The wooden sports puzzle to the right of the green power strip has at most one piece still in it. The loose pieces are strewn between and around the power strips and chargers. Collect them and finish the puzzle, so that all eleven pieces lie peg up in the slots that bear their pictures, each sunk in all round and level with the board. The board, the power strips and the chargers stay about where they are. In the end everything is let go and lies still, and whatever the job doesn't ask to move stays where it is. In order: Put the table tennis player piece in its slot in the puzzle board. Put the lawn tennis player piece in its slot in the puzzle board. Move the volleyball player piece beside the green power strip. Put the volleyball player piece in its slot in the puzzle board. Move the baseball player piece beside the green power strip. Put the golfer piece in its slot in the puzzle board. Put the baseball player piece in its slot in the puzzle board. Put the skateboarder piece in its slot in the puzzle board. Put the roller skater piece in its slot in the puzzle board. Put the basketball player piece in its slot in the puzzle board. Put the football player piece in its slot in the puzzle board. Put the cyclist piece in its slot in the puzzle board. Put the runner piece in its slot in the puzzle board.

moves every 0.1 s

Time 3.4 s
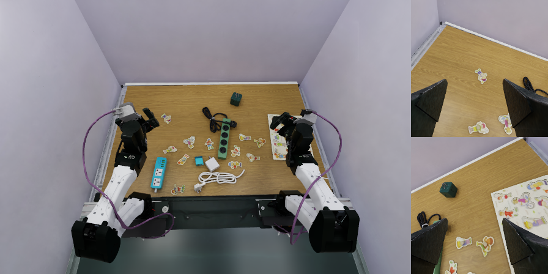C561 R585690378512518598592536482084 L431676373478513597594478524083

R493505496496499499460 L503507499495505500460
R485510491491499498460 L506515498490509500460
R471521482483497497460 L513532497480519501460
R460526475477496495483 L517542496473526503483
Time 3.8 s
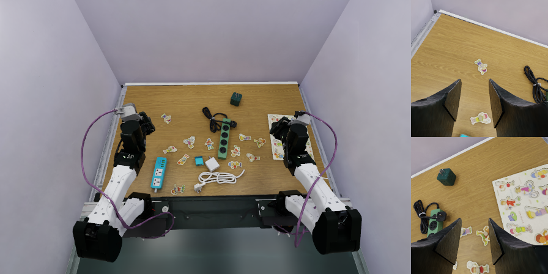C561 R578697374507530595593532483036 L433684372486525596596481519036

R456529471473497494488 L523551496468532505488
R458532469471499493500 L529555494466537507500
R461539469470500492500 L532557492467539509500
R463546467468500491500 L531558490469540511500
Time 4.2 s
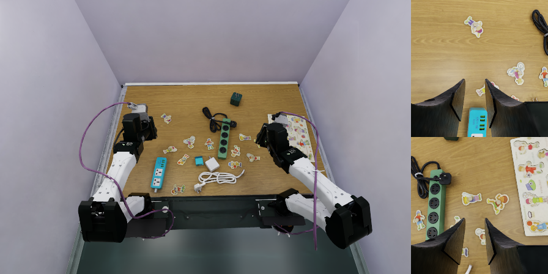C561 R561708365500555583597520487029 L439704371511558580599488494029

R463547467469499491500 L529555490471540514500
R461542467471498492500 L527552491473541515500
R460535470474497494500 L527546492475542517500
R458531472475496495500 L528543492477543519500
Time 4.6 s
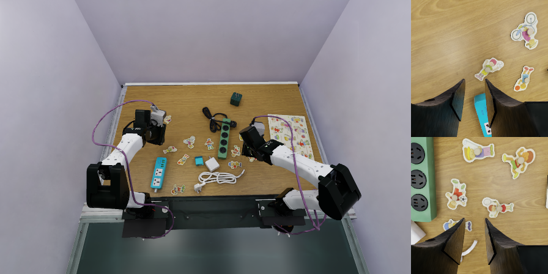C561 R548725354502580560599505491029 L446723368525583550592495462029

R462527476478497496500 L525534491480539518500
R465523477480496497500 L520527491483534517500
R476515484487499499500 L510515494489524513500
R485508490492500500500 L503508497494516510500
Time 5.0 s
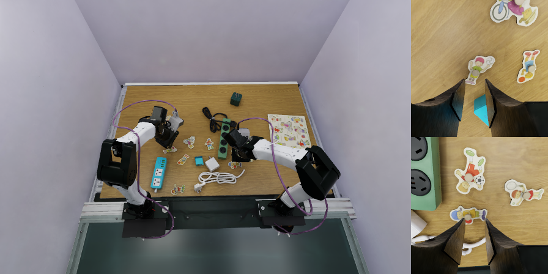C561 R539735347503590543600498497029 L452733365525593525576497435029

R492501496497502501500 L498501499498509506500
R494496500 L498497501500505504500
R495494501 L500495503500503502500
R495494501 L501495503
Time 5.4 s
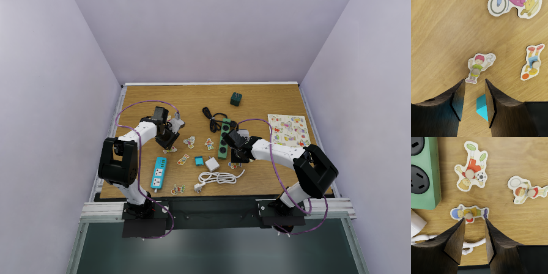C561 R538736346503591541600499496029 L452734364523594523573498432029

R495494501 L501495503
R495494502 L501495503
R496494502 L501496503
R498496502 L501498501
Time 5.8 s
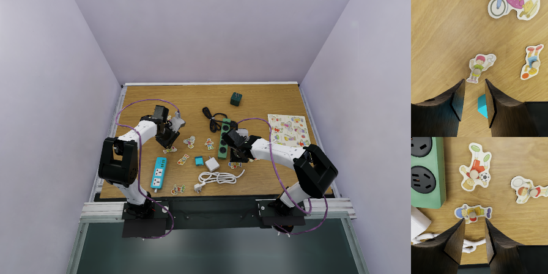C561 R537734346502591542600500495029 L452733365523594523572499431029

hold
R502500499
R502501500
hold
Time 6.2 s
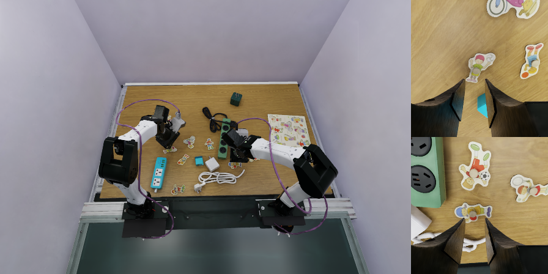C561 R537734346502591541600500495029 L452733365523595522572499431029

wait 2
R500504500 L500503501
R499508499 L501507500
R497512498 L502511500501501500500
R495515497500499500500 L502514500
R497516497 L502515499
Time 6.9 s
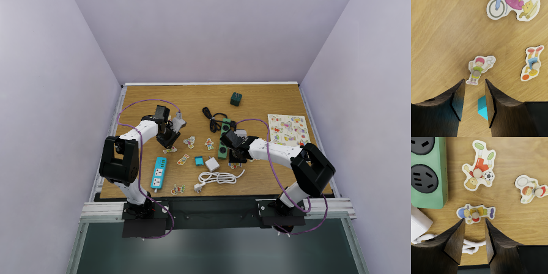C561 R535736346502591541600499496029 L452734365523595522572499430029

R500516496 L500517497500501500500
R502515497 L500517496
R502514497 L499517496
R502513498 L499515496
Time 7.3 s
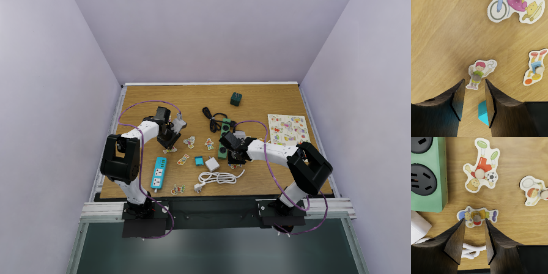C561 R535739346502591541600499496029 L453737366523595522571499430029

R503512497 L499513495
R503509497 L499511495
R503508497 L499510495
R503507497 L499509495
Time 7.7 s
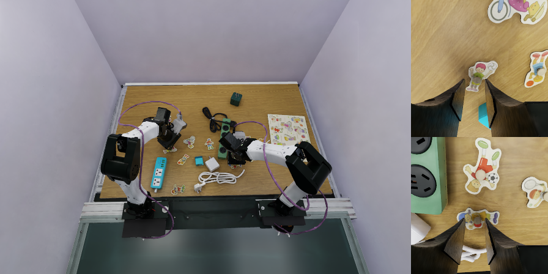C561 R534740346502591541600500496029 L453738366523595523571499430029

R504507497 L499509495
R504507496 L499509494
R504506497 L499507495
R502503498 L500504498
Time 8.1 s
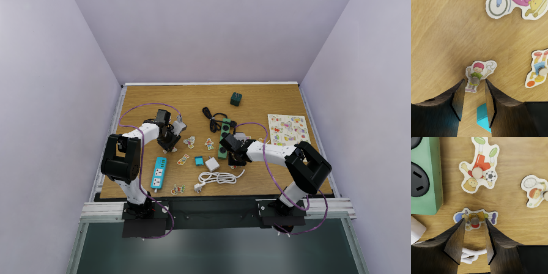C561 R535741345502591541600499496029 L452740364523595522571499430029

hold
hold
hold
hold
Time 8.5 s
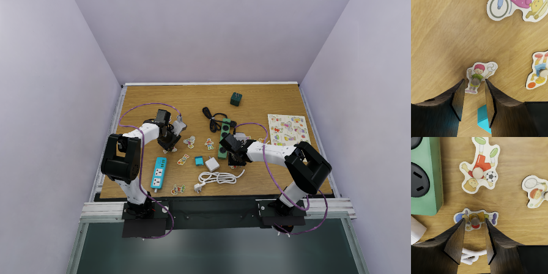C561 R535742345502591541600499496029 L453740365523595522571499430029

hold
R500499500500500500471 L500500499500500500471
R500499500500500500471 L500500499500500500471
R500500500500500500483 L500500499500500500482
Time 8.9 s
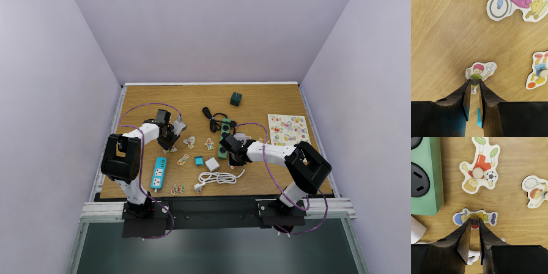C561 R535742345502591541600499496012 L453740365523595522571499430011

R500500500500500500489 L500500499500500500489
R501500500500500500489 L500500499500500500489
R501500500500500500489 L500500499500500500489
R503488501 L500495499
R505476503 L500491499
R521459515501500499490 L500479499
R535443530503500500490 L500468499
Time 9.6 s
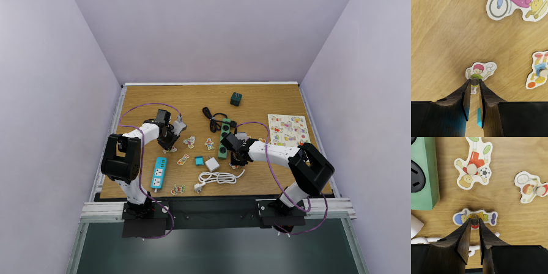C561 R538737346504591541600498495012 L452740364523595521571499430011

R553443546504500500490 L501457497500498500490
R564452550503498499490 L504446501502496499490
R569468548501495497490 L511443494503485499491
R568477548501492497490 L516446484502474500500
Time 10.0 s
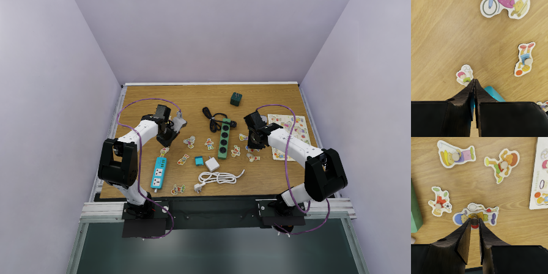C561 R560725362509589545599497485012 L454730363522595523574499432000

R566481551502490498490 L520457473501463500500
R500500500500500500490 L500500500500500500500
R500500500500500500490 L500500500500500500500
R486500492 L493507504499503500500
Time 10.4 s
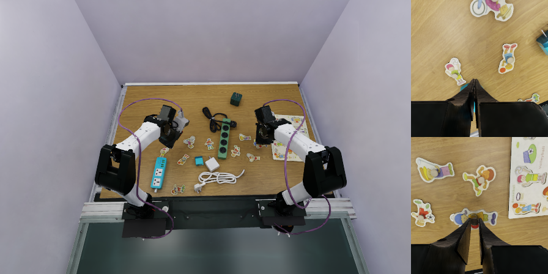C561 R567725365511590543599494487012 L458726359519595524579499439000

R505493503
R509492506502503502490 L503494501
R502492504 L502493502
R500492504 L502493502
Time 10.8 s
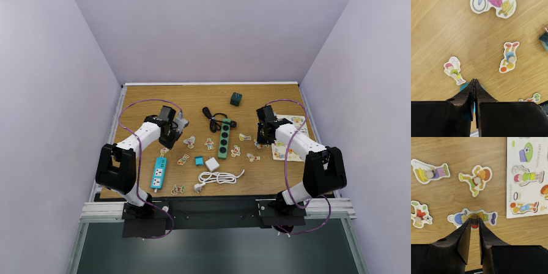C561 R569725365512590542599494484012 L457727359519596523579499439000

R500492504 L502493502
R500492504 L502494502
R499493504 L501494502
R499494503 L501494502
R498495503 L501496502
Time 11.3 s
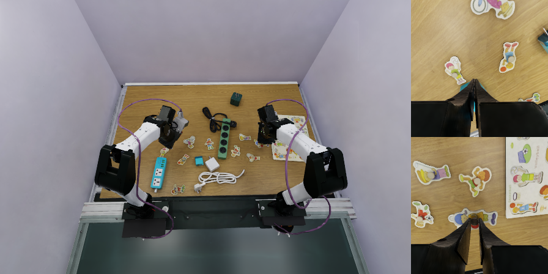C561 R569724366511589543599496484012 L458726359519595524579500439000

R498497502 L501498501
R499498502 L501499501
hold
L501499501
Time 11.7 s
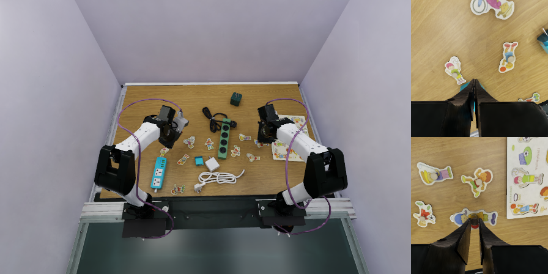C561 R569723366510589544599496484012 L458726359520595524579499439000

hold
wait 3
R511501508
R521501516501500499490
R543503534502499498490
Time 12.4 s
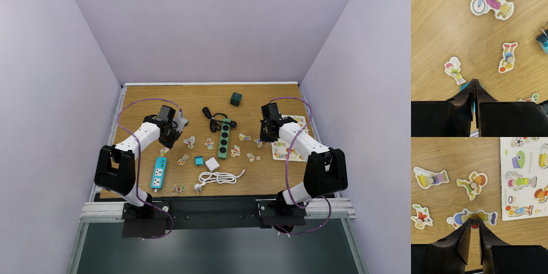C561 R571722368511589544599496484012 L458726359520595524579499439000

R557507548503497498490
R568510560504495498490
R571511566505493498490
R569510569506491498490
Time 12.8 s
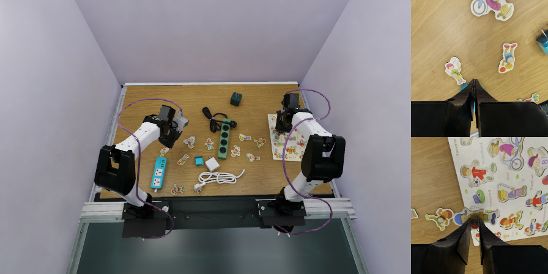C561 R593724382514588544598495480012 L458725359520595525579499439000

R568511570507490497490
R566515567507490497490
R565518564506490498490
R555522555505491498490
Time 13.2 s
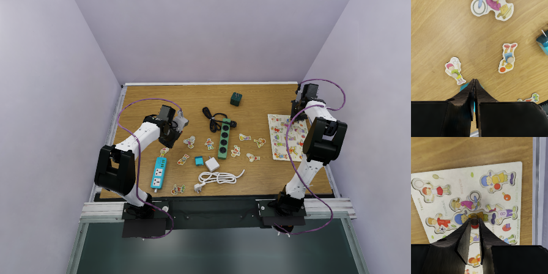C561 R620728405514585550598493483012 L458725359520595525579499439000

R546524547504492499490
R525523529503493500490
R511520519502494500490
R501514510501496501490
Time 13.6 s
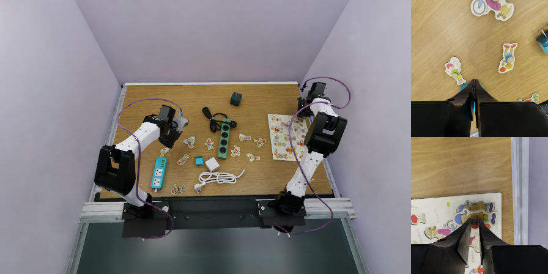C561 R630733413513584552599493487012 L458725359520595525579499439000

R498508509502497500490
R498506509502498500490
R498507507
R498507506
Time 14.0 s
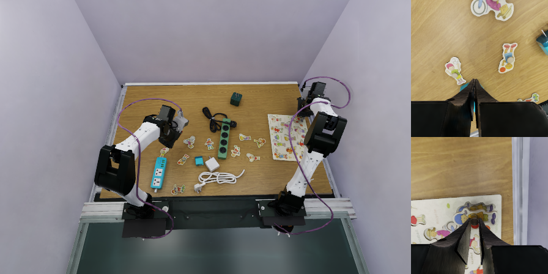C561 R630734414513584552599492489012 L458725359520595525579499439000

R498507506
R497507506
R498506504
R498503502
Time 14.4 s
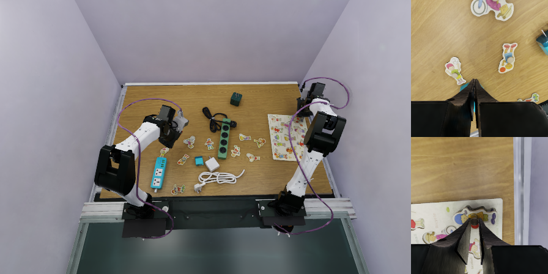C561 R630736415512584553599493489012 L458725359520595525579499439000

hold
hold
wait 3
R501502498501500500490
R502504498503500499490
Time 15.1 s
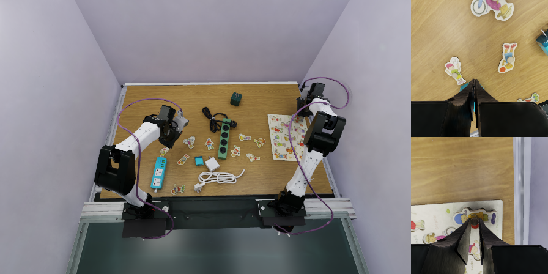C561 R630736416512583554599493489012 L458725359520595525579499439000

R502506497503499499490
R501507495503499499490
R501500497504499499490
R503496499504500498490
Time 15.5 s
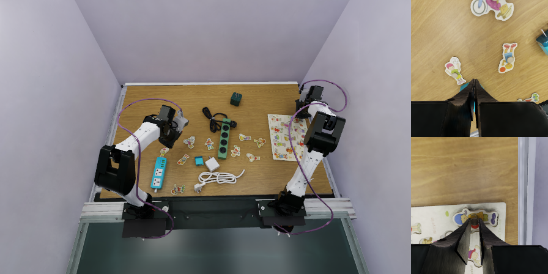C561 R630739415512582556599492490012 L458725359520595525579499439000

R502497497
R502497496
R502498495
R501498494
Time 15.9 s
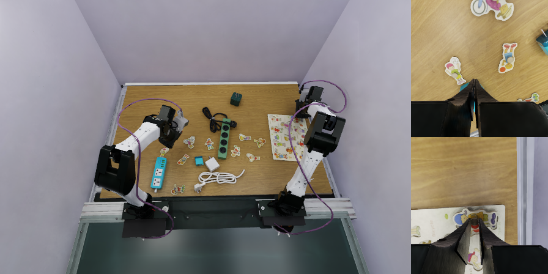C561 R630739416512580558599492490012 L458725359520595525579499439000

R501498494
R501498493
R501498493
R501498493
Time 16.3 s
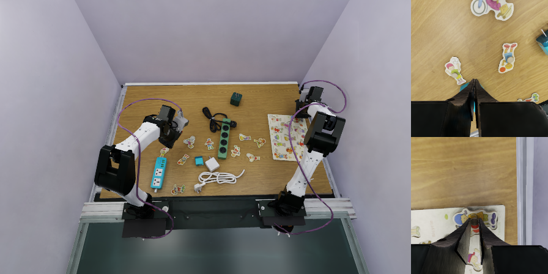C561 R630739416513580559599492490012 L458725359520595525579499439000

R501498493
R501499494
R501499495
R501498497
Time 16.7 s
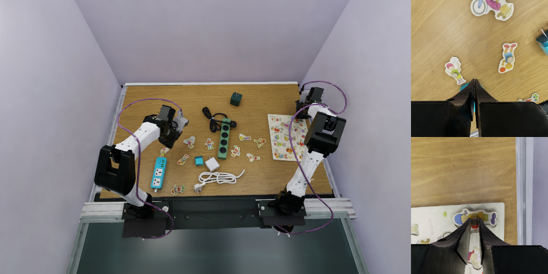C561 R630739415513580558599492490012 L458725359520595525579499439000

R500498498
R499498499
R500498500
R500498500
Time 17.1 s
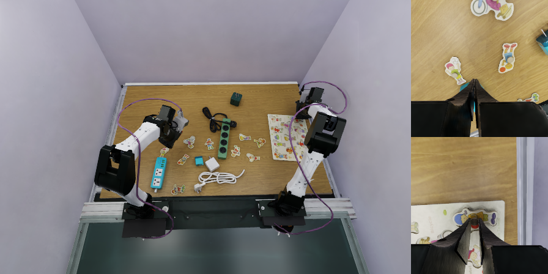C561 R630739414512581557599492490012 L458725359520595525579499439000

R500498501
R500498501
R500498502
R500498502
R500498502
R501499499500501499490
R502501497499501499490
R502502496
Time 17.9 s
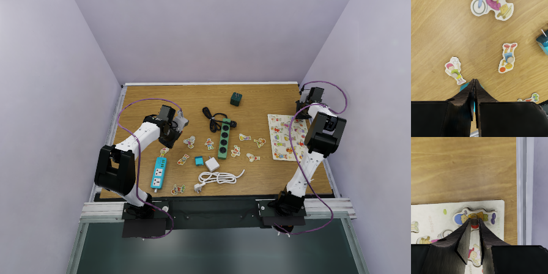C561 R630739414513581557599492490012 L458725359520595525579499439000

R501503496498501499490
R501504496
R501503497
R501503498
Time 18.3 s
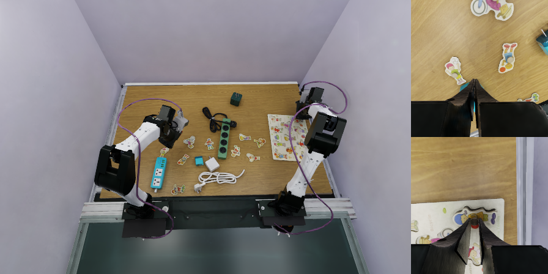C561 R630739414513581557599491490012 L458725359520595525579499439000

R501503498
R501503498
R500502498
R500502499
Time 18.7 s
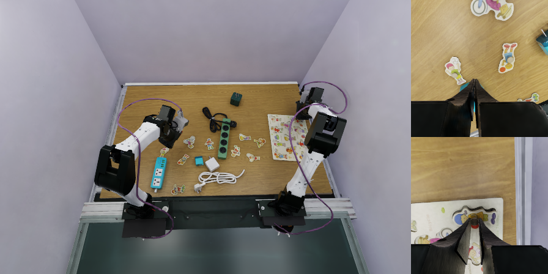C561 R631739413514582556599491489012 L458725359520595525579499439000

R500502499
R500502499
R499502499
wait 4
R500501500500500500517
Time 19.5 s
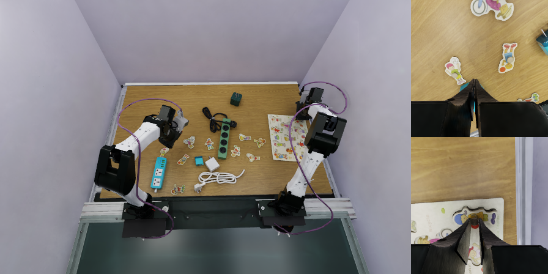C561 R631739413514582556599491489012 L458725359520595525579499439000

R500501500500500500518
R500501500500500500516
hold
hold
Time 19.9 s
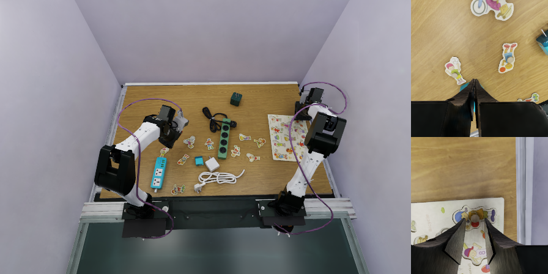C561 R631740413514582556599491489028 L458725359520595525579499439000

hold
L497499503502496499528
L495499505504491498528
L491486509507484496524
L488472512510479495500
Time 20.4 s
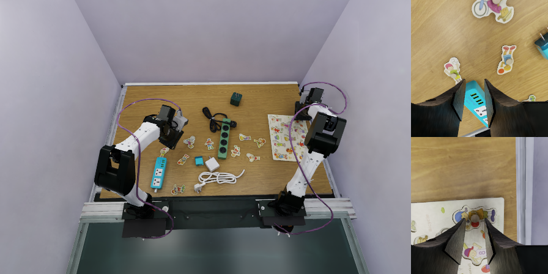C561 R631740413514582556599491489028 L458725360520594526583498444027

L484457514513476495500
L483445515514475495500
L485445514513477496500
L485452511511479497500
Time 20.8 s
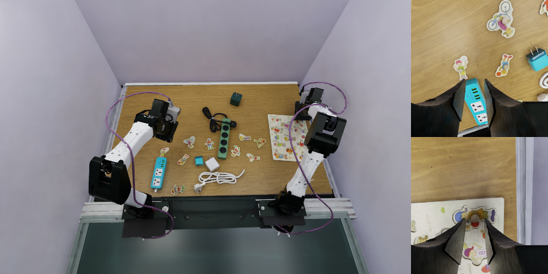C561 R631740413514582556599491489028 L456711364519589541592499460027

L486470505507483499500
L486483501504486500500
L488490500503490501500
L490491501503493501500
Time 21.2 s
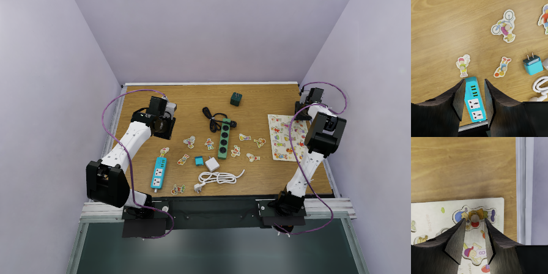C561 R631740413514582556599491489028 L455707365515588544595499469027

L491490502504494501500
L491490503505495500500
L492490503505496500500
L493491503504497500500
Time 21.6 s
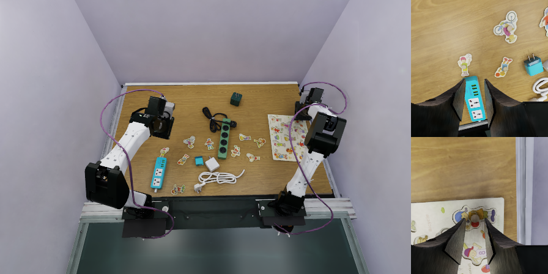C561 R631740413514582556599491489028 L453706365514588546596500472027

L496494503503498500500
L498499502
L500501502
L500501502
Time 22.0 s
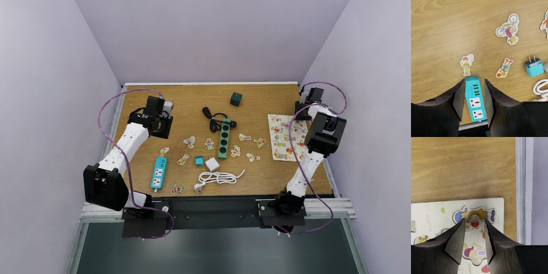C561 R631740413514582556599490489028 L452705365513587548596500474027

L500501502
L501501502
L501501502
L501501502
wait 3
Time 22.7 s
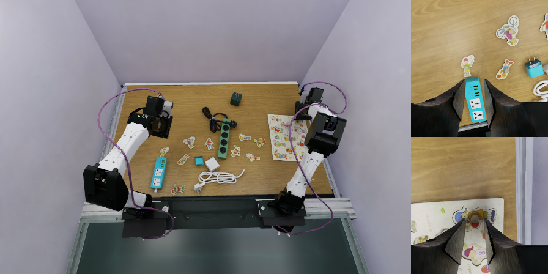C561 R631740413514582556599490489028 L452704366513586549596500474027

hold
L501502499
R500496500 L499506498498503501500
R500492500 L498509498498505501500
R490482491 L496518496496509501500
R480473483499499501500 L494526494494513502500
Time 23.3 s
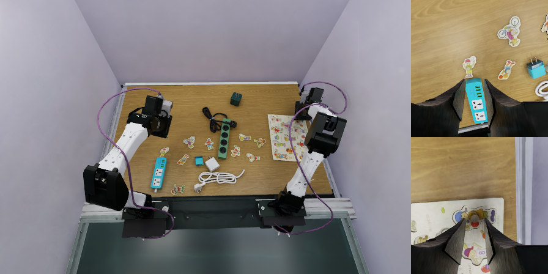C561 R630739412514582556599490489028 L451705366513586549596501472027

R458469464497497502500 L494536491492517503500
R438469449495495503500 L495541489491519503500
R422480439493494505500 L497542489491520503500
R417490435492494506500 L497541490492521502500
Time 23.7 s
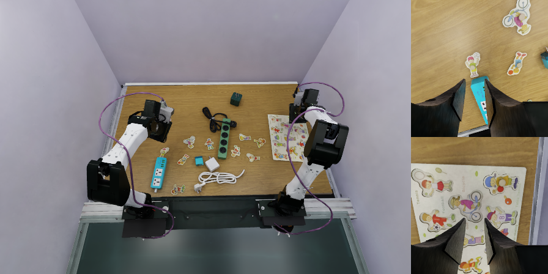C561 R613728399509583555600491497028 L448714364517590541591502459027

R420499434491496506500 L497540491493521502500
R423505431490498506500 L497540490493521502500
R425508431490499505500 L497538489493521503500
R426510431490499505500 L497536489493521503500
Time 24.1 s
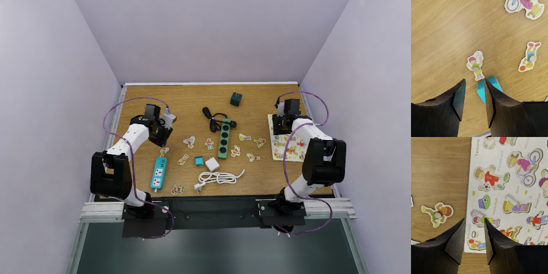C561 R591727382502586552600495506028 L446723363519592534584502446027

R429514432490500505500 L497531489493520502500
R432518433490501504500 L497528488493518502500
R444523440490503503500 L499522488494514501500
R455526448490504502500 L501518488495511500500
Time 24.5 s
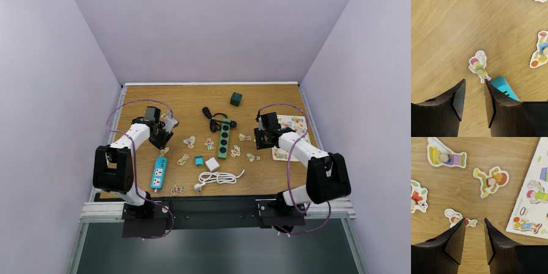C561 R565730362493589546599500516028 L445730363520594527575503434027

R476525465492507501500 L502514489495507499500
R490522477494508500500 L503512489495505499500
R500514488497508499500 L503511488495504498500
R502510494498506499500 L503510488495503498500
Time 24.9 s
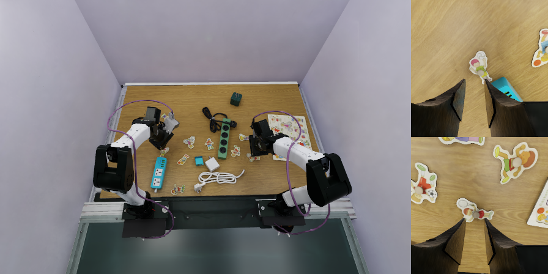C561 R560735355493590542599501513028 L444731363521594527573503432027

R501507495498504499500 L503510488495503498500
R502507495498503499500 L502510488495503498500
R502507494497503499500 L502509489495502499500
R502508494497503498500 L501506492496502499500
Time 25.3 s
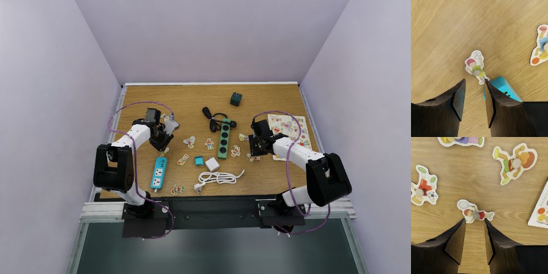C561 R560735356494590543599501512028 L445732361523594524572501430027

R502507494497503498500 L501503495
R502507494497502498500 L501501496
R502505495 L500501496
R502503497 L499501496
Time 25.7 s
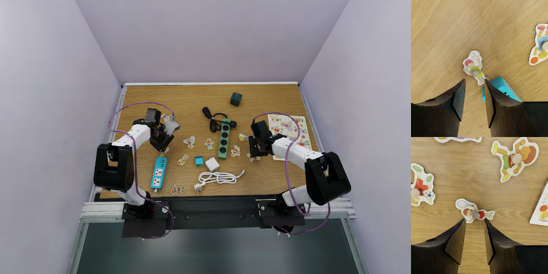C561 R560736355496591542600500510028 L445733361523594523571500430027

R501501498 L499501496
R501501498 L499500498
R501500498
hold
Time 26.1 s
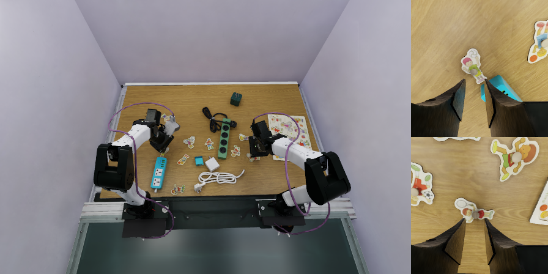C561 R560737354496591541600500509028 L445733360523595522571499430027

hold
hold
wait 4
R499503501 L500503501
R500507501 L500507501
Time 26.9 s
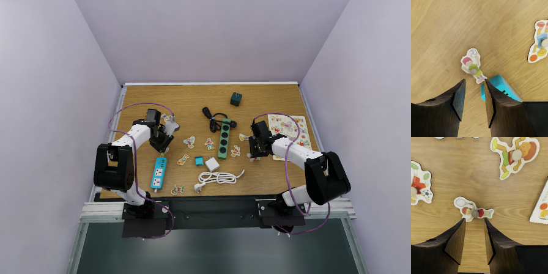C561 R561737354497591540600500509028 L445733359523595522571499430027

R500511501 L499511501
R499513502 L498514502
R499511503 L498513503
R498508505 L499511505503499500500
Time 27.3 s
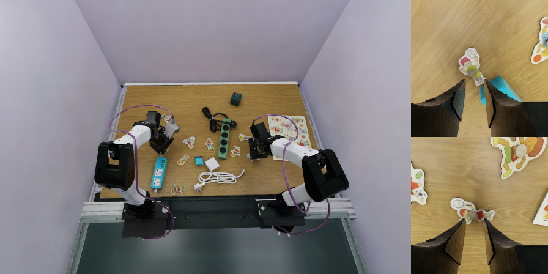C561 R561740353497592539600499509028 L444737358523595520571497430027

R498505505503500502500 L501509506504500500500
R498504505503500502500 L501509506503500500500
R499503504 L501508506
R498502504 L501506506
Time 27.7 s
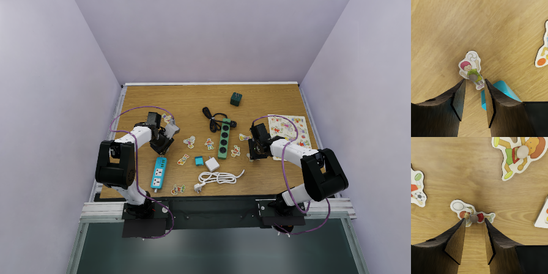C561 R561741353497592540600499509028 L444739359523595520571498430027

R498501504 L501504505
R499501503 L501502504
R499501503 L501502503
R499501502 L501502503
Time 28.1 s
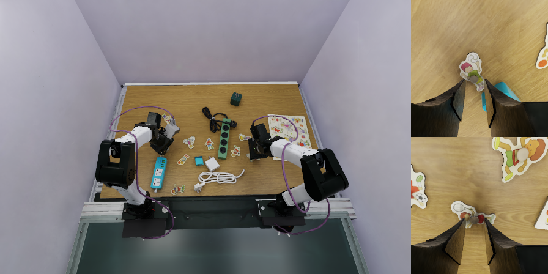C561 R561741354496591541600500509028 L444739359523595521571498430027

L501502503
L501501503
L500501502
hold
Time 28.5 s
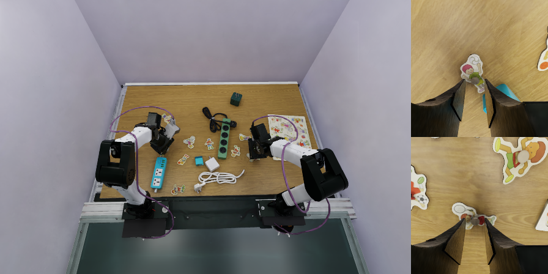C561 R560741354496591542600500510028 L444740360523595522571499430027

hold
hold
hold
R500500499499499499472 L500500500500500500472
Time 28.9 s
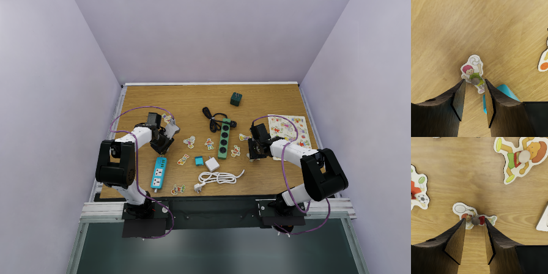C561 R560741354495591541600501510023 L445740360523595522571499430022

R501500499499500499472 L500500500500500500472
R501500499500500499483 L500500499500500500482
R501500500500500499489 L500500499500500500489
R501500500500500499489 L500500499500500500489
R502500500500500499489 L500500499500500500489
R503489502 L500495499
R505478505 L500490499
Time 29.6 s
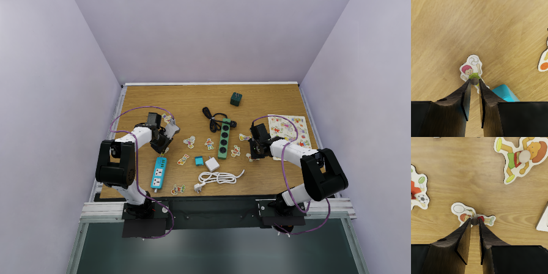C561 R560741354496591541600500510012 L445740360523595522571499430011

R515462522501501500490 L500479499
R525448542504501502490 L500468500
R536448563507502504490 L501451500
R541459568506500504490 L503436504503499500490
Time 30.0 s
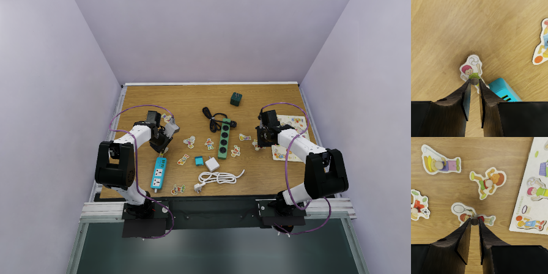C561 R569729368496589546600502504012 L444735359523595520571498430011

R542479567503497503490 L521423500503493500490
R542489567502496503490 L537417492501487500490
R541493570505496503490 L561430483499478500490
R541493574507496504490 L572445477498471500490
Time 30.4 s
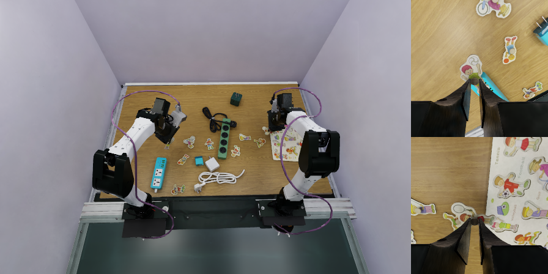C561 R584728389496589546600504501012 L459714361522594526575501434011

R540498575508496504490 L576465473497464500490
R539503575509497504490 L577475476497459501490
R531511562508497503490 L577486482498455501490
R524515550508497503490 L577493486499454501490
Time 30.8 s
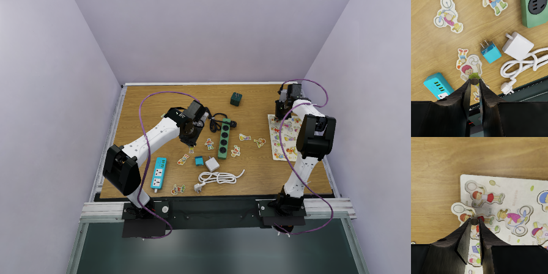C561 R597735408494587549600507500012 L487708352514595528590499456011

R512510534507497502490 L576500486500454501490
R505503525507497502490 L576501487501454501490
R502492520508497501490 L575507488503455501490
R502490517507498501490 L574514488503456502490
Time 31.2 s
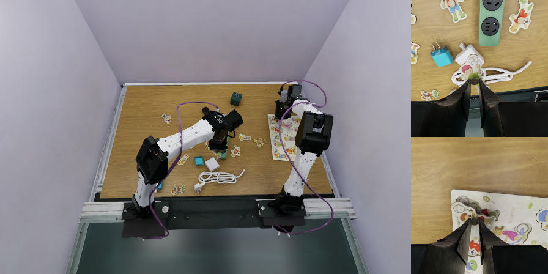C561 R598739412492586550600508501012 L516712347504596529599499490011

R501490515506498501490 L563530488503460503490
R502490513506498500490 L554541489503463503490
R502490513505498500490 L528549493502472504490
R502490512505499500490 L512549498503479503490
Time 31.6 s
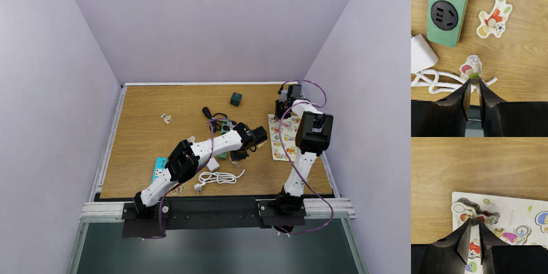C561 R598739413492586551600508502012 L535728342493596527598502517011

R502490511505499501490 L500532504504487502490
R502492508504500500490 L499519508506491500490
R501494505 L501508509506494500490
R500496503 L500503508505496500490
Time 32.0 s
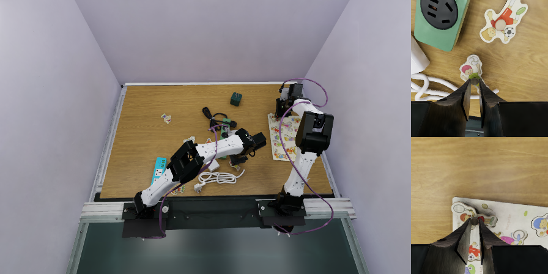C561 R599738416491584554600509503012 L535735342491596527597502525011

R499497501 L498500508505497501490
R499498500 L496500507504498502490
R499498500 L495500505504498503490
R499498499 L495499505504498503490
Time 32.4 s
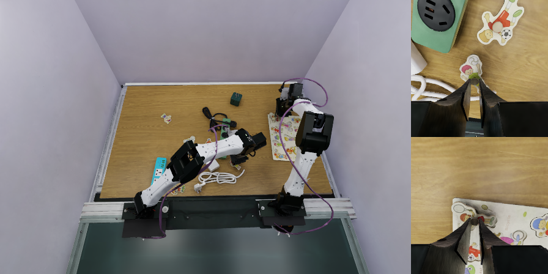C561 R599737416491584554600509503012 L536735343491595529597501526011

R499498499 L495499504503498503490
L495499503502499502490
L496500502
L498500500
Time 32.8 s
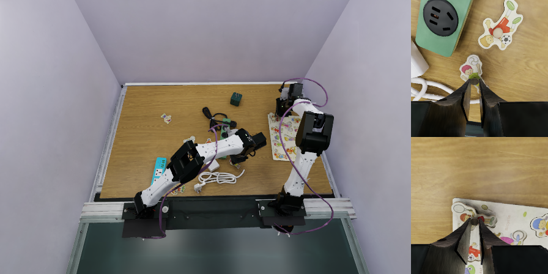C561 R599737416491584554600509503012 L535735344490595531596501527011

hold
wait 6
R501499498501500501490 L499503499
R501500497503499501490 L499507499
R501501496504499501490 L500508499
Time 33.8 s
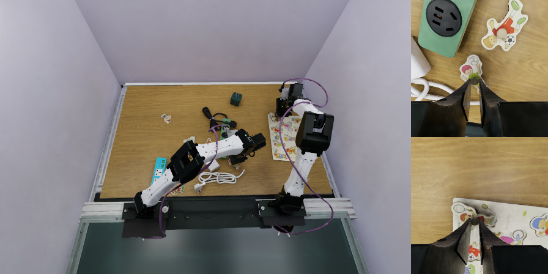C561 R599737415491583555600509503012 L534736343488594531596503527011

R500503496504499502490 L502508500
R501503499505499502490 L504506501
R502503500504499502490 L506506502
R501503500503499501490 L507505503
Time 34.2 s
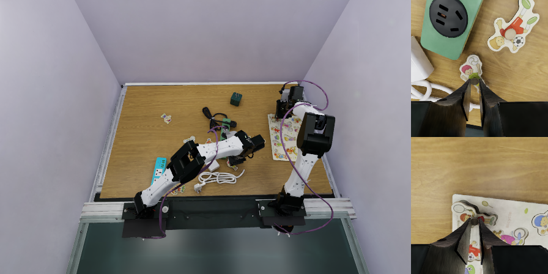C561 R599738414491582557600509503012 L532738343486594530596505527011

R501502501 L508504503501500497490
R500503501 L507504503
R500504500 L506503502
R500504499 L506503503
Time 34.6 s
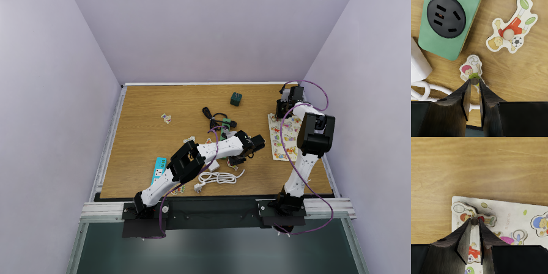C561 R599738415491580559600509503012 L533738343487594530596505527011

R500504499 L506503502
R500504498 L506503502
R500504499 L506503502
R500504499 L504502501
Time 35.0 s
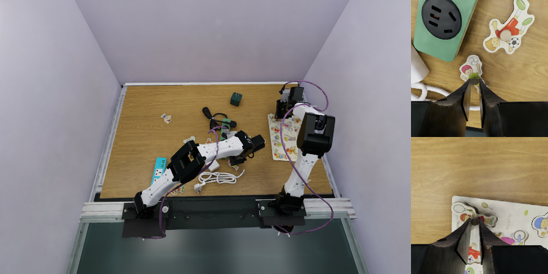C561 R599738415490580559599509504012 L534739344488594531596503527011

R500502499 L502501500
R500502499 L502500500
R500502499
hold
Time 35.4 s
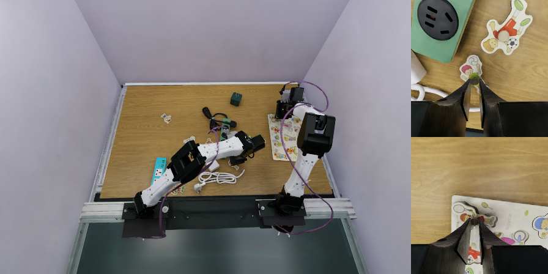C561 R599738415489580559599510505012 L534739344489594531596503527011

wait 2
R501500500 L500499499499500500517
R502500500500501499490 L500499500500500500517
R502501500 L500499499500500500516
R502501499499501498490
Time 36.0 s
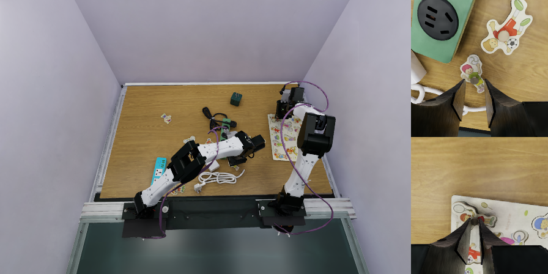C561 R599738415489580559599510505012 L534739344489594531596503527027

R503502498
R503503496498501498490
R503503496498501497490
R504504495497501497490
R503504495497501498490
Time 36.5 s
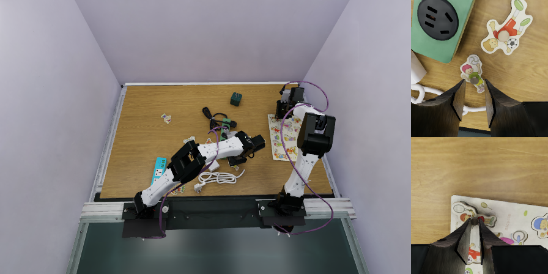C561 R599738415490580559599509505012 L534739344489594531596503527027

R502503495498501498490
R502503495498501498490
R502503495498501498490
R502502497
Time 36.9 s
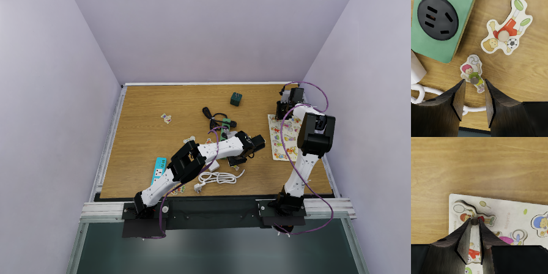C561 R600739414491581558600508505012 L534739344489594531596503527027

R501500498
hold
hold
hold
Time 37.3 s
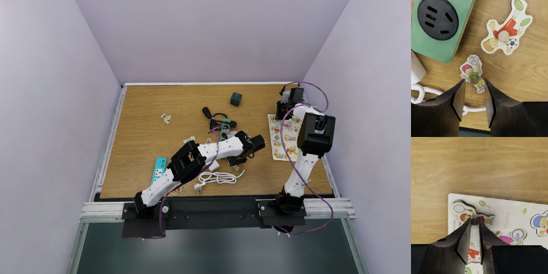C561 R600739414492581558600507504012 L534739344489594531596502527027

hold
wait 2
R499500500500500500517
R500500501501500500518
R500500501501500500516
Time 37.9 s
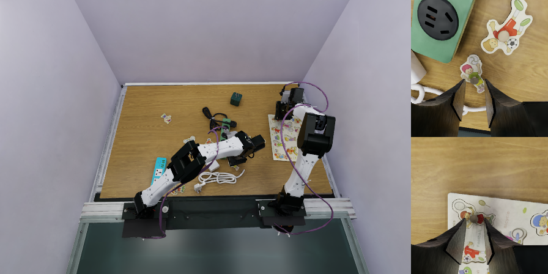C561 R601740413492582557600507504027 L534739344489594531596502527027

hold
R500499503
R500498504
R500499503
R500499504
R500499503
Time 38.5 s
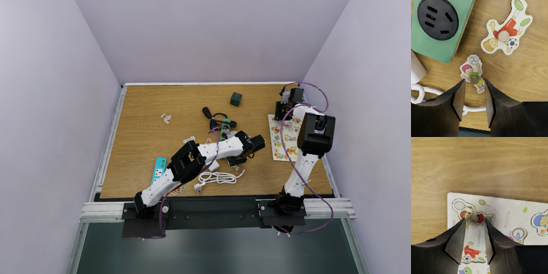C561 R601740413492581557600507504028 L534739344489594531596502527027

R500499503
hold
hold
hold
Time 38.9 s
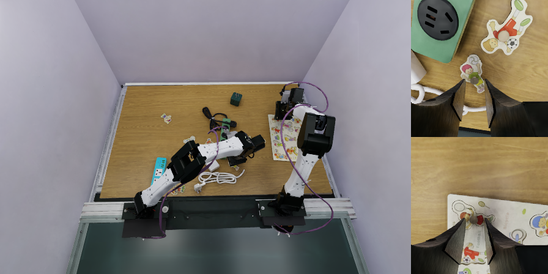C561 R601740414492581558600507504028 L534739344489594531596502527027

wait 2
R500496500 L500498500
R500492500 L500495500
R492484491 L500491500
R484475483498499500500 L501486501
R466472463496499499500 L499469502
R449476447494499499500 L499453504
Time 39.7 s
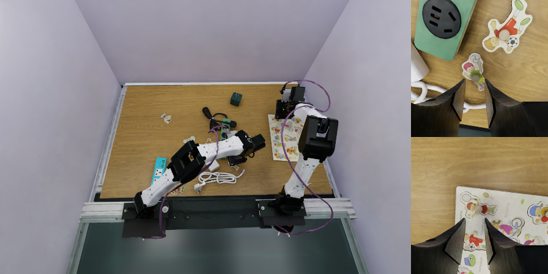C561 R597732409493580560600505505028 L534736344488594531596503527027

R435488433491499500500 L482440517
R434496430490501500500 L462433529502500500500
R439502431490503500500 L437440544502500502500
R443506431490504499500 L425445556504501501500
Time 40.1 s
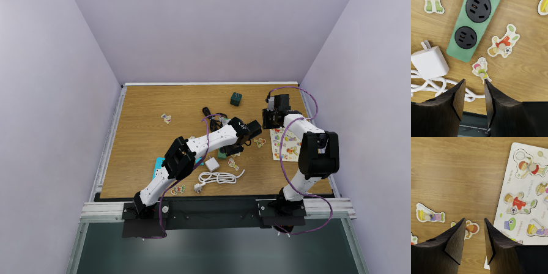C561 R575727389490583555599504512028 L525722353489594532595501530027

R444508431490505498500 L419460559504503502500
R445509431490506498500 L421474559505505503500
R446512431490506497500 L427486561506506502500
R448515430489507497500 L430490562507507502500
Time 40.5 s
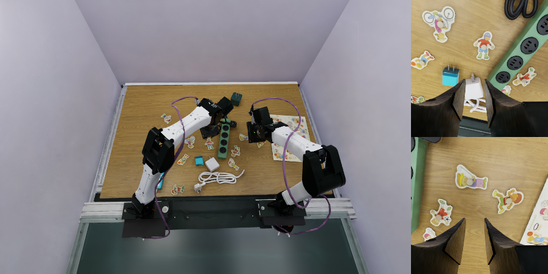C561 R554727368489585551599503516028 L499715370485594532594504533027

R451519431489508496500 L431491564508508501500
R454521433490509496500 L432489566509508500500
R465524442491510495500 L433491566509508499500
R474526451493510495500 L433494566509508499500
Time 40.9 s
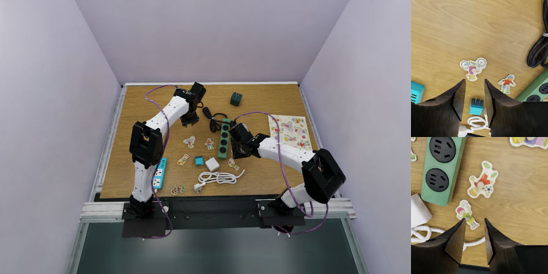C561 R535730349488589545598504518028 L474715388483592535594505534027

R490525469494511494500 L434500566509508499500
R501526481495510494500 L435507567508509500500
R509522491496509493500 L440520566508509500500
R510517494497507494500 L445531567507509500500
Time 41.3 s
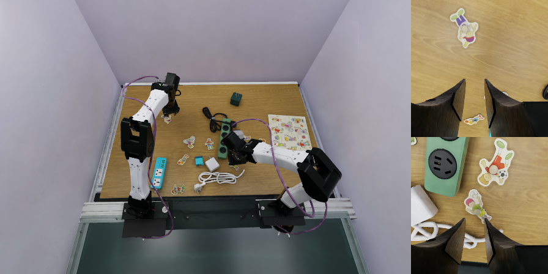C561 R533734344491590543599504513028 L451719404483591539594503534027

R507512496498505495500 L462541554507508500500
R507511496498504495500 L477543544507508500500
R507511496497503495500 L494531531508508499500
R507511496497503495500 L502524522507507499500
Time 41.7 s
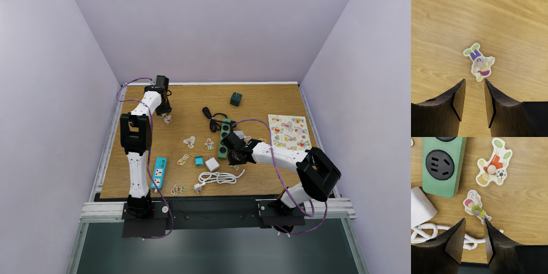C561 R533735344493590543599503511028 L441730413484590541595503531027

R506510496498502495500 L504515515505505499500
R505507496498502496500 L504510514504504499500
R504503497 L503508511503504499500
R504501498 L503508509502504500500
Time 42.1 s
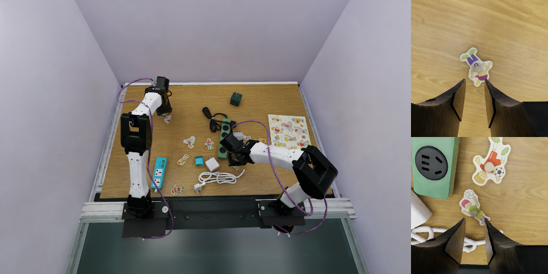C561 R534737343496591542600500509028 L442731415485589543595502530027

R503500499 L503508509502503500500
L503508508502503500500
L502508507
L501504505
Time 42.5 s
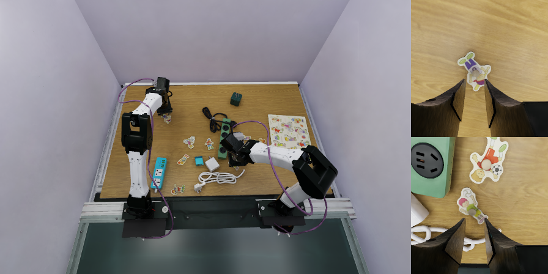C561 R535737342498591541600499509028 L442733417485588545596502528027

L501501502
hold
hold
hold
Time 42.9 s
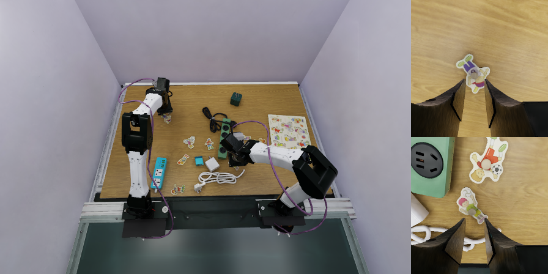C561 R535737342498591541600499509028 L442734417486588545596501527027

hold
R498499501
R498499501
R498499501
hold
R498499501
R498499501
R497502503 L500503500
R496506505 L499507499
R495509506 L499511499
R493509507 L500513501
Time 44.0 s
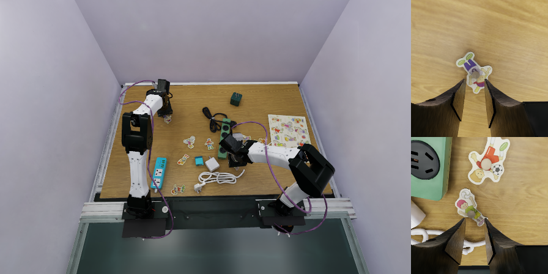C561 R535739342499592540600497509028 L442737415486589544596502527027

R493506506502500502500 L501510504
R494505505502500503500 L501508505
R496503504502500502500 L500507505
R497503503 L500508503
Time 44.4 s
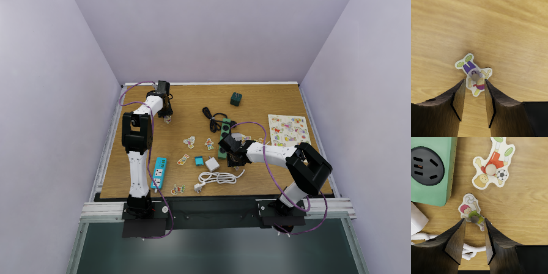C561 R533741343498591541600498509028 L442738416486588545596502527027

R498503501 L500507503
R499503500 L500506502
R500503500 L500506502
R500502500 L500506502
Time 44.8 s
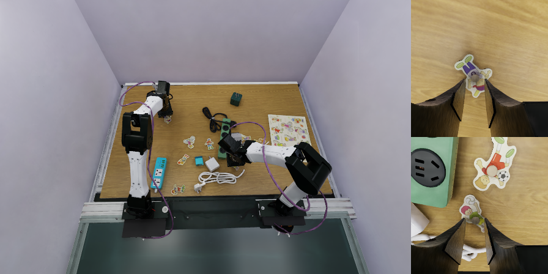C561 R533741344498591541600499509028 L442738416486588545596501527027

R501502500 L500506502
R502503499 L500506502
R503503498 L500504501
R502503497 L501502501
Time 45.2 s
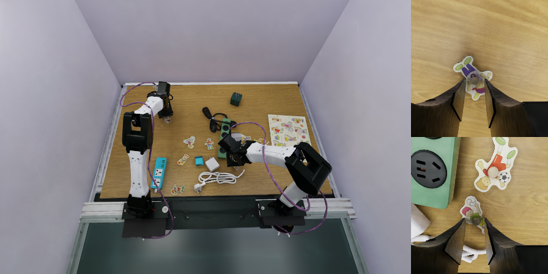C561 R533741344497591541600499509028 L442740416486588545596502527027

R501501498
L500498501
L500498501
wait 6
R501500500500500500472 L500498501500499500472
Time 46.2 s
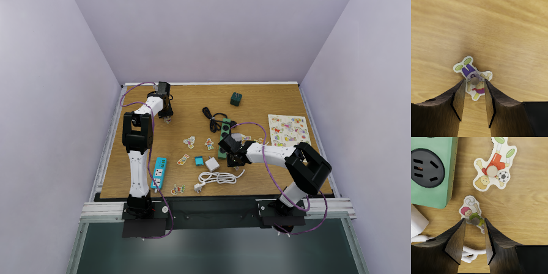C561 R533741344497591541600499508023 L442740416486588545596502527022

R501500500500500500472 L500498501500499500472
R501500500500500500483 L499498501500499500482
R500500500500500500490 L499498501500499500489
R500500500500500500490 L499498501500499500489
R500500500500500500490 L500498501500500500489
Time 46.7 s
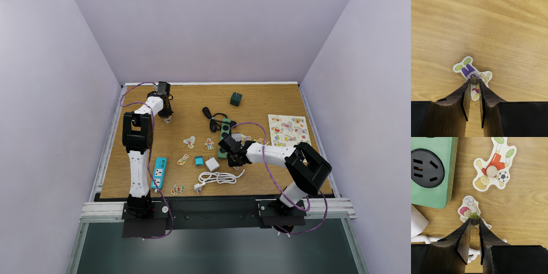C561 R533741344497591541600499508012 L442740417486588545596501527011

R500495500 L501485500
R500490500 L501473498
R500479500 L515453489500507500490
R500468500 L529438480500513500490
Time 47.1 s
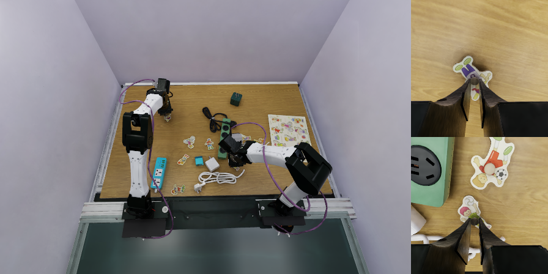C561 R534741343498591541600498508012 L442736418486588545596501527011

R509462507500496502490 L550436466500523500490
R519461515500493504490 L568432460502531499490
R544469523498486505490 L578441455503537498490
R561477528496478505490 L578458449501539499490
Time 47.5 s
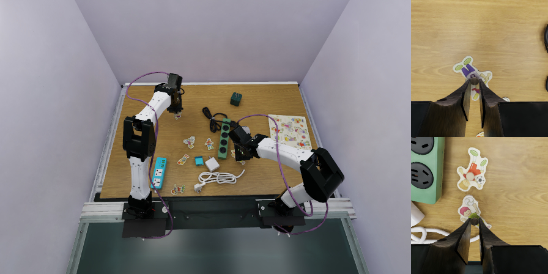C561 R543731349495591541600501508012 L464718408500587549600501499011

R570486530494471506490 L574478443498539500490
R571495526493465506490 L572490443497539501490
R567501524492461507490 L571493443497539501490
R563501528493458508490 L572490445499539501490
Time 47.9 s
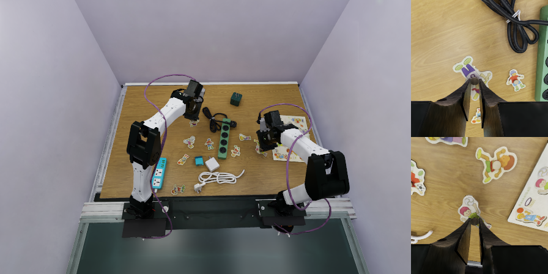C561 R571731359487594531597506523012 L488716393516588544593501463011

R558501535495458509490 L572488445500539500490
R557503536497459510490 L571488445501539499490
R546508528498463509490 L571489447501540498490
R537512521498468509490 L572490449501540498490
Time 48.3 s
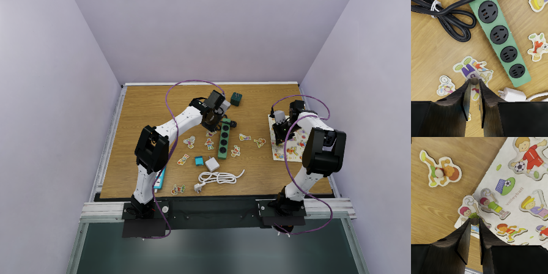C561 R593735370475595519588514546012 L511715377531589534573501431011

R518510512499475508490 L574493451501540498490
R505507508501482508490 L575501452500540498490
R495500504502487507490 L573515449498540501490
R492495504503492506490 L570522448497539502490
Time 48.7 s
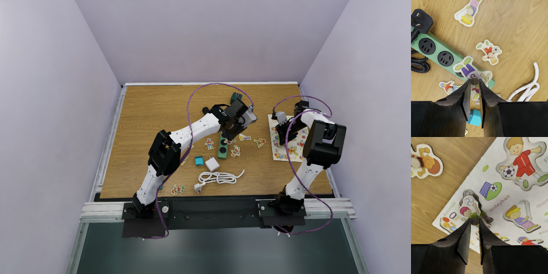C561 R598739371471595513580517558012 L532714366543587524546502411011

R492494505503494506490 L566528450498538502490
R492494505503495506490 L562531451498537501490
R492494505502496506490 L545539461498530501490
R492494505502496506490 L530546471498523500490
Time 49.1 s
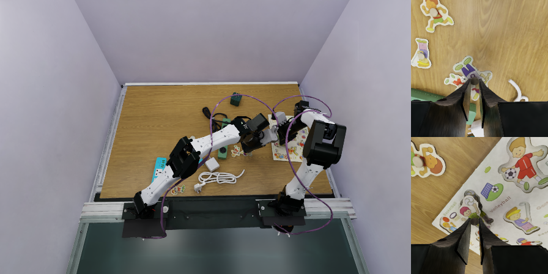C561 R597738372469594513578517560012 L554726351546588506512501401011

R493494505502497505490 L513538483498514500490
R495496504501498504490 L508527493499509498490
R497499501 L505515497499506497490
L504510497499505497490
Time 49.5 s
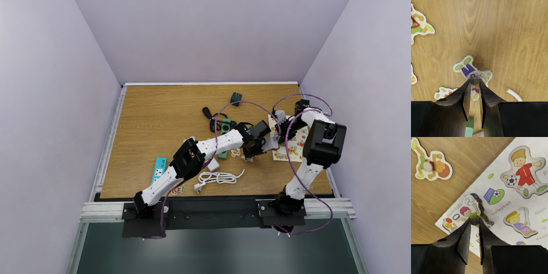C561 R595737373465593514576519563012 L557732349546589503505501400011

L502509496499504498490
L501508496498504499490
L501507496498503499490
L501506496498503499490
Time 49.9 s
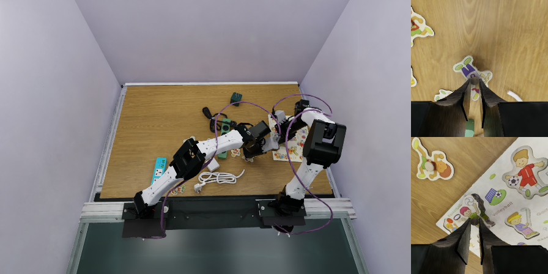C561 R595737373464593513575520563012 L557733349547588503504501400011

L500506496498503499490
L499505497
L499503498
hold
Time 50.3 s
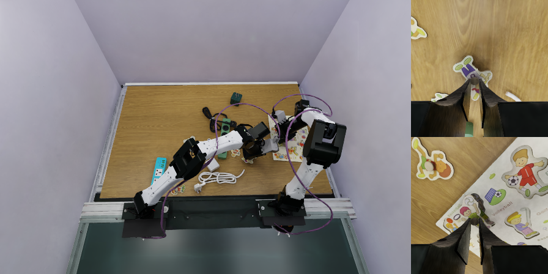C561 R595737373465593513575520562012 L557735347548588500501499400011

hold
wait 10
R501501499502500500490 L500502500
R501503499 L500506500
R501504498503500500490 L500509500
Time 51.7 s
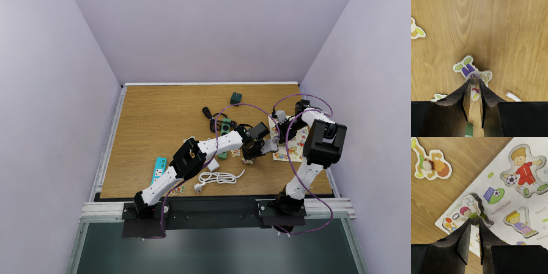C561 R596737373465593514576519562012 L557736347547588499501499400011

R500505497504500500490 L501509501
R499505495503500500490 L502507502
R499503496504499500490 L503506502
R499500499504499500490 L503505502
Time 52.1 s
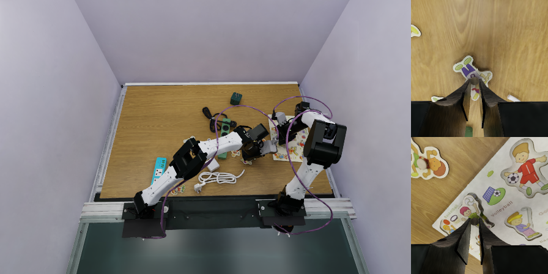C561 R596740372465593514576519562012 L556738347547588499501499400011

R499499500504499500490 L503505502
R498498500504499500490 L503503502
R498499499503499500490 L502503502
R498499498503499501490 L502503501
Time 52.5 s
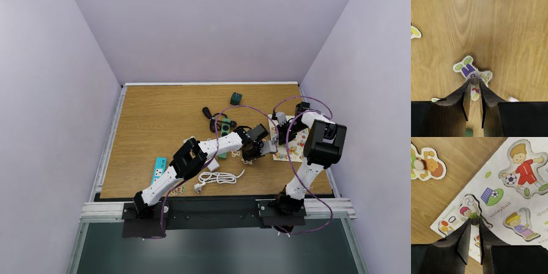C561 R597740372465593515577518562012 L557739347548588500501499400011

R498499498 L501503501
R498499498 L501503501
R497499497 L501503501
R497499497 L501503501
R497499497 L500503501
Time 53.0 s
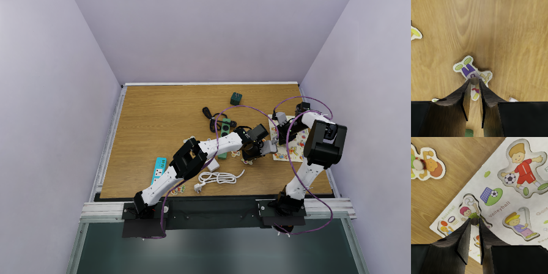C561 R597740372466592516577518562012 L557739348548588500501499400011

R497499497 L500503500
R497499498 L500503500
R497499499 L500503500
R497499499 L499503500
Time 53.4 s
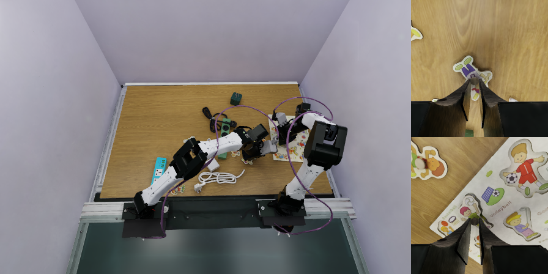C561 R597740372465592517576517563012 L557739348548588500501499400011

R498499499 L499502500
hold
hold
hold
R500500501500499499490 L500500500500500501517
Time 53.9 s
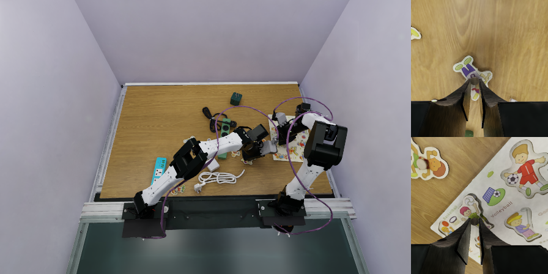C561 R596740372465592518576517563012 L557739348548588500501499400011

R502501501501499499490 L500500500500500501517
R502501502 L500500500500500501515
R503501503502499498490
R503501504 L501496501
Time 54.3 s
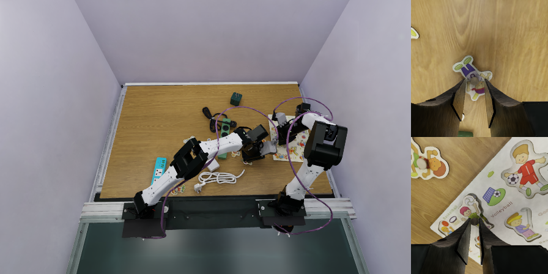C561 R596740372465592518576517563012 L557740348547588499501499400027

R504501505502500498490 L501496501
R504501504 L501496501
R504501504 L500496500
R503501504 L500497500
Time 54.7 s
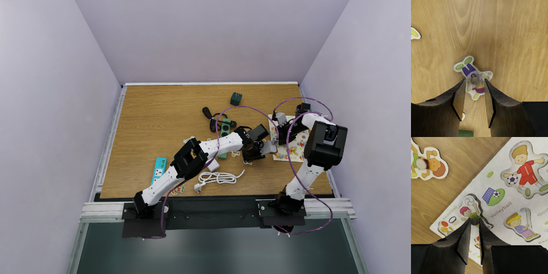C561 R596740372465592518576517563012 L557740348547588500501499400027

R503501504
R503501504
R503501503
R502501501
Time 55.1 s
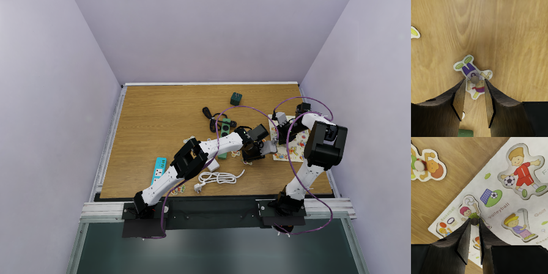C561 R597740373465592519576515564012 L557740348547588500501499400027

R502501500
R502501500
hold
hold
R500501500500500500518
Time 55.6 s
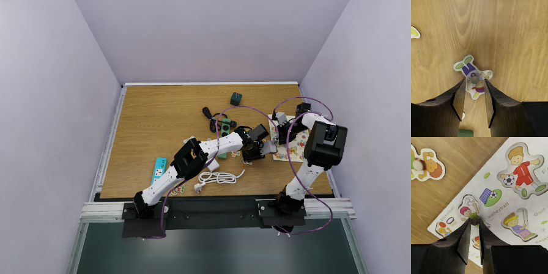C561 R597740373466592519576515564012 L557740348547588500501499400027

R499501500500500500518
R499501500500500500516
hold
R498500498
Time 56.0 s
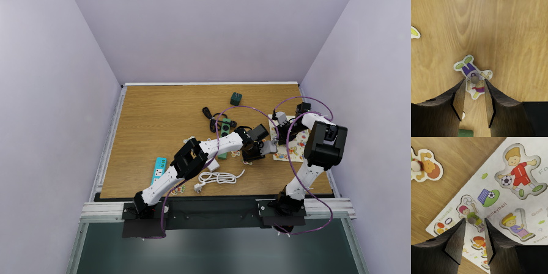C561 R597740374466592520576514564028 L557740348547588500501499400027

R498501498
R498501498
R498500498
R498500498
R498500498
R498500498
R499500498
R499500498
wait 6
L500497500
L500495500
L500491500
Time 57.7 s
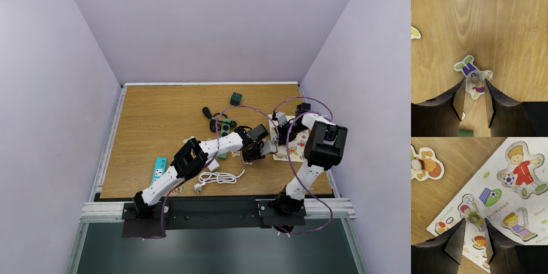C561 R597740373466592519576515563028 L557739348547588500501499400027

L500486500
R499496501 L492474499500497500500
R499492501 L483463498500494500500
R492480503501503500500 L458453497500485501500
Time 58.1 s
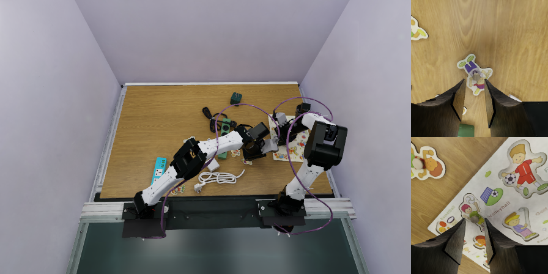C561 R597740372466592518576516563028 L556735348547588501503500400027

R484469506502506499500 L436442497500477500500
R463463514503515496500 L419443499500470499500
R444462521503523493500 L418447506502465496500
R431473525501530491500 L419462508502463496500
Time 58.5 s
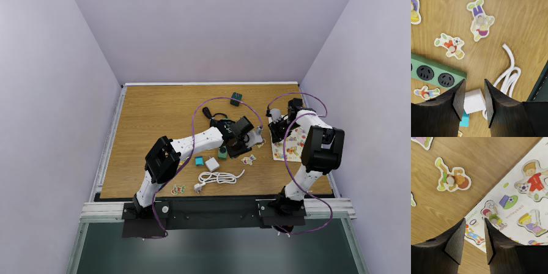C561 R587733373468593520580514559028 L536719346545589511523500403027

R430483528501536490500 L418475506501462498500
R436494532502540490500 L416485503500462499500
R439500535503542490500 L414487502500462499500
R450512534503539491500 L412488502501461499500
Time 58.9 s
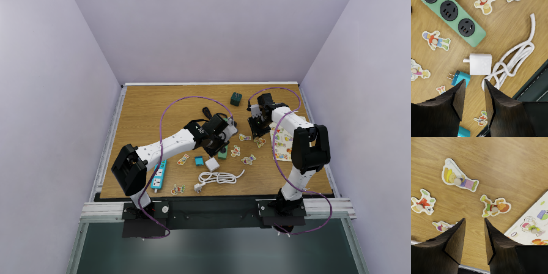C561 R563730376482596523592509538028 L510710346540588526555500416027

R459519530502535492500 L412489502501461499500
R478518525504527494500 L409494499500461500500
R490512523506520495500 L406500495498462502500
R498504520507513497500 L404506492496462503500
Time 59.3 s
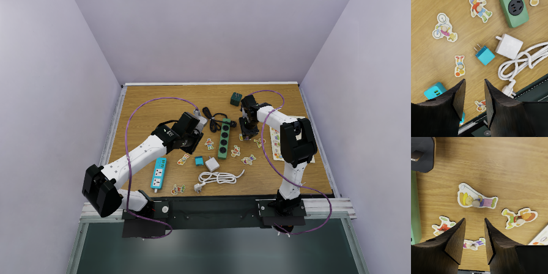C561 R552737379494597522599503514028 L481703348529584545584499446027

R500500520507509497500 L404508491496463503500
R499499518506506498500 L407511489495464504500
R499500517506504497500 L410513488495465504500
R499499517506503497500 L422514487494470503500
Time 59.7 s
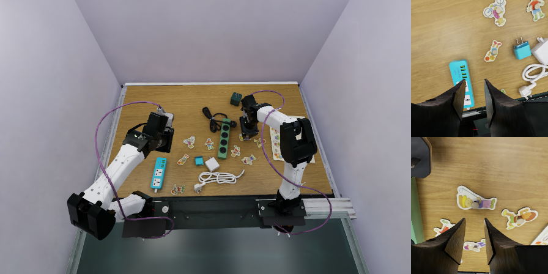C561 R552737379495597523599503510028 L454701348511584554598499481027

R499499517506503497500 L433516487494475503500
R499499515505502498500 L455517487493483502500
R498498511504501499500 L473517488493491502500
R499498506 L488516489494497502500
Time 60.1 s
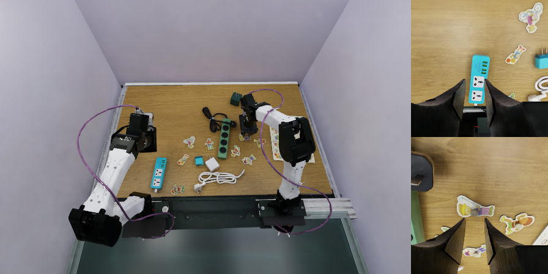C561 R552737383498596527600500508028 L439701347500584554600499501027

R500499502 L494516490494500501500
L497515490494501501500
L497515490494501501500
L497515490495500501500
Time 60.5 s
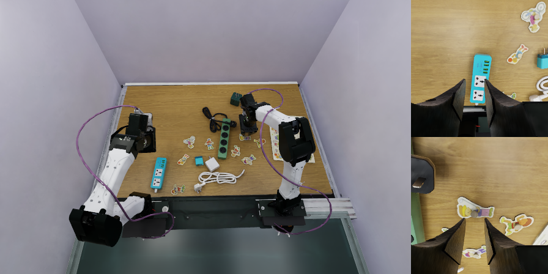C561 R552737384498596528600500508028 L439701347499584554600500502027

L497514491495500501500
L498512492496500501500
L499506496
L500503498
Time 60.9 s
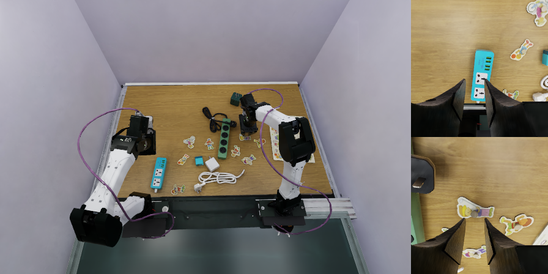C561 R552737384498596528600500508028 L438704345498586550600501502027

hold
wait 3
R499504499
R499508499
R499511499
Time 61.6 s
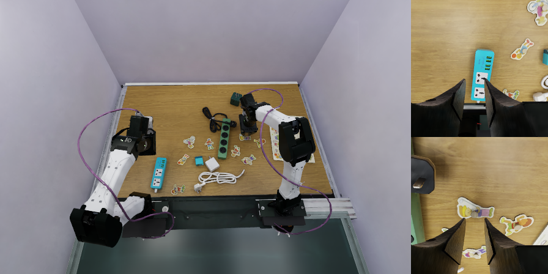C561 R552737384498596528600500508028 L438705345498586550600501502027

R499515498
R499516497
R500516495
R500514494
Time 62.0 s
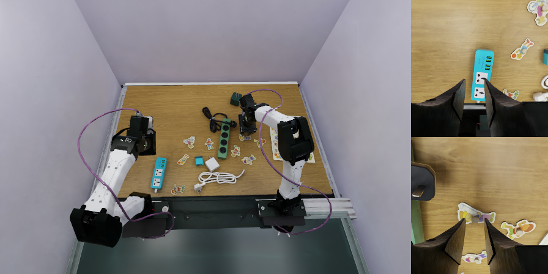C561 R551739385497596529600500508028 L438705345498586550600501502027

R500512493
R501511493
R501510492
R501510492
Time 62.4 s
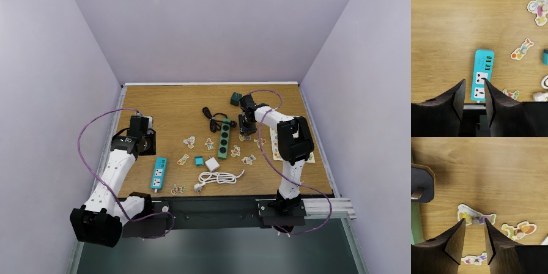C561 R551740385497595530600500508028 L438705345498586550600501502027

R501509492
R500508493
R500505496
R499502498
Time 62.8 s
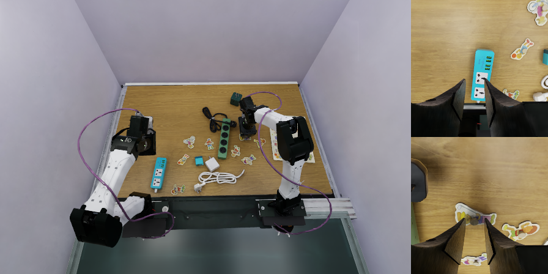C561 R552742383498596528600500508028 L438705345498586550600501502027

hold
hold
hold
R500500500500501500472
R500500500500501500472
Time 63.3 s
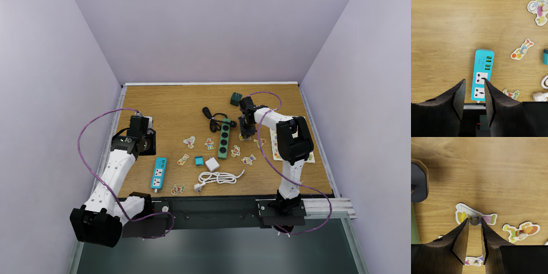C561 R552742383498596528600500508015 L438705345498586550600501502027

R500500500500501500483
R500500499500501500490
R500500500500501500490
R500500499500501500490
R503488499
R506476499
R529460499502501499490
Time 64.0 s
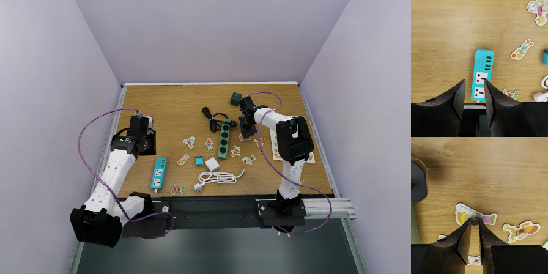C561 R552742382498596527600500508011 L438705345498586550600501502027

R551445500504501499490
R576442504508501499490
R594449505510501498490
R599470499508499496490
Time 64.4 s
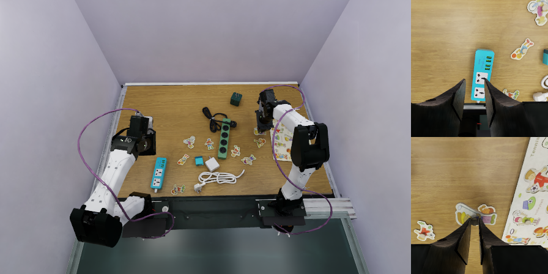C561 R574728384500594534600500500012 L438705345498586550600501502027

R596488494506496495490
R590502496506494495490
R587507502509493496490
R570512508511492496490
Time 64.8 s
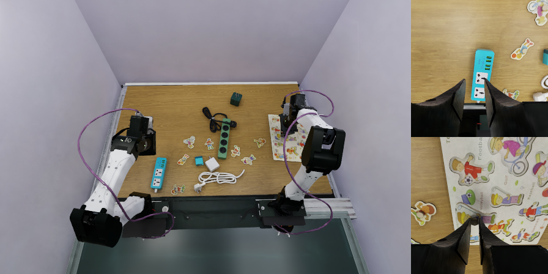C561 R602731380504594534600497496012 L438705345498586550600501502027

R556519511511492496490
R532519512509492497490
R516517512506492498490
R508507512505494498490
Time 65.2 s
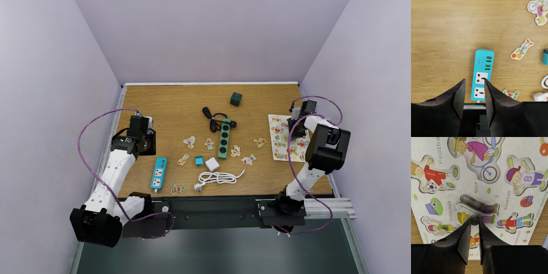C561 R612738380504592538600496499012 L438705345498586550600501501027

R507498511506495498490
R506496509505496498490
R505496506503497499490
R505496505503497499490
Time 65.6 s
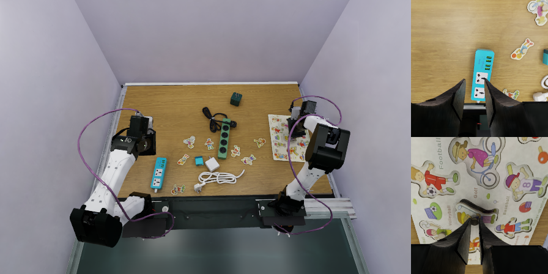C561 R612739382504591540600495501012 L438705345498586550600501501027

R505496505503497499490
R504496505503498499490
R504496503
R503497502
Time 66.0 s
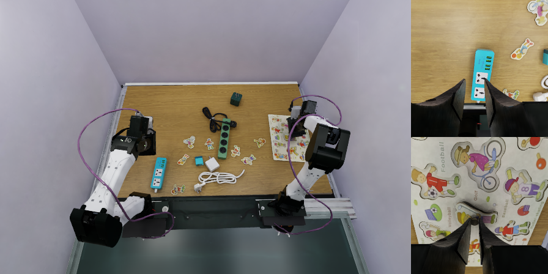C561 R613739383504591542600495504012 L438705345498586550600501501027

R503497501
R501497501
R501498500
R500498500
R500498501
R500498501
R500498501
R500498501
R500498500
R500498500
R500498500
R501499500502500500490
R502500499503500500490
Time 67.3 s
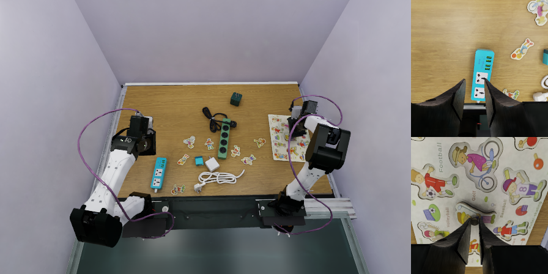C561 R613738383504590543600494503012 L438705345498586550600501501027

R502501498504500500490
R502503497503501500490
R501504499
R500504500
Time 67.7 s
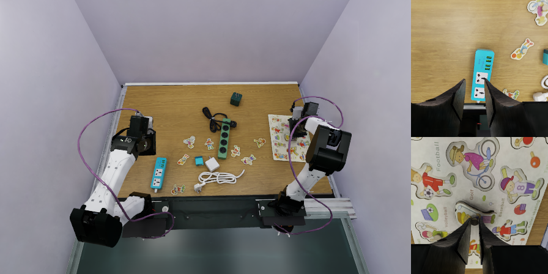C561 R614738383504589545600494502012 L438705345498586550600501501027

R500504500
R499505499
R499505498
R499505497
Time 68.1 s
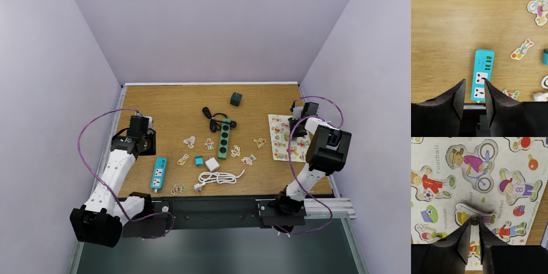C561 R614738383505588547600493502012 L438705345498586550600501501027

R499505497
R499505497
R499505498
R499504498
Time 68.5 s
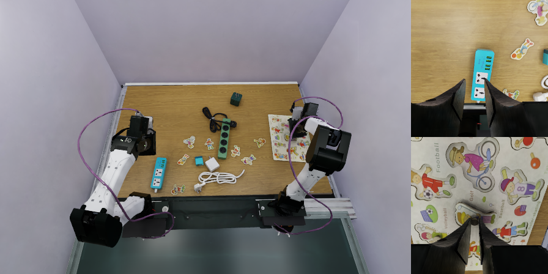C561 R614739383505588546600494502012 L438705345498586550600501501027

R499503499
R500503499
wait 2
R500501499
R499502498
R499502497
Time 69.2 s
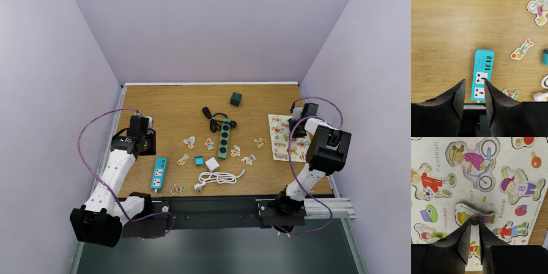C561 R614739383504589546600494502012 L438705345498586550600501501027

R498502496498501501490
R498502497
R499501497
R499501497
R499501497
R499501497
R499501497
R499501497
R499501497
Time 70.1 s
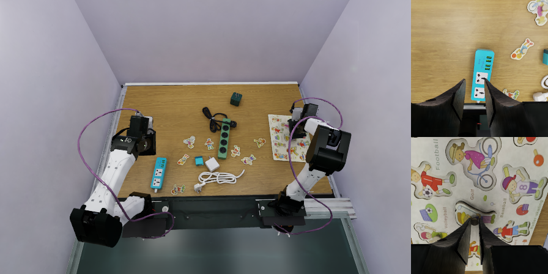C561 R614740382504589546600494502012 L438705345498586550600501501027

R499501497
R499500498
hold
hold
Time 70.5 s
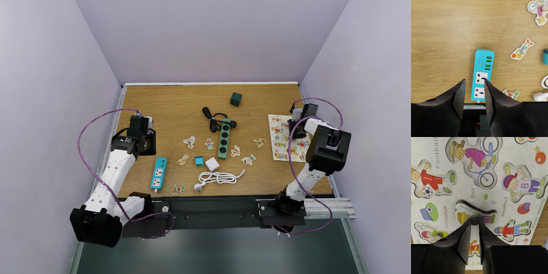C561 R614740382504589545600495502012 L438705345498586550600501501027

hold
R500500500500500500518
R500501500500500500518
R500500500500500500516
hold
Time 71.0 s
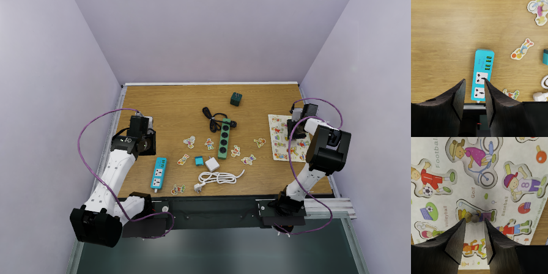C561 R613740381504589545600495501028 L438705345498586550600501501027

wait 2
R500496501
R500492501
R490481496500496500500
R481471492499493500500
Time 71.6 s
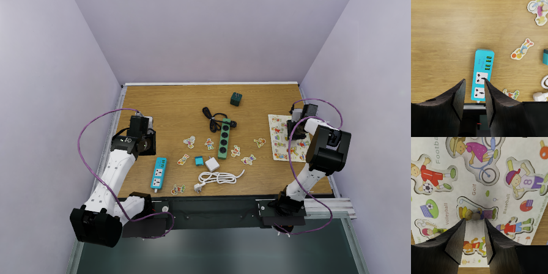C561 R613740380503590543600496502028 L438705345498586550600501501027

R458465483498484500500
R437464475498477500500
R419475466495470501500
R414489456492468501500
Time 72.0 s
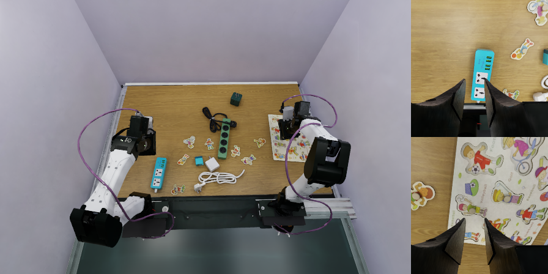C561 R595729374495590542598496521028 L438705345498586550600501501027

R417500452489468500500
R420505452489469499500
R423509454490470498500
R427511456492471498500
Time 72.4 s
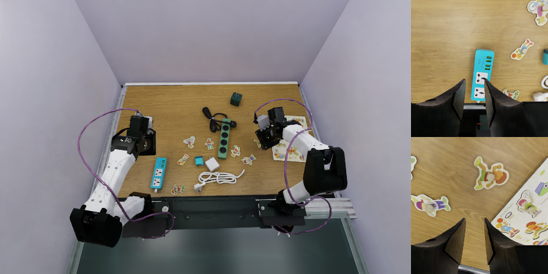C561 R569730360482594529585500552028 L438705345498586550600501501027

R440516462494477497500
R451519469495482497500
R471518481497490498500
R484517493499495498500
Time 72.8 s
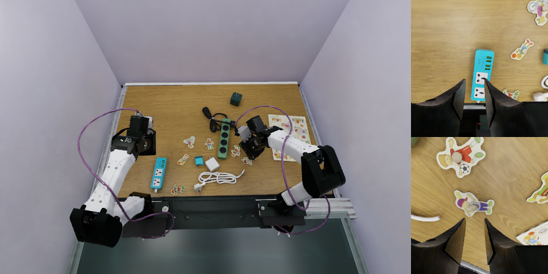C561 R554735350478596519573503569028 L438705345498586550600501501027

R495513500
R497508502
R498504502
R498504501
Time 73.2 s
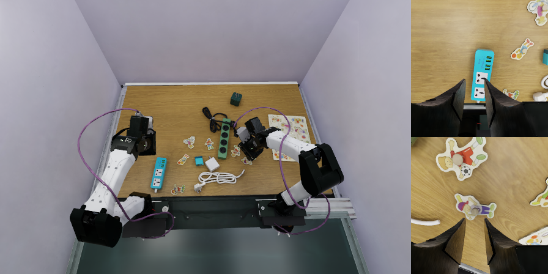C561 R553736350479596519573502568028 L438705345498586550600501501027

R498504501
R498504500
R498503500
R499503500
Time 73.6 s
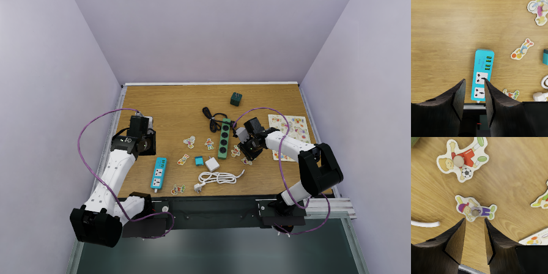C561 R553737350479596520572501569028 L438705345498586550600501501027

hold
hold
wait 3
R500503500
R500507500
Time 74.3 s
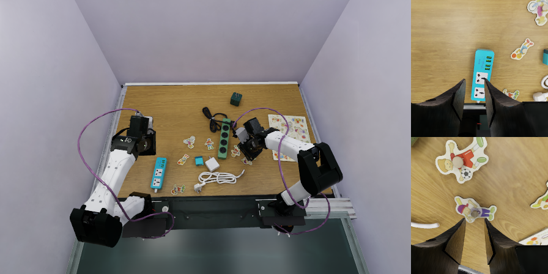C561 R553738350480596520572501569028 L438705345498586550600501501027

R500510500
R500511500
R499509501
R498506502
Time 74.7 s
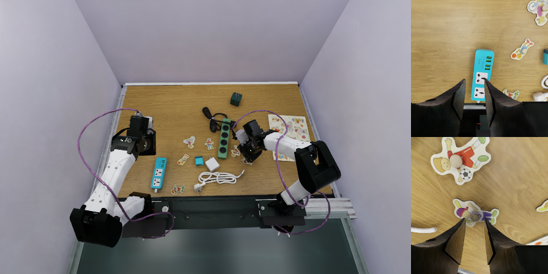C561 R553741349480596519572501569028 L438705345498586550600501501027

R498504503
R498503503
R499501502
hold
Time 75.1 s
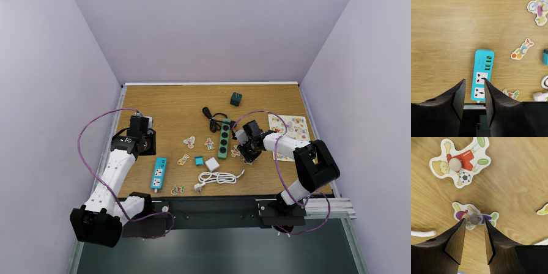C561 R553742350480596519572501569028 L438705345498586550600501501027

hold
hold
R500500501500500501472
R500500500500500501472
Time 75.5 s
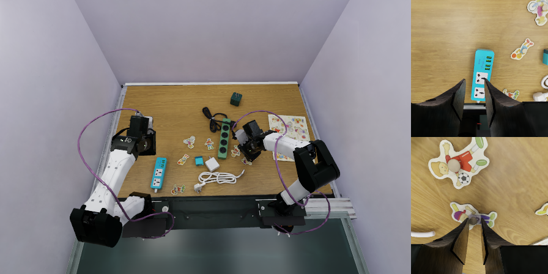C561 R553742350480596520572500569015 L438705345498586550600501501027

R500500500500500500483
R500500499500500500489
R500500500500500501489
R500500499500500501489
R502487501
R504474502500501500490
R523456512501506499490
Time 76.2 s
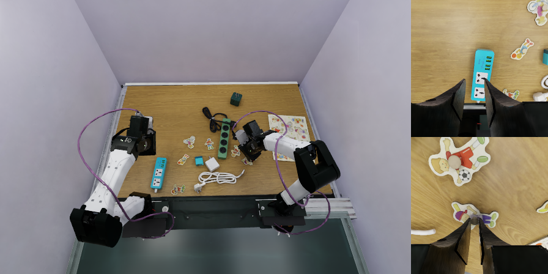C561 R553742349481596519572501569012 L438705345498586550600501501027

R540438526503510499490
R562439541505516498490
R575450542505517496490
R581469538502517494490
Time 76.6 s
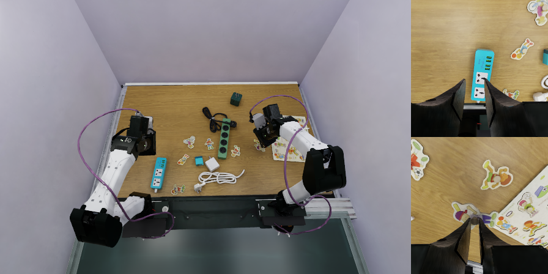C561 R572725363486595529586497551012 L438705345498586550600501501027

R582480537500516493490
R582489542500516493490
R583492544501517493490
R585496546502517492490
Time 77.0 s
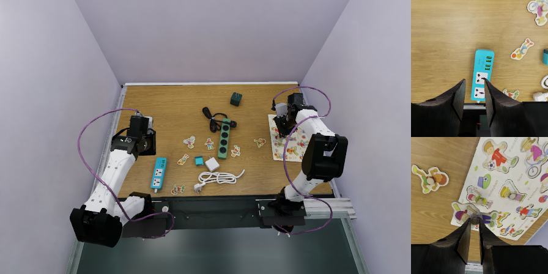C561 R597724376497595530595493531012 L438705345498586550600501501027

R586499547502518492490
R583507546502517491490
R581513544502517491490
R566521536502514492490
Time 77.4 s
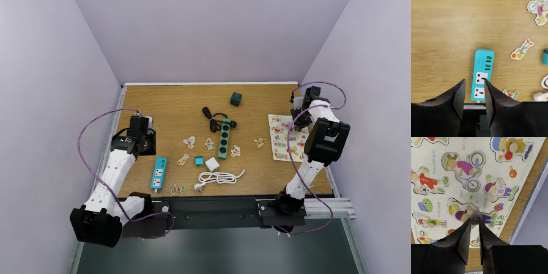C561 R621730389508595529599488512012 L438705345498586550600501501027

R553525531503512493490
R533519521503508494490
R521510516504505495490
R514497514505503496490
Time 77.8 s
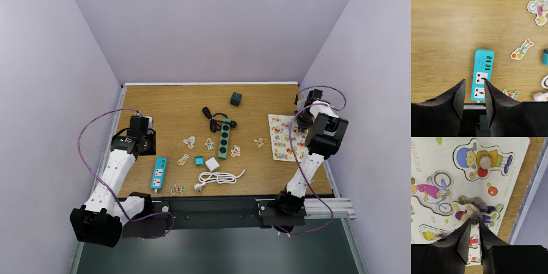C561 R629740393512595527599486506012 L438705345498586550600501501027

R512491513505502496490
R511492509504502497490
R510492507503502497490
R510493507503502497490
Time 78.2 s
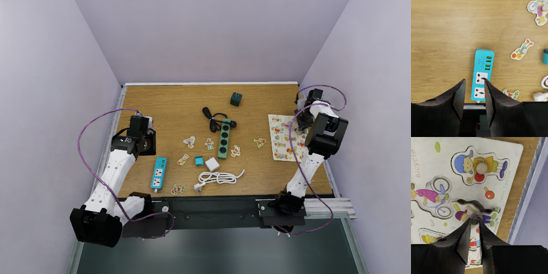C561 R629739394513595529599485506012 L438705345498586550600501501027

R510493506502502497490
R509493506502502498490
R507494505502502498490
R504496502
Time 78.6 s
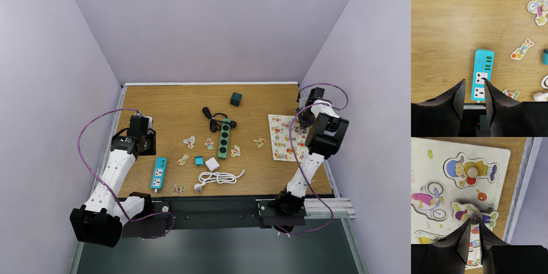C561 R632738396516594531598482504012 L438705345498586550600501501027

hold
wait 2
R499501499501500499490
R499502498502500499490
R499503496503500498490
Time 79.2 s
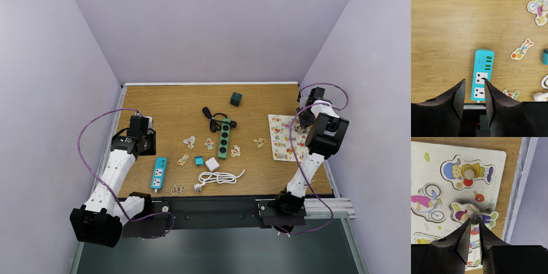C561 R632738396517593532598481503012 L438705345498586550600501501027

R498504493503500498490
R498501493503500498490
R499497495503499498490
R499498495
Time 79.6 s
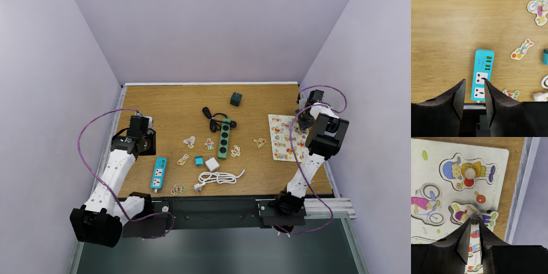C561 R632740396518592534598480502012 L438705345498586550600501501027

R498499495
R498499495
R498500494
R498500494
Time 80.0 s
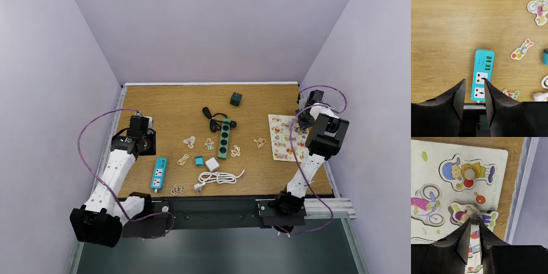C561 R632740396518592534598480502012 L438705345498586550600501501027

R498500494
R498500494
R498500494
R498500494
R498500495
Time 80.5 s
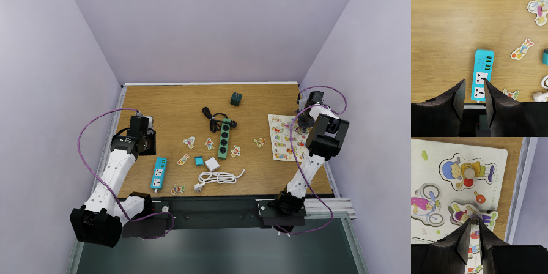C561 R632740396519591536598479501012 L438705345498586550600501501027

R498500495
R498500497
R498500497
R498500497
R499499497
R499500498
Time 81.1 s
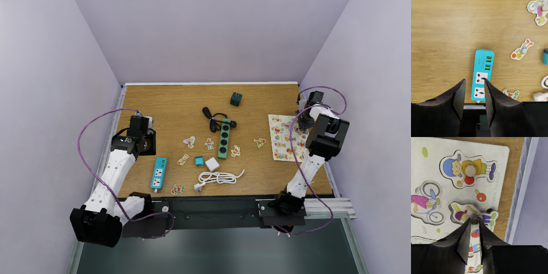C561 R632740395519592535598479502012 L438705345498586550600501501027

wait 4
R499500500
R498501499500501501490
R497502499
R496502499500501502490
R496502498
R496502498
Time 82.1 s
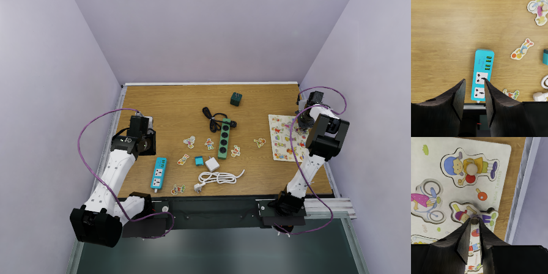C561 R632740394519592534598479502012 L438705345498586550600501501027

R496502498
R496502499
R496502499
R497501500
R497501500
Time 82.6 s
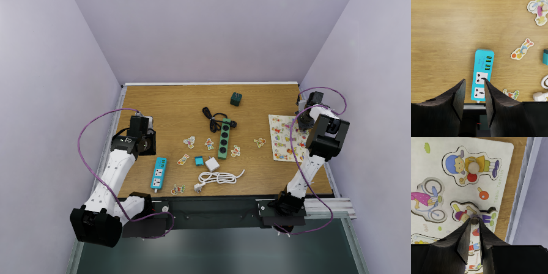C561 R632740394518592534598480502012 L438705345498586550600501501027

R498501501
R498501501
hold
R498501500
R498501500
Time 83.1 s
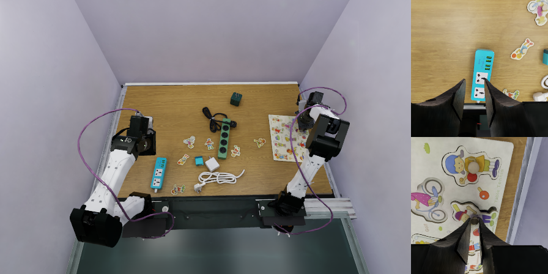C561 R631740393518592534598480501012 L438705345498586550600501501027

R498501500
R498501500
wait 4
R500501500500500500517
R500501500500500500517
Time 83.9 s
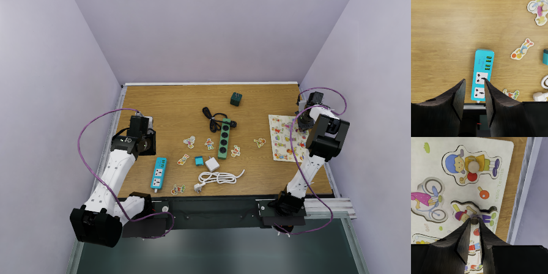C561 R631740393518592533598480501019 L438705345498586550600501501027

R500501500500500500516
R501498502
R501499502
R501499502
R501499502
R501499502
R501499502
R501499502
R501499502
R501499502
R501499502
R501499502
R501499502
R501495502 L494503501499500500500
R501491502 L489505501
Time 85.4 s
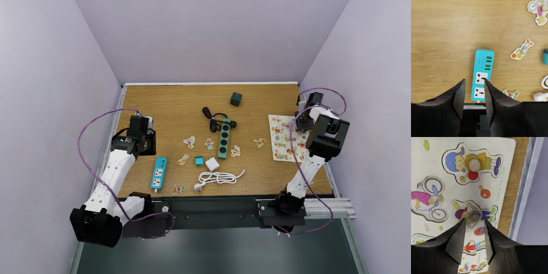C561 R631741393518593533598480501028 L438705345499587550600501502027

R496475499 L476510501497500500500
R491460497 L466514500496501500500
R468448487501501500500 L459513497494502500500
R446440478502501501500 L459511496494504500500
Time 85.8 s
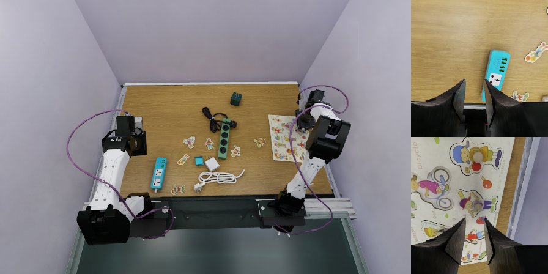C561 R627732391517593534598481501028 L426707344496588548600501507027

R424449467 L461505493494506500500
R415466455498503503500 L462498491494507500500
R416485448494505503500 L464489488494508499500
R420495447493507503500 L465482487495508499500
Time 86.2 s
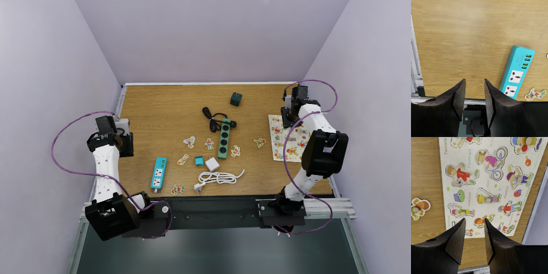C561 R599718382513592538599485504028 L412707342495590543600501508027

R422499447493508502500 L467480484495507499500
R423498447495509502500 L471482480494507498500
R424497448496510501500 L477486479493507497500
R426499449496511501500 L482489480493507496500
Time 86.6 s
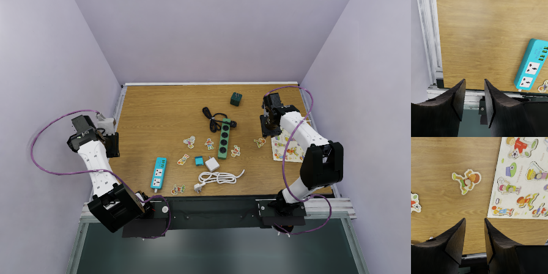C561 R571716368508593535599489505028 L400701338495591541600503507027

R427501450496511500500 L491494484494507496500
R429503450496512500500 L498497488496506496500
R430504450497512499500 L503498492497505496500
R430503453498512499500 L504498495498503497500
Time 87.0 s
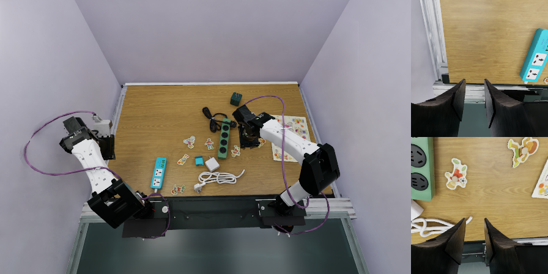C561 R544716352505595531600493505028 L398700335497593538600502503027

R428503459499513499500 L504497497499502497500
R426504463500513499500 L503497498499501497500
R427506463500513498500 L503497498499501497500
R428508463500512498500 L503497498499501497500
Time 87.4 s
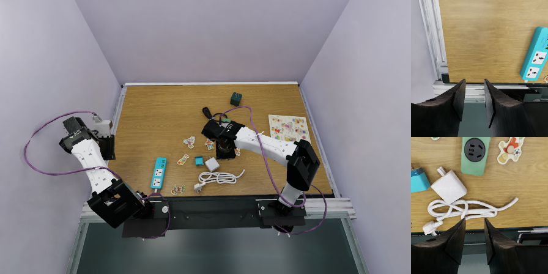C561 R516717338503596529600496501028 L398700334498593537600502502027

R428509463501511498500 L503498498
R429511464501510498500 L503499498
R429514464501510498500 L502500499
R430517464501509497500
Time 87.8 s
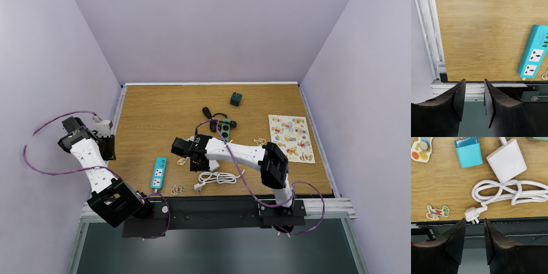C561 R488720325500596528600501497028 L399700334500593537600500501027

R434523465501509497500
R439528466501508496500
R457536473502507495500
R471541480502506494500
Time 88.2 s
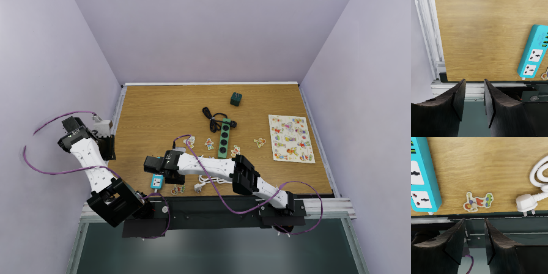C561 R465726315497596528600506494028 L399700334500593537600499501027

R494536490502505492500
R502526499502504493500
R508514504503503495500
R507507505503502496500
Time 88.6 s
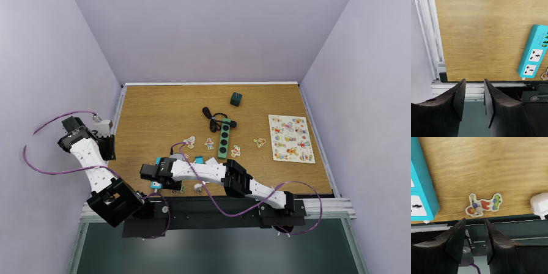C561 R462735312501596527599502490028 L399700334500593537600499501027

R508506505503501496500
R509506504503501495500
R509506504503501495500
R509506504503501495500
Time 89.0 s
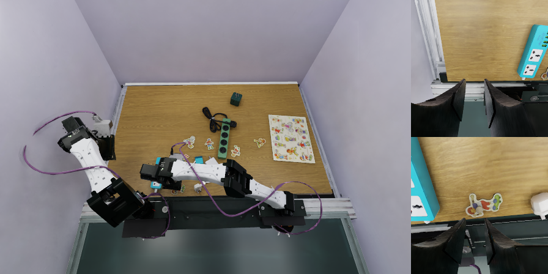C561 R462735312501596527599502489028 L399700334500593537600499501027

R508506504503500496500
R507506503502500496500
R507506502501500496500
R504504501
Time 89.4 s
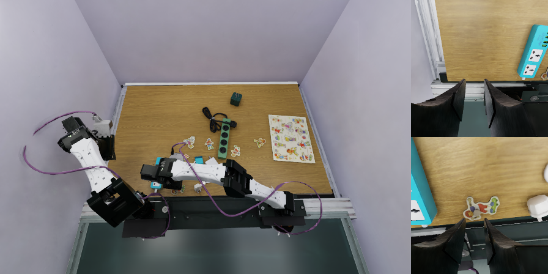C561 R463735313503596529599500489028 L399700334500593537600499501027

R503504500
R501503500
hold
hold
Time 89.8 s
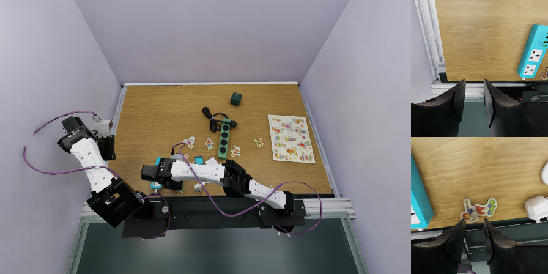C561 R464737313505595529599498489028 L399700334500593537600499501027

hold
R498503499
R498508498
R498511497
R498515497
R497514497
R495511497
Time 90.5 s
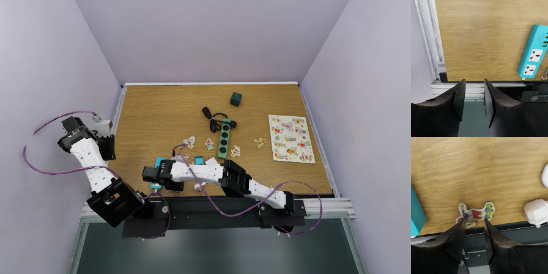C561 R465740312507595529599496489028 L399700334500593537600499501027

R494508498
R495507498
R496507497
R497506497
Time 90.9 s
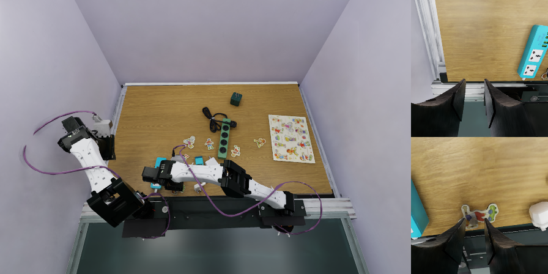C561 R464741313505595529599498489028 L399700334500593537600499501027

R497505497
R498504497
R498504497
R498503497
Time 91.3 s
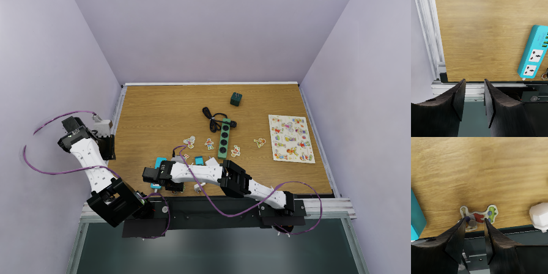C561 R465742312506595529599497489028 L399700334500593537600500501027

R497501498
R498500498
R499500498
hold
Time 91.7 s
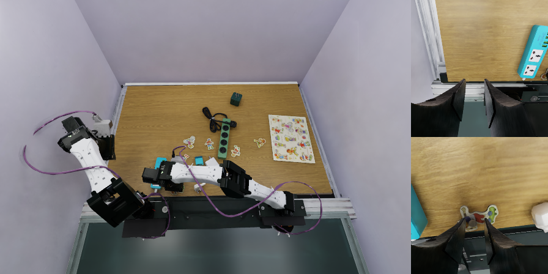C561 R464742312505595529599498489028 L399700334500593537600500501027

hold
hold
R500500499500500500472
R500500499500500500472
R501500499500500499483
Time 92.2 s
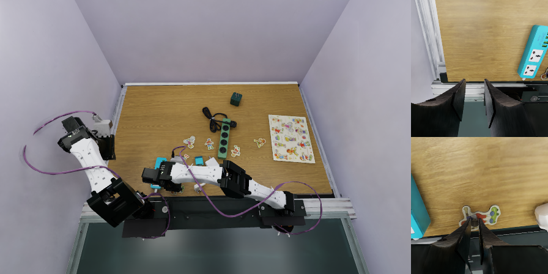C561 R463742312504595530599500489011 L399700334500593537600500501027

R503500499500500499490
R503500500500500499490
R502500500500500499490
R502496500
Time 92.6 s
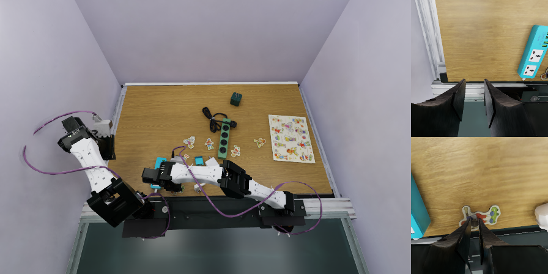C561 R463742312504595530599500489011 L399700334500593537600500501027

R502491500
R502479500
R502468500
R503454502
R506446504
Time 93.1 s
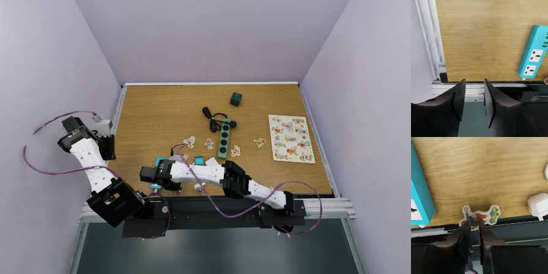C561 R463734312504595530599499489011 L399700334500593537600500501027

R535446514501502499490
R561445523501503498490
R585451533502505498490
R581447544505505505490
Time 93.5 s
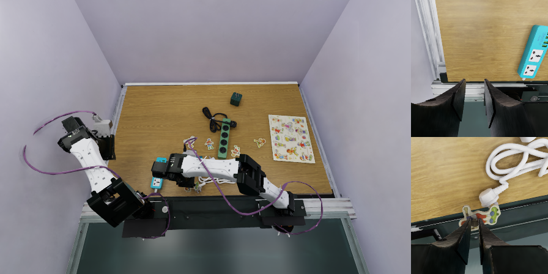C561 R485725314515595528598489486012 L399700334500593537600500501027

R577458549506504508490
R576472548507502506490
R577483545507501504490
R578486545507500503490
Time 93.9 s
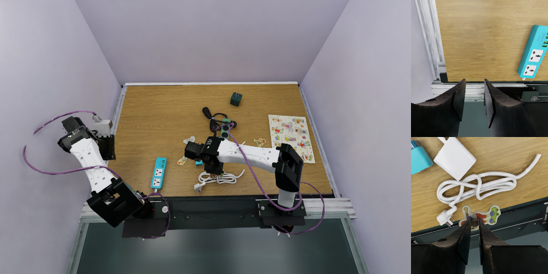C561 R513718325516595528597490478012 L399700334500593537600500501027

R580486545507500503490
R581486545508499503490
R584488543508498501490
R585491542508497500490
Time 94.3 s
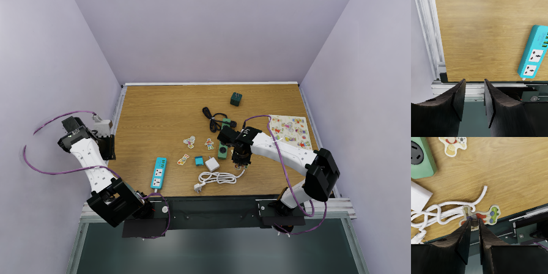C561 R542716335517594529595492470012 L399700334500593537600500501027

R586493540507496499490
R588494538507495498490
R588496534507494498490
R588497532506493499490
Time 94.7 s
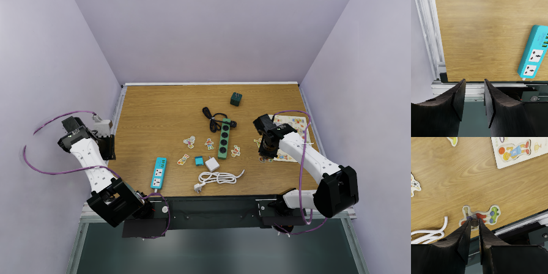C561 R572717343522593529592490463012 L399700334500593537600500501027

R588499530506492499490
R588500530507491498490
R588503530508490498490
R589506530509489497490
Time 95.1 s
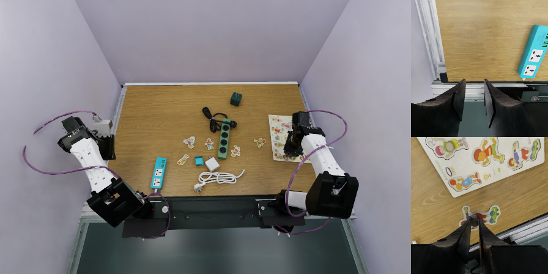C561 R600720347523593528590491458012 L399700334500593537600500501027

R588516531509490496490
R586523531509490495490
R566530530510490495490
R549535529510490495490
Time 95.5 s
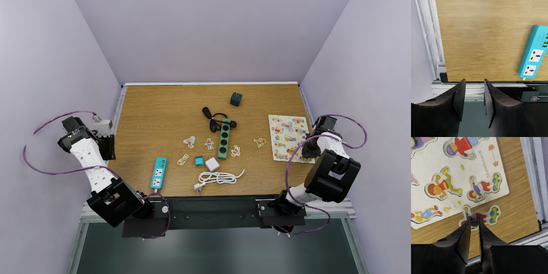C561 R623732349522593527590491458012 L399700334500593537600500501027

R529525526510491494490
R519514525510492495490
R516499524511494494490
R515492522510496495490
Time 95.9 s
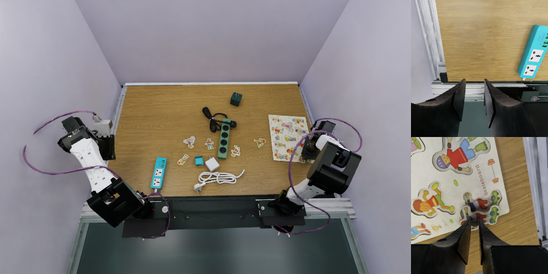C561 R626739352522592531592490462012 L399700334500593537600500501027

R513492518509497496490
R511492515507497497490
R510493513506497497490
R510493512506498497490
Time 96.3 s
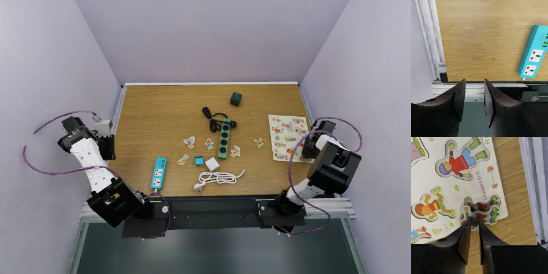C561 R627739354523591534592490463012 L399700334500593537600500501027

R509493510505498498490
R508494508504499498490
R505495506
R503496505
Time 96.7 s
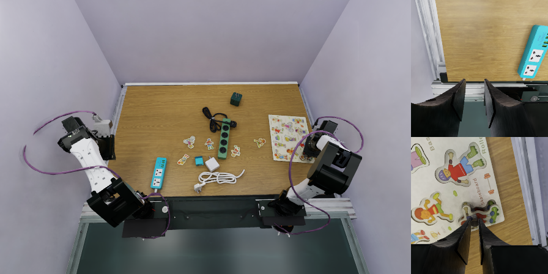C561 R628738355524590537593490464012 L399700334500593537600500501027

R502496504
R502497503
R502497502
R501497502
R501498501
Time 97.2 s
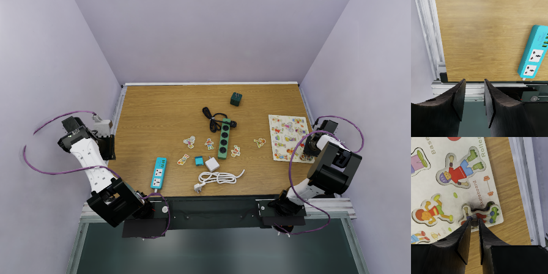C561 R629738356524589538593490464012 L399700334500593537600500501027

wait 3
R500501499501500500490
R499502499502499500490
R499502498503498499490
R498504497504498499490
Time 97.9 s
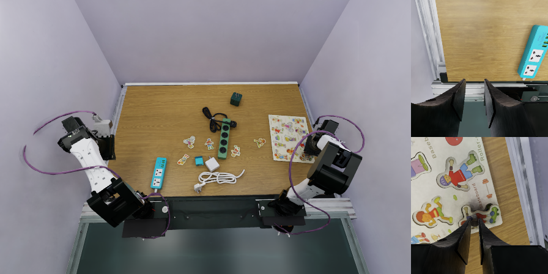C561 R629737357524589539593490464011 L399700334500593537600500501027

R497505495503498499490
R496505494502498500490
R497504496
R497505495
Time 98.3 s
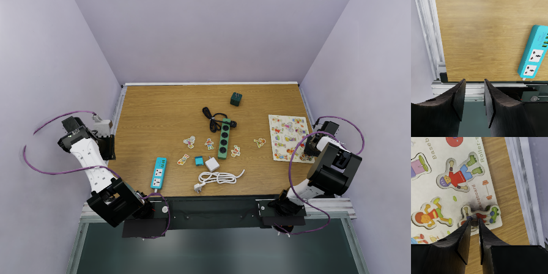C561 R630738357525587542593491465011 L399700334500593537600500501027

R496506494
R495507493
R495506493
R495506494
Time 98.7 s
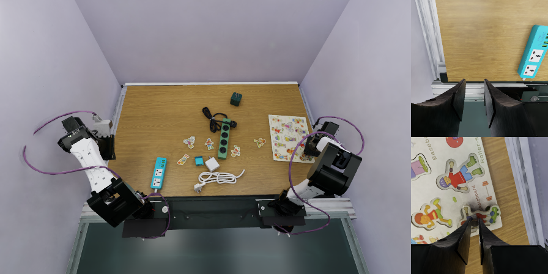C561 R630738357525587543593491465011 L399700334500593537600500501027

R495505494
R495506493
R496504494
R498501497
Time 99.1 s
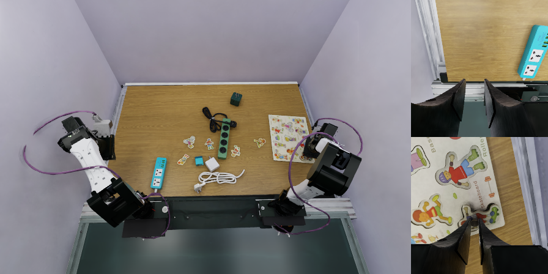C561 R629739355524588542593491466011 L399700334500593537600500501027

hold
hold
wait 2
R499501499
R499501499
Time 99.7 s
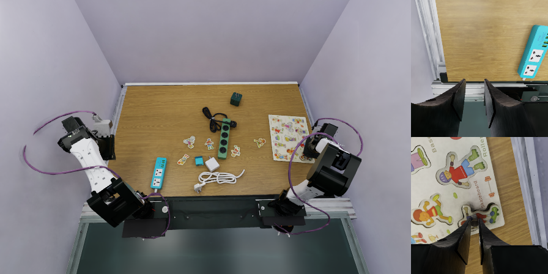C561 R629739355524587542594491466011 L399700334500593537600500501027

R498502498499500501490
R498501499
R497501498
R497501498498500502490
R497502498
R497501498
R498501498
R498501498
R498501498
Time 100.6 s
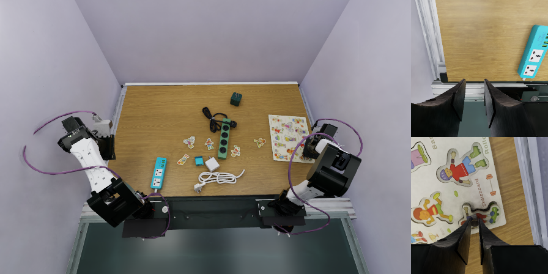C561 R628740355523588542594491466011 L399700334500593537600500501027

R498501499
hold
hold
hold
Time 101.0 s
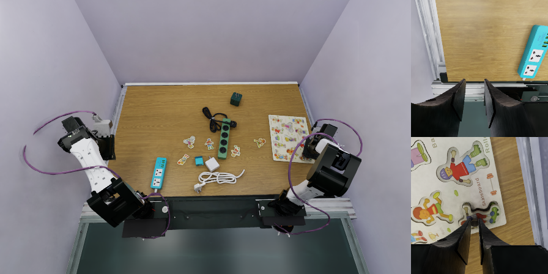C561 R628740354522588541594492466011 L399700334500593537600500501027

hold
hold
R501500502
R501500502
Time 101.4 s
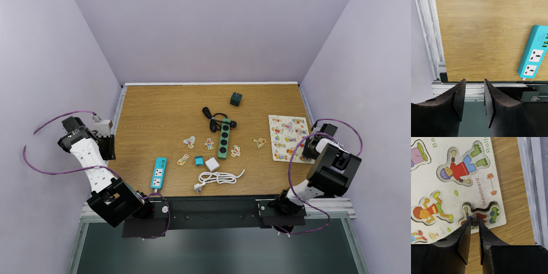C561 R628740354522589540594492466011 L399700334500593537600500501027

R501500502
R501500502501500499518
R502500501502500498518
R502500501502500498516
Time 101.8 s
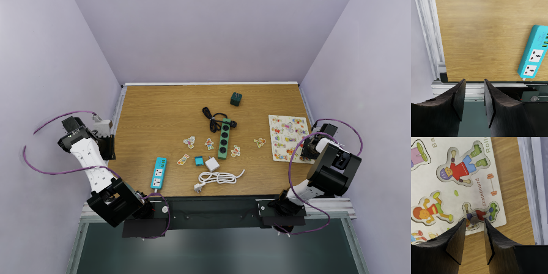C561 R628740354522589540594492466027 L399700334500593537600500501027

R502500501
hold
hold
R499502498
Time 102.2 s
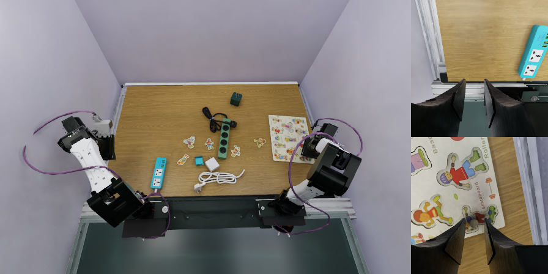C561 R628740355523588542594491466028 L399700334500593537600500501027

R498502497
R498501497
hold
hold
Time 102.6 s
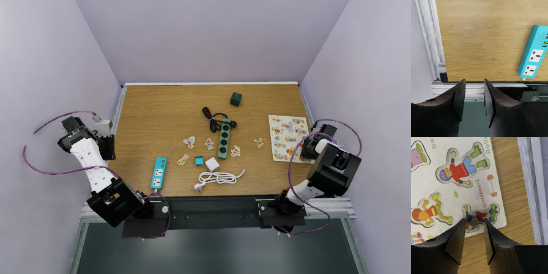C561 R628741354523588541594492466028 L399700334500593537600500501027

R500498501
hold
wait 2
R500495500
R500491500
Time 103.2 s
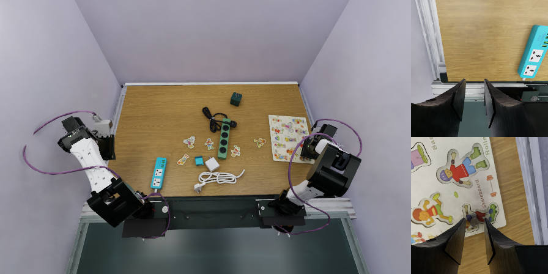C561 R628740355523588542594491466028 L399700334500593537600500501027

R500475500
R498460500
R482439504499501501500
R467426507499503502500
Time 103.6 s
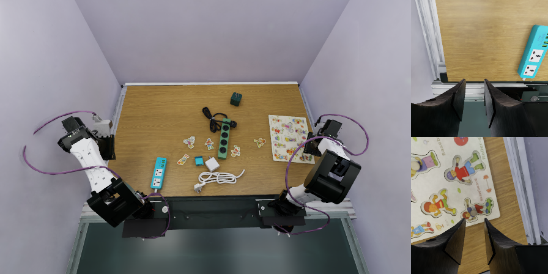C561 R627727356524586545594491467028 L399700334500593537600500501027

R439436507497505504500
R420452503494508506500
R409474498492512507500
R409485497491515506500
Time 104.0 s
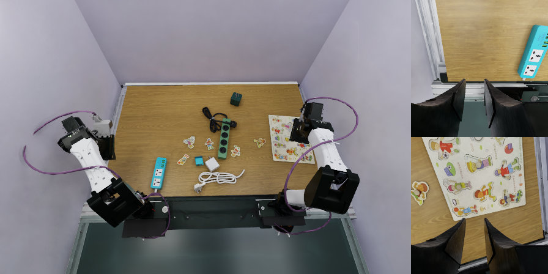C561 R601711362519587546595494471028 L399700334500593537600500501027

R414489499493519504500
R417490504495520502500
R418496507496521501500
R419499508496521500500
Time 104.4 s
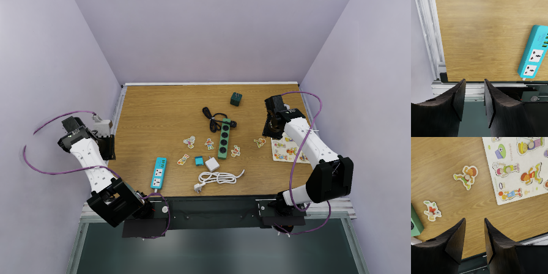C561 R570708365518589541594497465028 L399700334500593537600500501027

R419502509497521500500
R420504510498521500500
R420508510499520499500
R421511510499519498500
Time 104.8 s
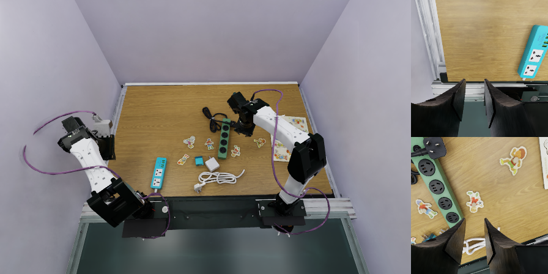C561 R543709369519591538590499457028 L399700334500593537600500501027

R422518511499518498500
R423523510499517497500
R432537508499515496500
R441547506499514496500
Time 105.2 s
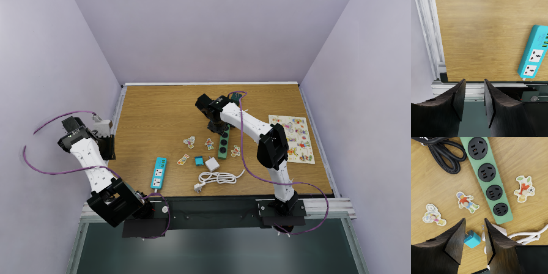C561 R510718375519591536585503447028 L399700334500593537600500501027

R466555501499511495500
R485556499499509494500
R500542499500507495500
R503530502501505496500
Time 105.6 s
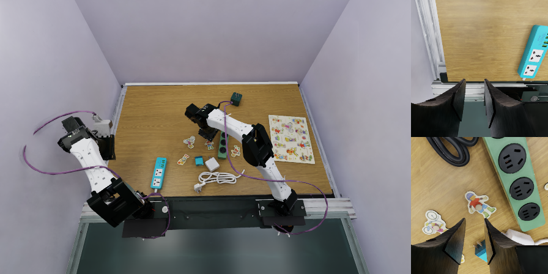C561 R503732374522592532581501441028 L399700334500593537600500501027

R504521501501504495500
R505515500501503495500
R507514499500502494500
R508512498500502494500
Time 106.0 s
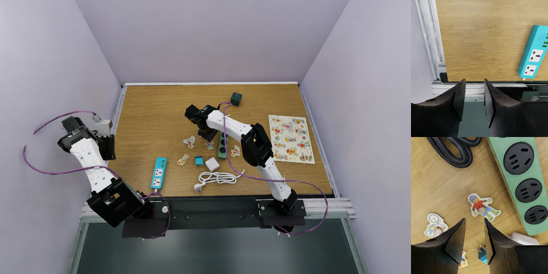C561 R502733375521592533580503440028 L399700334500593537600500501027

R509511497500502493500
R509512497500502493500
R509511496499501493500
R507508496499501495500
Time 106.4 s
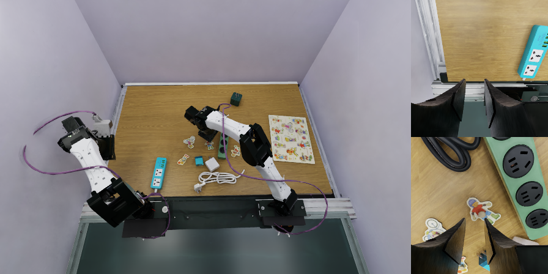C561 R503736376524591534579501439028 L399700334500593537600500501027

R505504496499500497500
R504500497
R502498498
R500496499
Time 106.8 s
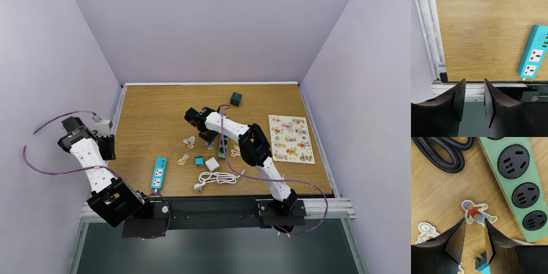C561 R504737375527590533579499439028 L399700334500593537600500501027

R499496500
R499496500
R498496501
R498496501
R498496501
R498496501
R498496501
R499500499
R499504498
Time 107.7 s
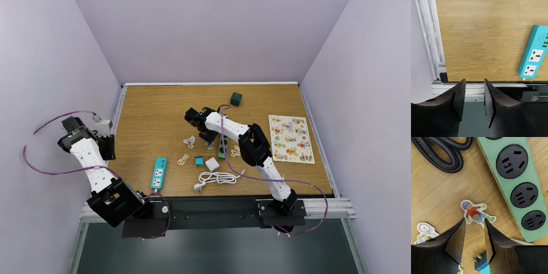C561 R504738374528590533579498439028 L399700334500593537600500501027

R500508497
R499510498
R497507501
R495503503502500503500
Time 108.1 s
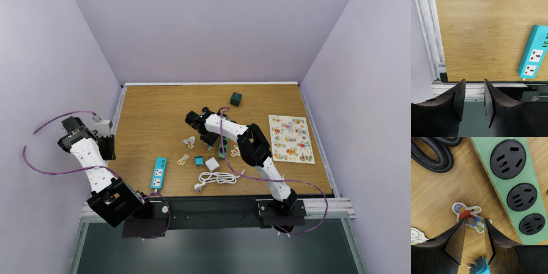C561 R506741373529590531579495439028 L399700334500593537600500501027

R495501503502500503500
R496501502
R497501502
R497501501
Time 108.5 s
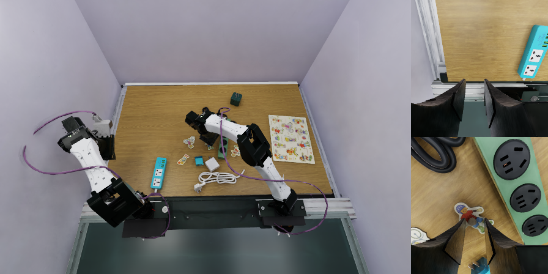C561 R505741373528590532579496439028 L399700334500593537600500501027

R498501501
R498501501
R498500501
hold
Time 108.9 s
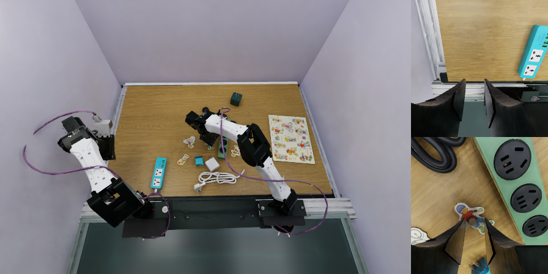C561 R505741373528590532580497439028 L399700334500593537600500501027

R498500501
hold
hold
hold
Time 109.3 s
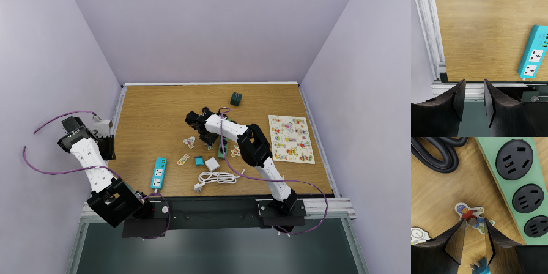C561 R505742374527590533580498439028 L399700334500593537600500501027

hold
R500500499500500500472
R500500499500500500472
R501500498499500499483
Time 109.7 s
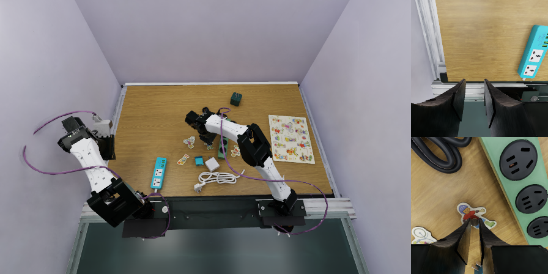C561 R504742374526590534580500439012 L399700334500593537600500501027

R502500498499500499489
R501500498499500499489
R501500498499500499489
R501495498
R501491498
R501479498
R500468500
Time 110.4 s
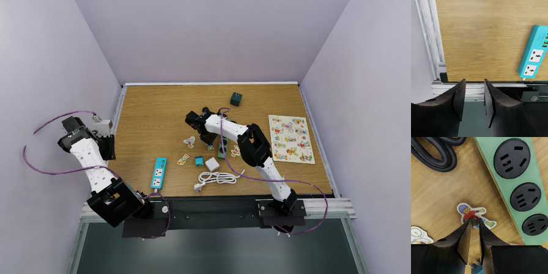C561 R505740373528590532580497440012 L399700334500593537600500501027

R499454503
R501445503
R521436501500493500490
R542430499499487499490
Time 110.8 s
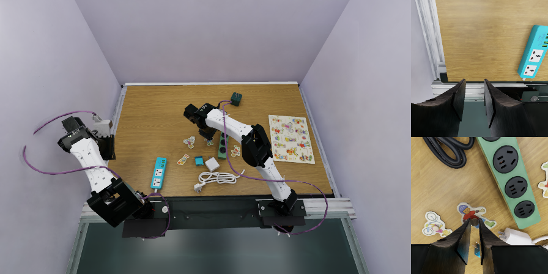C561 R505727373526590534581499442012 L399700334500593537600500501027

R566437499497479497490
R581449502497474496490
R588470505496470495490
R583485508497467495490
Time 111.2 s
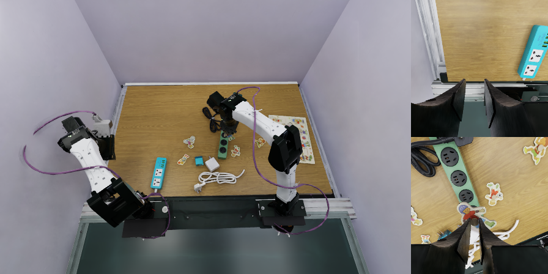C561 R531710371523591534590493458012 L399700334500593537600500501027

R577493510498464496490
R574495512499462497490
R574496514501461497490
R575496515502460497490
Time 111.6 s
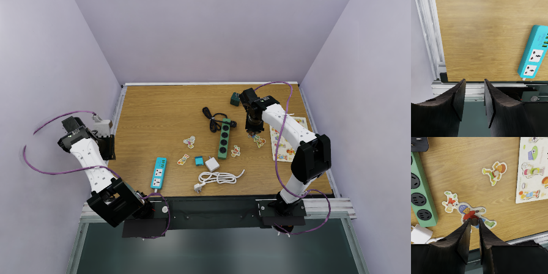C561 R558708369516593534598489485012 L399700334500593537600500501027

R575499514503459497490
R575501515503459497490
R576504514504458496490
R576506515504458496490
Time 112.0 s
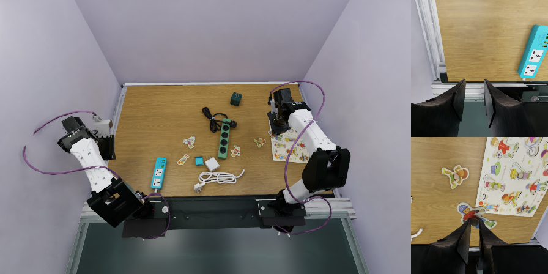C561 R581709369508593536599487510012 L399700334500593537600500501027

R575510514505457496490
R575512515506457496490
R575519515507457496490
R575525515507457496490
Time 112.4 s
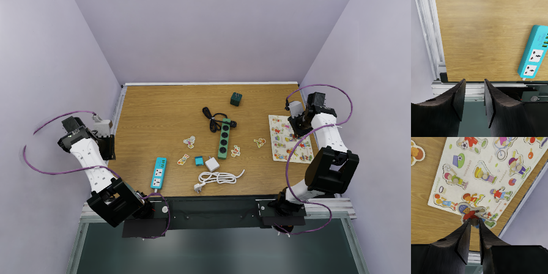C561 R610712368499593538589484542012 L399700334500593537600500501027

R568542515506459496490
R561553515507462497490
R540557517508469498490
R524557517508477498490
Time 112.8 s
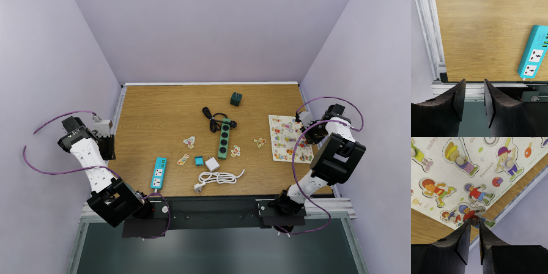C561 R627726368490593535576484563012 L399700334500593537600500501027

R511543518509484499490
R506529519509489499490
R506514519509493499490
R505507516507495500490
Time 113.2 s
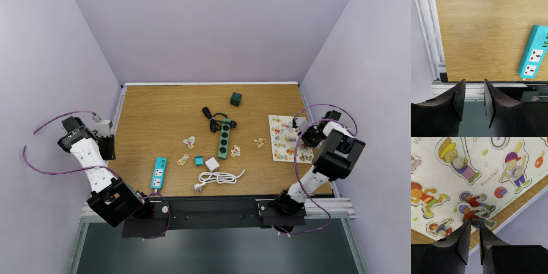C561 R629736369488592537568481570012 L399700334500593537600500501027

R503506512505496501490
R502507509504497502490
R502507509504497502490
R502507508504498502490
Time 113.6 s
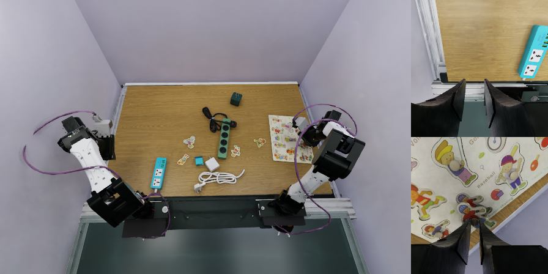C561 R629736371487591538567479571012 L399700334500593537600500501027

R501506507503498502490
R501503504
R501501502
hold
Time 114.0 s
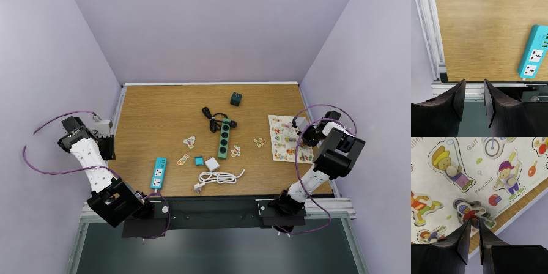C561 R629737373485590541566478572012 L399700334500593537600500501027

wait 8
R500502498
R499504498500499501490
R499504498
R498505498501499501490
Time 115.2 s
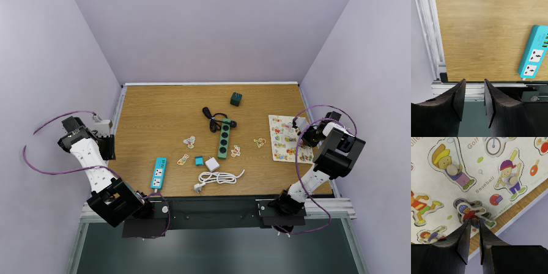C561 R630738372485590540566479572012 L399700334500593537600500501027

R498504500
R498503502
R499501503
R499502503
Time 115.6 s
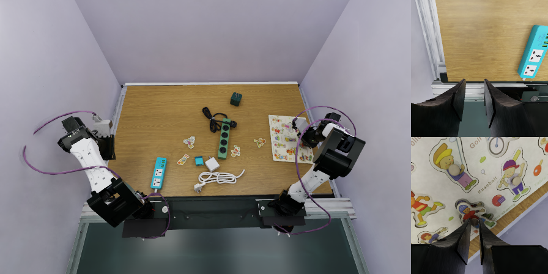C561 R629739372485590540567479572012 L399700334500593537600500501027

R499501502
R499501502
R499500502
R499500502
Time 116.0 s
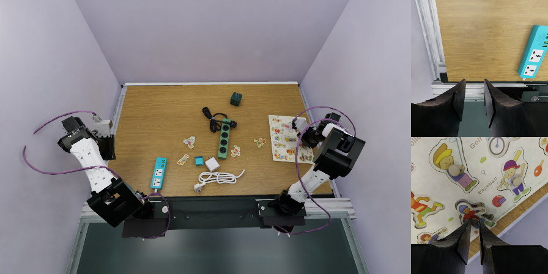C561 R629740372485590541566479572012 L399700334500593537600500501027

R499500502
hold
hold
hold
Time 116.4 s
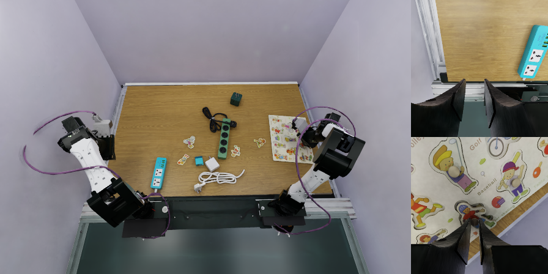C561 R629740372484590542566478572012 L399700334500593537600500501027

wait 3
R498501499
R497501499500500501490
R496501498500500502490
R496501498
R496501498
R496500498
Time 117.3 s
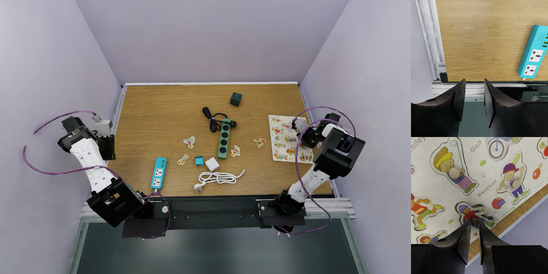C561 R629740372483589542566478572012 L399700334500593537600500501027

R496501497
R497501497
R497501498
R497501498
R497500498
R497500498
R497501497
R498500498
R498500498
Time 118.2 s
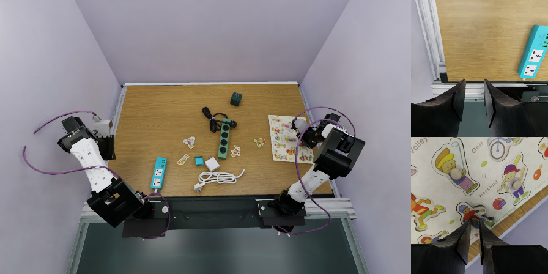C561 R628740372483589542566478572012 L399700334500593537600500501027

R499500498
R499500498
R499500498
R499500498
R499500498
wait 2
R500500500500500500518
R500501500500500500518
R500501500500500500516
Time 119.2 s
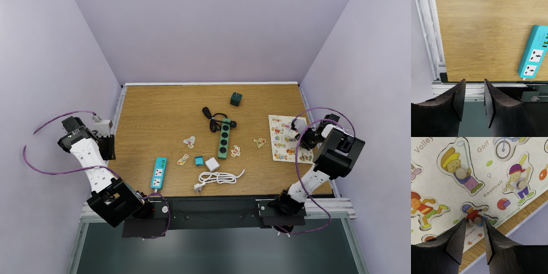C561 R627740371482589541566480572027 L399700334500593537600500501027

R502499503
R502499503
R502499503
R502499503
R502499503
R502499503
R502499503
R502499503
R502499503
R502499503
R502499503
R502499503
R502495503
R502491503
R502484503500507501500
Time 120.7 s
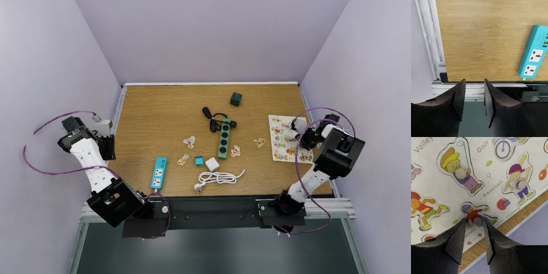C561 R627740371482589541566481572028 L399700334500593537600500501027

R503478504499513502500
R505476505497527505500
R508476505495539507500
R508481505494546509500
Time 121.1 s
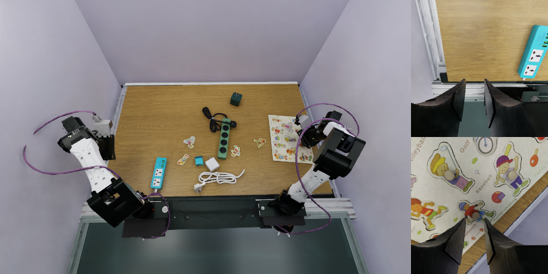C561 R628737372486590542583488555028 L399700334500593537600500501027

R507486504494550511500
R506493502495546511500
R505500501496542510500
R505504500497530507500
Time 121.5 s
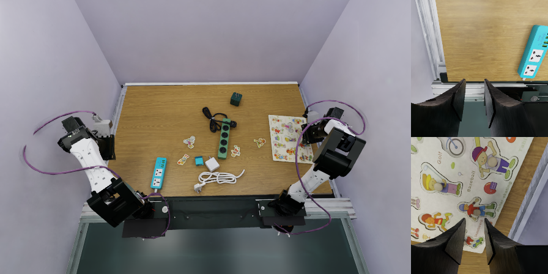C561 R628735372493591541598500517028 L399700334500593537600500501027

R506505502498521504500
R507502504500513500500
R508500504501508498500
R508498504501505497500
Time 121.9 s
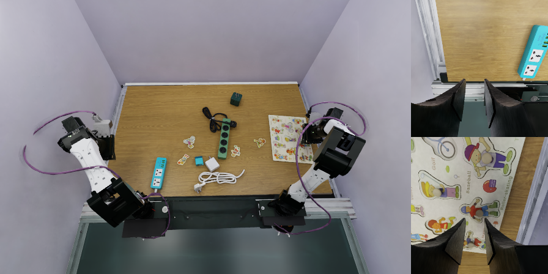C561 R628737372494591541600504505028 L399700334500593537600500501027

R508498503500503497500
R507499502500502497500
R507499502500501497500
R506499503500501497500
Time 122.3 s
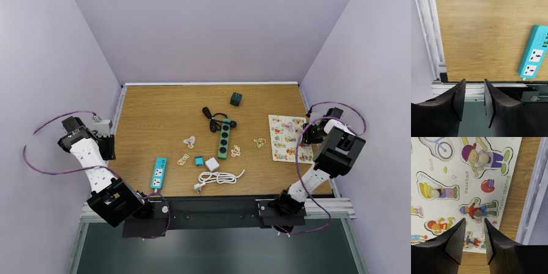C561 R629737372495591541600503503028 L399700334500593537600500501027

R505499503
R504498503
R503497503
R502497503
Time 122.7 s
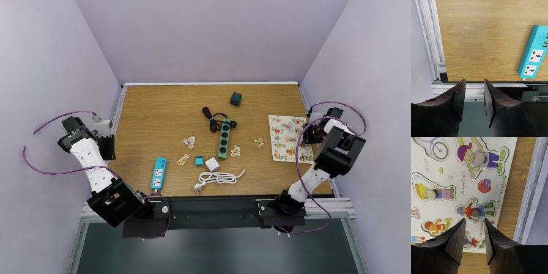C561 R630737372497591540600502503028 L399700334500593537600500501027

R501498502
hold
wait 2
R498486500
R497473500
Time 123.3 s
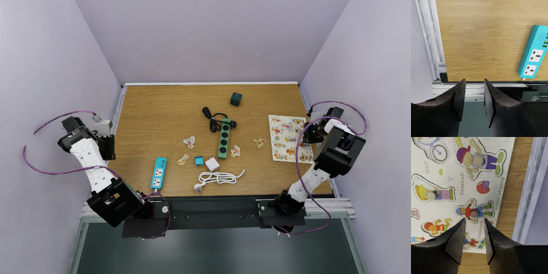C561 R630735373498591541600501503028 L399700334500593537600500501027

R475457496500495500500
R451446491499491500500
R422449484498486501500
R407457481497483501500
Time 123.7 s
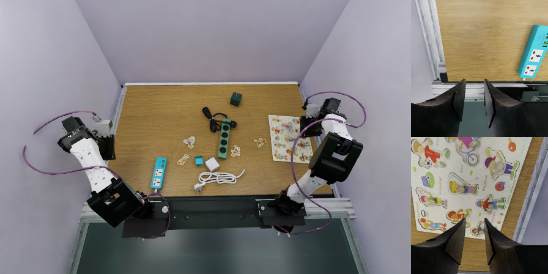C561 R617720375495590544599499513028 L399700334500593537600500501027

R402476475494483501500
R402493467490484502500
R404503464489485501500
R408503465490486500500
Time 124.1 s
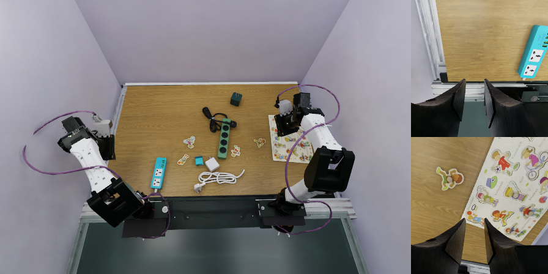C561 R585714371485591540593499536028 L399700334500593537600500501027

R410503467492487499500
R413502469493488498500
R415504471493488498500
R417504474494489497500
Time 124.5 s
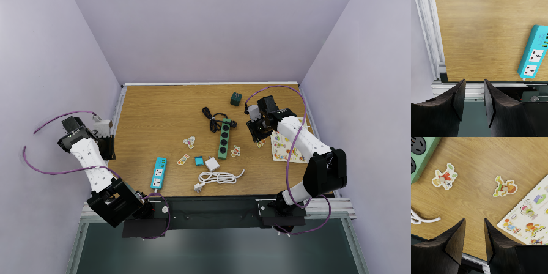C561 R558714364479592533585501553028 L399700334500593537600500501027

R416504480495489497500
R415505482496488496500
R416506482496488496500
R417507482496488496500
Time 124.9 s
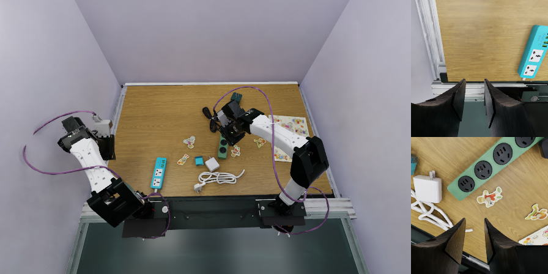C561 R524715359474593525572502569028 L399700334500593537600500501027

R419509482497487496500
R419511482497487495500
R420514481497486494500
R420517481497485494500
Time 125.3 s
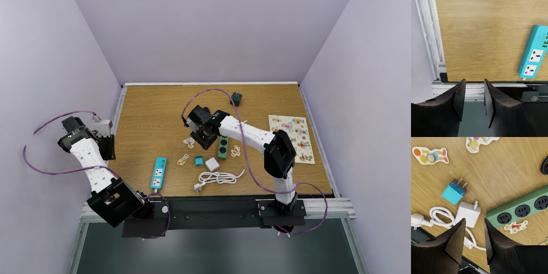C561 R493718355471594519559502581028 L399700334500593537600500501027

R426525480497485494500
R433532480497486493500
R455541482497489492500
R473547485497491492500
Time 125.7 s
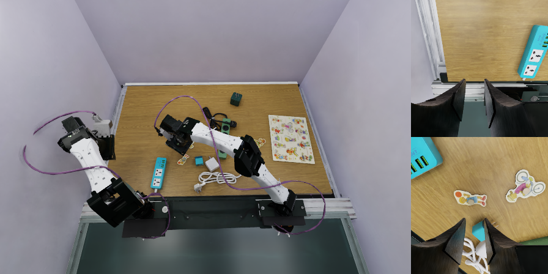C561 R469728351470594514547502588028 L399700334500593537600500501027

R496539488498495492500
R504525495499497495500
R504510498500497498500
R503505498
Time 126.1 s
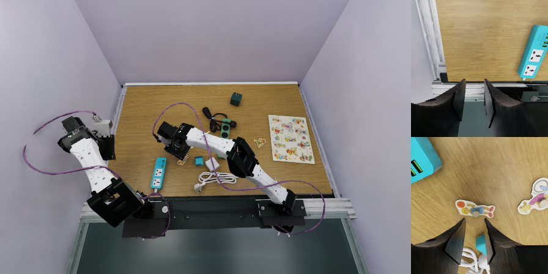C561 R468736350473596512546502589028 L399700334500593537600500501027

R505504498501497498500
R505503497500498498500
R506503497500498498500
R506503497500498497500
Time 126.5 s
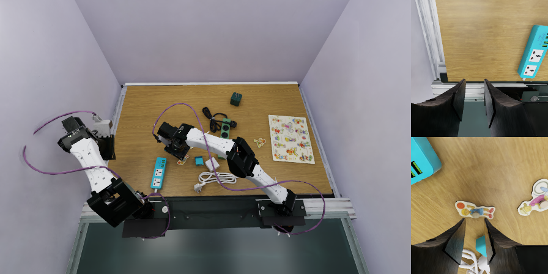C561 R468737349474596511546502589028 L399700334500593537600500501027

R506502497500498498500
R503498498
R503497499
R500493500
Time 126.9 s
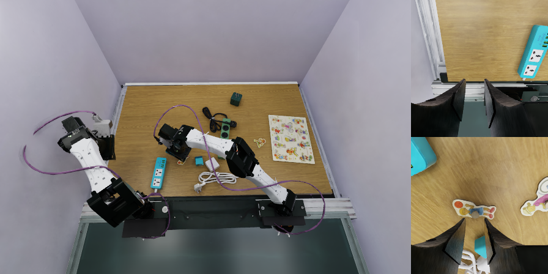C561 R469739349476596510544502590028 L399700334500593537600500501027

R498492500
R498492500
R498492500
R498493500
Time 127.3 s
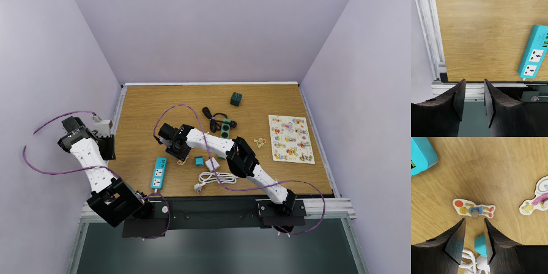C561 R469738349475596511544501590028 L399700334500593537600500501027

R499496500
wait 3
R499504500
R498507501
R497511501
R497514502
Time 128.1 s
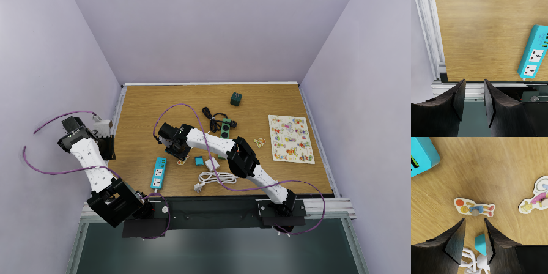C561 R469737349474596511544501590028 L399700334500593537600500501027

R497515501
R498517501
R500518500
R501519500
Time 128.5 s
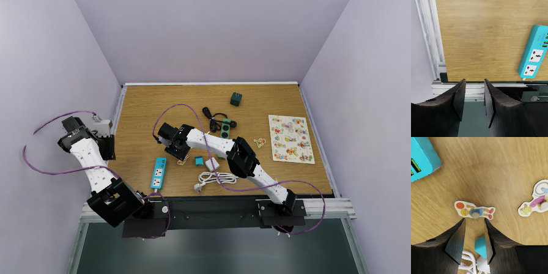C561 R468738349473596512544501590028 L399700334500593537600500501027

R502518500
R501515500
R501515500
R502515499
R502515499
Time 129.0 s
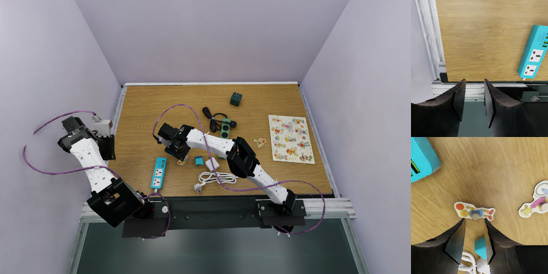C561 R468738350473595512544501590028 L399700334500593537600500501027

R502515499
R501513500
R501511500
R502510500
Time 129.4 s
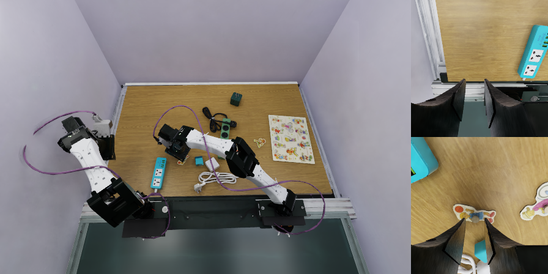C561 R468741349474596512544501590028 L399700334500593537600500501027

R502507499
R501502500
hold
hold
hold
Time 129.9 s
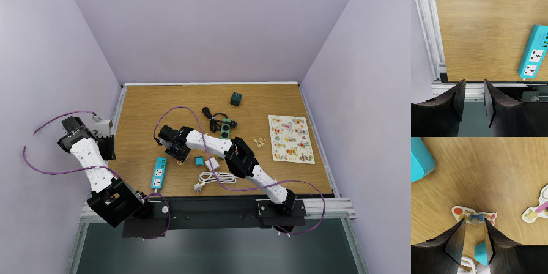C561 R468742349474596511544501590028 L399700334500593537600500501027

R500499500500499500472
R500500500500499500472
R500500500500500500483
R500500500500500500490
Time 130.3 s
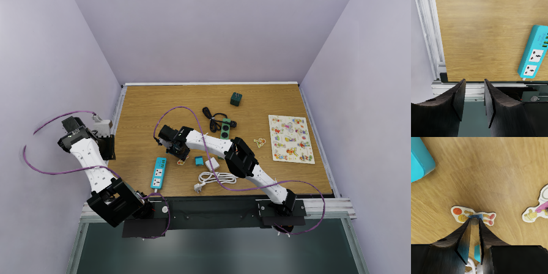C561 R468742349474596511544501590012 L399700334500593537600500501027

R500500500500500500490
R500499500500500500490
R500495500
R500490500
R500479500
R500468500
R502454501
R508447500500501500490
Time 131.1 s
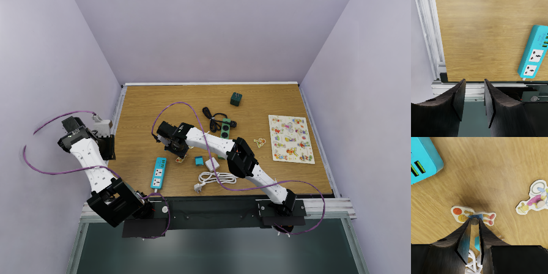C561 R467733350473595512544501590012 L399700334500593537600500501027

R536448499498507497490
R562451499496513496490
R586456500494519496490
R593450508496525501490
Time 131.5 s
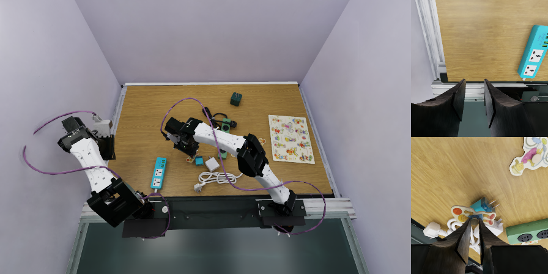C561 R485725347482598508551502586012 L399700334500593537600500501027

R590456513498527504490
R585468511499527506490
R582481507498526505490
R582487505497525504490
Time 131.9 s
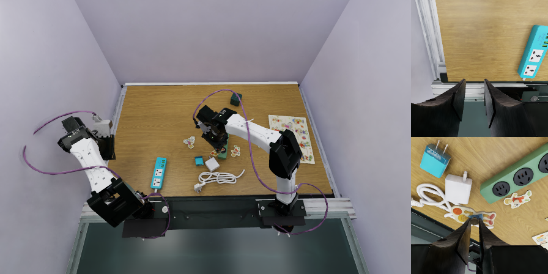C561 R515718350486598510572503569012 L399700334500593537600500501027

R581489506497525505490
R582490506497525506490
R583493504497525506490
R583496502497523505490
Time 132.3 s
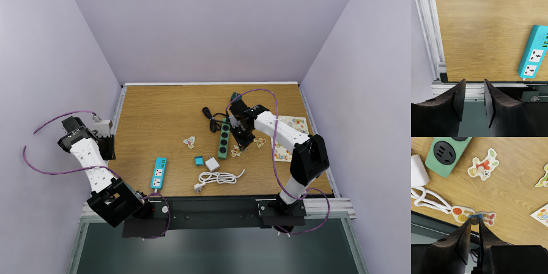C561 R544717353487599510589507545012 L399700334500593537600500501027

R582500501497521505490
R582503500497519505490
R582508500497518505490
R582511500498517505490
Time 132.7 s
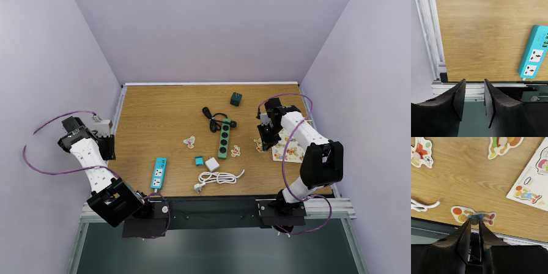C561 R572719354488599508598511519012 L399700334500593537600500501027

R576521500499515505490
R570529500499514505490
R549541500499509505490
R530549501499504504490
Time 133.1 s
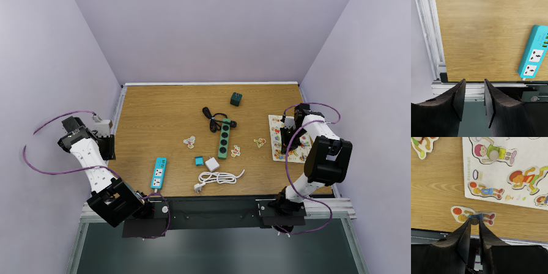C561 R594729353487599507599513500012 L399700334500593537600500501027

R511539503501500503490
R501526506504498503490
R500510508505499502490
R499503506504499502490
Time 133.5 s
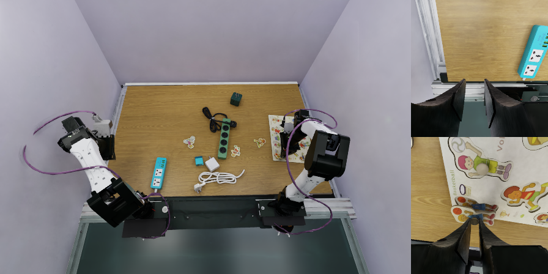C561 R596738353486599508599514501012 L399700334500593537600500501027

R498500503502499503490
R497500500501500503490
R497500499501500503490
R497500498
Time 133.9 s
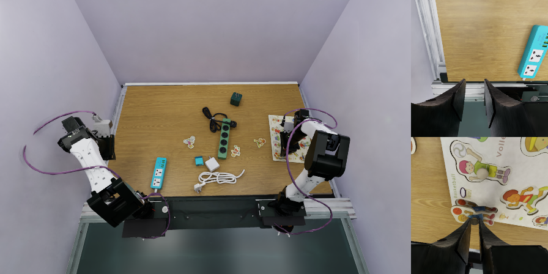C561 R596738354486599509599514502012 L399700334500593537600500501027

R497500498
R498500497
R500499499
hold
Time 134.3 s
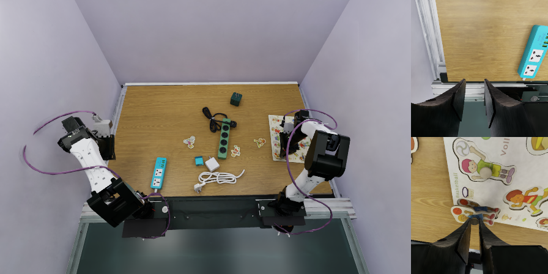C561 R595738354484598509599516501012 L399700334500593537600500501027

hold
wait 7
R500499500
R501501500502500499490
R501502499503501499490
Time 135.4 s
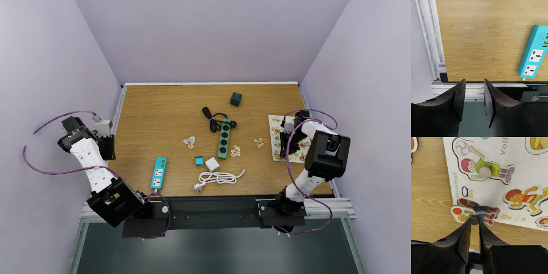C561 R595738354484598509599516501012 L399700334500593537600500501027

R501503500504501499490
R502502502504501499490
R503502504504501499490
R502503504
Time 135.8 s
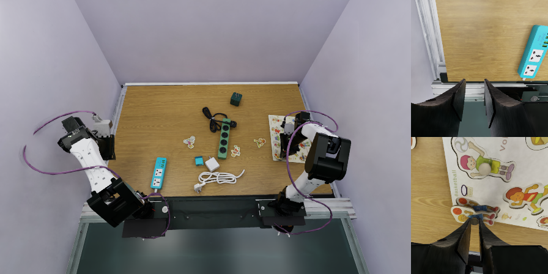C561 R595739353484598512599516501012 L399700334500593537600500501027

R502504503
R501504503
R501503503
R501503503
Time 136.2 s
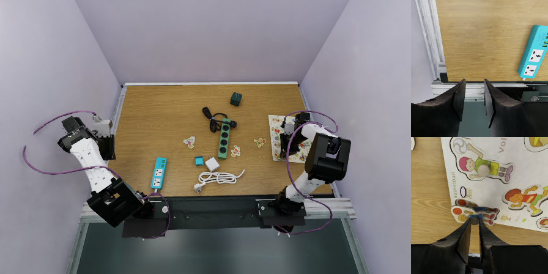C561 R596739353485598513599515501012 L399700334500593537600500501027

R501503502
R501503502
R501502501
hold
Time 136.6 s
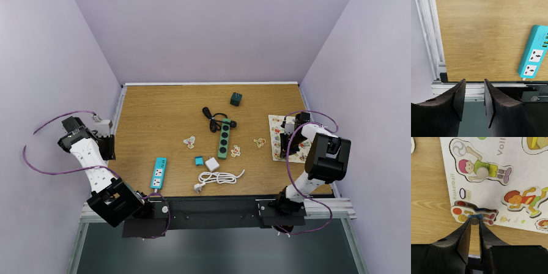C561 R596739354485598514599515501012 L399700334500593537600500501027

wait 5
R499502499
hold
hold
R500502499
R500502500500501499490
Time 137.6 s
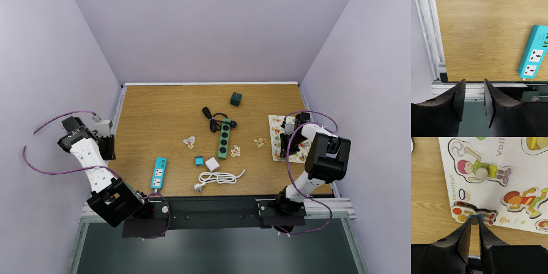C561 R596740354485598514599515501012 L399700334500593537600500501027

R501501500
hold
R501499501
R502499502
R503499502501501498490
R503499503
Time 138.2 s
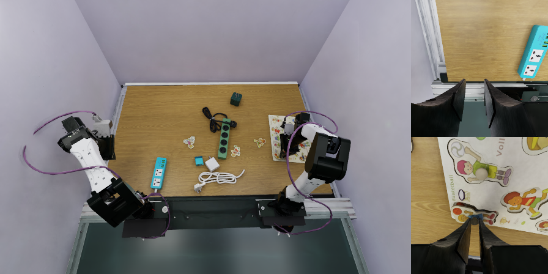C561 R596740354485598514599515501012 L399700334500593537600500501027

R504499503
R503499503
R503499502
R503499502
R503499502
R503499502
R503499502
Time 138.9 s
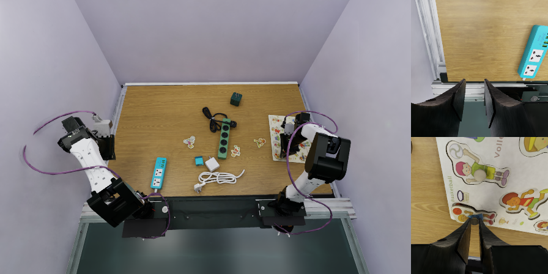C561 R596740354486598515599514501012 L399700334500593537600500501027

R502499502
R502499502
R501499502
R501499502
R501499502
R501499502
R501499502
R500499502
R500500502
hold
R500501501
R501501502501500499490
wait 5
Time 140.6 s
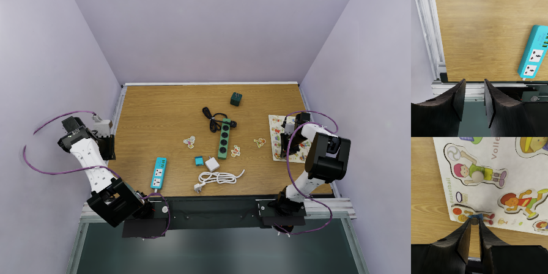C561 R597740355487598515599514500012 L399700334500593537600500501027

hold
hold
hold
R498500498
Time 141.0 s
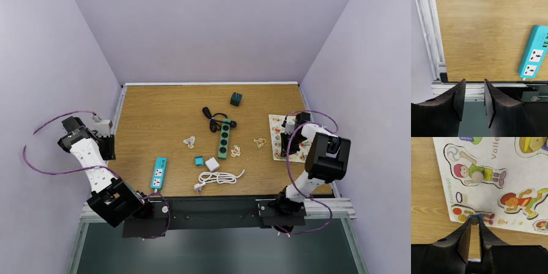C561 R597740355487598516599513500012 L399700334500593537600500501027

R498500498
R498501497499500501518
R498501497499500501518
R498501497499500501516
R498501496
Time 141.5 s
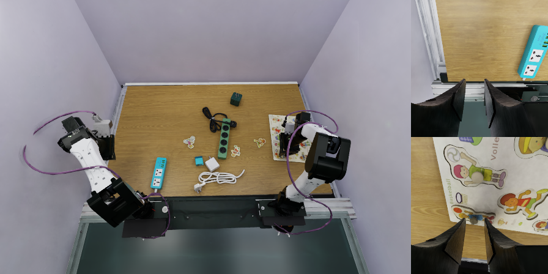C561 R597740355488598517599513500028 L399700334500593537600500501027

R498501496
R498501496
R498501496
R499501496
R499501496
R499500497
R499500497
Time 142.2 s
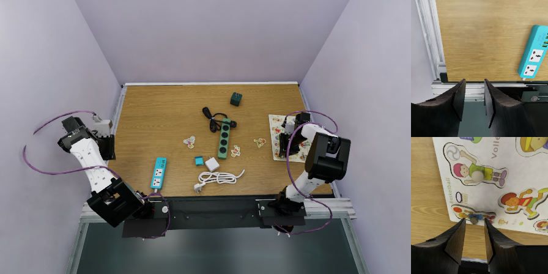C561 R597741355487598516599513500028 L399700334500593537600500501027

hold
hold
hold
hold
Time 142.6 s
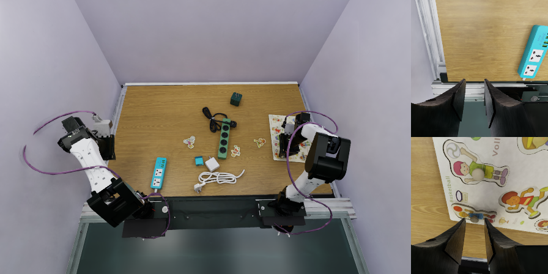C561 R597741354487598515599513500028 L399700334500593537600500501027

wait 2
R500496501
R500492501
R500483501503500498500
R500475503506500496500
R501478506512501491500
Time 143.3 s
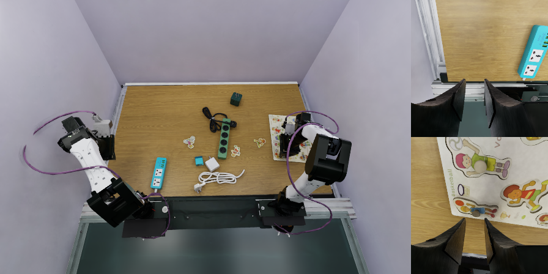C561 R597738353488598516599512500028 L399700334500593537600500501027

R501485506515501487500
R500498505512501489500
R502503508509501492500
R505502514508502494500
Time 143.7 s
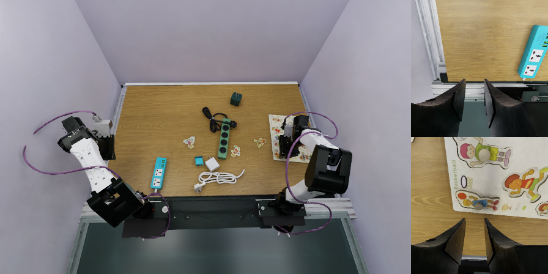C561 R596737351495597523600505500028 L399700334500593537600500501027

R505499515507501496500
R503497513506500497500
R502496512505500497500
R502496511505500497500
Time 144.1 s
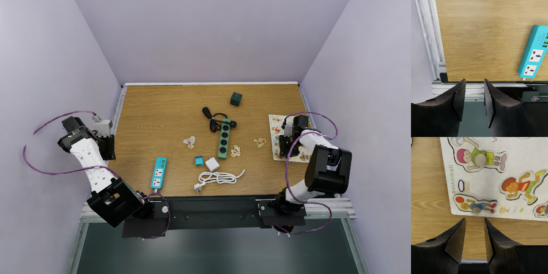C561 R596738352497597525600503499028 L399700334500593537600500501027

R502496510505500498500
R502497509504500498500
R502497506503500499500
R501497504
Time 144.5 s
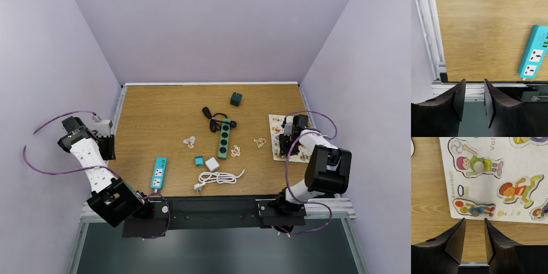C561 R597737354499596527600502499028 L399700334500593537600500501027

R500498502
R500498501
hold
hold
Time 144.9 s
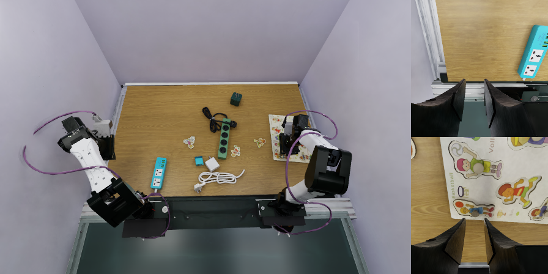C561 R597737355499596528600501499028 L399700334500593537600500501027

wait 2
R500502500503500499500
R500504500506499499500
R499506500511499498500
R500507501515499497500
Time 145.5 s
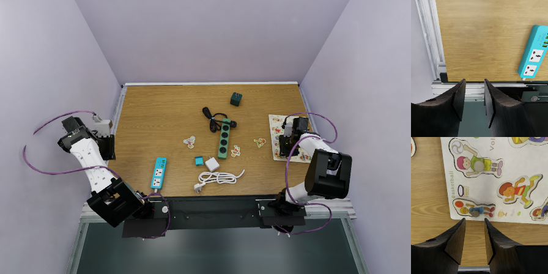C561 R597738353500594534600500500028 L399700334500593537600500501027

R500507504513499497500
R501505507511499498500
R502504510507499499500
R501505507504499499500
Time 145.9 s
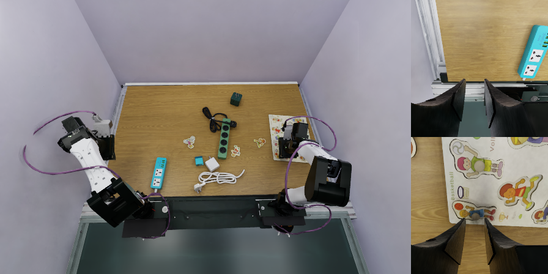C561 R597739354502591542600498500028 L399700334500593537600500501027

R501505504
R500506502
R500506500
R500506499
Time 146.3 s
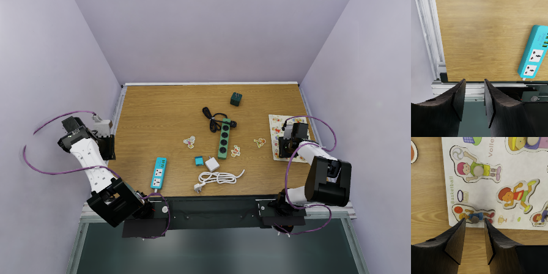C561 R597739355502590544600498500028 L399700334500593537600500501027

R500506499
R500506498
R500506498
R500505498
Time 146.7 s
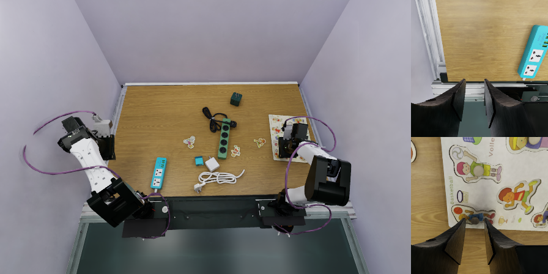C561 R597740355502590544600498500028 L399700334500593537600500501027

R500503499
hold
hold
hold
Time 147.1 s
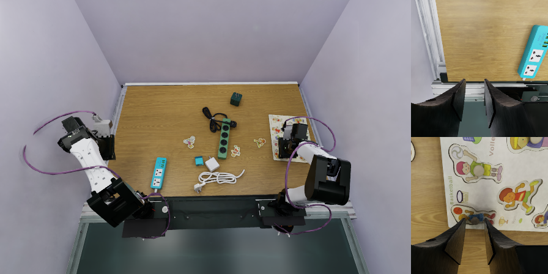C561 R597741355502590544600498500028 L399700334500593537600500501027

R500500500500500500472
R500500500500500500472
R500500499500500500483
R500500499500500500490
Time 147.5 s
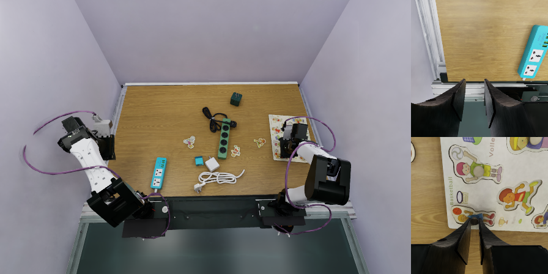C561 R597741355502590544600498500012 L399700334500593537600500501027

R500501499500500500490
R500500499500500500490
R500498500
R500496501502500500490
R500493502503500499490
R501490503504500499490
R501488504505500499490
R501487506505500499490
R501489505504500499490
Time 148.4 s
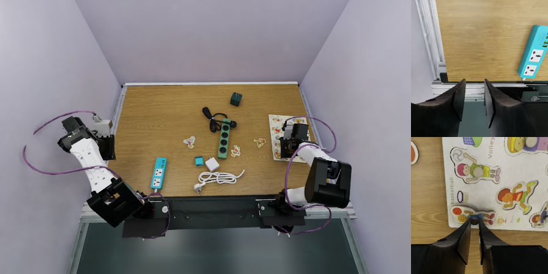C561 R597739356503589546600497500012 L399700334500593537600500501027

R501491504503500499490
R501486503
R500479502502500498490
R499486500500499496490
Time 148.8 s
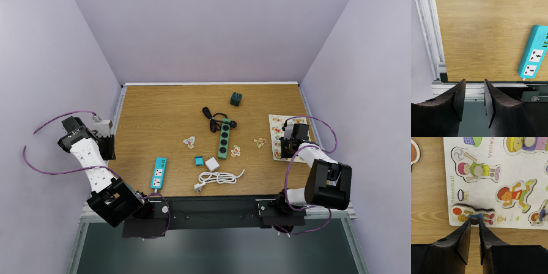C561 R597738355503588547600497500012 L399700334500593537600500501027

R499494500498499494490
R500499502498499494490
R502502503499500495490
R504500503500501497490
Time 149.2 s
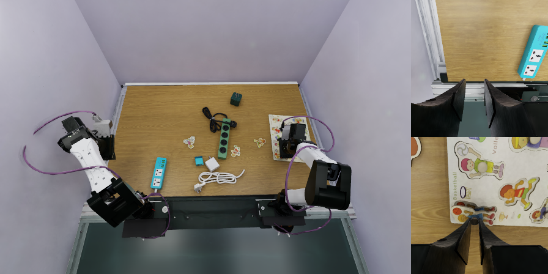C561 R596739354505589544600493502012 L399700334500593537600500501027

R503498504
R502497504
R502497504
R502497504
R502497504
R502497504
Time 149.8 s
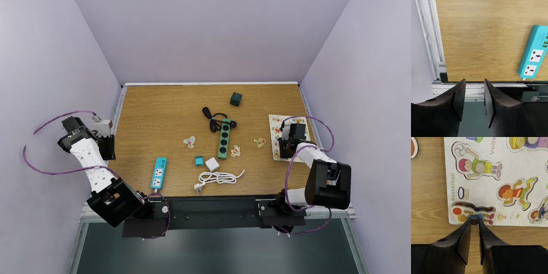C561 R597739354506589544600492502012 L399700334500593537600500501027

R501497504
R500498503
R500498503
R500498503
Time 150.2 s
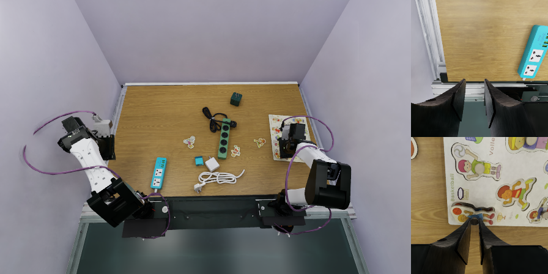C561 R597739355507589545600491502012 L399700334500593537600500501027

R500498502
R500498502
R500498502
R500498502
R500498502
R500498502
R500498502
R500498502
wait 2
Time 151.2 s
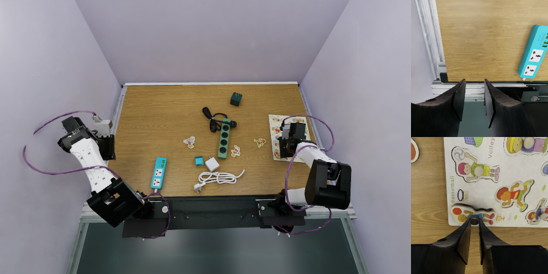C561 R597738355507589546600491502012 L399700334500593537600500501027

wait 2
R501501499501501500490
R501502500502501500490
R502502500503502500490
R502503499504502500490
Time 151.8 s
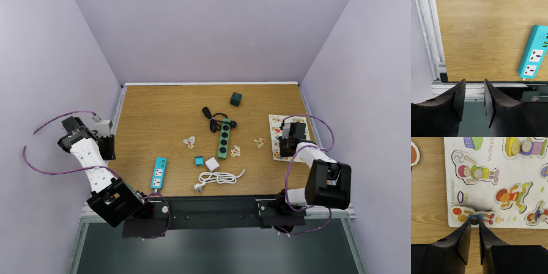C561 R597738357507588547600491502012 L399700334500593537600500501027

R502504497503502500490
R502505495502502500490
R502505494
R501506494
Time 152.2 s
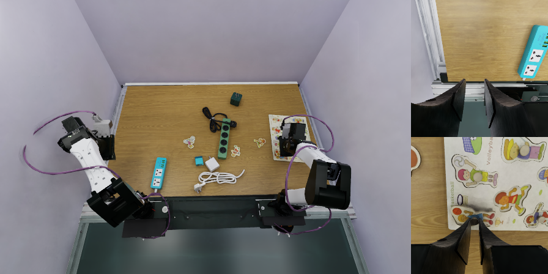C561 R597738357508587549600490502012 L399700334500593537600500501027

R501507493
R501506494
R502503496
R502503497
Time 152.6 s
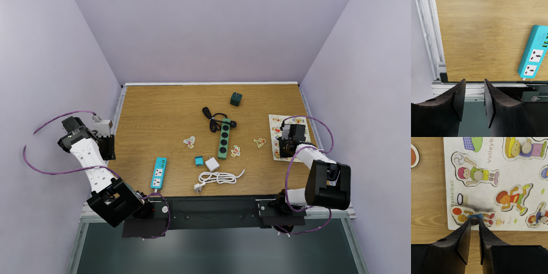C561 R597739357508587549600490501012 L399700334500593537600500501027

R501503496
R501504495
R500503495
R500501497
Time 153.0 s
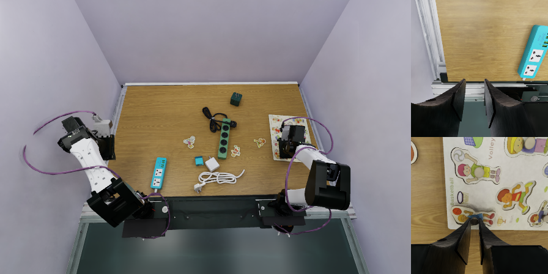C561 R597740356508587549600491501012 L399700334500593537600500501027

hold
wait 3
R500501499
R500502498
R499502497499500500490
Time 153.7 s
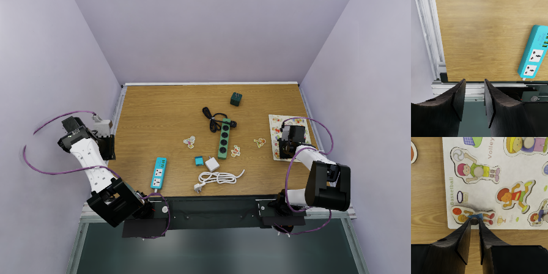C561 R597740355508587549600491500012 L399700334500593537600500501027

R499502497
R499501497
R498501497498500501490
R498501497
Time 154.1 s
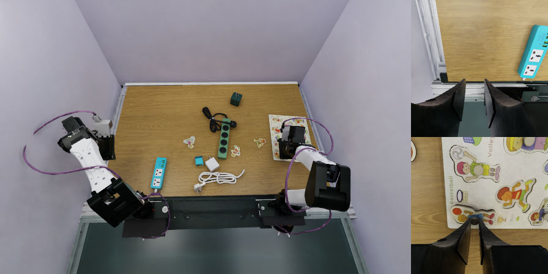C561 R597740355508587549600491500012 L399700334500593537600500501027

R499501498
R499501497
R498501498
R498501498
R498501498
R499500499
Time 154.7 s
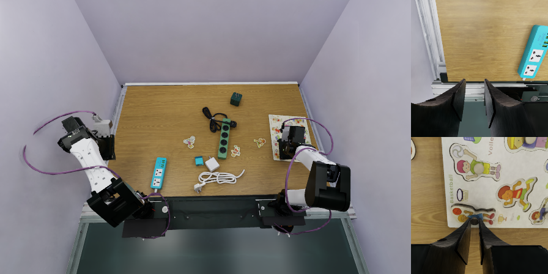C561 R597740355508587548600491500012 L399700334500593537600500501027

hold
R499500500500500500518
R500500501501500500518
R500500501501500500516
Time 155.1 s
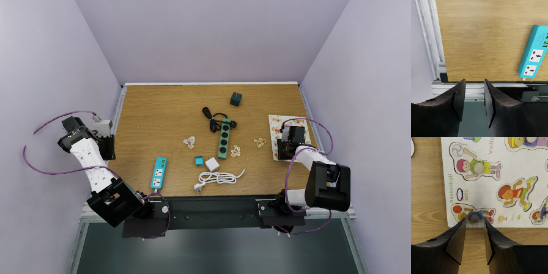C561 R597740354508588547600491500027 L399700334500593537600500501027

R501500502
R500500502
R500500502
hold
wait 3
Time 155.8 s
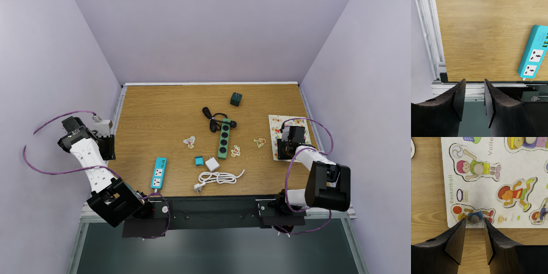C561 R597740354508587548600491500028 L399700334500593537600500501027

hold
hold
hold
R500501498
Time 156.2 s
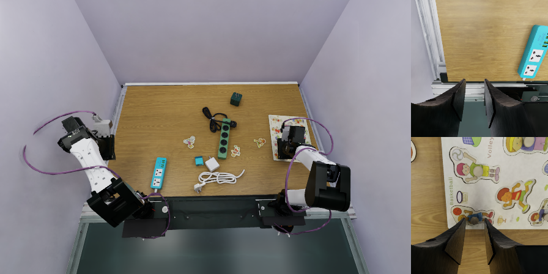C561 R597740355508587549600491500028 L399700334500593537600500501027

R500501498
R500501498
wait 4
R500496500
R500492500
R492482501499496500500
R484472502499492500500
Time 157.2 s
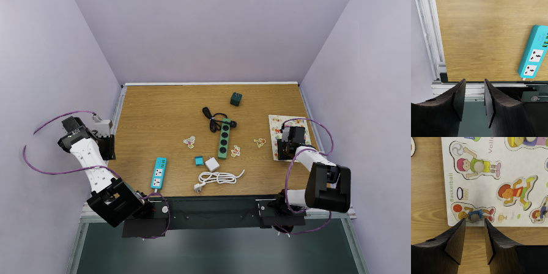C561 R596739353508588547600491501028 L399700334500593537600500501027

R465467507499481501500
R448466510499472502500
R436476508497465502500
R433483505495463502500
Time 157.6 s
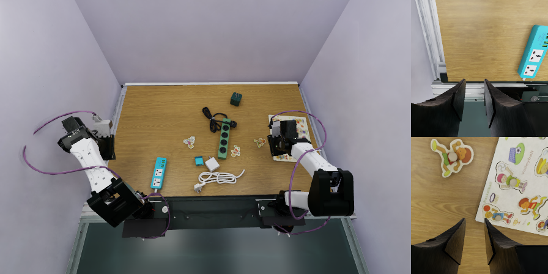C561 R581731357494587548596493526028 L399700334500593537600500501027

R432489505494462502500
R432493506494461501500
R432497506495461501500
R431499506495460501500
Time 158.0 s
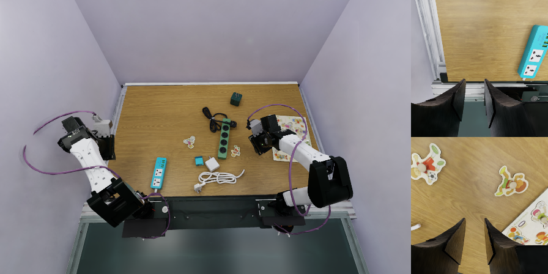C561 R560730358476590537580496560028 L399700334500593537600500501027

R433502507496461501500
R433505508496461501500
R443509506497466501500
R451512504498471501500
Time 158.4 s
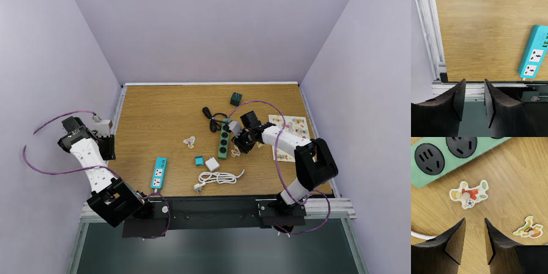C561 R542734360466591522555500584028 L399700334500593537600500501027

R468511503499480501500
R479508504500486501500
R486501506502491502500
R488496508503494503500
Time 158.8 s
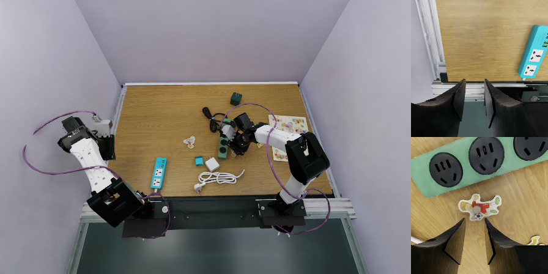C561 R538738359465592515545502589028 L399700334500593537600500501027

R489493508503495503500
R490494507502495502500
R490494506502496502500
R490494506502496502500
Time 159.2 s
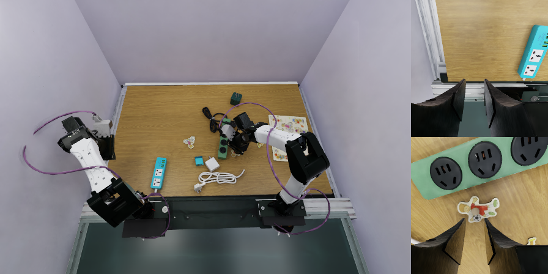C561 R537738360464592516544502590028 L399700334500593537600500501027

R492495504501497502500
R495498501
hold
hold
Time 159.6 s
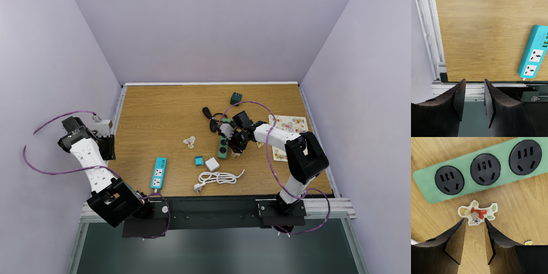C561 R535737361461591516541501591028 L399700334500593537600500501027

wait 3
R500504500
R500507500
R500511500500499500500
R500512500
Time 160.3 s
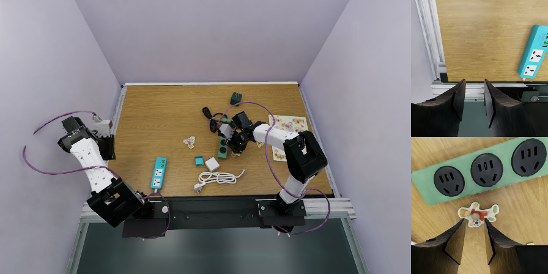C561 R535738361462591515541502591028 L399700334500593537600500501027

R500511500
R501511498
R503511496
R504512494
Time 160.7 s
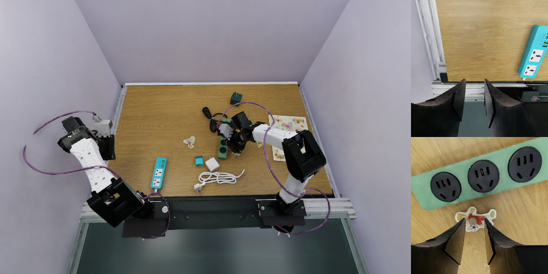C561 R534739362461590517540501591028 L399700334500593537600500501027

R504511494
R504510494
R504509494
R504508493
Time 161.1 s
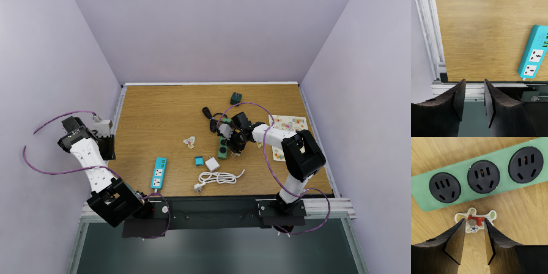C561 R534740362461590517540501592028 L399700334500593537600500501027

R504508493
R504507494
R502503497
hold
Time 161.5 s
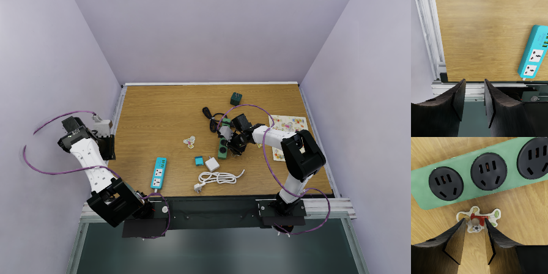C561 R535742361461591515540502592028 L399700334500593537600500501027

hold
hold
hold
hold
R501500500500500499472
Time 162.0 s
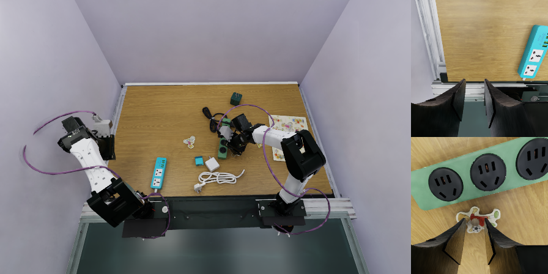C561 R535742361461591516540501592023 L399700334500593537600500501027

R501500500500500499472
R501500500500500500483
R501500500500500500490
R501500499499500499490
R500500500500501500490
R501495500
R501490500
R500479500
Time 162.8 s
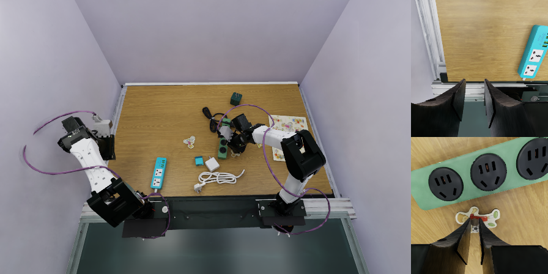C561 R535742360461591515540502592012 L399700334500593537600500501027

R500468500
R510462507501507500490
R519459517503513501490
R540465528505526501490
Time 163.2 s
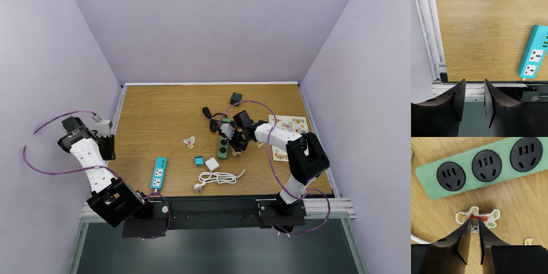C561 R537735361462591516543502590012 L399700334500593537600500501027

R558472537506537500490
R569478543507545499490
R572483544507547499490
R571487545508548499490
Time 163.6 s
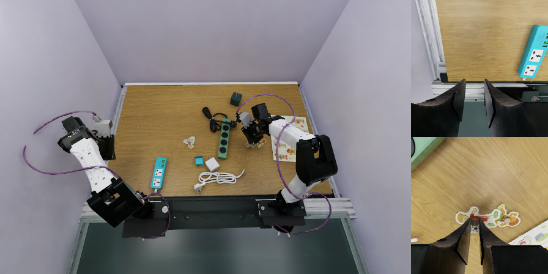C561 R554731370471591530571499571012 L399700334500593537600500501027

R571488547509548498490
R571491550510549497490
R571494552510549496490
R571498552510549495490
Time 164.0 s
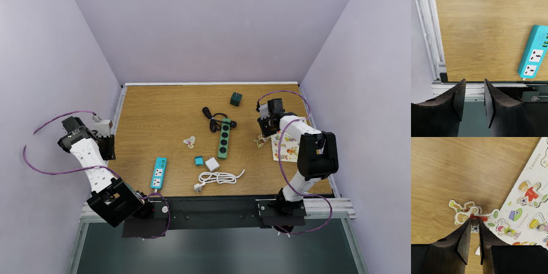C561 R577732382493590543596494529012 L399700334500593537600500501027

R572500551510548495490
R564502546509543494490
R557504541509538494490
R540504530508528495490
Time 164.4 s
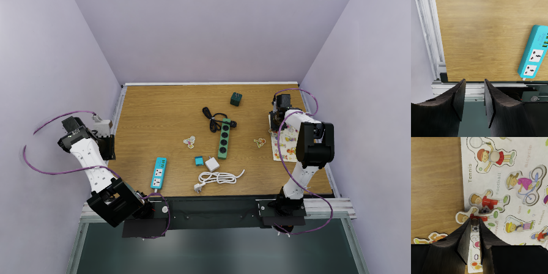C561 R594737392514589543599488493012 L399700334500593537600500501027

R527502522508520496490
R518496517508513497490
R514491516508510498490
R513492513506508498490
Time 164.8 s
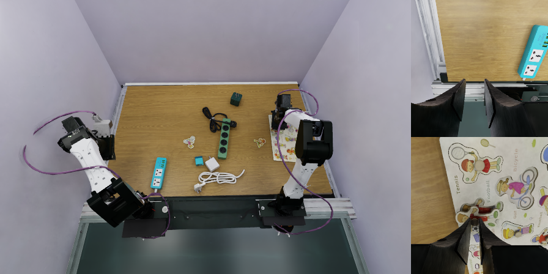C561 R596739394518588544598488484012 L399700334500593537600500501027

R513492511505508498490
R513492510504507498490
R513492510504507498490
R511492510504506498490
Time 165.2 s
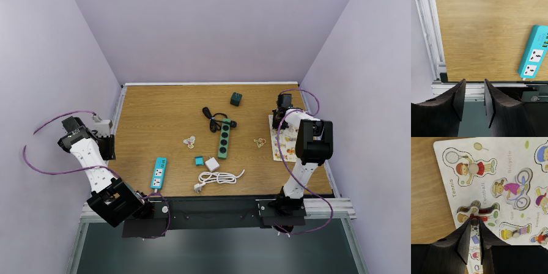C561 R598738395521587545597487480012 L399700334500593537600500501027

R507494508504504498490
R502496505502502499490
R500499502
hold
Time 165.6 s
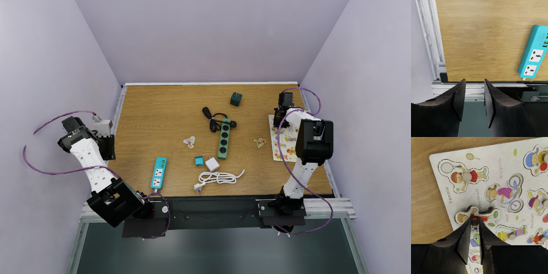C561 R600737397523585547596486477012 L399700334500593537600500501027

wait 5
R498501499501499499490
R498502498502499499490
R498503498503499499490
R499504495503499498490
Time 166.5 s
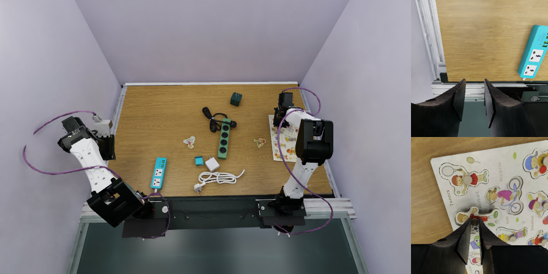C561 R600737398524584548596487476012 L399700334500593537600500501027

R499504493502499498490
R498501494503499498490
R498498497503498498490
R498498497503498499490
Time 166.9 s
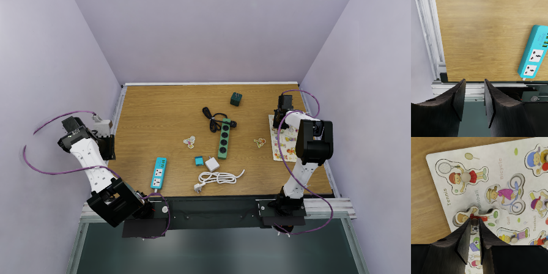C561 R600739397524584549596486476012 L399700334500593537600500501027

R497498497
R497499496
R497499495
R497499494
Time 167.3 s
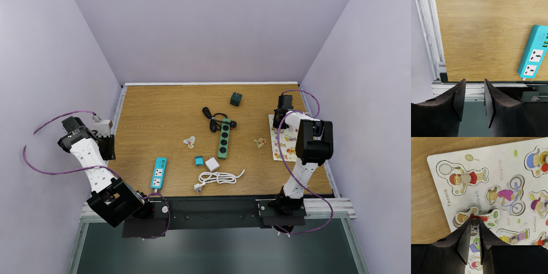C561 R600739398524583550596486476012 L399700334500593537600500501027

R497499494
R497499494
R497499494
R497499496
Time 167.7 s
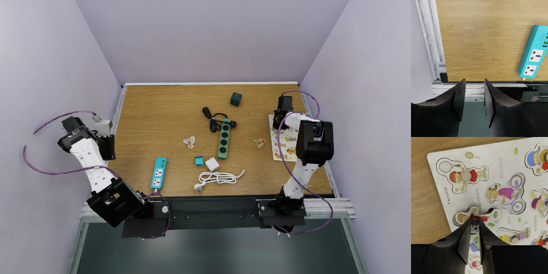C561 R600739397524583551596486476012 L399700334500593537600500501027

R498499497
R499499498
hold
hold
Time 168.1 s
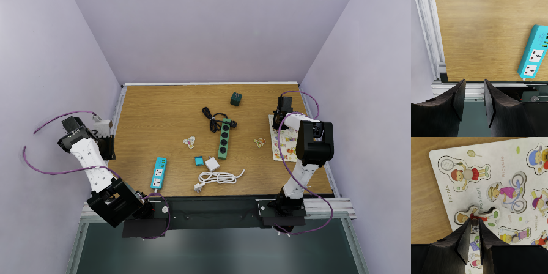C561 R599739397524583551596486477012 L399700334500593537600500501027

hold
R499500499
R497500499500501501490
R497501499500500502490
R496502499
R497502499500501503490
R496502499
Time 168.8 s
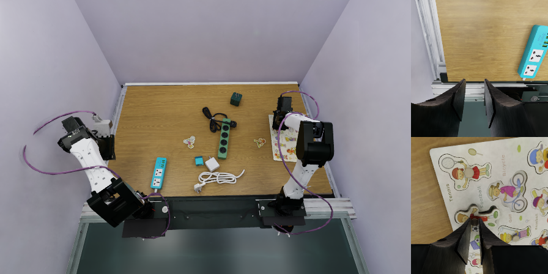C561 R599739396524583551596486478012 L399700334500593537600500501027

R496501500
R496501500
R497501500
R497501500
R497501500
R498501500
R498501500
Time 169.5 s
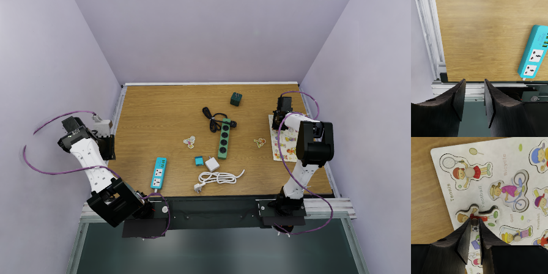C561 R598739396523583551597487477012 L399700334500593537600500501027

hold
hold
hold
hold
R500500500500500500518
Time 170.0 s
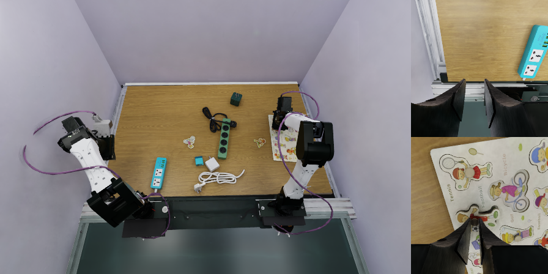C561 R598739396523583551596488477012 L399700334500593537600500501027

R501500500500500499518
R501501500500500499516
hold
hold
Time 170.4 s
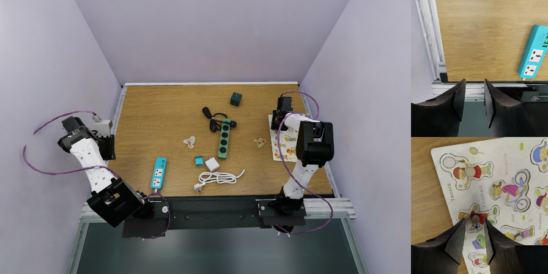C561 R598740396522583551597489477028 L399700334500593537600500501027

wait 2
R502496500
R502491501
R497475500500499499500
R493458500500498499500
R468444498500492500500
R446435499501487501500
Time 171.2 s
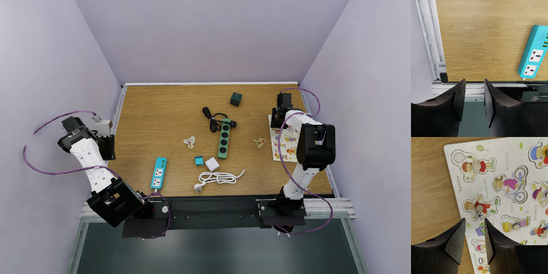C561 R593730395520584551598489481028 L399700334500593537600500501027

R424447492499482502500
R414462485496480502500
R413479481494480503500
R413487481493481503500
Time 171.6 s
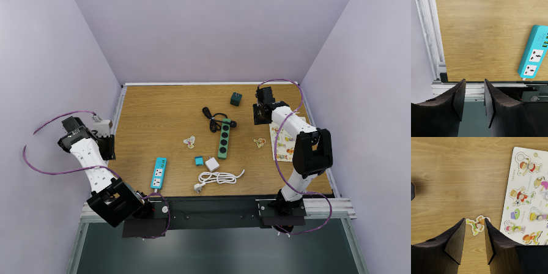C561 R564719391506585553599490506028 L399700334500593537600500501027

R412490484494481503500
R410492487495481503500
R409500487493481503500
R410508485492481502500
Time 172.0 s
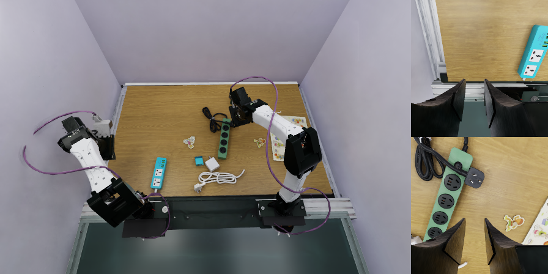C561 R535715386491586550595493529028 L399700334500593537600500501027

R411511485491481501500
R410512486492481501500
R410515486492480501500
R411519485492480500500
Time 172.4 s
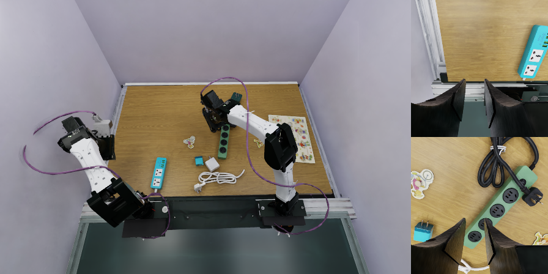C561 R505717382479588543587496550028 L399700334500593537600500501027

R416527484492480499500
R420534484492481499500
R440543486493484498500
R458550489494487497500
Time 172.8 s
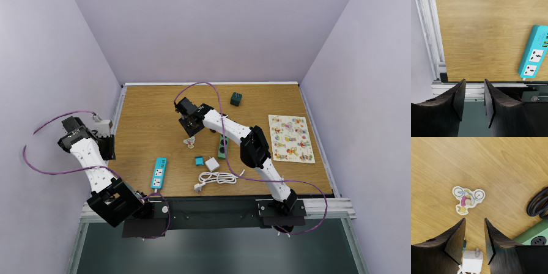C561 R479727377471590534577500564028 L399700334500593537600500501027

R482542493495492497500
R493530499498495498500
R496514504500497500500
R496507505501497501500
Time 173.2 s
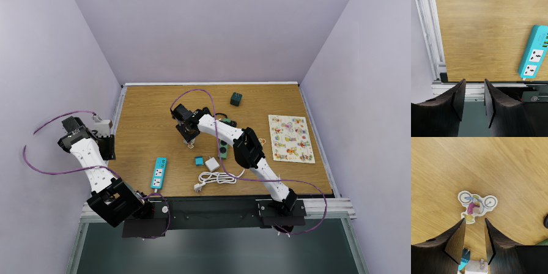C561 R477735375473591530575500567028 L399700334500593537600500501027

R498507504
R499508503
R499508502
R499508502
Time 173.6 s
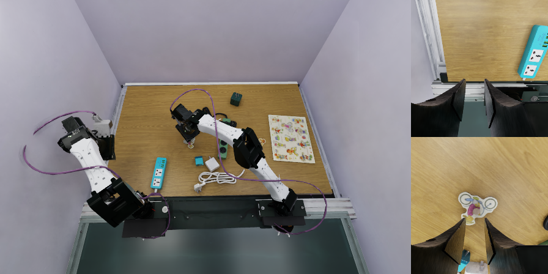C561 R476735376472591531574500567028 L399700334500593537600500501027

R500507502
R500507502
R501507501
R501506501
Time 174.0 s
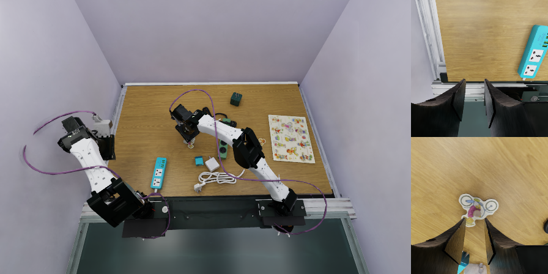C561 R476736376471591530572500569028 L399700334500593537600500501027

R501503501
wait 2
R500498500
R500498500
R500498500
R500498500
R500498501
R500498501
R500498500
R499498500
R500502501
R501506503
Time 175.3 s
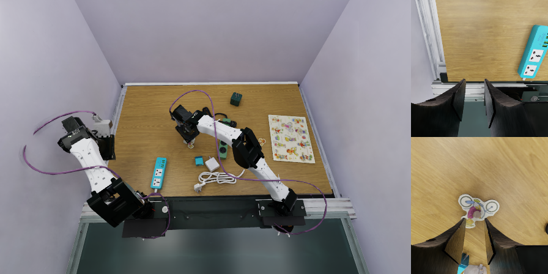C561 R476737376472591529572500569028 L399700334500593537600500501027

R501509503
R501513502
R502514501
R502513501
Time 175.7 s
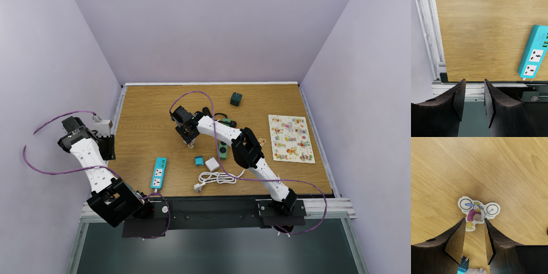C561 R475739376471591530572500569028 L399700334500593537600500501027

R501511501
R502510501
R502509501
R503509500
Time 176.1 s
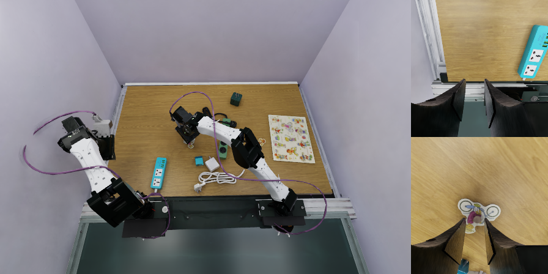C561 R475740376471591530572500569028 L399700334500593537600500501027

R503508500
R503508500
R503507500
R502505500
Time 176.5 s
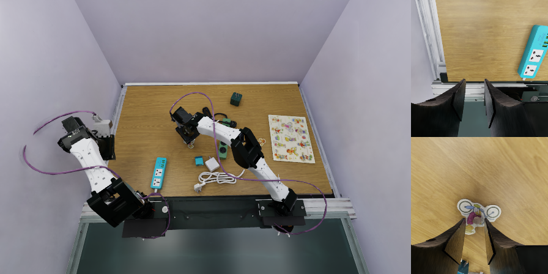C561 R475740376471591530572500569028 L399700334500593537600500501027

R502504500
R501502501
hold
hold
hold
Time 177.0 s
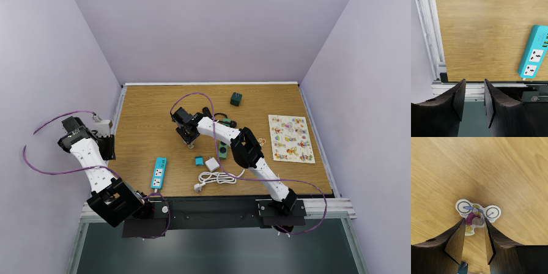C561 R476742376471591529572500569028 L399700334500593537600500501027

R500499501500500500472
R500499501500500500472
R500500500500500500483
R500500500500500500490
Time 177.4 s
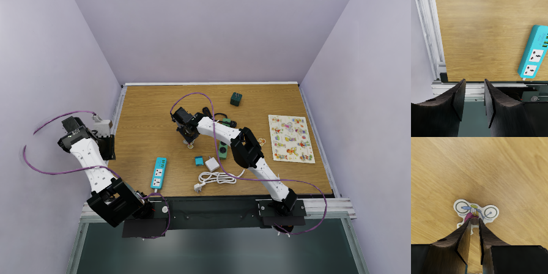C561 R476742376471591530572500569012 L399700334500593537600500501027

R500500500500500500490
R500500500500500500490
R502487500500501500490
R504474500500502500490
R522456504499510501490
R539440508500518502490
R561437512501528503490
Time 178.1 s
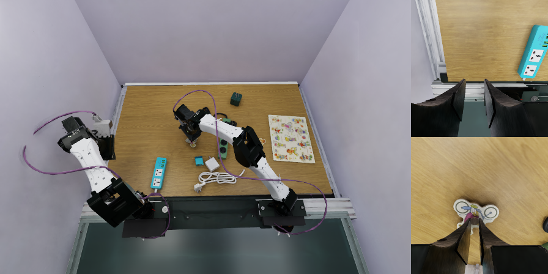C561 R482737377475593529577501564012 L399700334500593537600500501027

R575433515502535505490
R581441516504539506490
R581454516505541506490
R581468515505541505490
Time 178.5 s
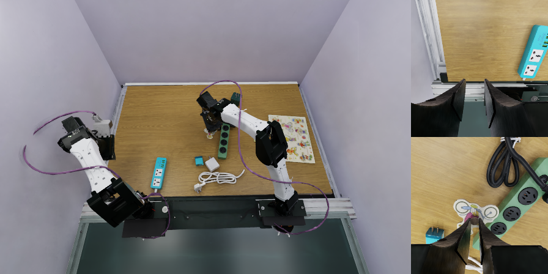C561 R508724382485592536594503533012 L399700334500593537600500501027

R579475515505541504490
R578477517507541505490
R578476518508542505490
R579478517509542504490
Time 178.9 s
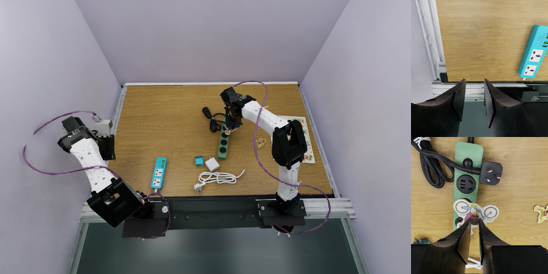C561 R533722386499592539600504495012 L399700334500593537600500501027

R579479517509542503490
R580483515509542503490
R581485514509541502490
R582488513509541501490
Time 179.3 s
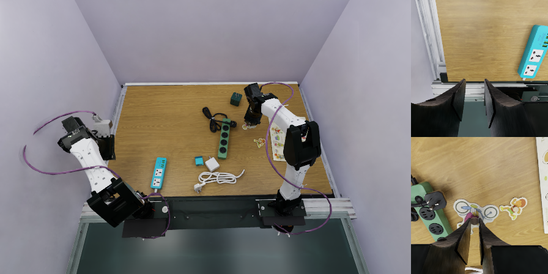C561 R559721391513591539590506456012 L399700334500593537600500501027

R581489514509541500490
R581491513509541500490
R581494512509541499490
R582500512508541498490
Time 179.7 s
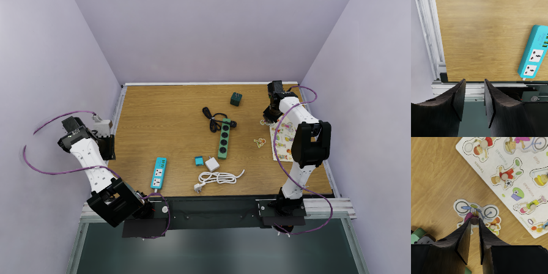C561 R584721396527589536566510426012 L399700334500593537600500501027

R581506512507541497490
R578516514506539497490
R575519516507538496490
R560523515508531496490
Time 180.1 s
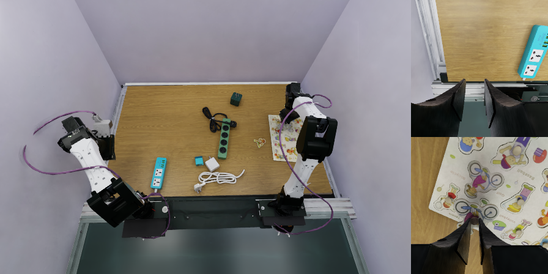C561 R608730398539589523535509407012 L399700334500593537600500501027

R546526514508525495490
R526519512507516495490
R514512510506510495490
R507503506505506496490
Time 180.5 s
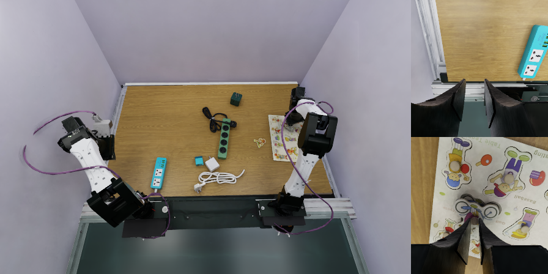C561 R616738401543588521521513403012 L399700334500593537600500501027

R505498503504505496490
R504498499502504496490
R503498498501504497490
R503498497500504497490
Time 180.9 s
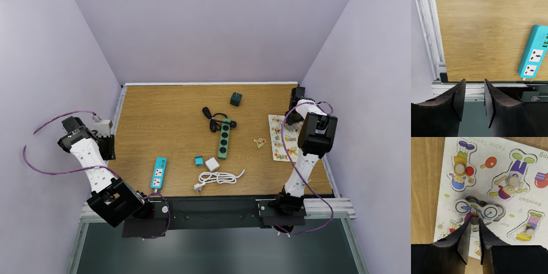C561 R617738402544587522520515403012 L399700334500593537600500501027

R502498496500504497490
R502498496500503497490
R502498496500502498490
R501497498
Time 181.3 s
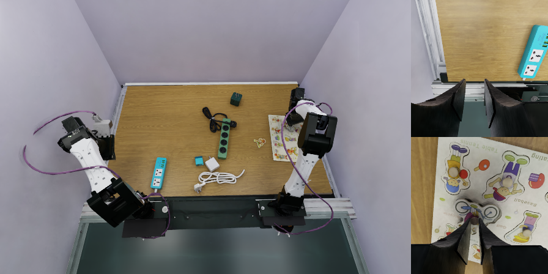C561 R618738401546586520517514402012 L399700334500593537600500501027

R500495501
R499495502
R499495502
R499495502
R497496501502500499490
R495497501502500498490
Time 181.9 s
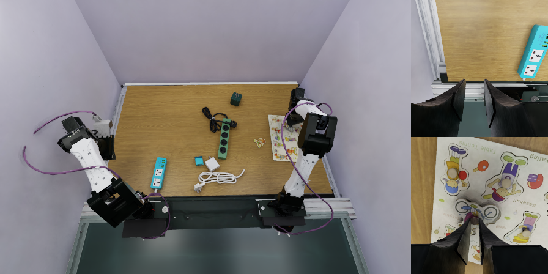C561 R618738400547586520517514402012 L399700334500593537600500501027

R494498500502500497490
R494498502503500497490
R496497502503500497490
R498496502503501498490
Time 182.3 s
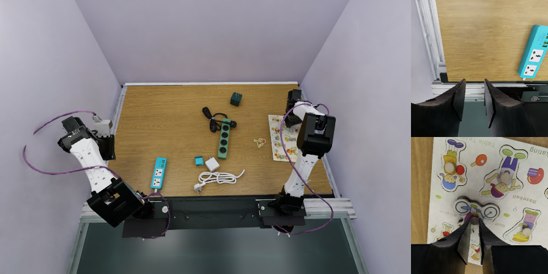C561 R616740400549585520517514402012 L399700334500593537600500501027

R499496503503501499490
R499497503
R499498502
R499498502
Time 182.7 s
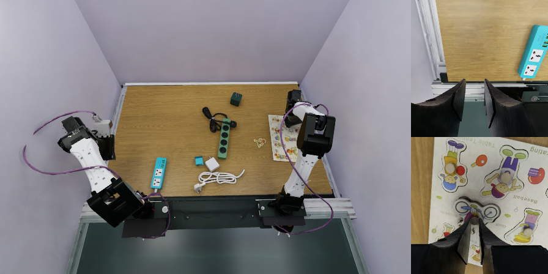C561 R616740400550584521516515402012 L399700334500593537600500501027

R499498502
R499498502
R499498501
R499498501
R498498501
R499498501
R499498501
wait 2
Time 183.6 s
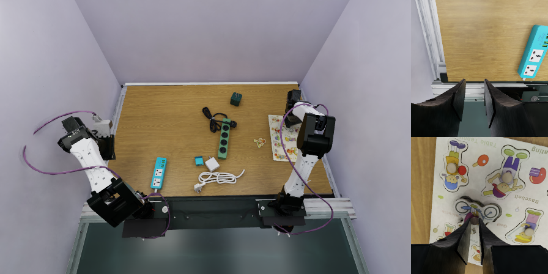C561 R616739400550584522516516403012 L399700334500593537600500501027

hold
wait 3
R500501499499500499490
R501502497
R501502497498501499490
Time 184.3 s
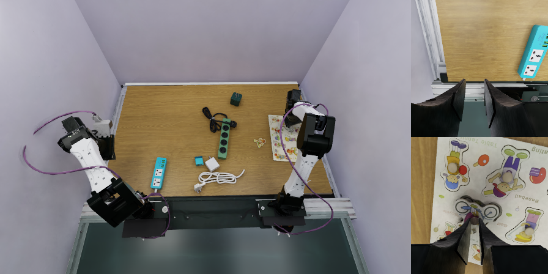C561 R616739400550584522516516403012 L399700334500593537600500501027

R500503496498501500490
R500503496
R500503495497500501490
R500503495
R500503495
R500503495
R499503495
R500502496
R500502496
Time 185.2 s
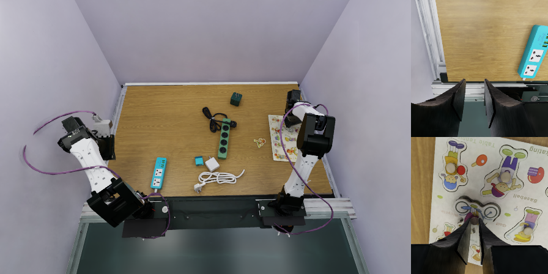C561 R616739399550584521516515402012 L399700334500593537600500501027

R500502496
R500501499
hold
hold
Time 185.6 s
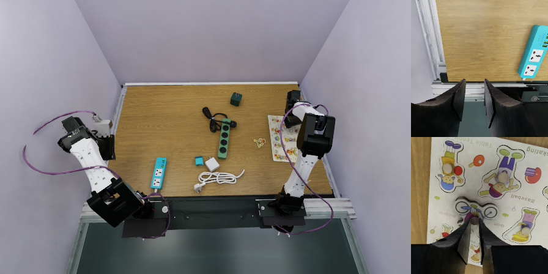C561 R616740398550584519516513402012 L399700334500593537600500501027

R500501502
R500500502
R500501502
R500500502
R500501502
R500500503
R500501503
R500501502
R500502501
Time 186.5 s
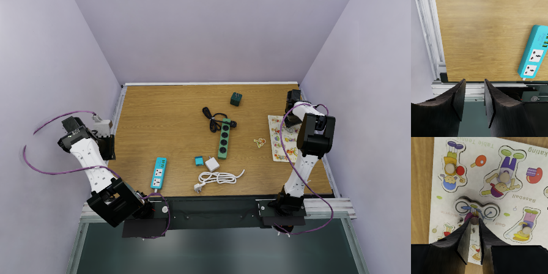C561 R616739399550584520516514402012 L399700334500593537600500501027

R500503500
R500503500
R500502499500500500518
R500502498499500499518
R500502498499500499516
R500502498
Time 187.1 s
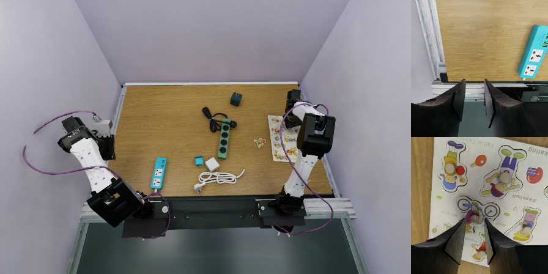C561 R616739399550584520516514402028 L399700334500593537600500501027

R501502497
R501502497
R501502497
R501502498
R501502498
R501502497
R501502497
R501502497
R501502498
hold
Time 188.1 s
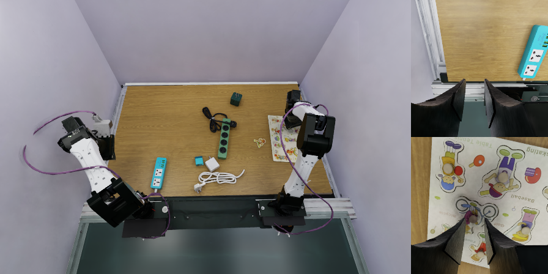C561 R616739398550584519516513402028 L399700334500593537600500501027

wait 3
R500496500
R500492500
R500485501498497503500
R500478501496495505500
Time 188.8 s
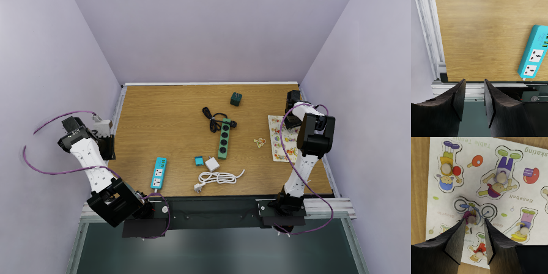C561 R616739398550585518516511402028 L399700334500593537600500501027

R500477505491487511500
R498480508487481517500
R498493504484479519500
R495505496482479519500
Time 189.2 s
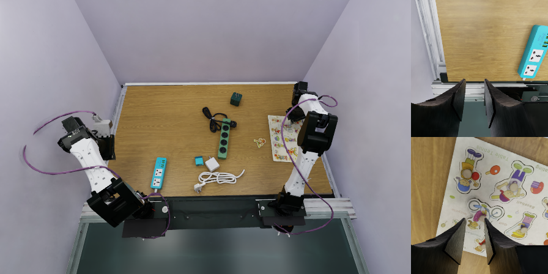C561 R618734403542589518527507404028 L399700334500593537600500501027

R490509490485483515500
R488506491490488512500
R490498494495492509500
R493492499499496506500
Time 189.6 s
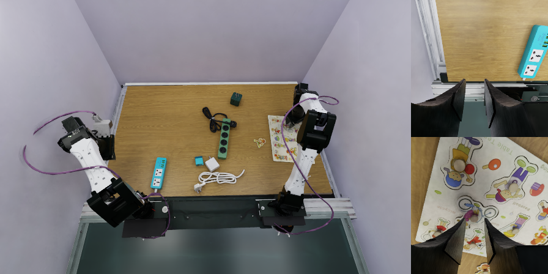C561 R616739399530595509539497408028 L399700334500593537600500501027

R496491502501498505500
R497491503501499504500
R497491503502499504500
R497491503502499504500
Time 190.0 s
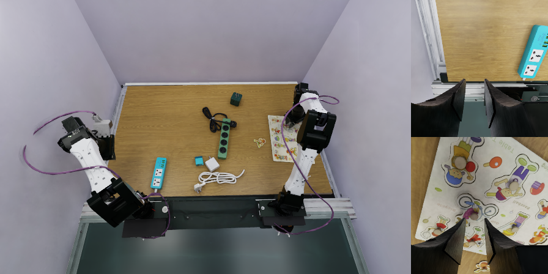C561 R615738399529595509540497408028 L399700334500593537600500501027

R498492503502499503500
R499493502
R500495502
R500496501
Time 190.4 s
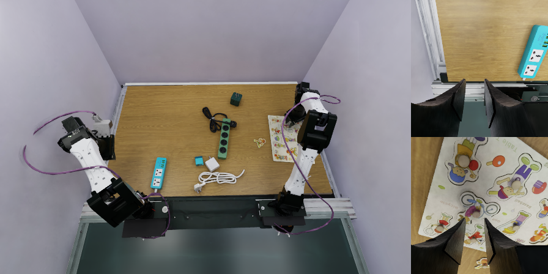C561 R615737400526596510541499409028 L399700334500593537600500501027

R500497501
R501497501
R501497501
R501497501
R501497501
R501497501
R501497501
R501497501
R501497501
R501498501
R502501500504501499500
R503504500508501499500
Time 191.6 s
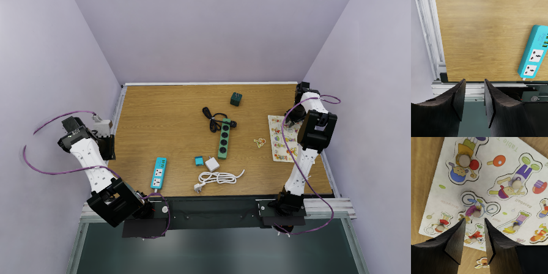C561 R615737400526596512541500409028 L399700334500593537600500501027

R503508499508501499500
R502511499508501499500
R501512504506500499500
R499513503504500500500
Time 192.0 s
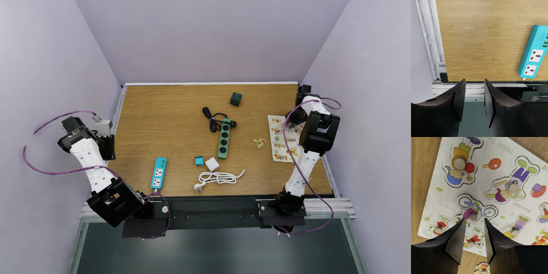C561 R616738399528594517540505408028 L399700334500593537600500501027

R498510502
R498510500
R497510498
R497509497
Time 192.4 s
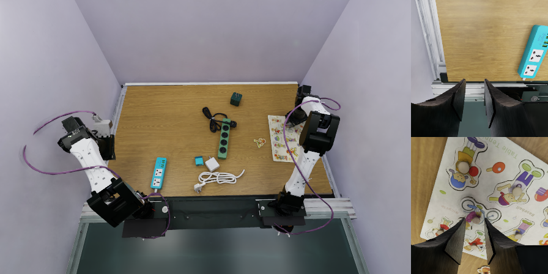C561 R617739400529594519540507408028 L399700334500593537600500501027

R497508497
R497508496
R496509496
R497507497
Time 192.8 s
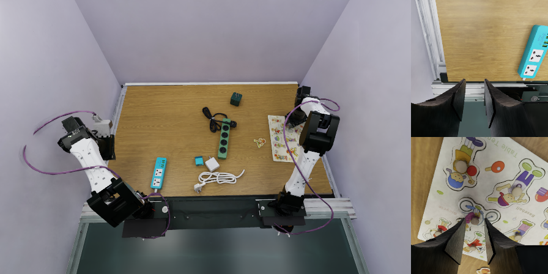C561 R616740400528594519540506408028 L399700334500593537600500501027

R498504499
R499501501
hold
hold
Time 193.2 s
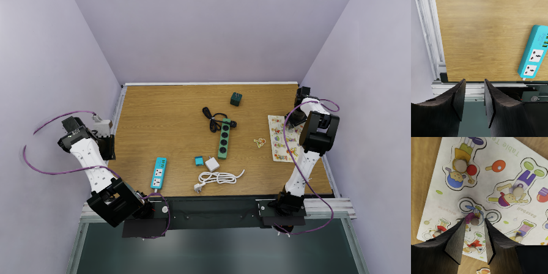C561 R616741400528594519540507409028 L399700334500593537600500501027

hold
R499501499499500500472
R499501499499499500472
R499501499499500500483
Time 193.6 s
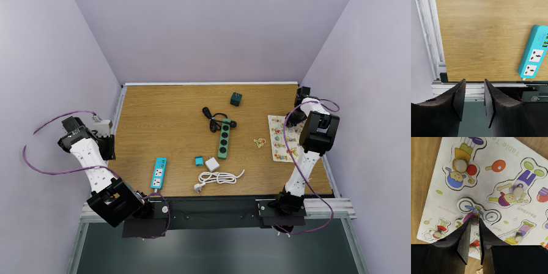C561 R616741400528594519540507409012 L399700334500593537600500501027

R499501500499500500489
R499501499499500500489
R500501499499500500489
R500498500
R500496500501500500490
R500493501
R501490502502500499490
R500488502
R500487503
R501487503
R501487503503500499490
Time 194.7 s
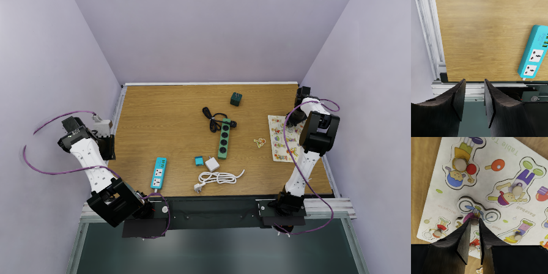C561 R616740399528594519540507409012 L399700334500593537600500501027

R502481504504500498490
R501475504505500496490
R501482504507499493490
R501491503509499490490
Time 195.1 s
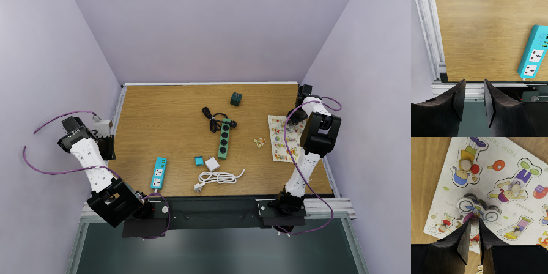C561 R616736400530593523540510409012 L399700334500593537600500501027

R502502501507500490490
R501506505505500492490
R503501510505500494490
R505497510505500495490
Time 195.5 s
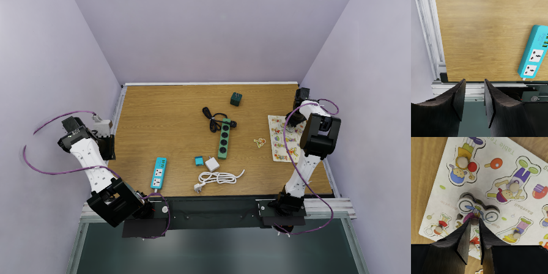C561 R616738399533591526541511409012 L399700334500593537600500501027

R504498506503500496490
R503499504502500497490
R502498503501500497490
R502498503501500497490
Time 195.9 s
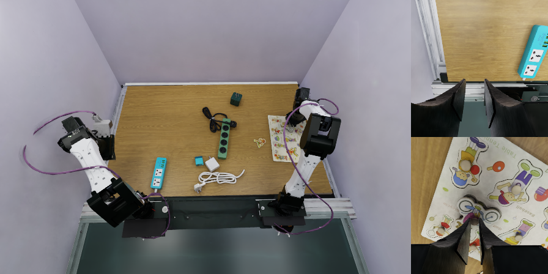C561 R616738400534590527541512410012 L399700334500593537600500501027

R502499502501500497490
R501499502
hold
hold
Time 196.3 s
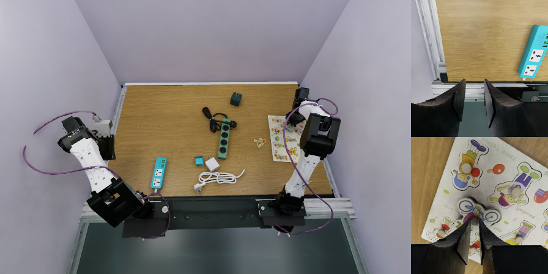C561 R617738401536589528541511410012 L399700334500593537600500501027

hold
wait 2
R499500499
R498501498501500499490
R497502498502499498490
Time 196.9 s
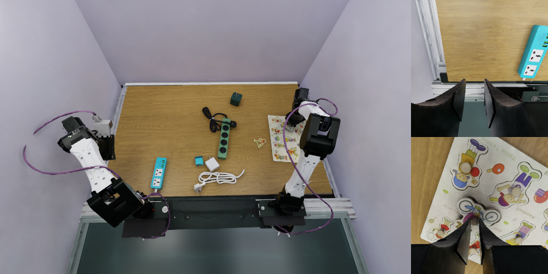C561 R616739400537589528541511410012 L399700334500593537600500501027

R497501498502499498490
R499500502502500498490
R501499504
R502500503
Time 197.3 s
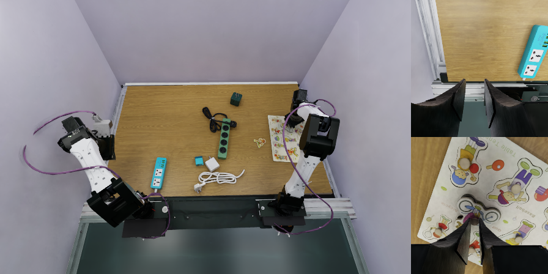C561 R616739400538588529542511410012 L399700334500593537600500501027

R501501501
R501502501
R500502500
hold
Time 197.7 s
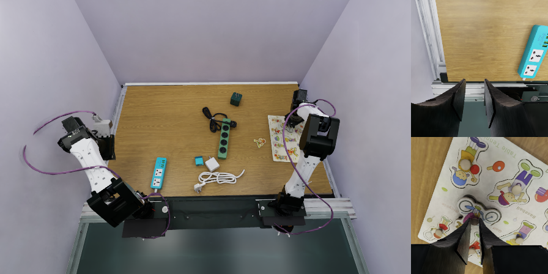C561 R616739400538588529542512410012 L399700334500593537600500501027

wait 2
R500501498
R499501497499501500490
R499501497
R499500498
R499500497498501501490
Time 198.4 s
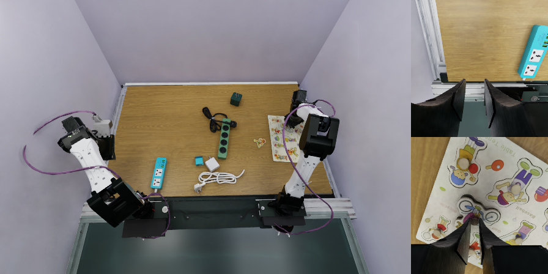C561 R616740399539588529542511410012 L399700334500593537600500501027

R500500497
R500500497
R500500498
hold
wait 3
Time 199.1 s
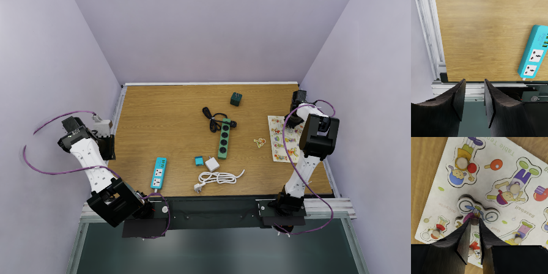C561 R616740398538588528542510410012 L399700334500593537600500501027

hold
hold
hold
hold
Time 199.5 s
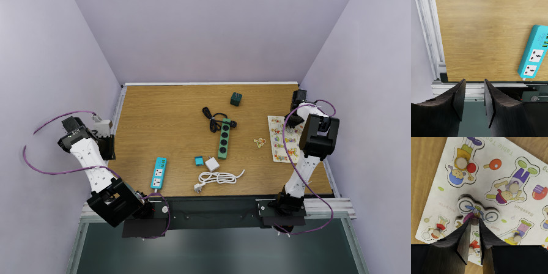C561 R615739398538588527542509410012 L399700334500593537600500501027

R501501502
R501501502
R500502502501500499517
R500503502501499499517
R500503502501499499516
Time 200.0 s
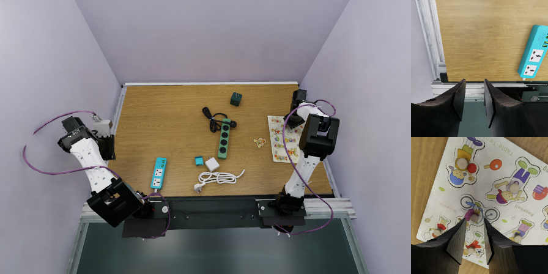C561 R616739399538588527541510410027 L399700334500593537600500501027

R500503502
R500503501
R500503500
R500503500
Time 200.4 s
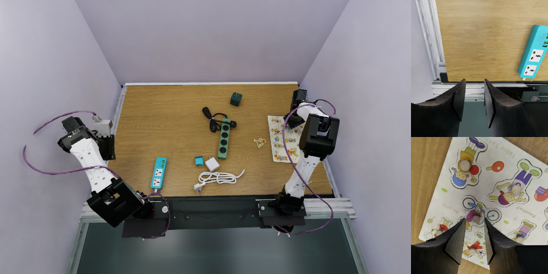C561 R616739399539588528541511410028 L399700334500593537600500501027

R500504498
R499504497
R499504496
R499504496
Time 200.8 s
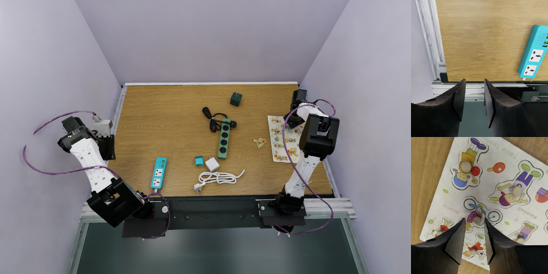C561 R616739400539587529541511410028 L399700334500593537600500501027

R499503497
R499502498
R499502498
R499502499
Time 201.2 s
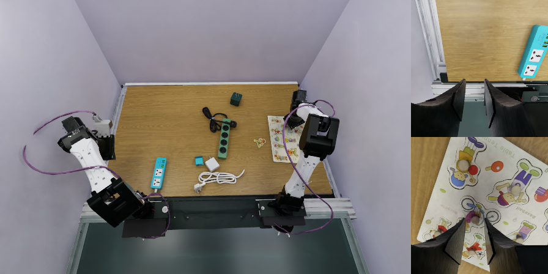C561 R616740399539588528541511410028 L399700334500593537600500501027

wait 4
R500496500
R500492500
R493481496499503501500
R486470492498505501500
R466464482497511503500
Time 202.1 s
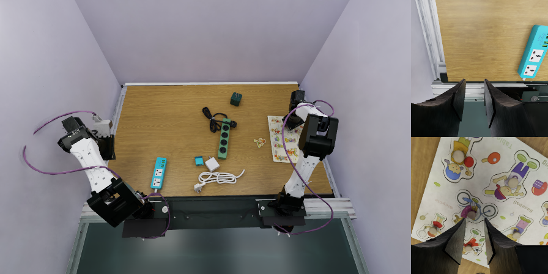C561 R613739396538589524542506409028 L399700334500593537600500501027

R449459475497518505500
R437462465497524507500
R434469460496527508500
R437482457496530509500
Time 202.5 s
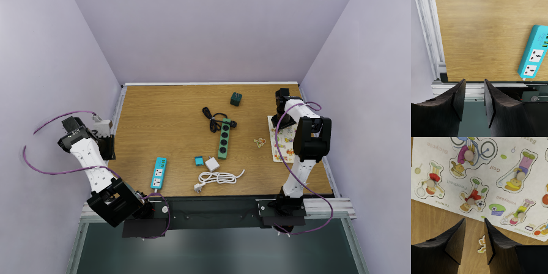C561 R593733389536592514529503404028 L399700334500593537600500501027

R441493454494531509500
R450505457495528508500
R457512461495525508500
R473511472497520507500
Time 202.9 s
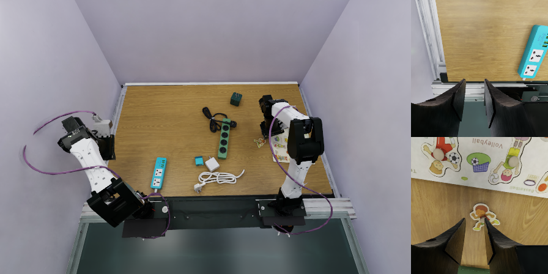C561 R577736379534594503510499401028 L399700334500593537600500501027

R485506484499515506500
R494500491500511504500
R496497494500508504500
R497496495500506503500
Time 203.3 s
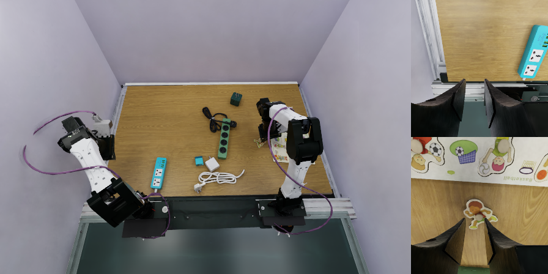C561 R575738377533595500503499400028 L399700334500593537600500501027

R497495495500505503500
R497496494500504503500
R497496494500504503500
R498495495500503503500
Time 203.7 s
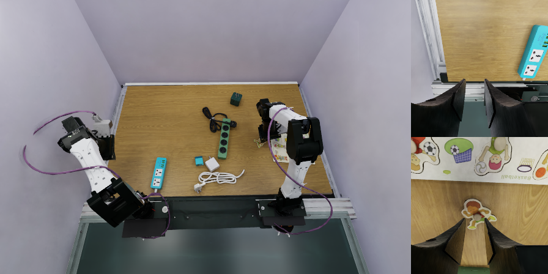C561 R575739376531595499501499400028 L399700334500593537600500501027

R499493498500503502500
R500493499
R501496498
R501497499
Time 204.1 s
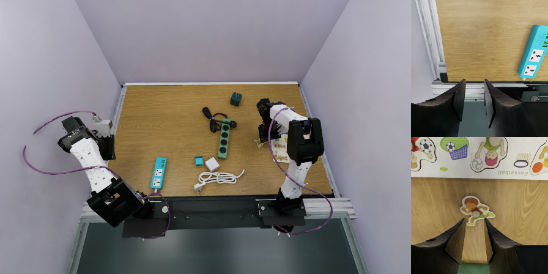C561 R574738375530595498499499400028 L399700334500593537600500501027

R501498500
R500498502
R500498503
R500498503
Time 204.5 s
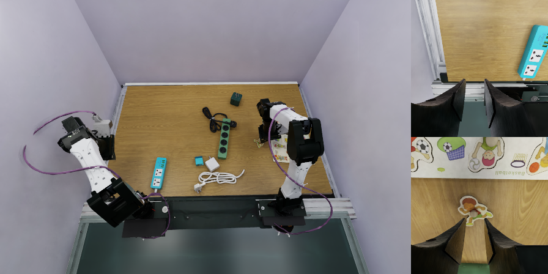C561 R574738374530595497498498400028 L399700334500593537600500501027

R500498503
R500498503
R500499503
R500499502
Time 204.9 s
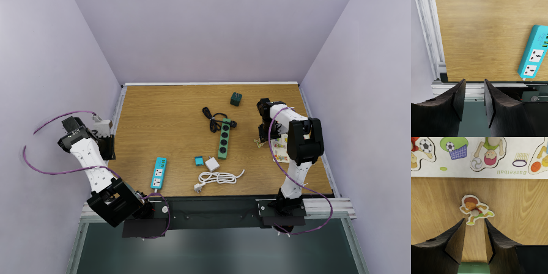C561 R574737375530595498498499400028 L399700334500593537600500501027

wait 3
R501504499
R502508498
R502512498
R502515498
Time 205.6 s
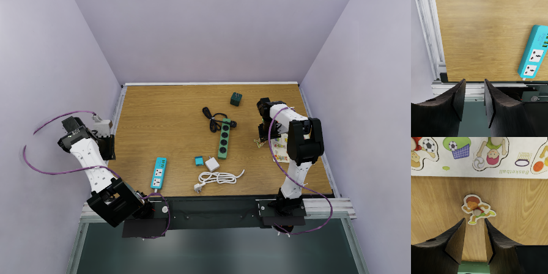C561 R574737376530596499498500400028 L399700334500593537600500501027

R501517496
R501517495
R501516495
R501515495
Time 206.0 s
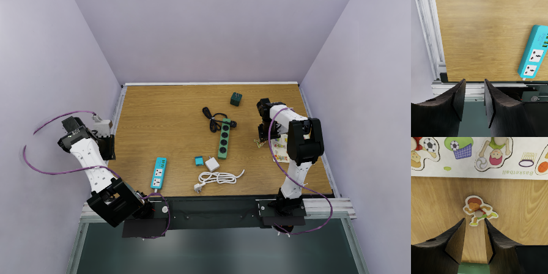C561 R574738376529596501498501400028 L399700334500593537600500501027

R501515494
R502515493497499499500
R502515492497499499500
R502515492497499499500
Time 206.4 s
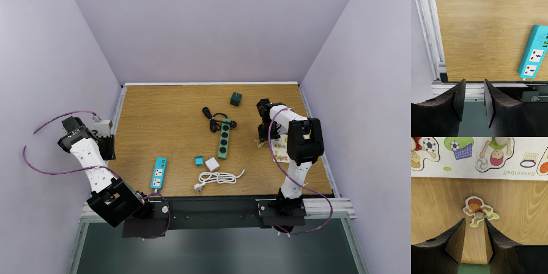C561 R574739376529596501498501400028 L399700334500593537600500501027

R502512493497499499500
R501508497
R501506499
R501504499
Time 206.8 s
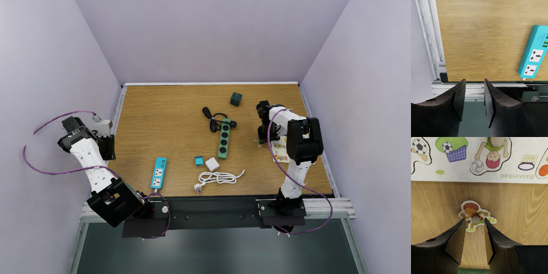C561 R574742375530596499498500400028 L399700334500593537600500501027

R501502499
hold
hold
hold
R501500499500500500472
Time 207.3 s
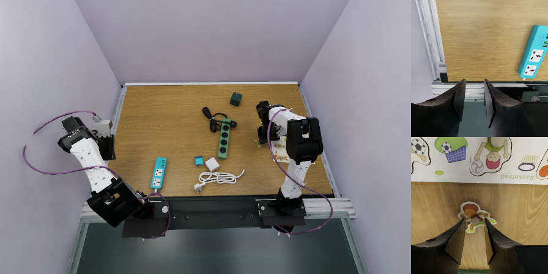C561 R574742375530595499499499400023 L399700334500593537600500501027

R501499499500500500472
R501500499500500500483
R500500499500500500489
R500500499500500500489
R500500499500500500489
R502489499500497500490
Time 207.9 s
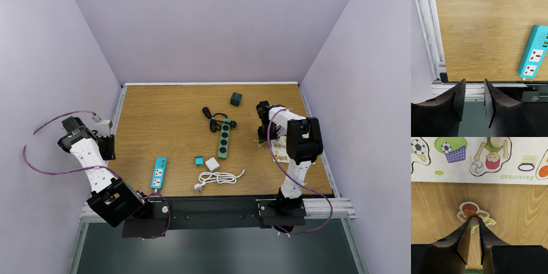C561 R574742375530595499499499400012 L399700334500593537600500501027

R503478499500494500490
R511466497500479502490
R519455496502466503490
R526453497503453505490
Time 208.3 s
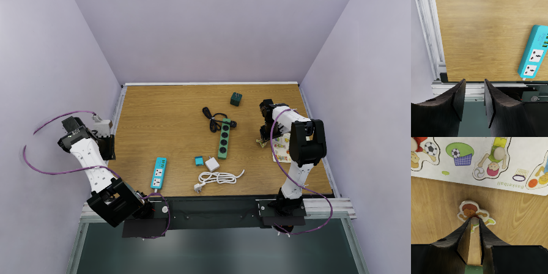C561 R578736373529596503518498402012 L399700334500593537600500501027

R527460495502444506490
R523473495500437507490
R521482496499433508490
R520486497500431509490
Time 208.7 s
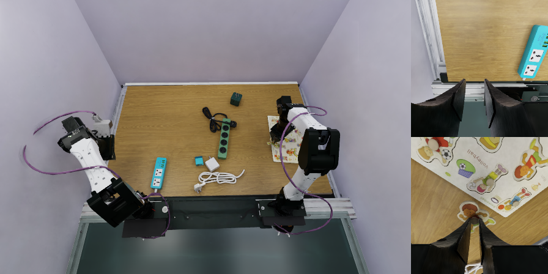C561 R588729369519598511565496424012 L399700334500593537600500501027

R519486499501430509490
R519487499502429509490
R518489499502429509490
R518491499501429509490
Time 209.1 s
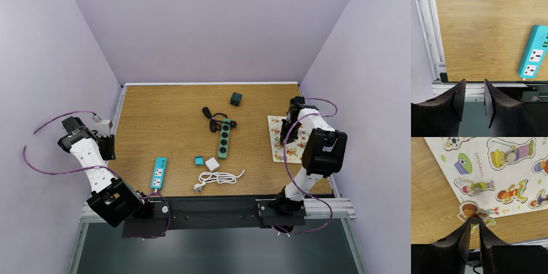C561 R597728365502599513597501476012 L399700334500593537600500501027

R519493498500429508490
R520496499500429507490
R520500499499430507490
R520505497499432506490
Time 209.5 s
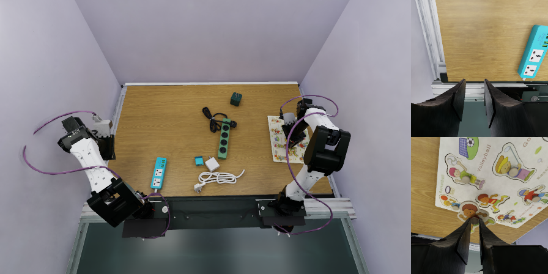C561 R605730361492600504592506539012 L399700334500593537600500501027

R520508497499434506490
R516514499500444505490
R513520499500452505490
R506520500500467504490
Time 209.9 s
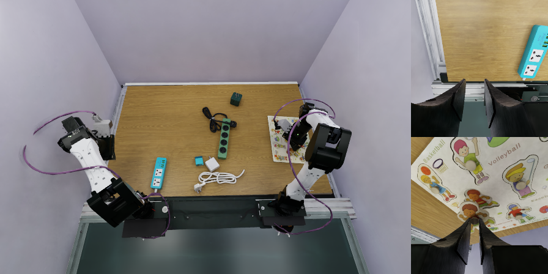C561 R611735359489599495560511579012 L399700334500593537600500501027

R503518503501479504490
R501509507503489503490
R500504509504495503490
R499501507503498503490
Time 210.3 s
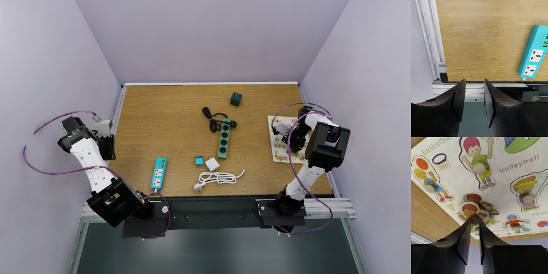C561 R612738359489599493549512587012 L399700334500593537600500501027

R498500506503500503490
R498500505502500503490
R498500504502501503490
R497500504502501503490
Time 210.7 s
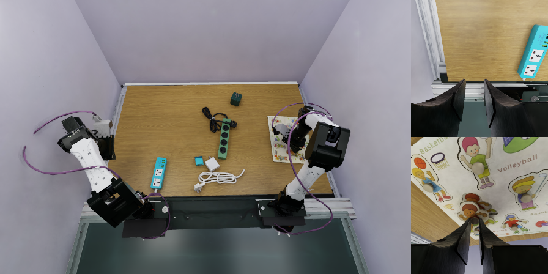C561 R612738359489599493548511587012 L399700334500593537600500501027

R497500504502501503490
R497500504
R498500503
R499499502
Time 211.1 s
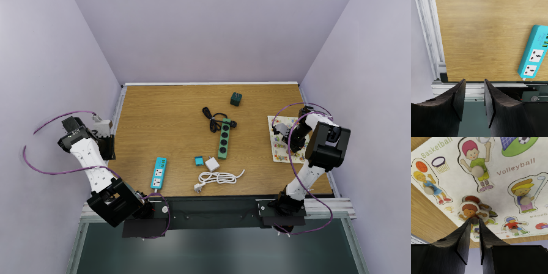C561 R612739360486599494548512587012 L399700334500593537600500501027

R500498502
R500498502
R501498502
R501498502
R501498502
R501498502
R501498502
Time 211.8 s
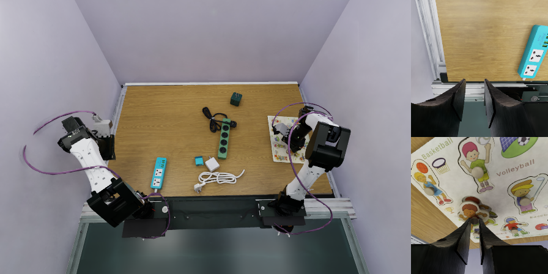C561 R611738360486599495548512587012 L399700334500593537600500501027

R501499501
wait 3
R500501499501500500490
R499503499502500501490
R499503499503500501490
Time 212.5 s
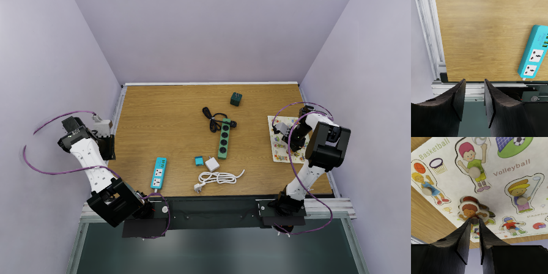C561 R612738361486599496549510587012 L399700334500593537600500501027

R498504497503500502490
R497505495
R496504495
R496503496
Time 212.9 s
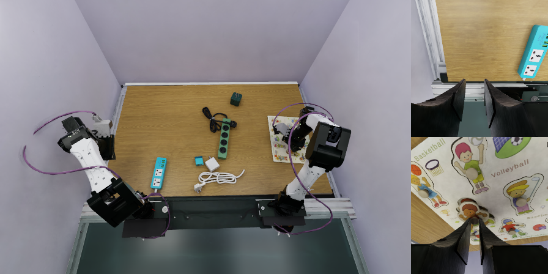C561 R612740361485599498549509587012 L399700334500593537600500501027

R496503496
R496502495
R496502494
R496502494
R496502494
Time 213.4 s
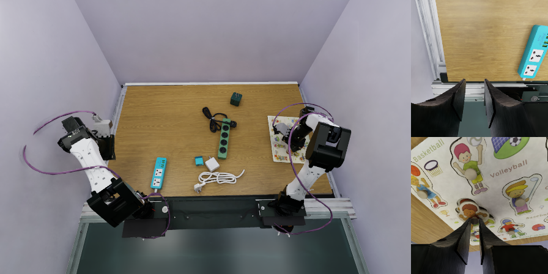C561 R612740361486599499549508587012 L399700334500593537600500501027

R496502494
R497502495
R498501498
hold
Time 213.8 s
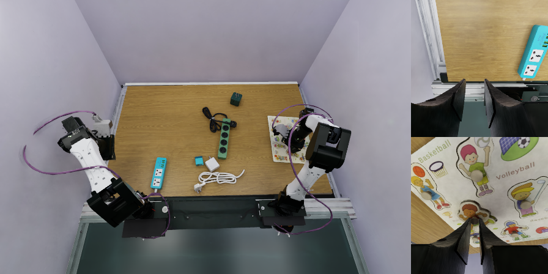C561 R611741360484599498548509587012 L399700334500593537600500501027

hold
R499500501
R499501501501500500490
R499501502
R498501503502500501490
R498501503
R498501503
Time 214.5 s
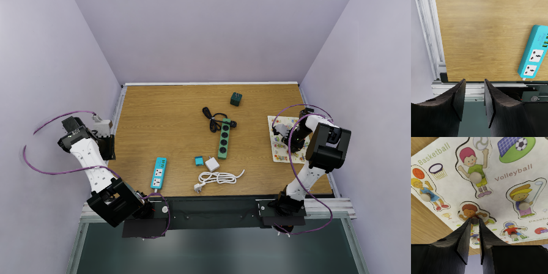C561 R611741360484599499548508587012 L399700334500593537600500501027

R498501503
R499501502
R499501502
R499501502
R499501502
R499501502
R499501502
hold
R499500500500500500517
R500500499500500500517
R500501499500500500516
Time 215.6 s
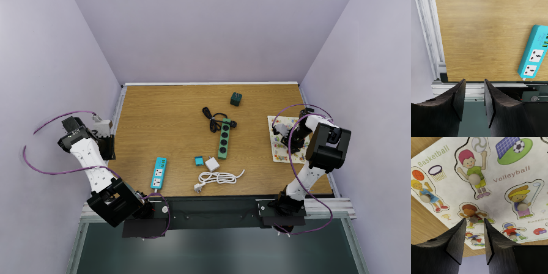C561 R610741361483599500548508587027 L399700334500593537600500501027

hold
hold
R502500498
R502500498
R502500499
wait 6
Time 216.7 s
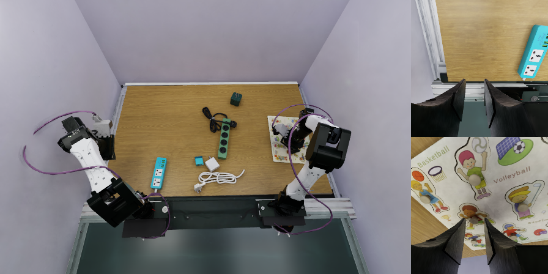C561 R610741361483599500548508587028 L399700334500593537600500501027

hold
hold
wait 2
R500495500
R500491500
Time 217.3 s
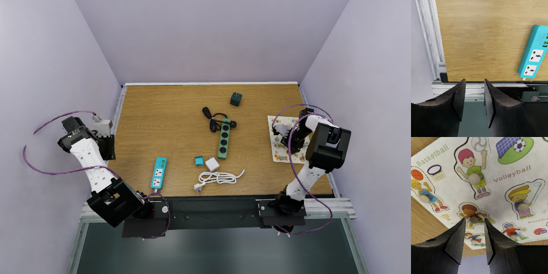C561 R611741361484599500548508587028 L399700334500593537600500501027

R499479499503506504500
R499467498506512508500
R499446497514523514500
R498430497519533519500
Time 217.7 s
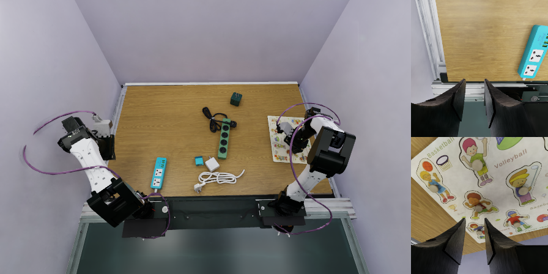C561 R612733359479597508557506582028 L399700334500593537600500501027

R495420496523538522511
R490418495525539523511
R486422494527540523519
R485425494529541522512
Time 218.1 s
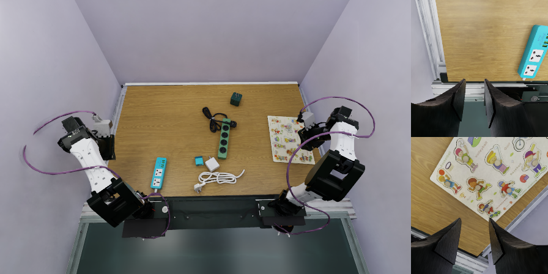C561 R613712356474589537580498559042 L399700334500593537600500501027

R485436493532542521519
R485448492534543519512
R489466496534540516519
R494475502533537511512
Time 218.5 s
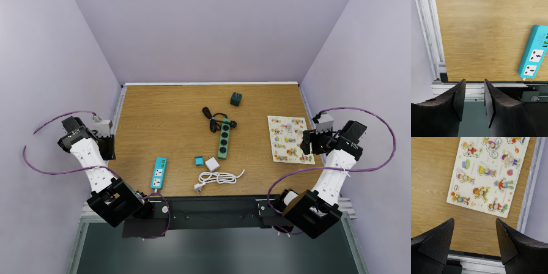C561 R608696349491567574599496516067 L399700334500593537600500501027

R500482509526528508519
R505485513520521506512
R509485514513513504508
R508491513508508503500
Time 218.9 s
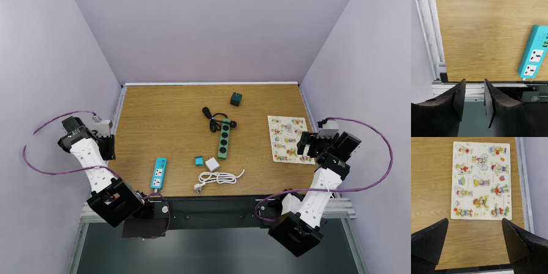C561 R608693348504554584600499496082 L399700334500593537600500501027

R506492511506504502500
R505493510505503500500
R504494509505502500500
R503495508504501500500
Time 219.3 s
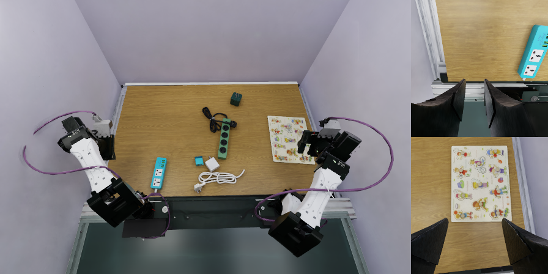C561 R608692349506552585600500493082 L399700334500593537600500501027

R503495507504501500500
R502496506
R501498504
hold
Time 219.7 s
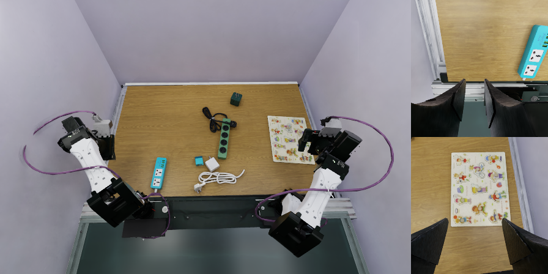C561 R609691351507549587600500492082 L399700334500593537600500501027

hold
hold
hold
hold
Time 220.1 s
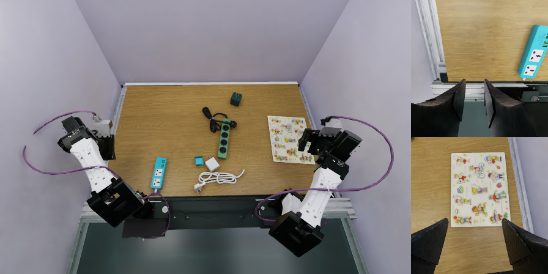C561 R609691351507549587600500492082 L399700334500593537600500501027

hold
hold
hold
hold
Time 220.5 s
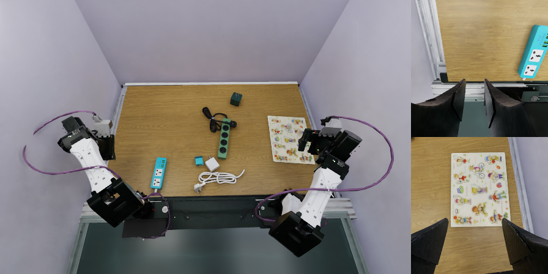C561 R609691351507549587600500492082 L399700334500593537600500501027

hold
hold
hold
hold
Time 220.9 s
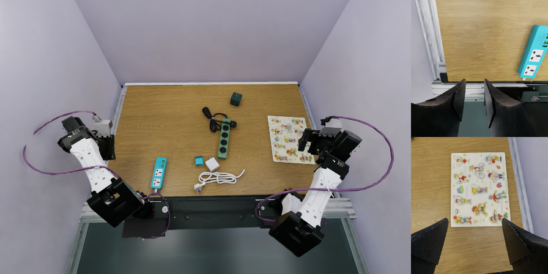C561 R609691351507549587600500492082 L399700334500593537600500501027

done
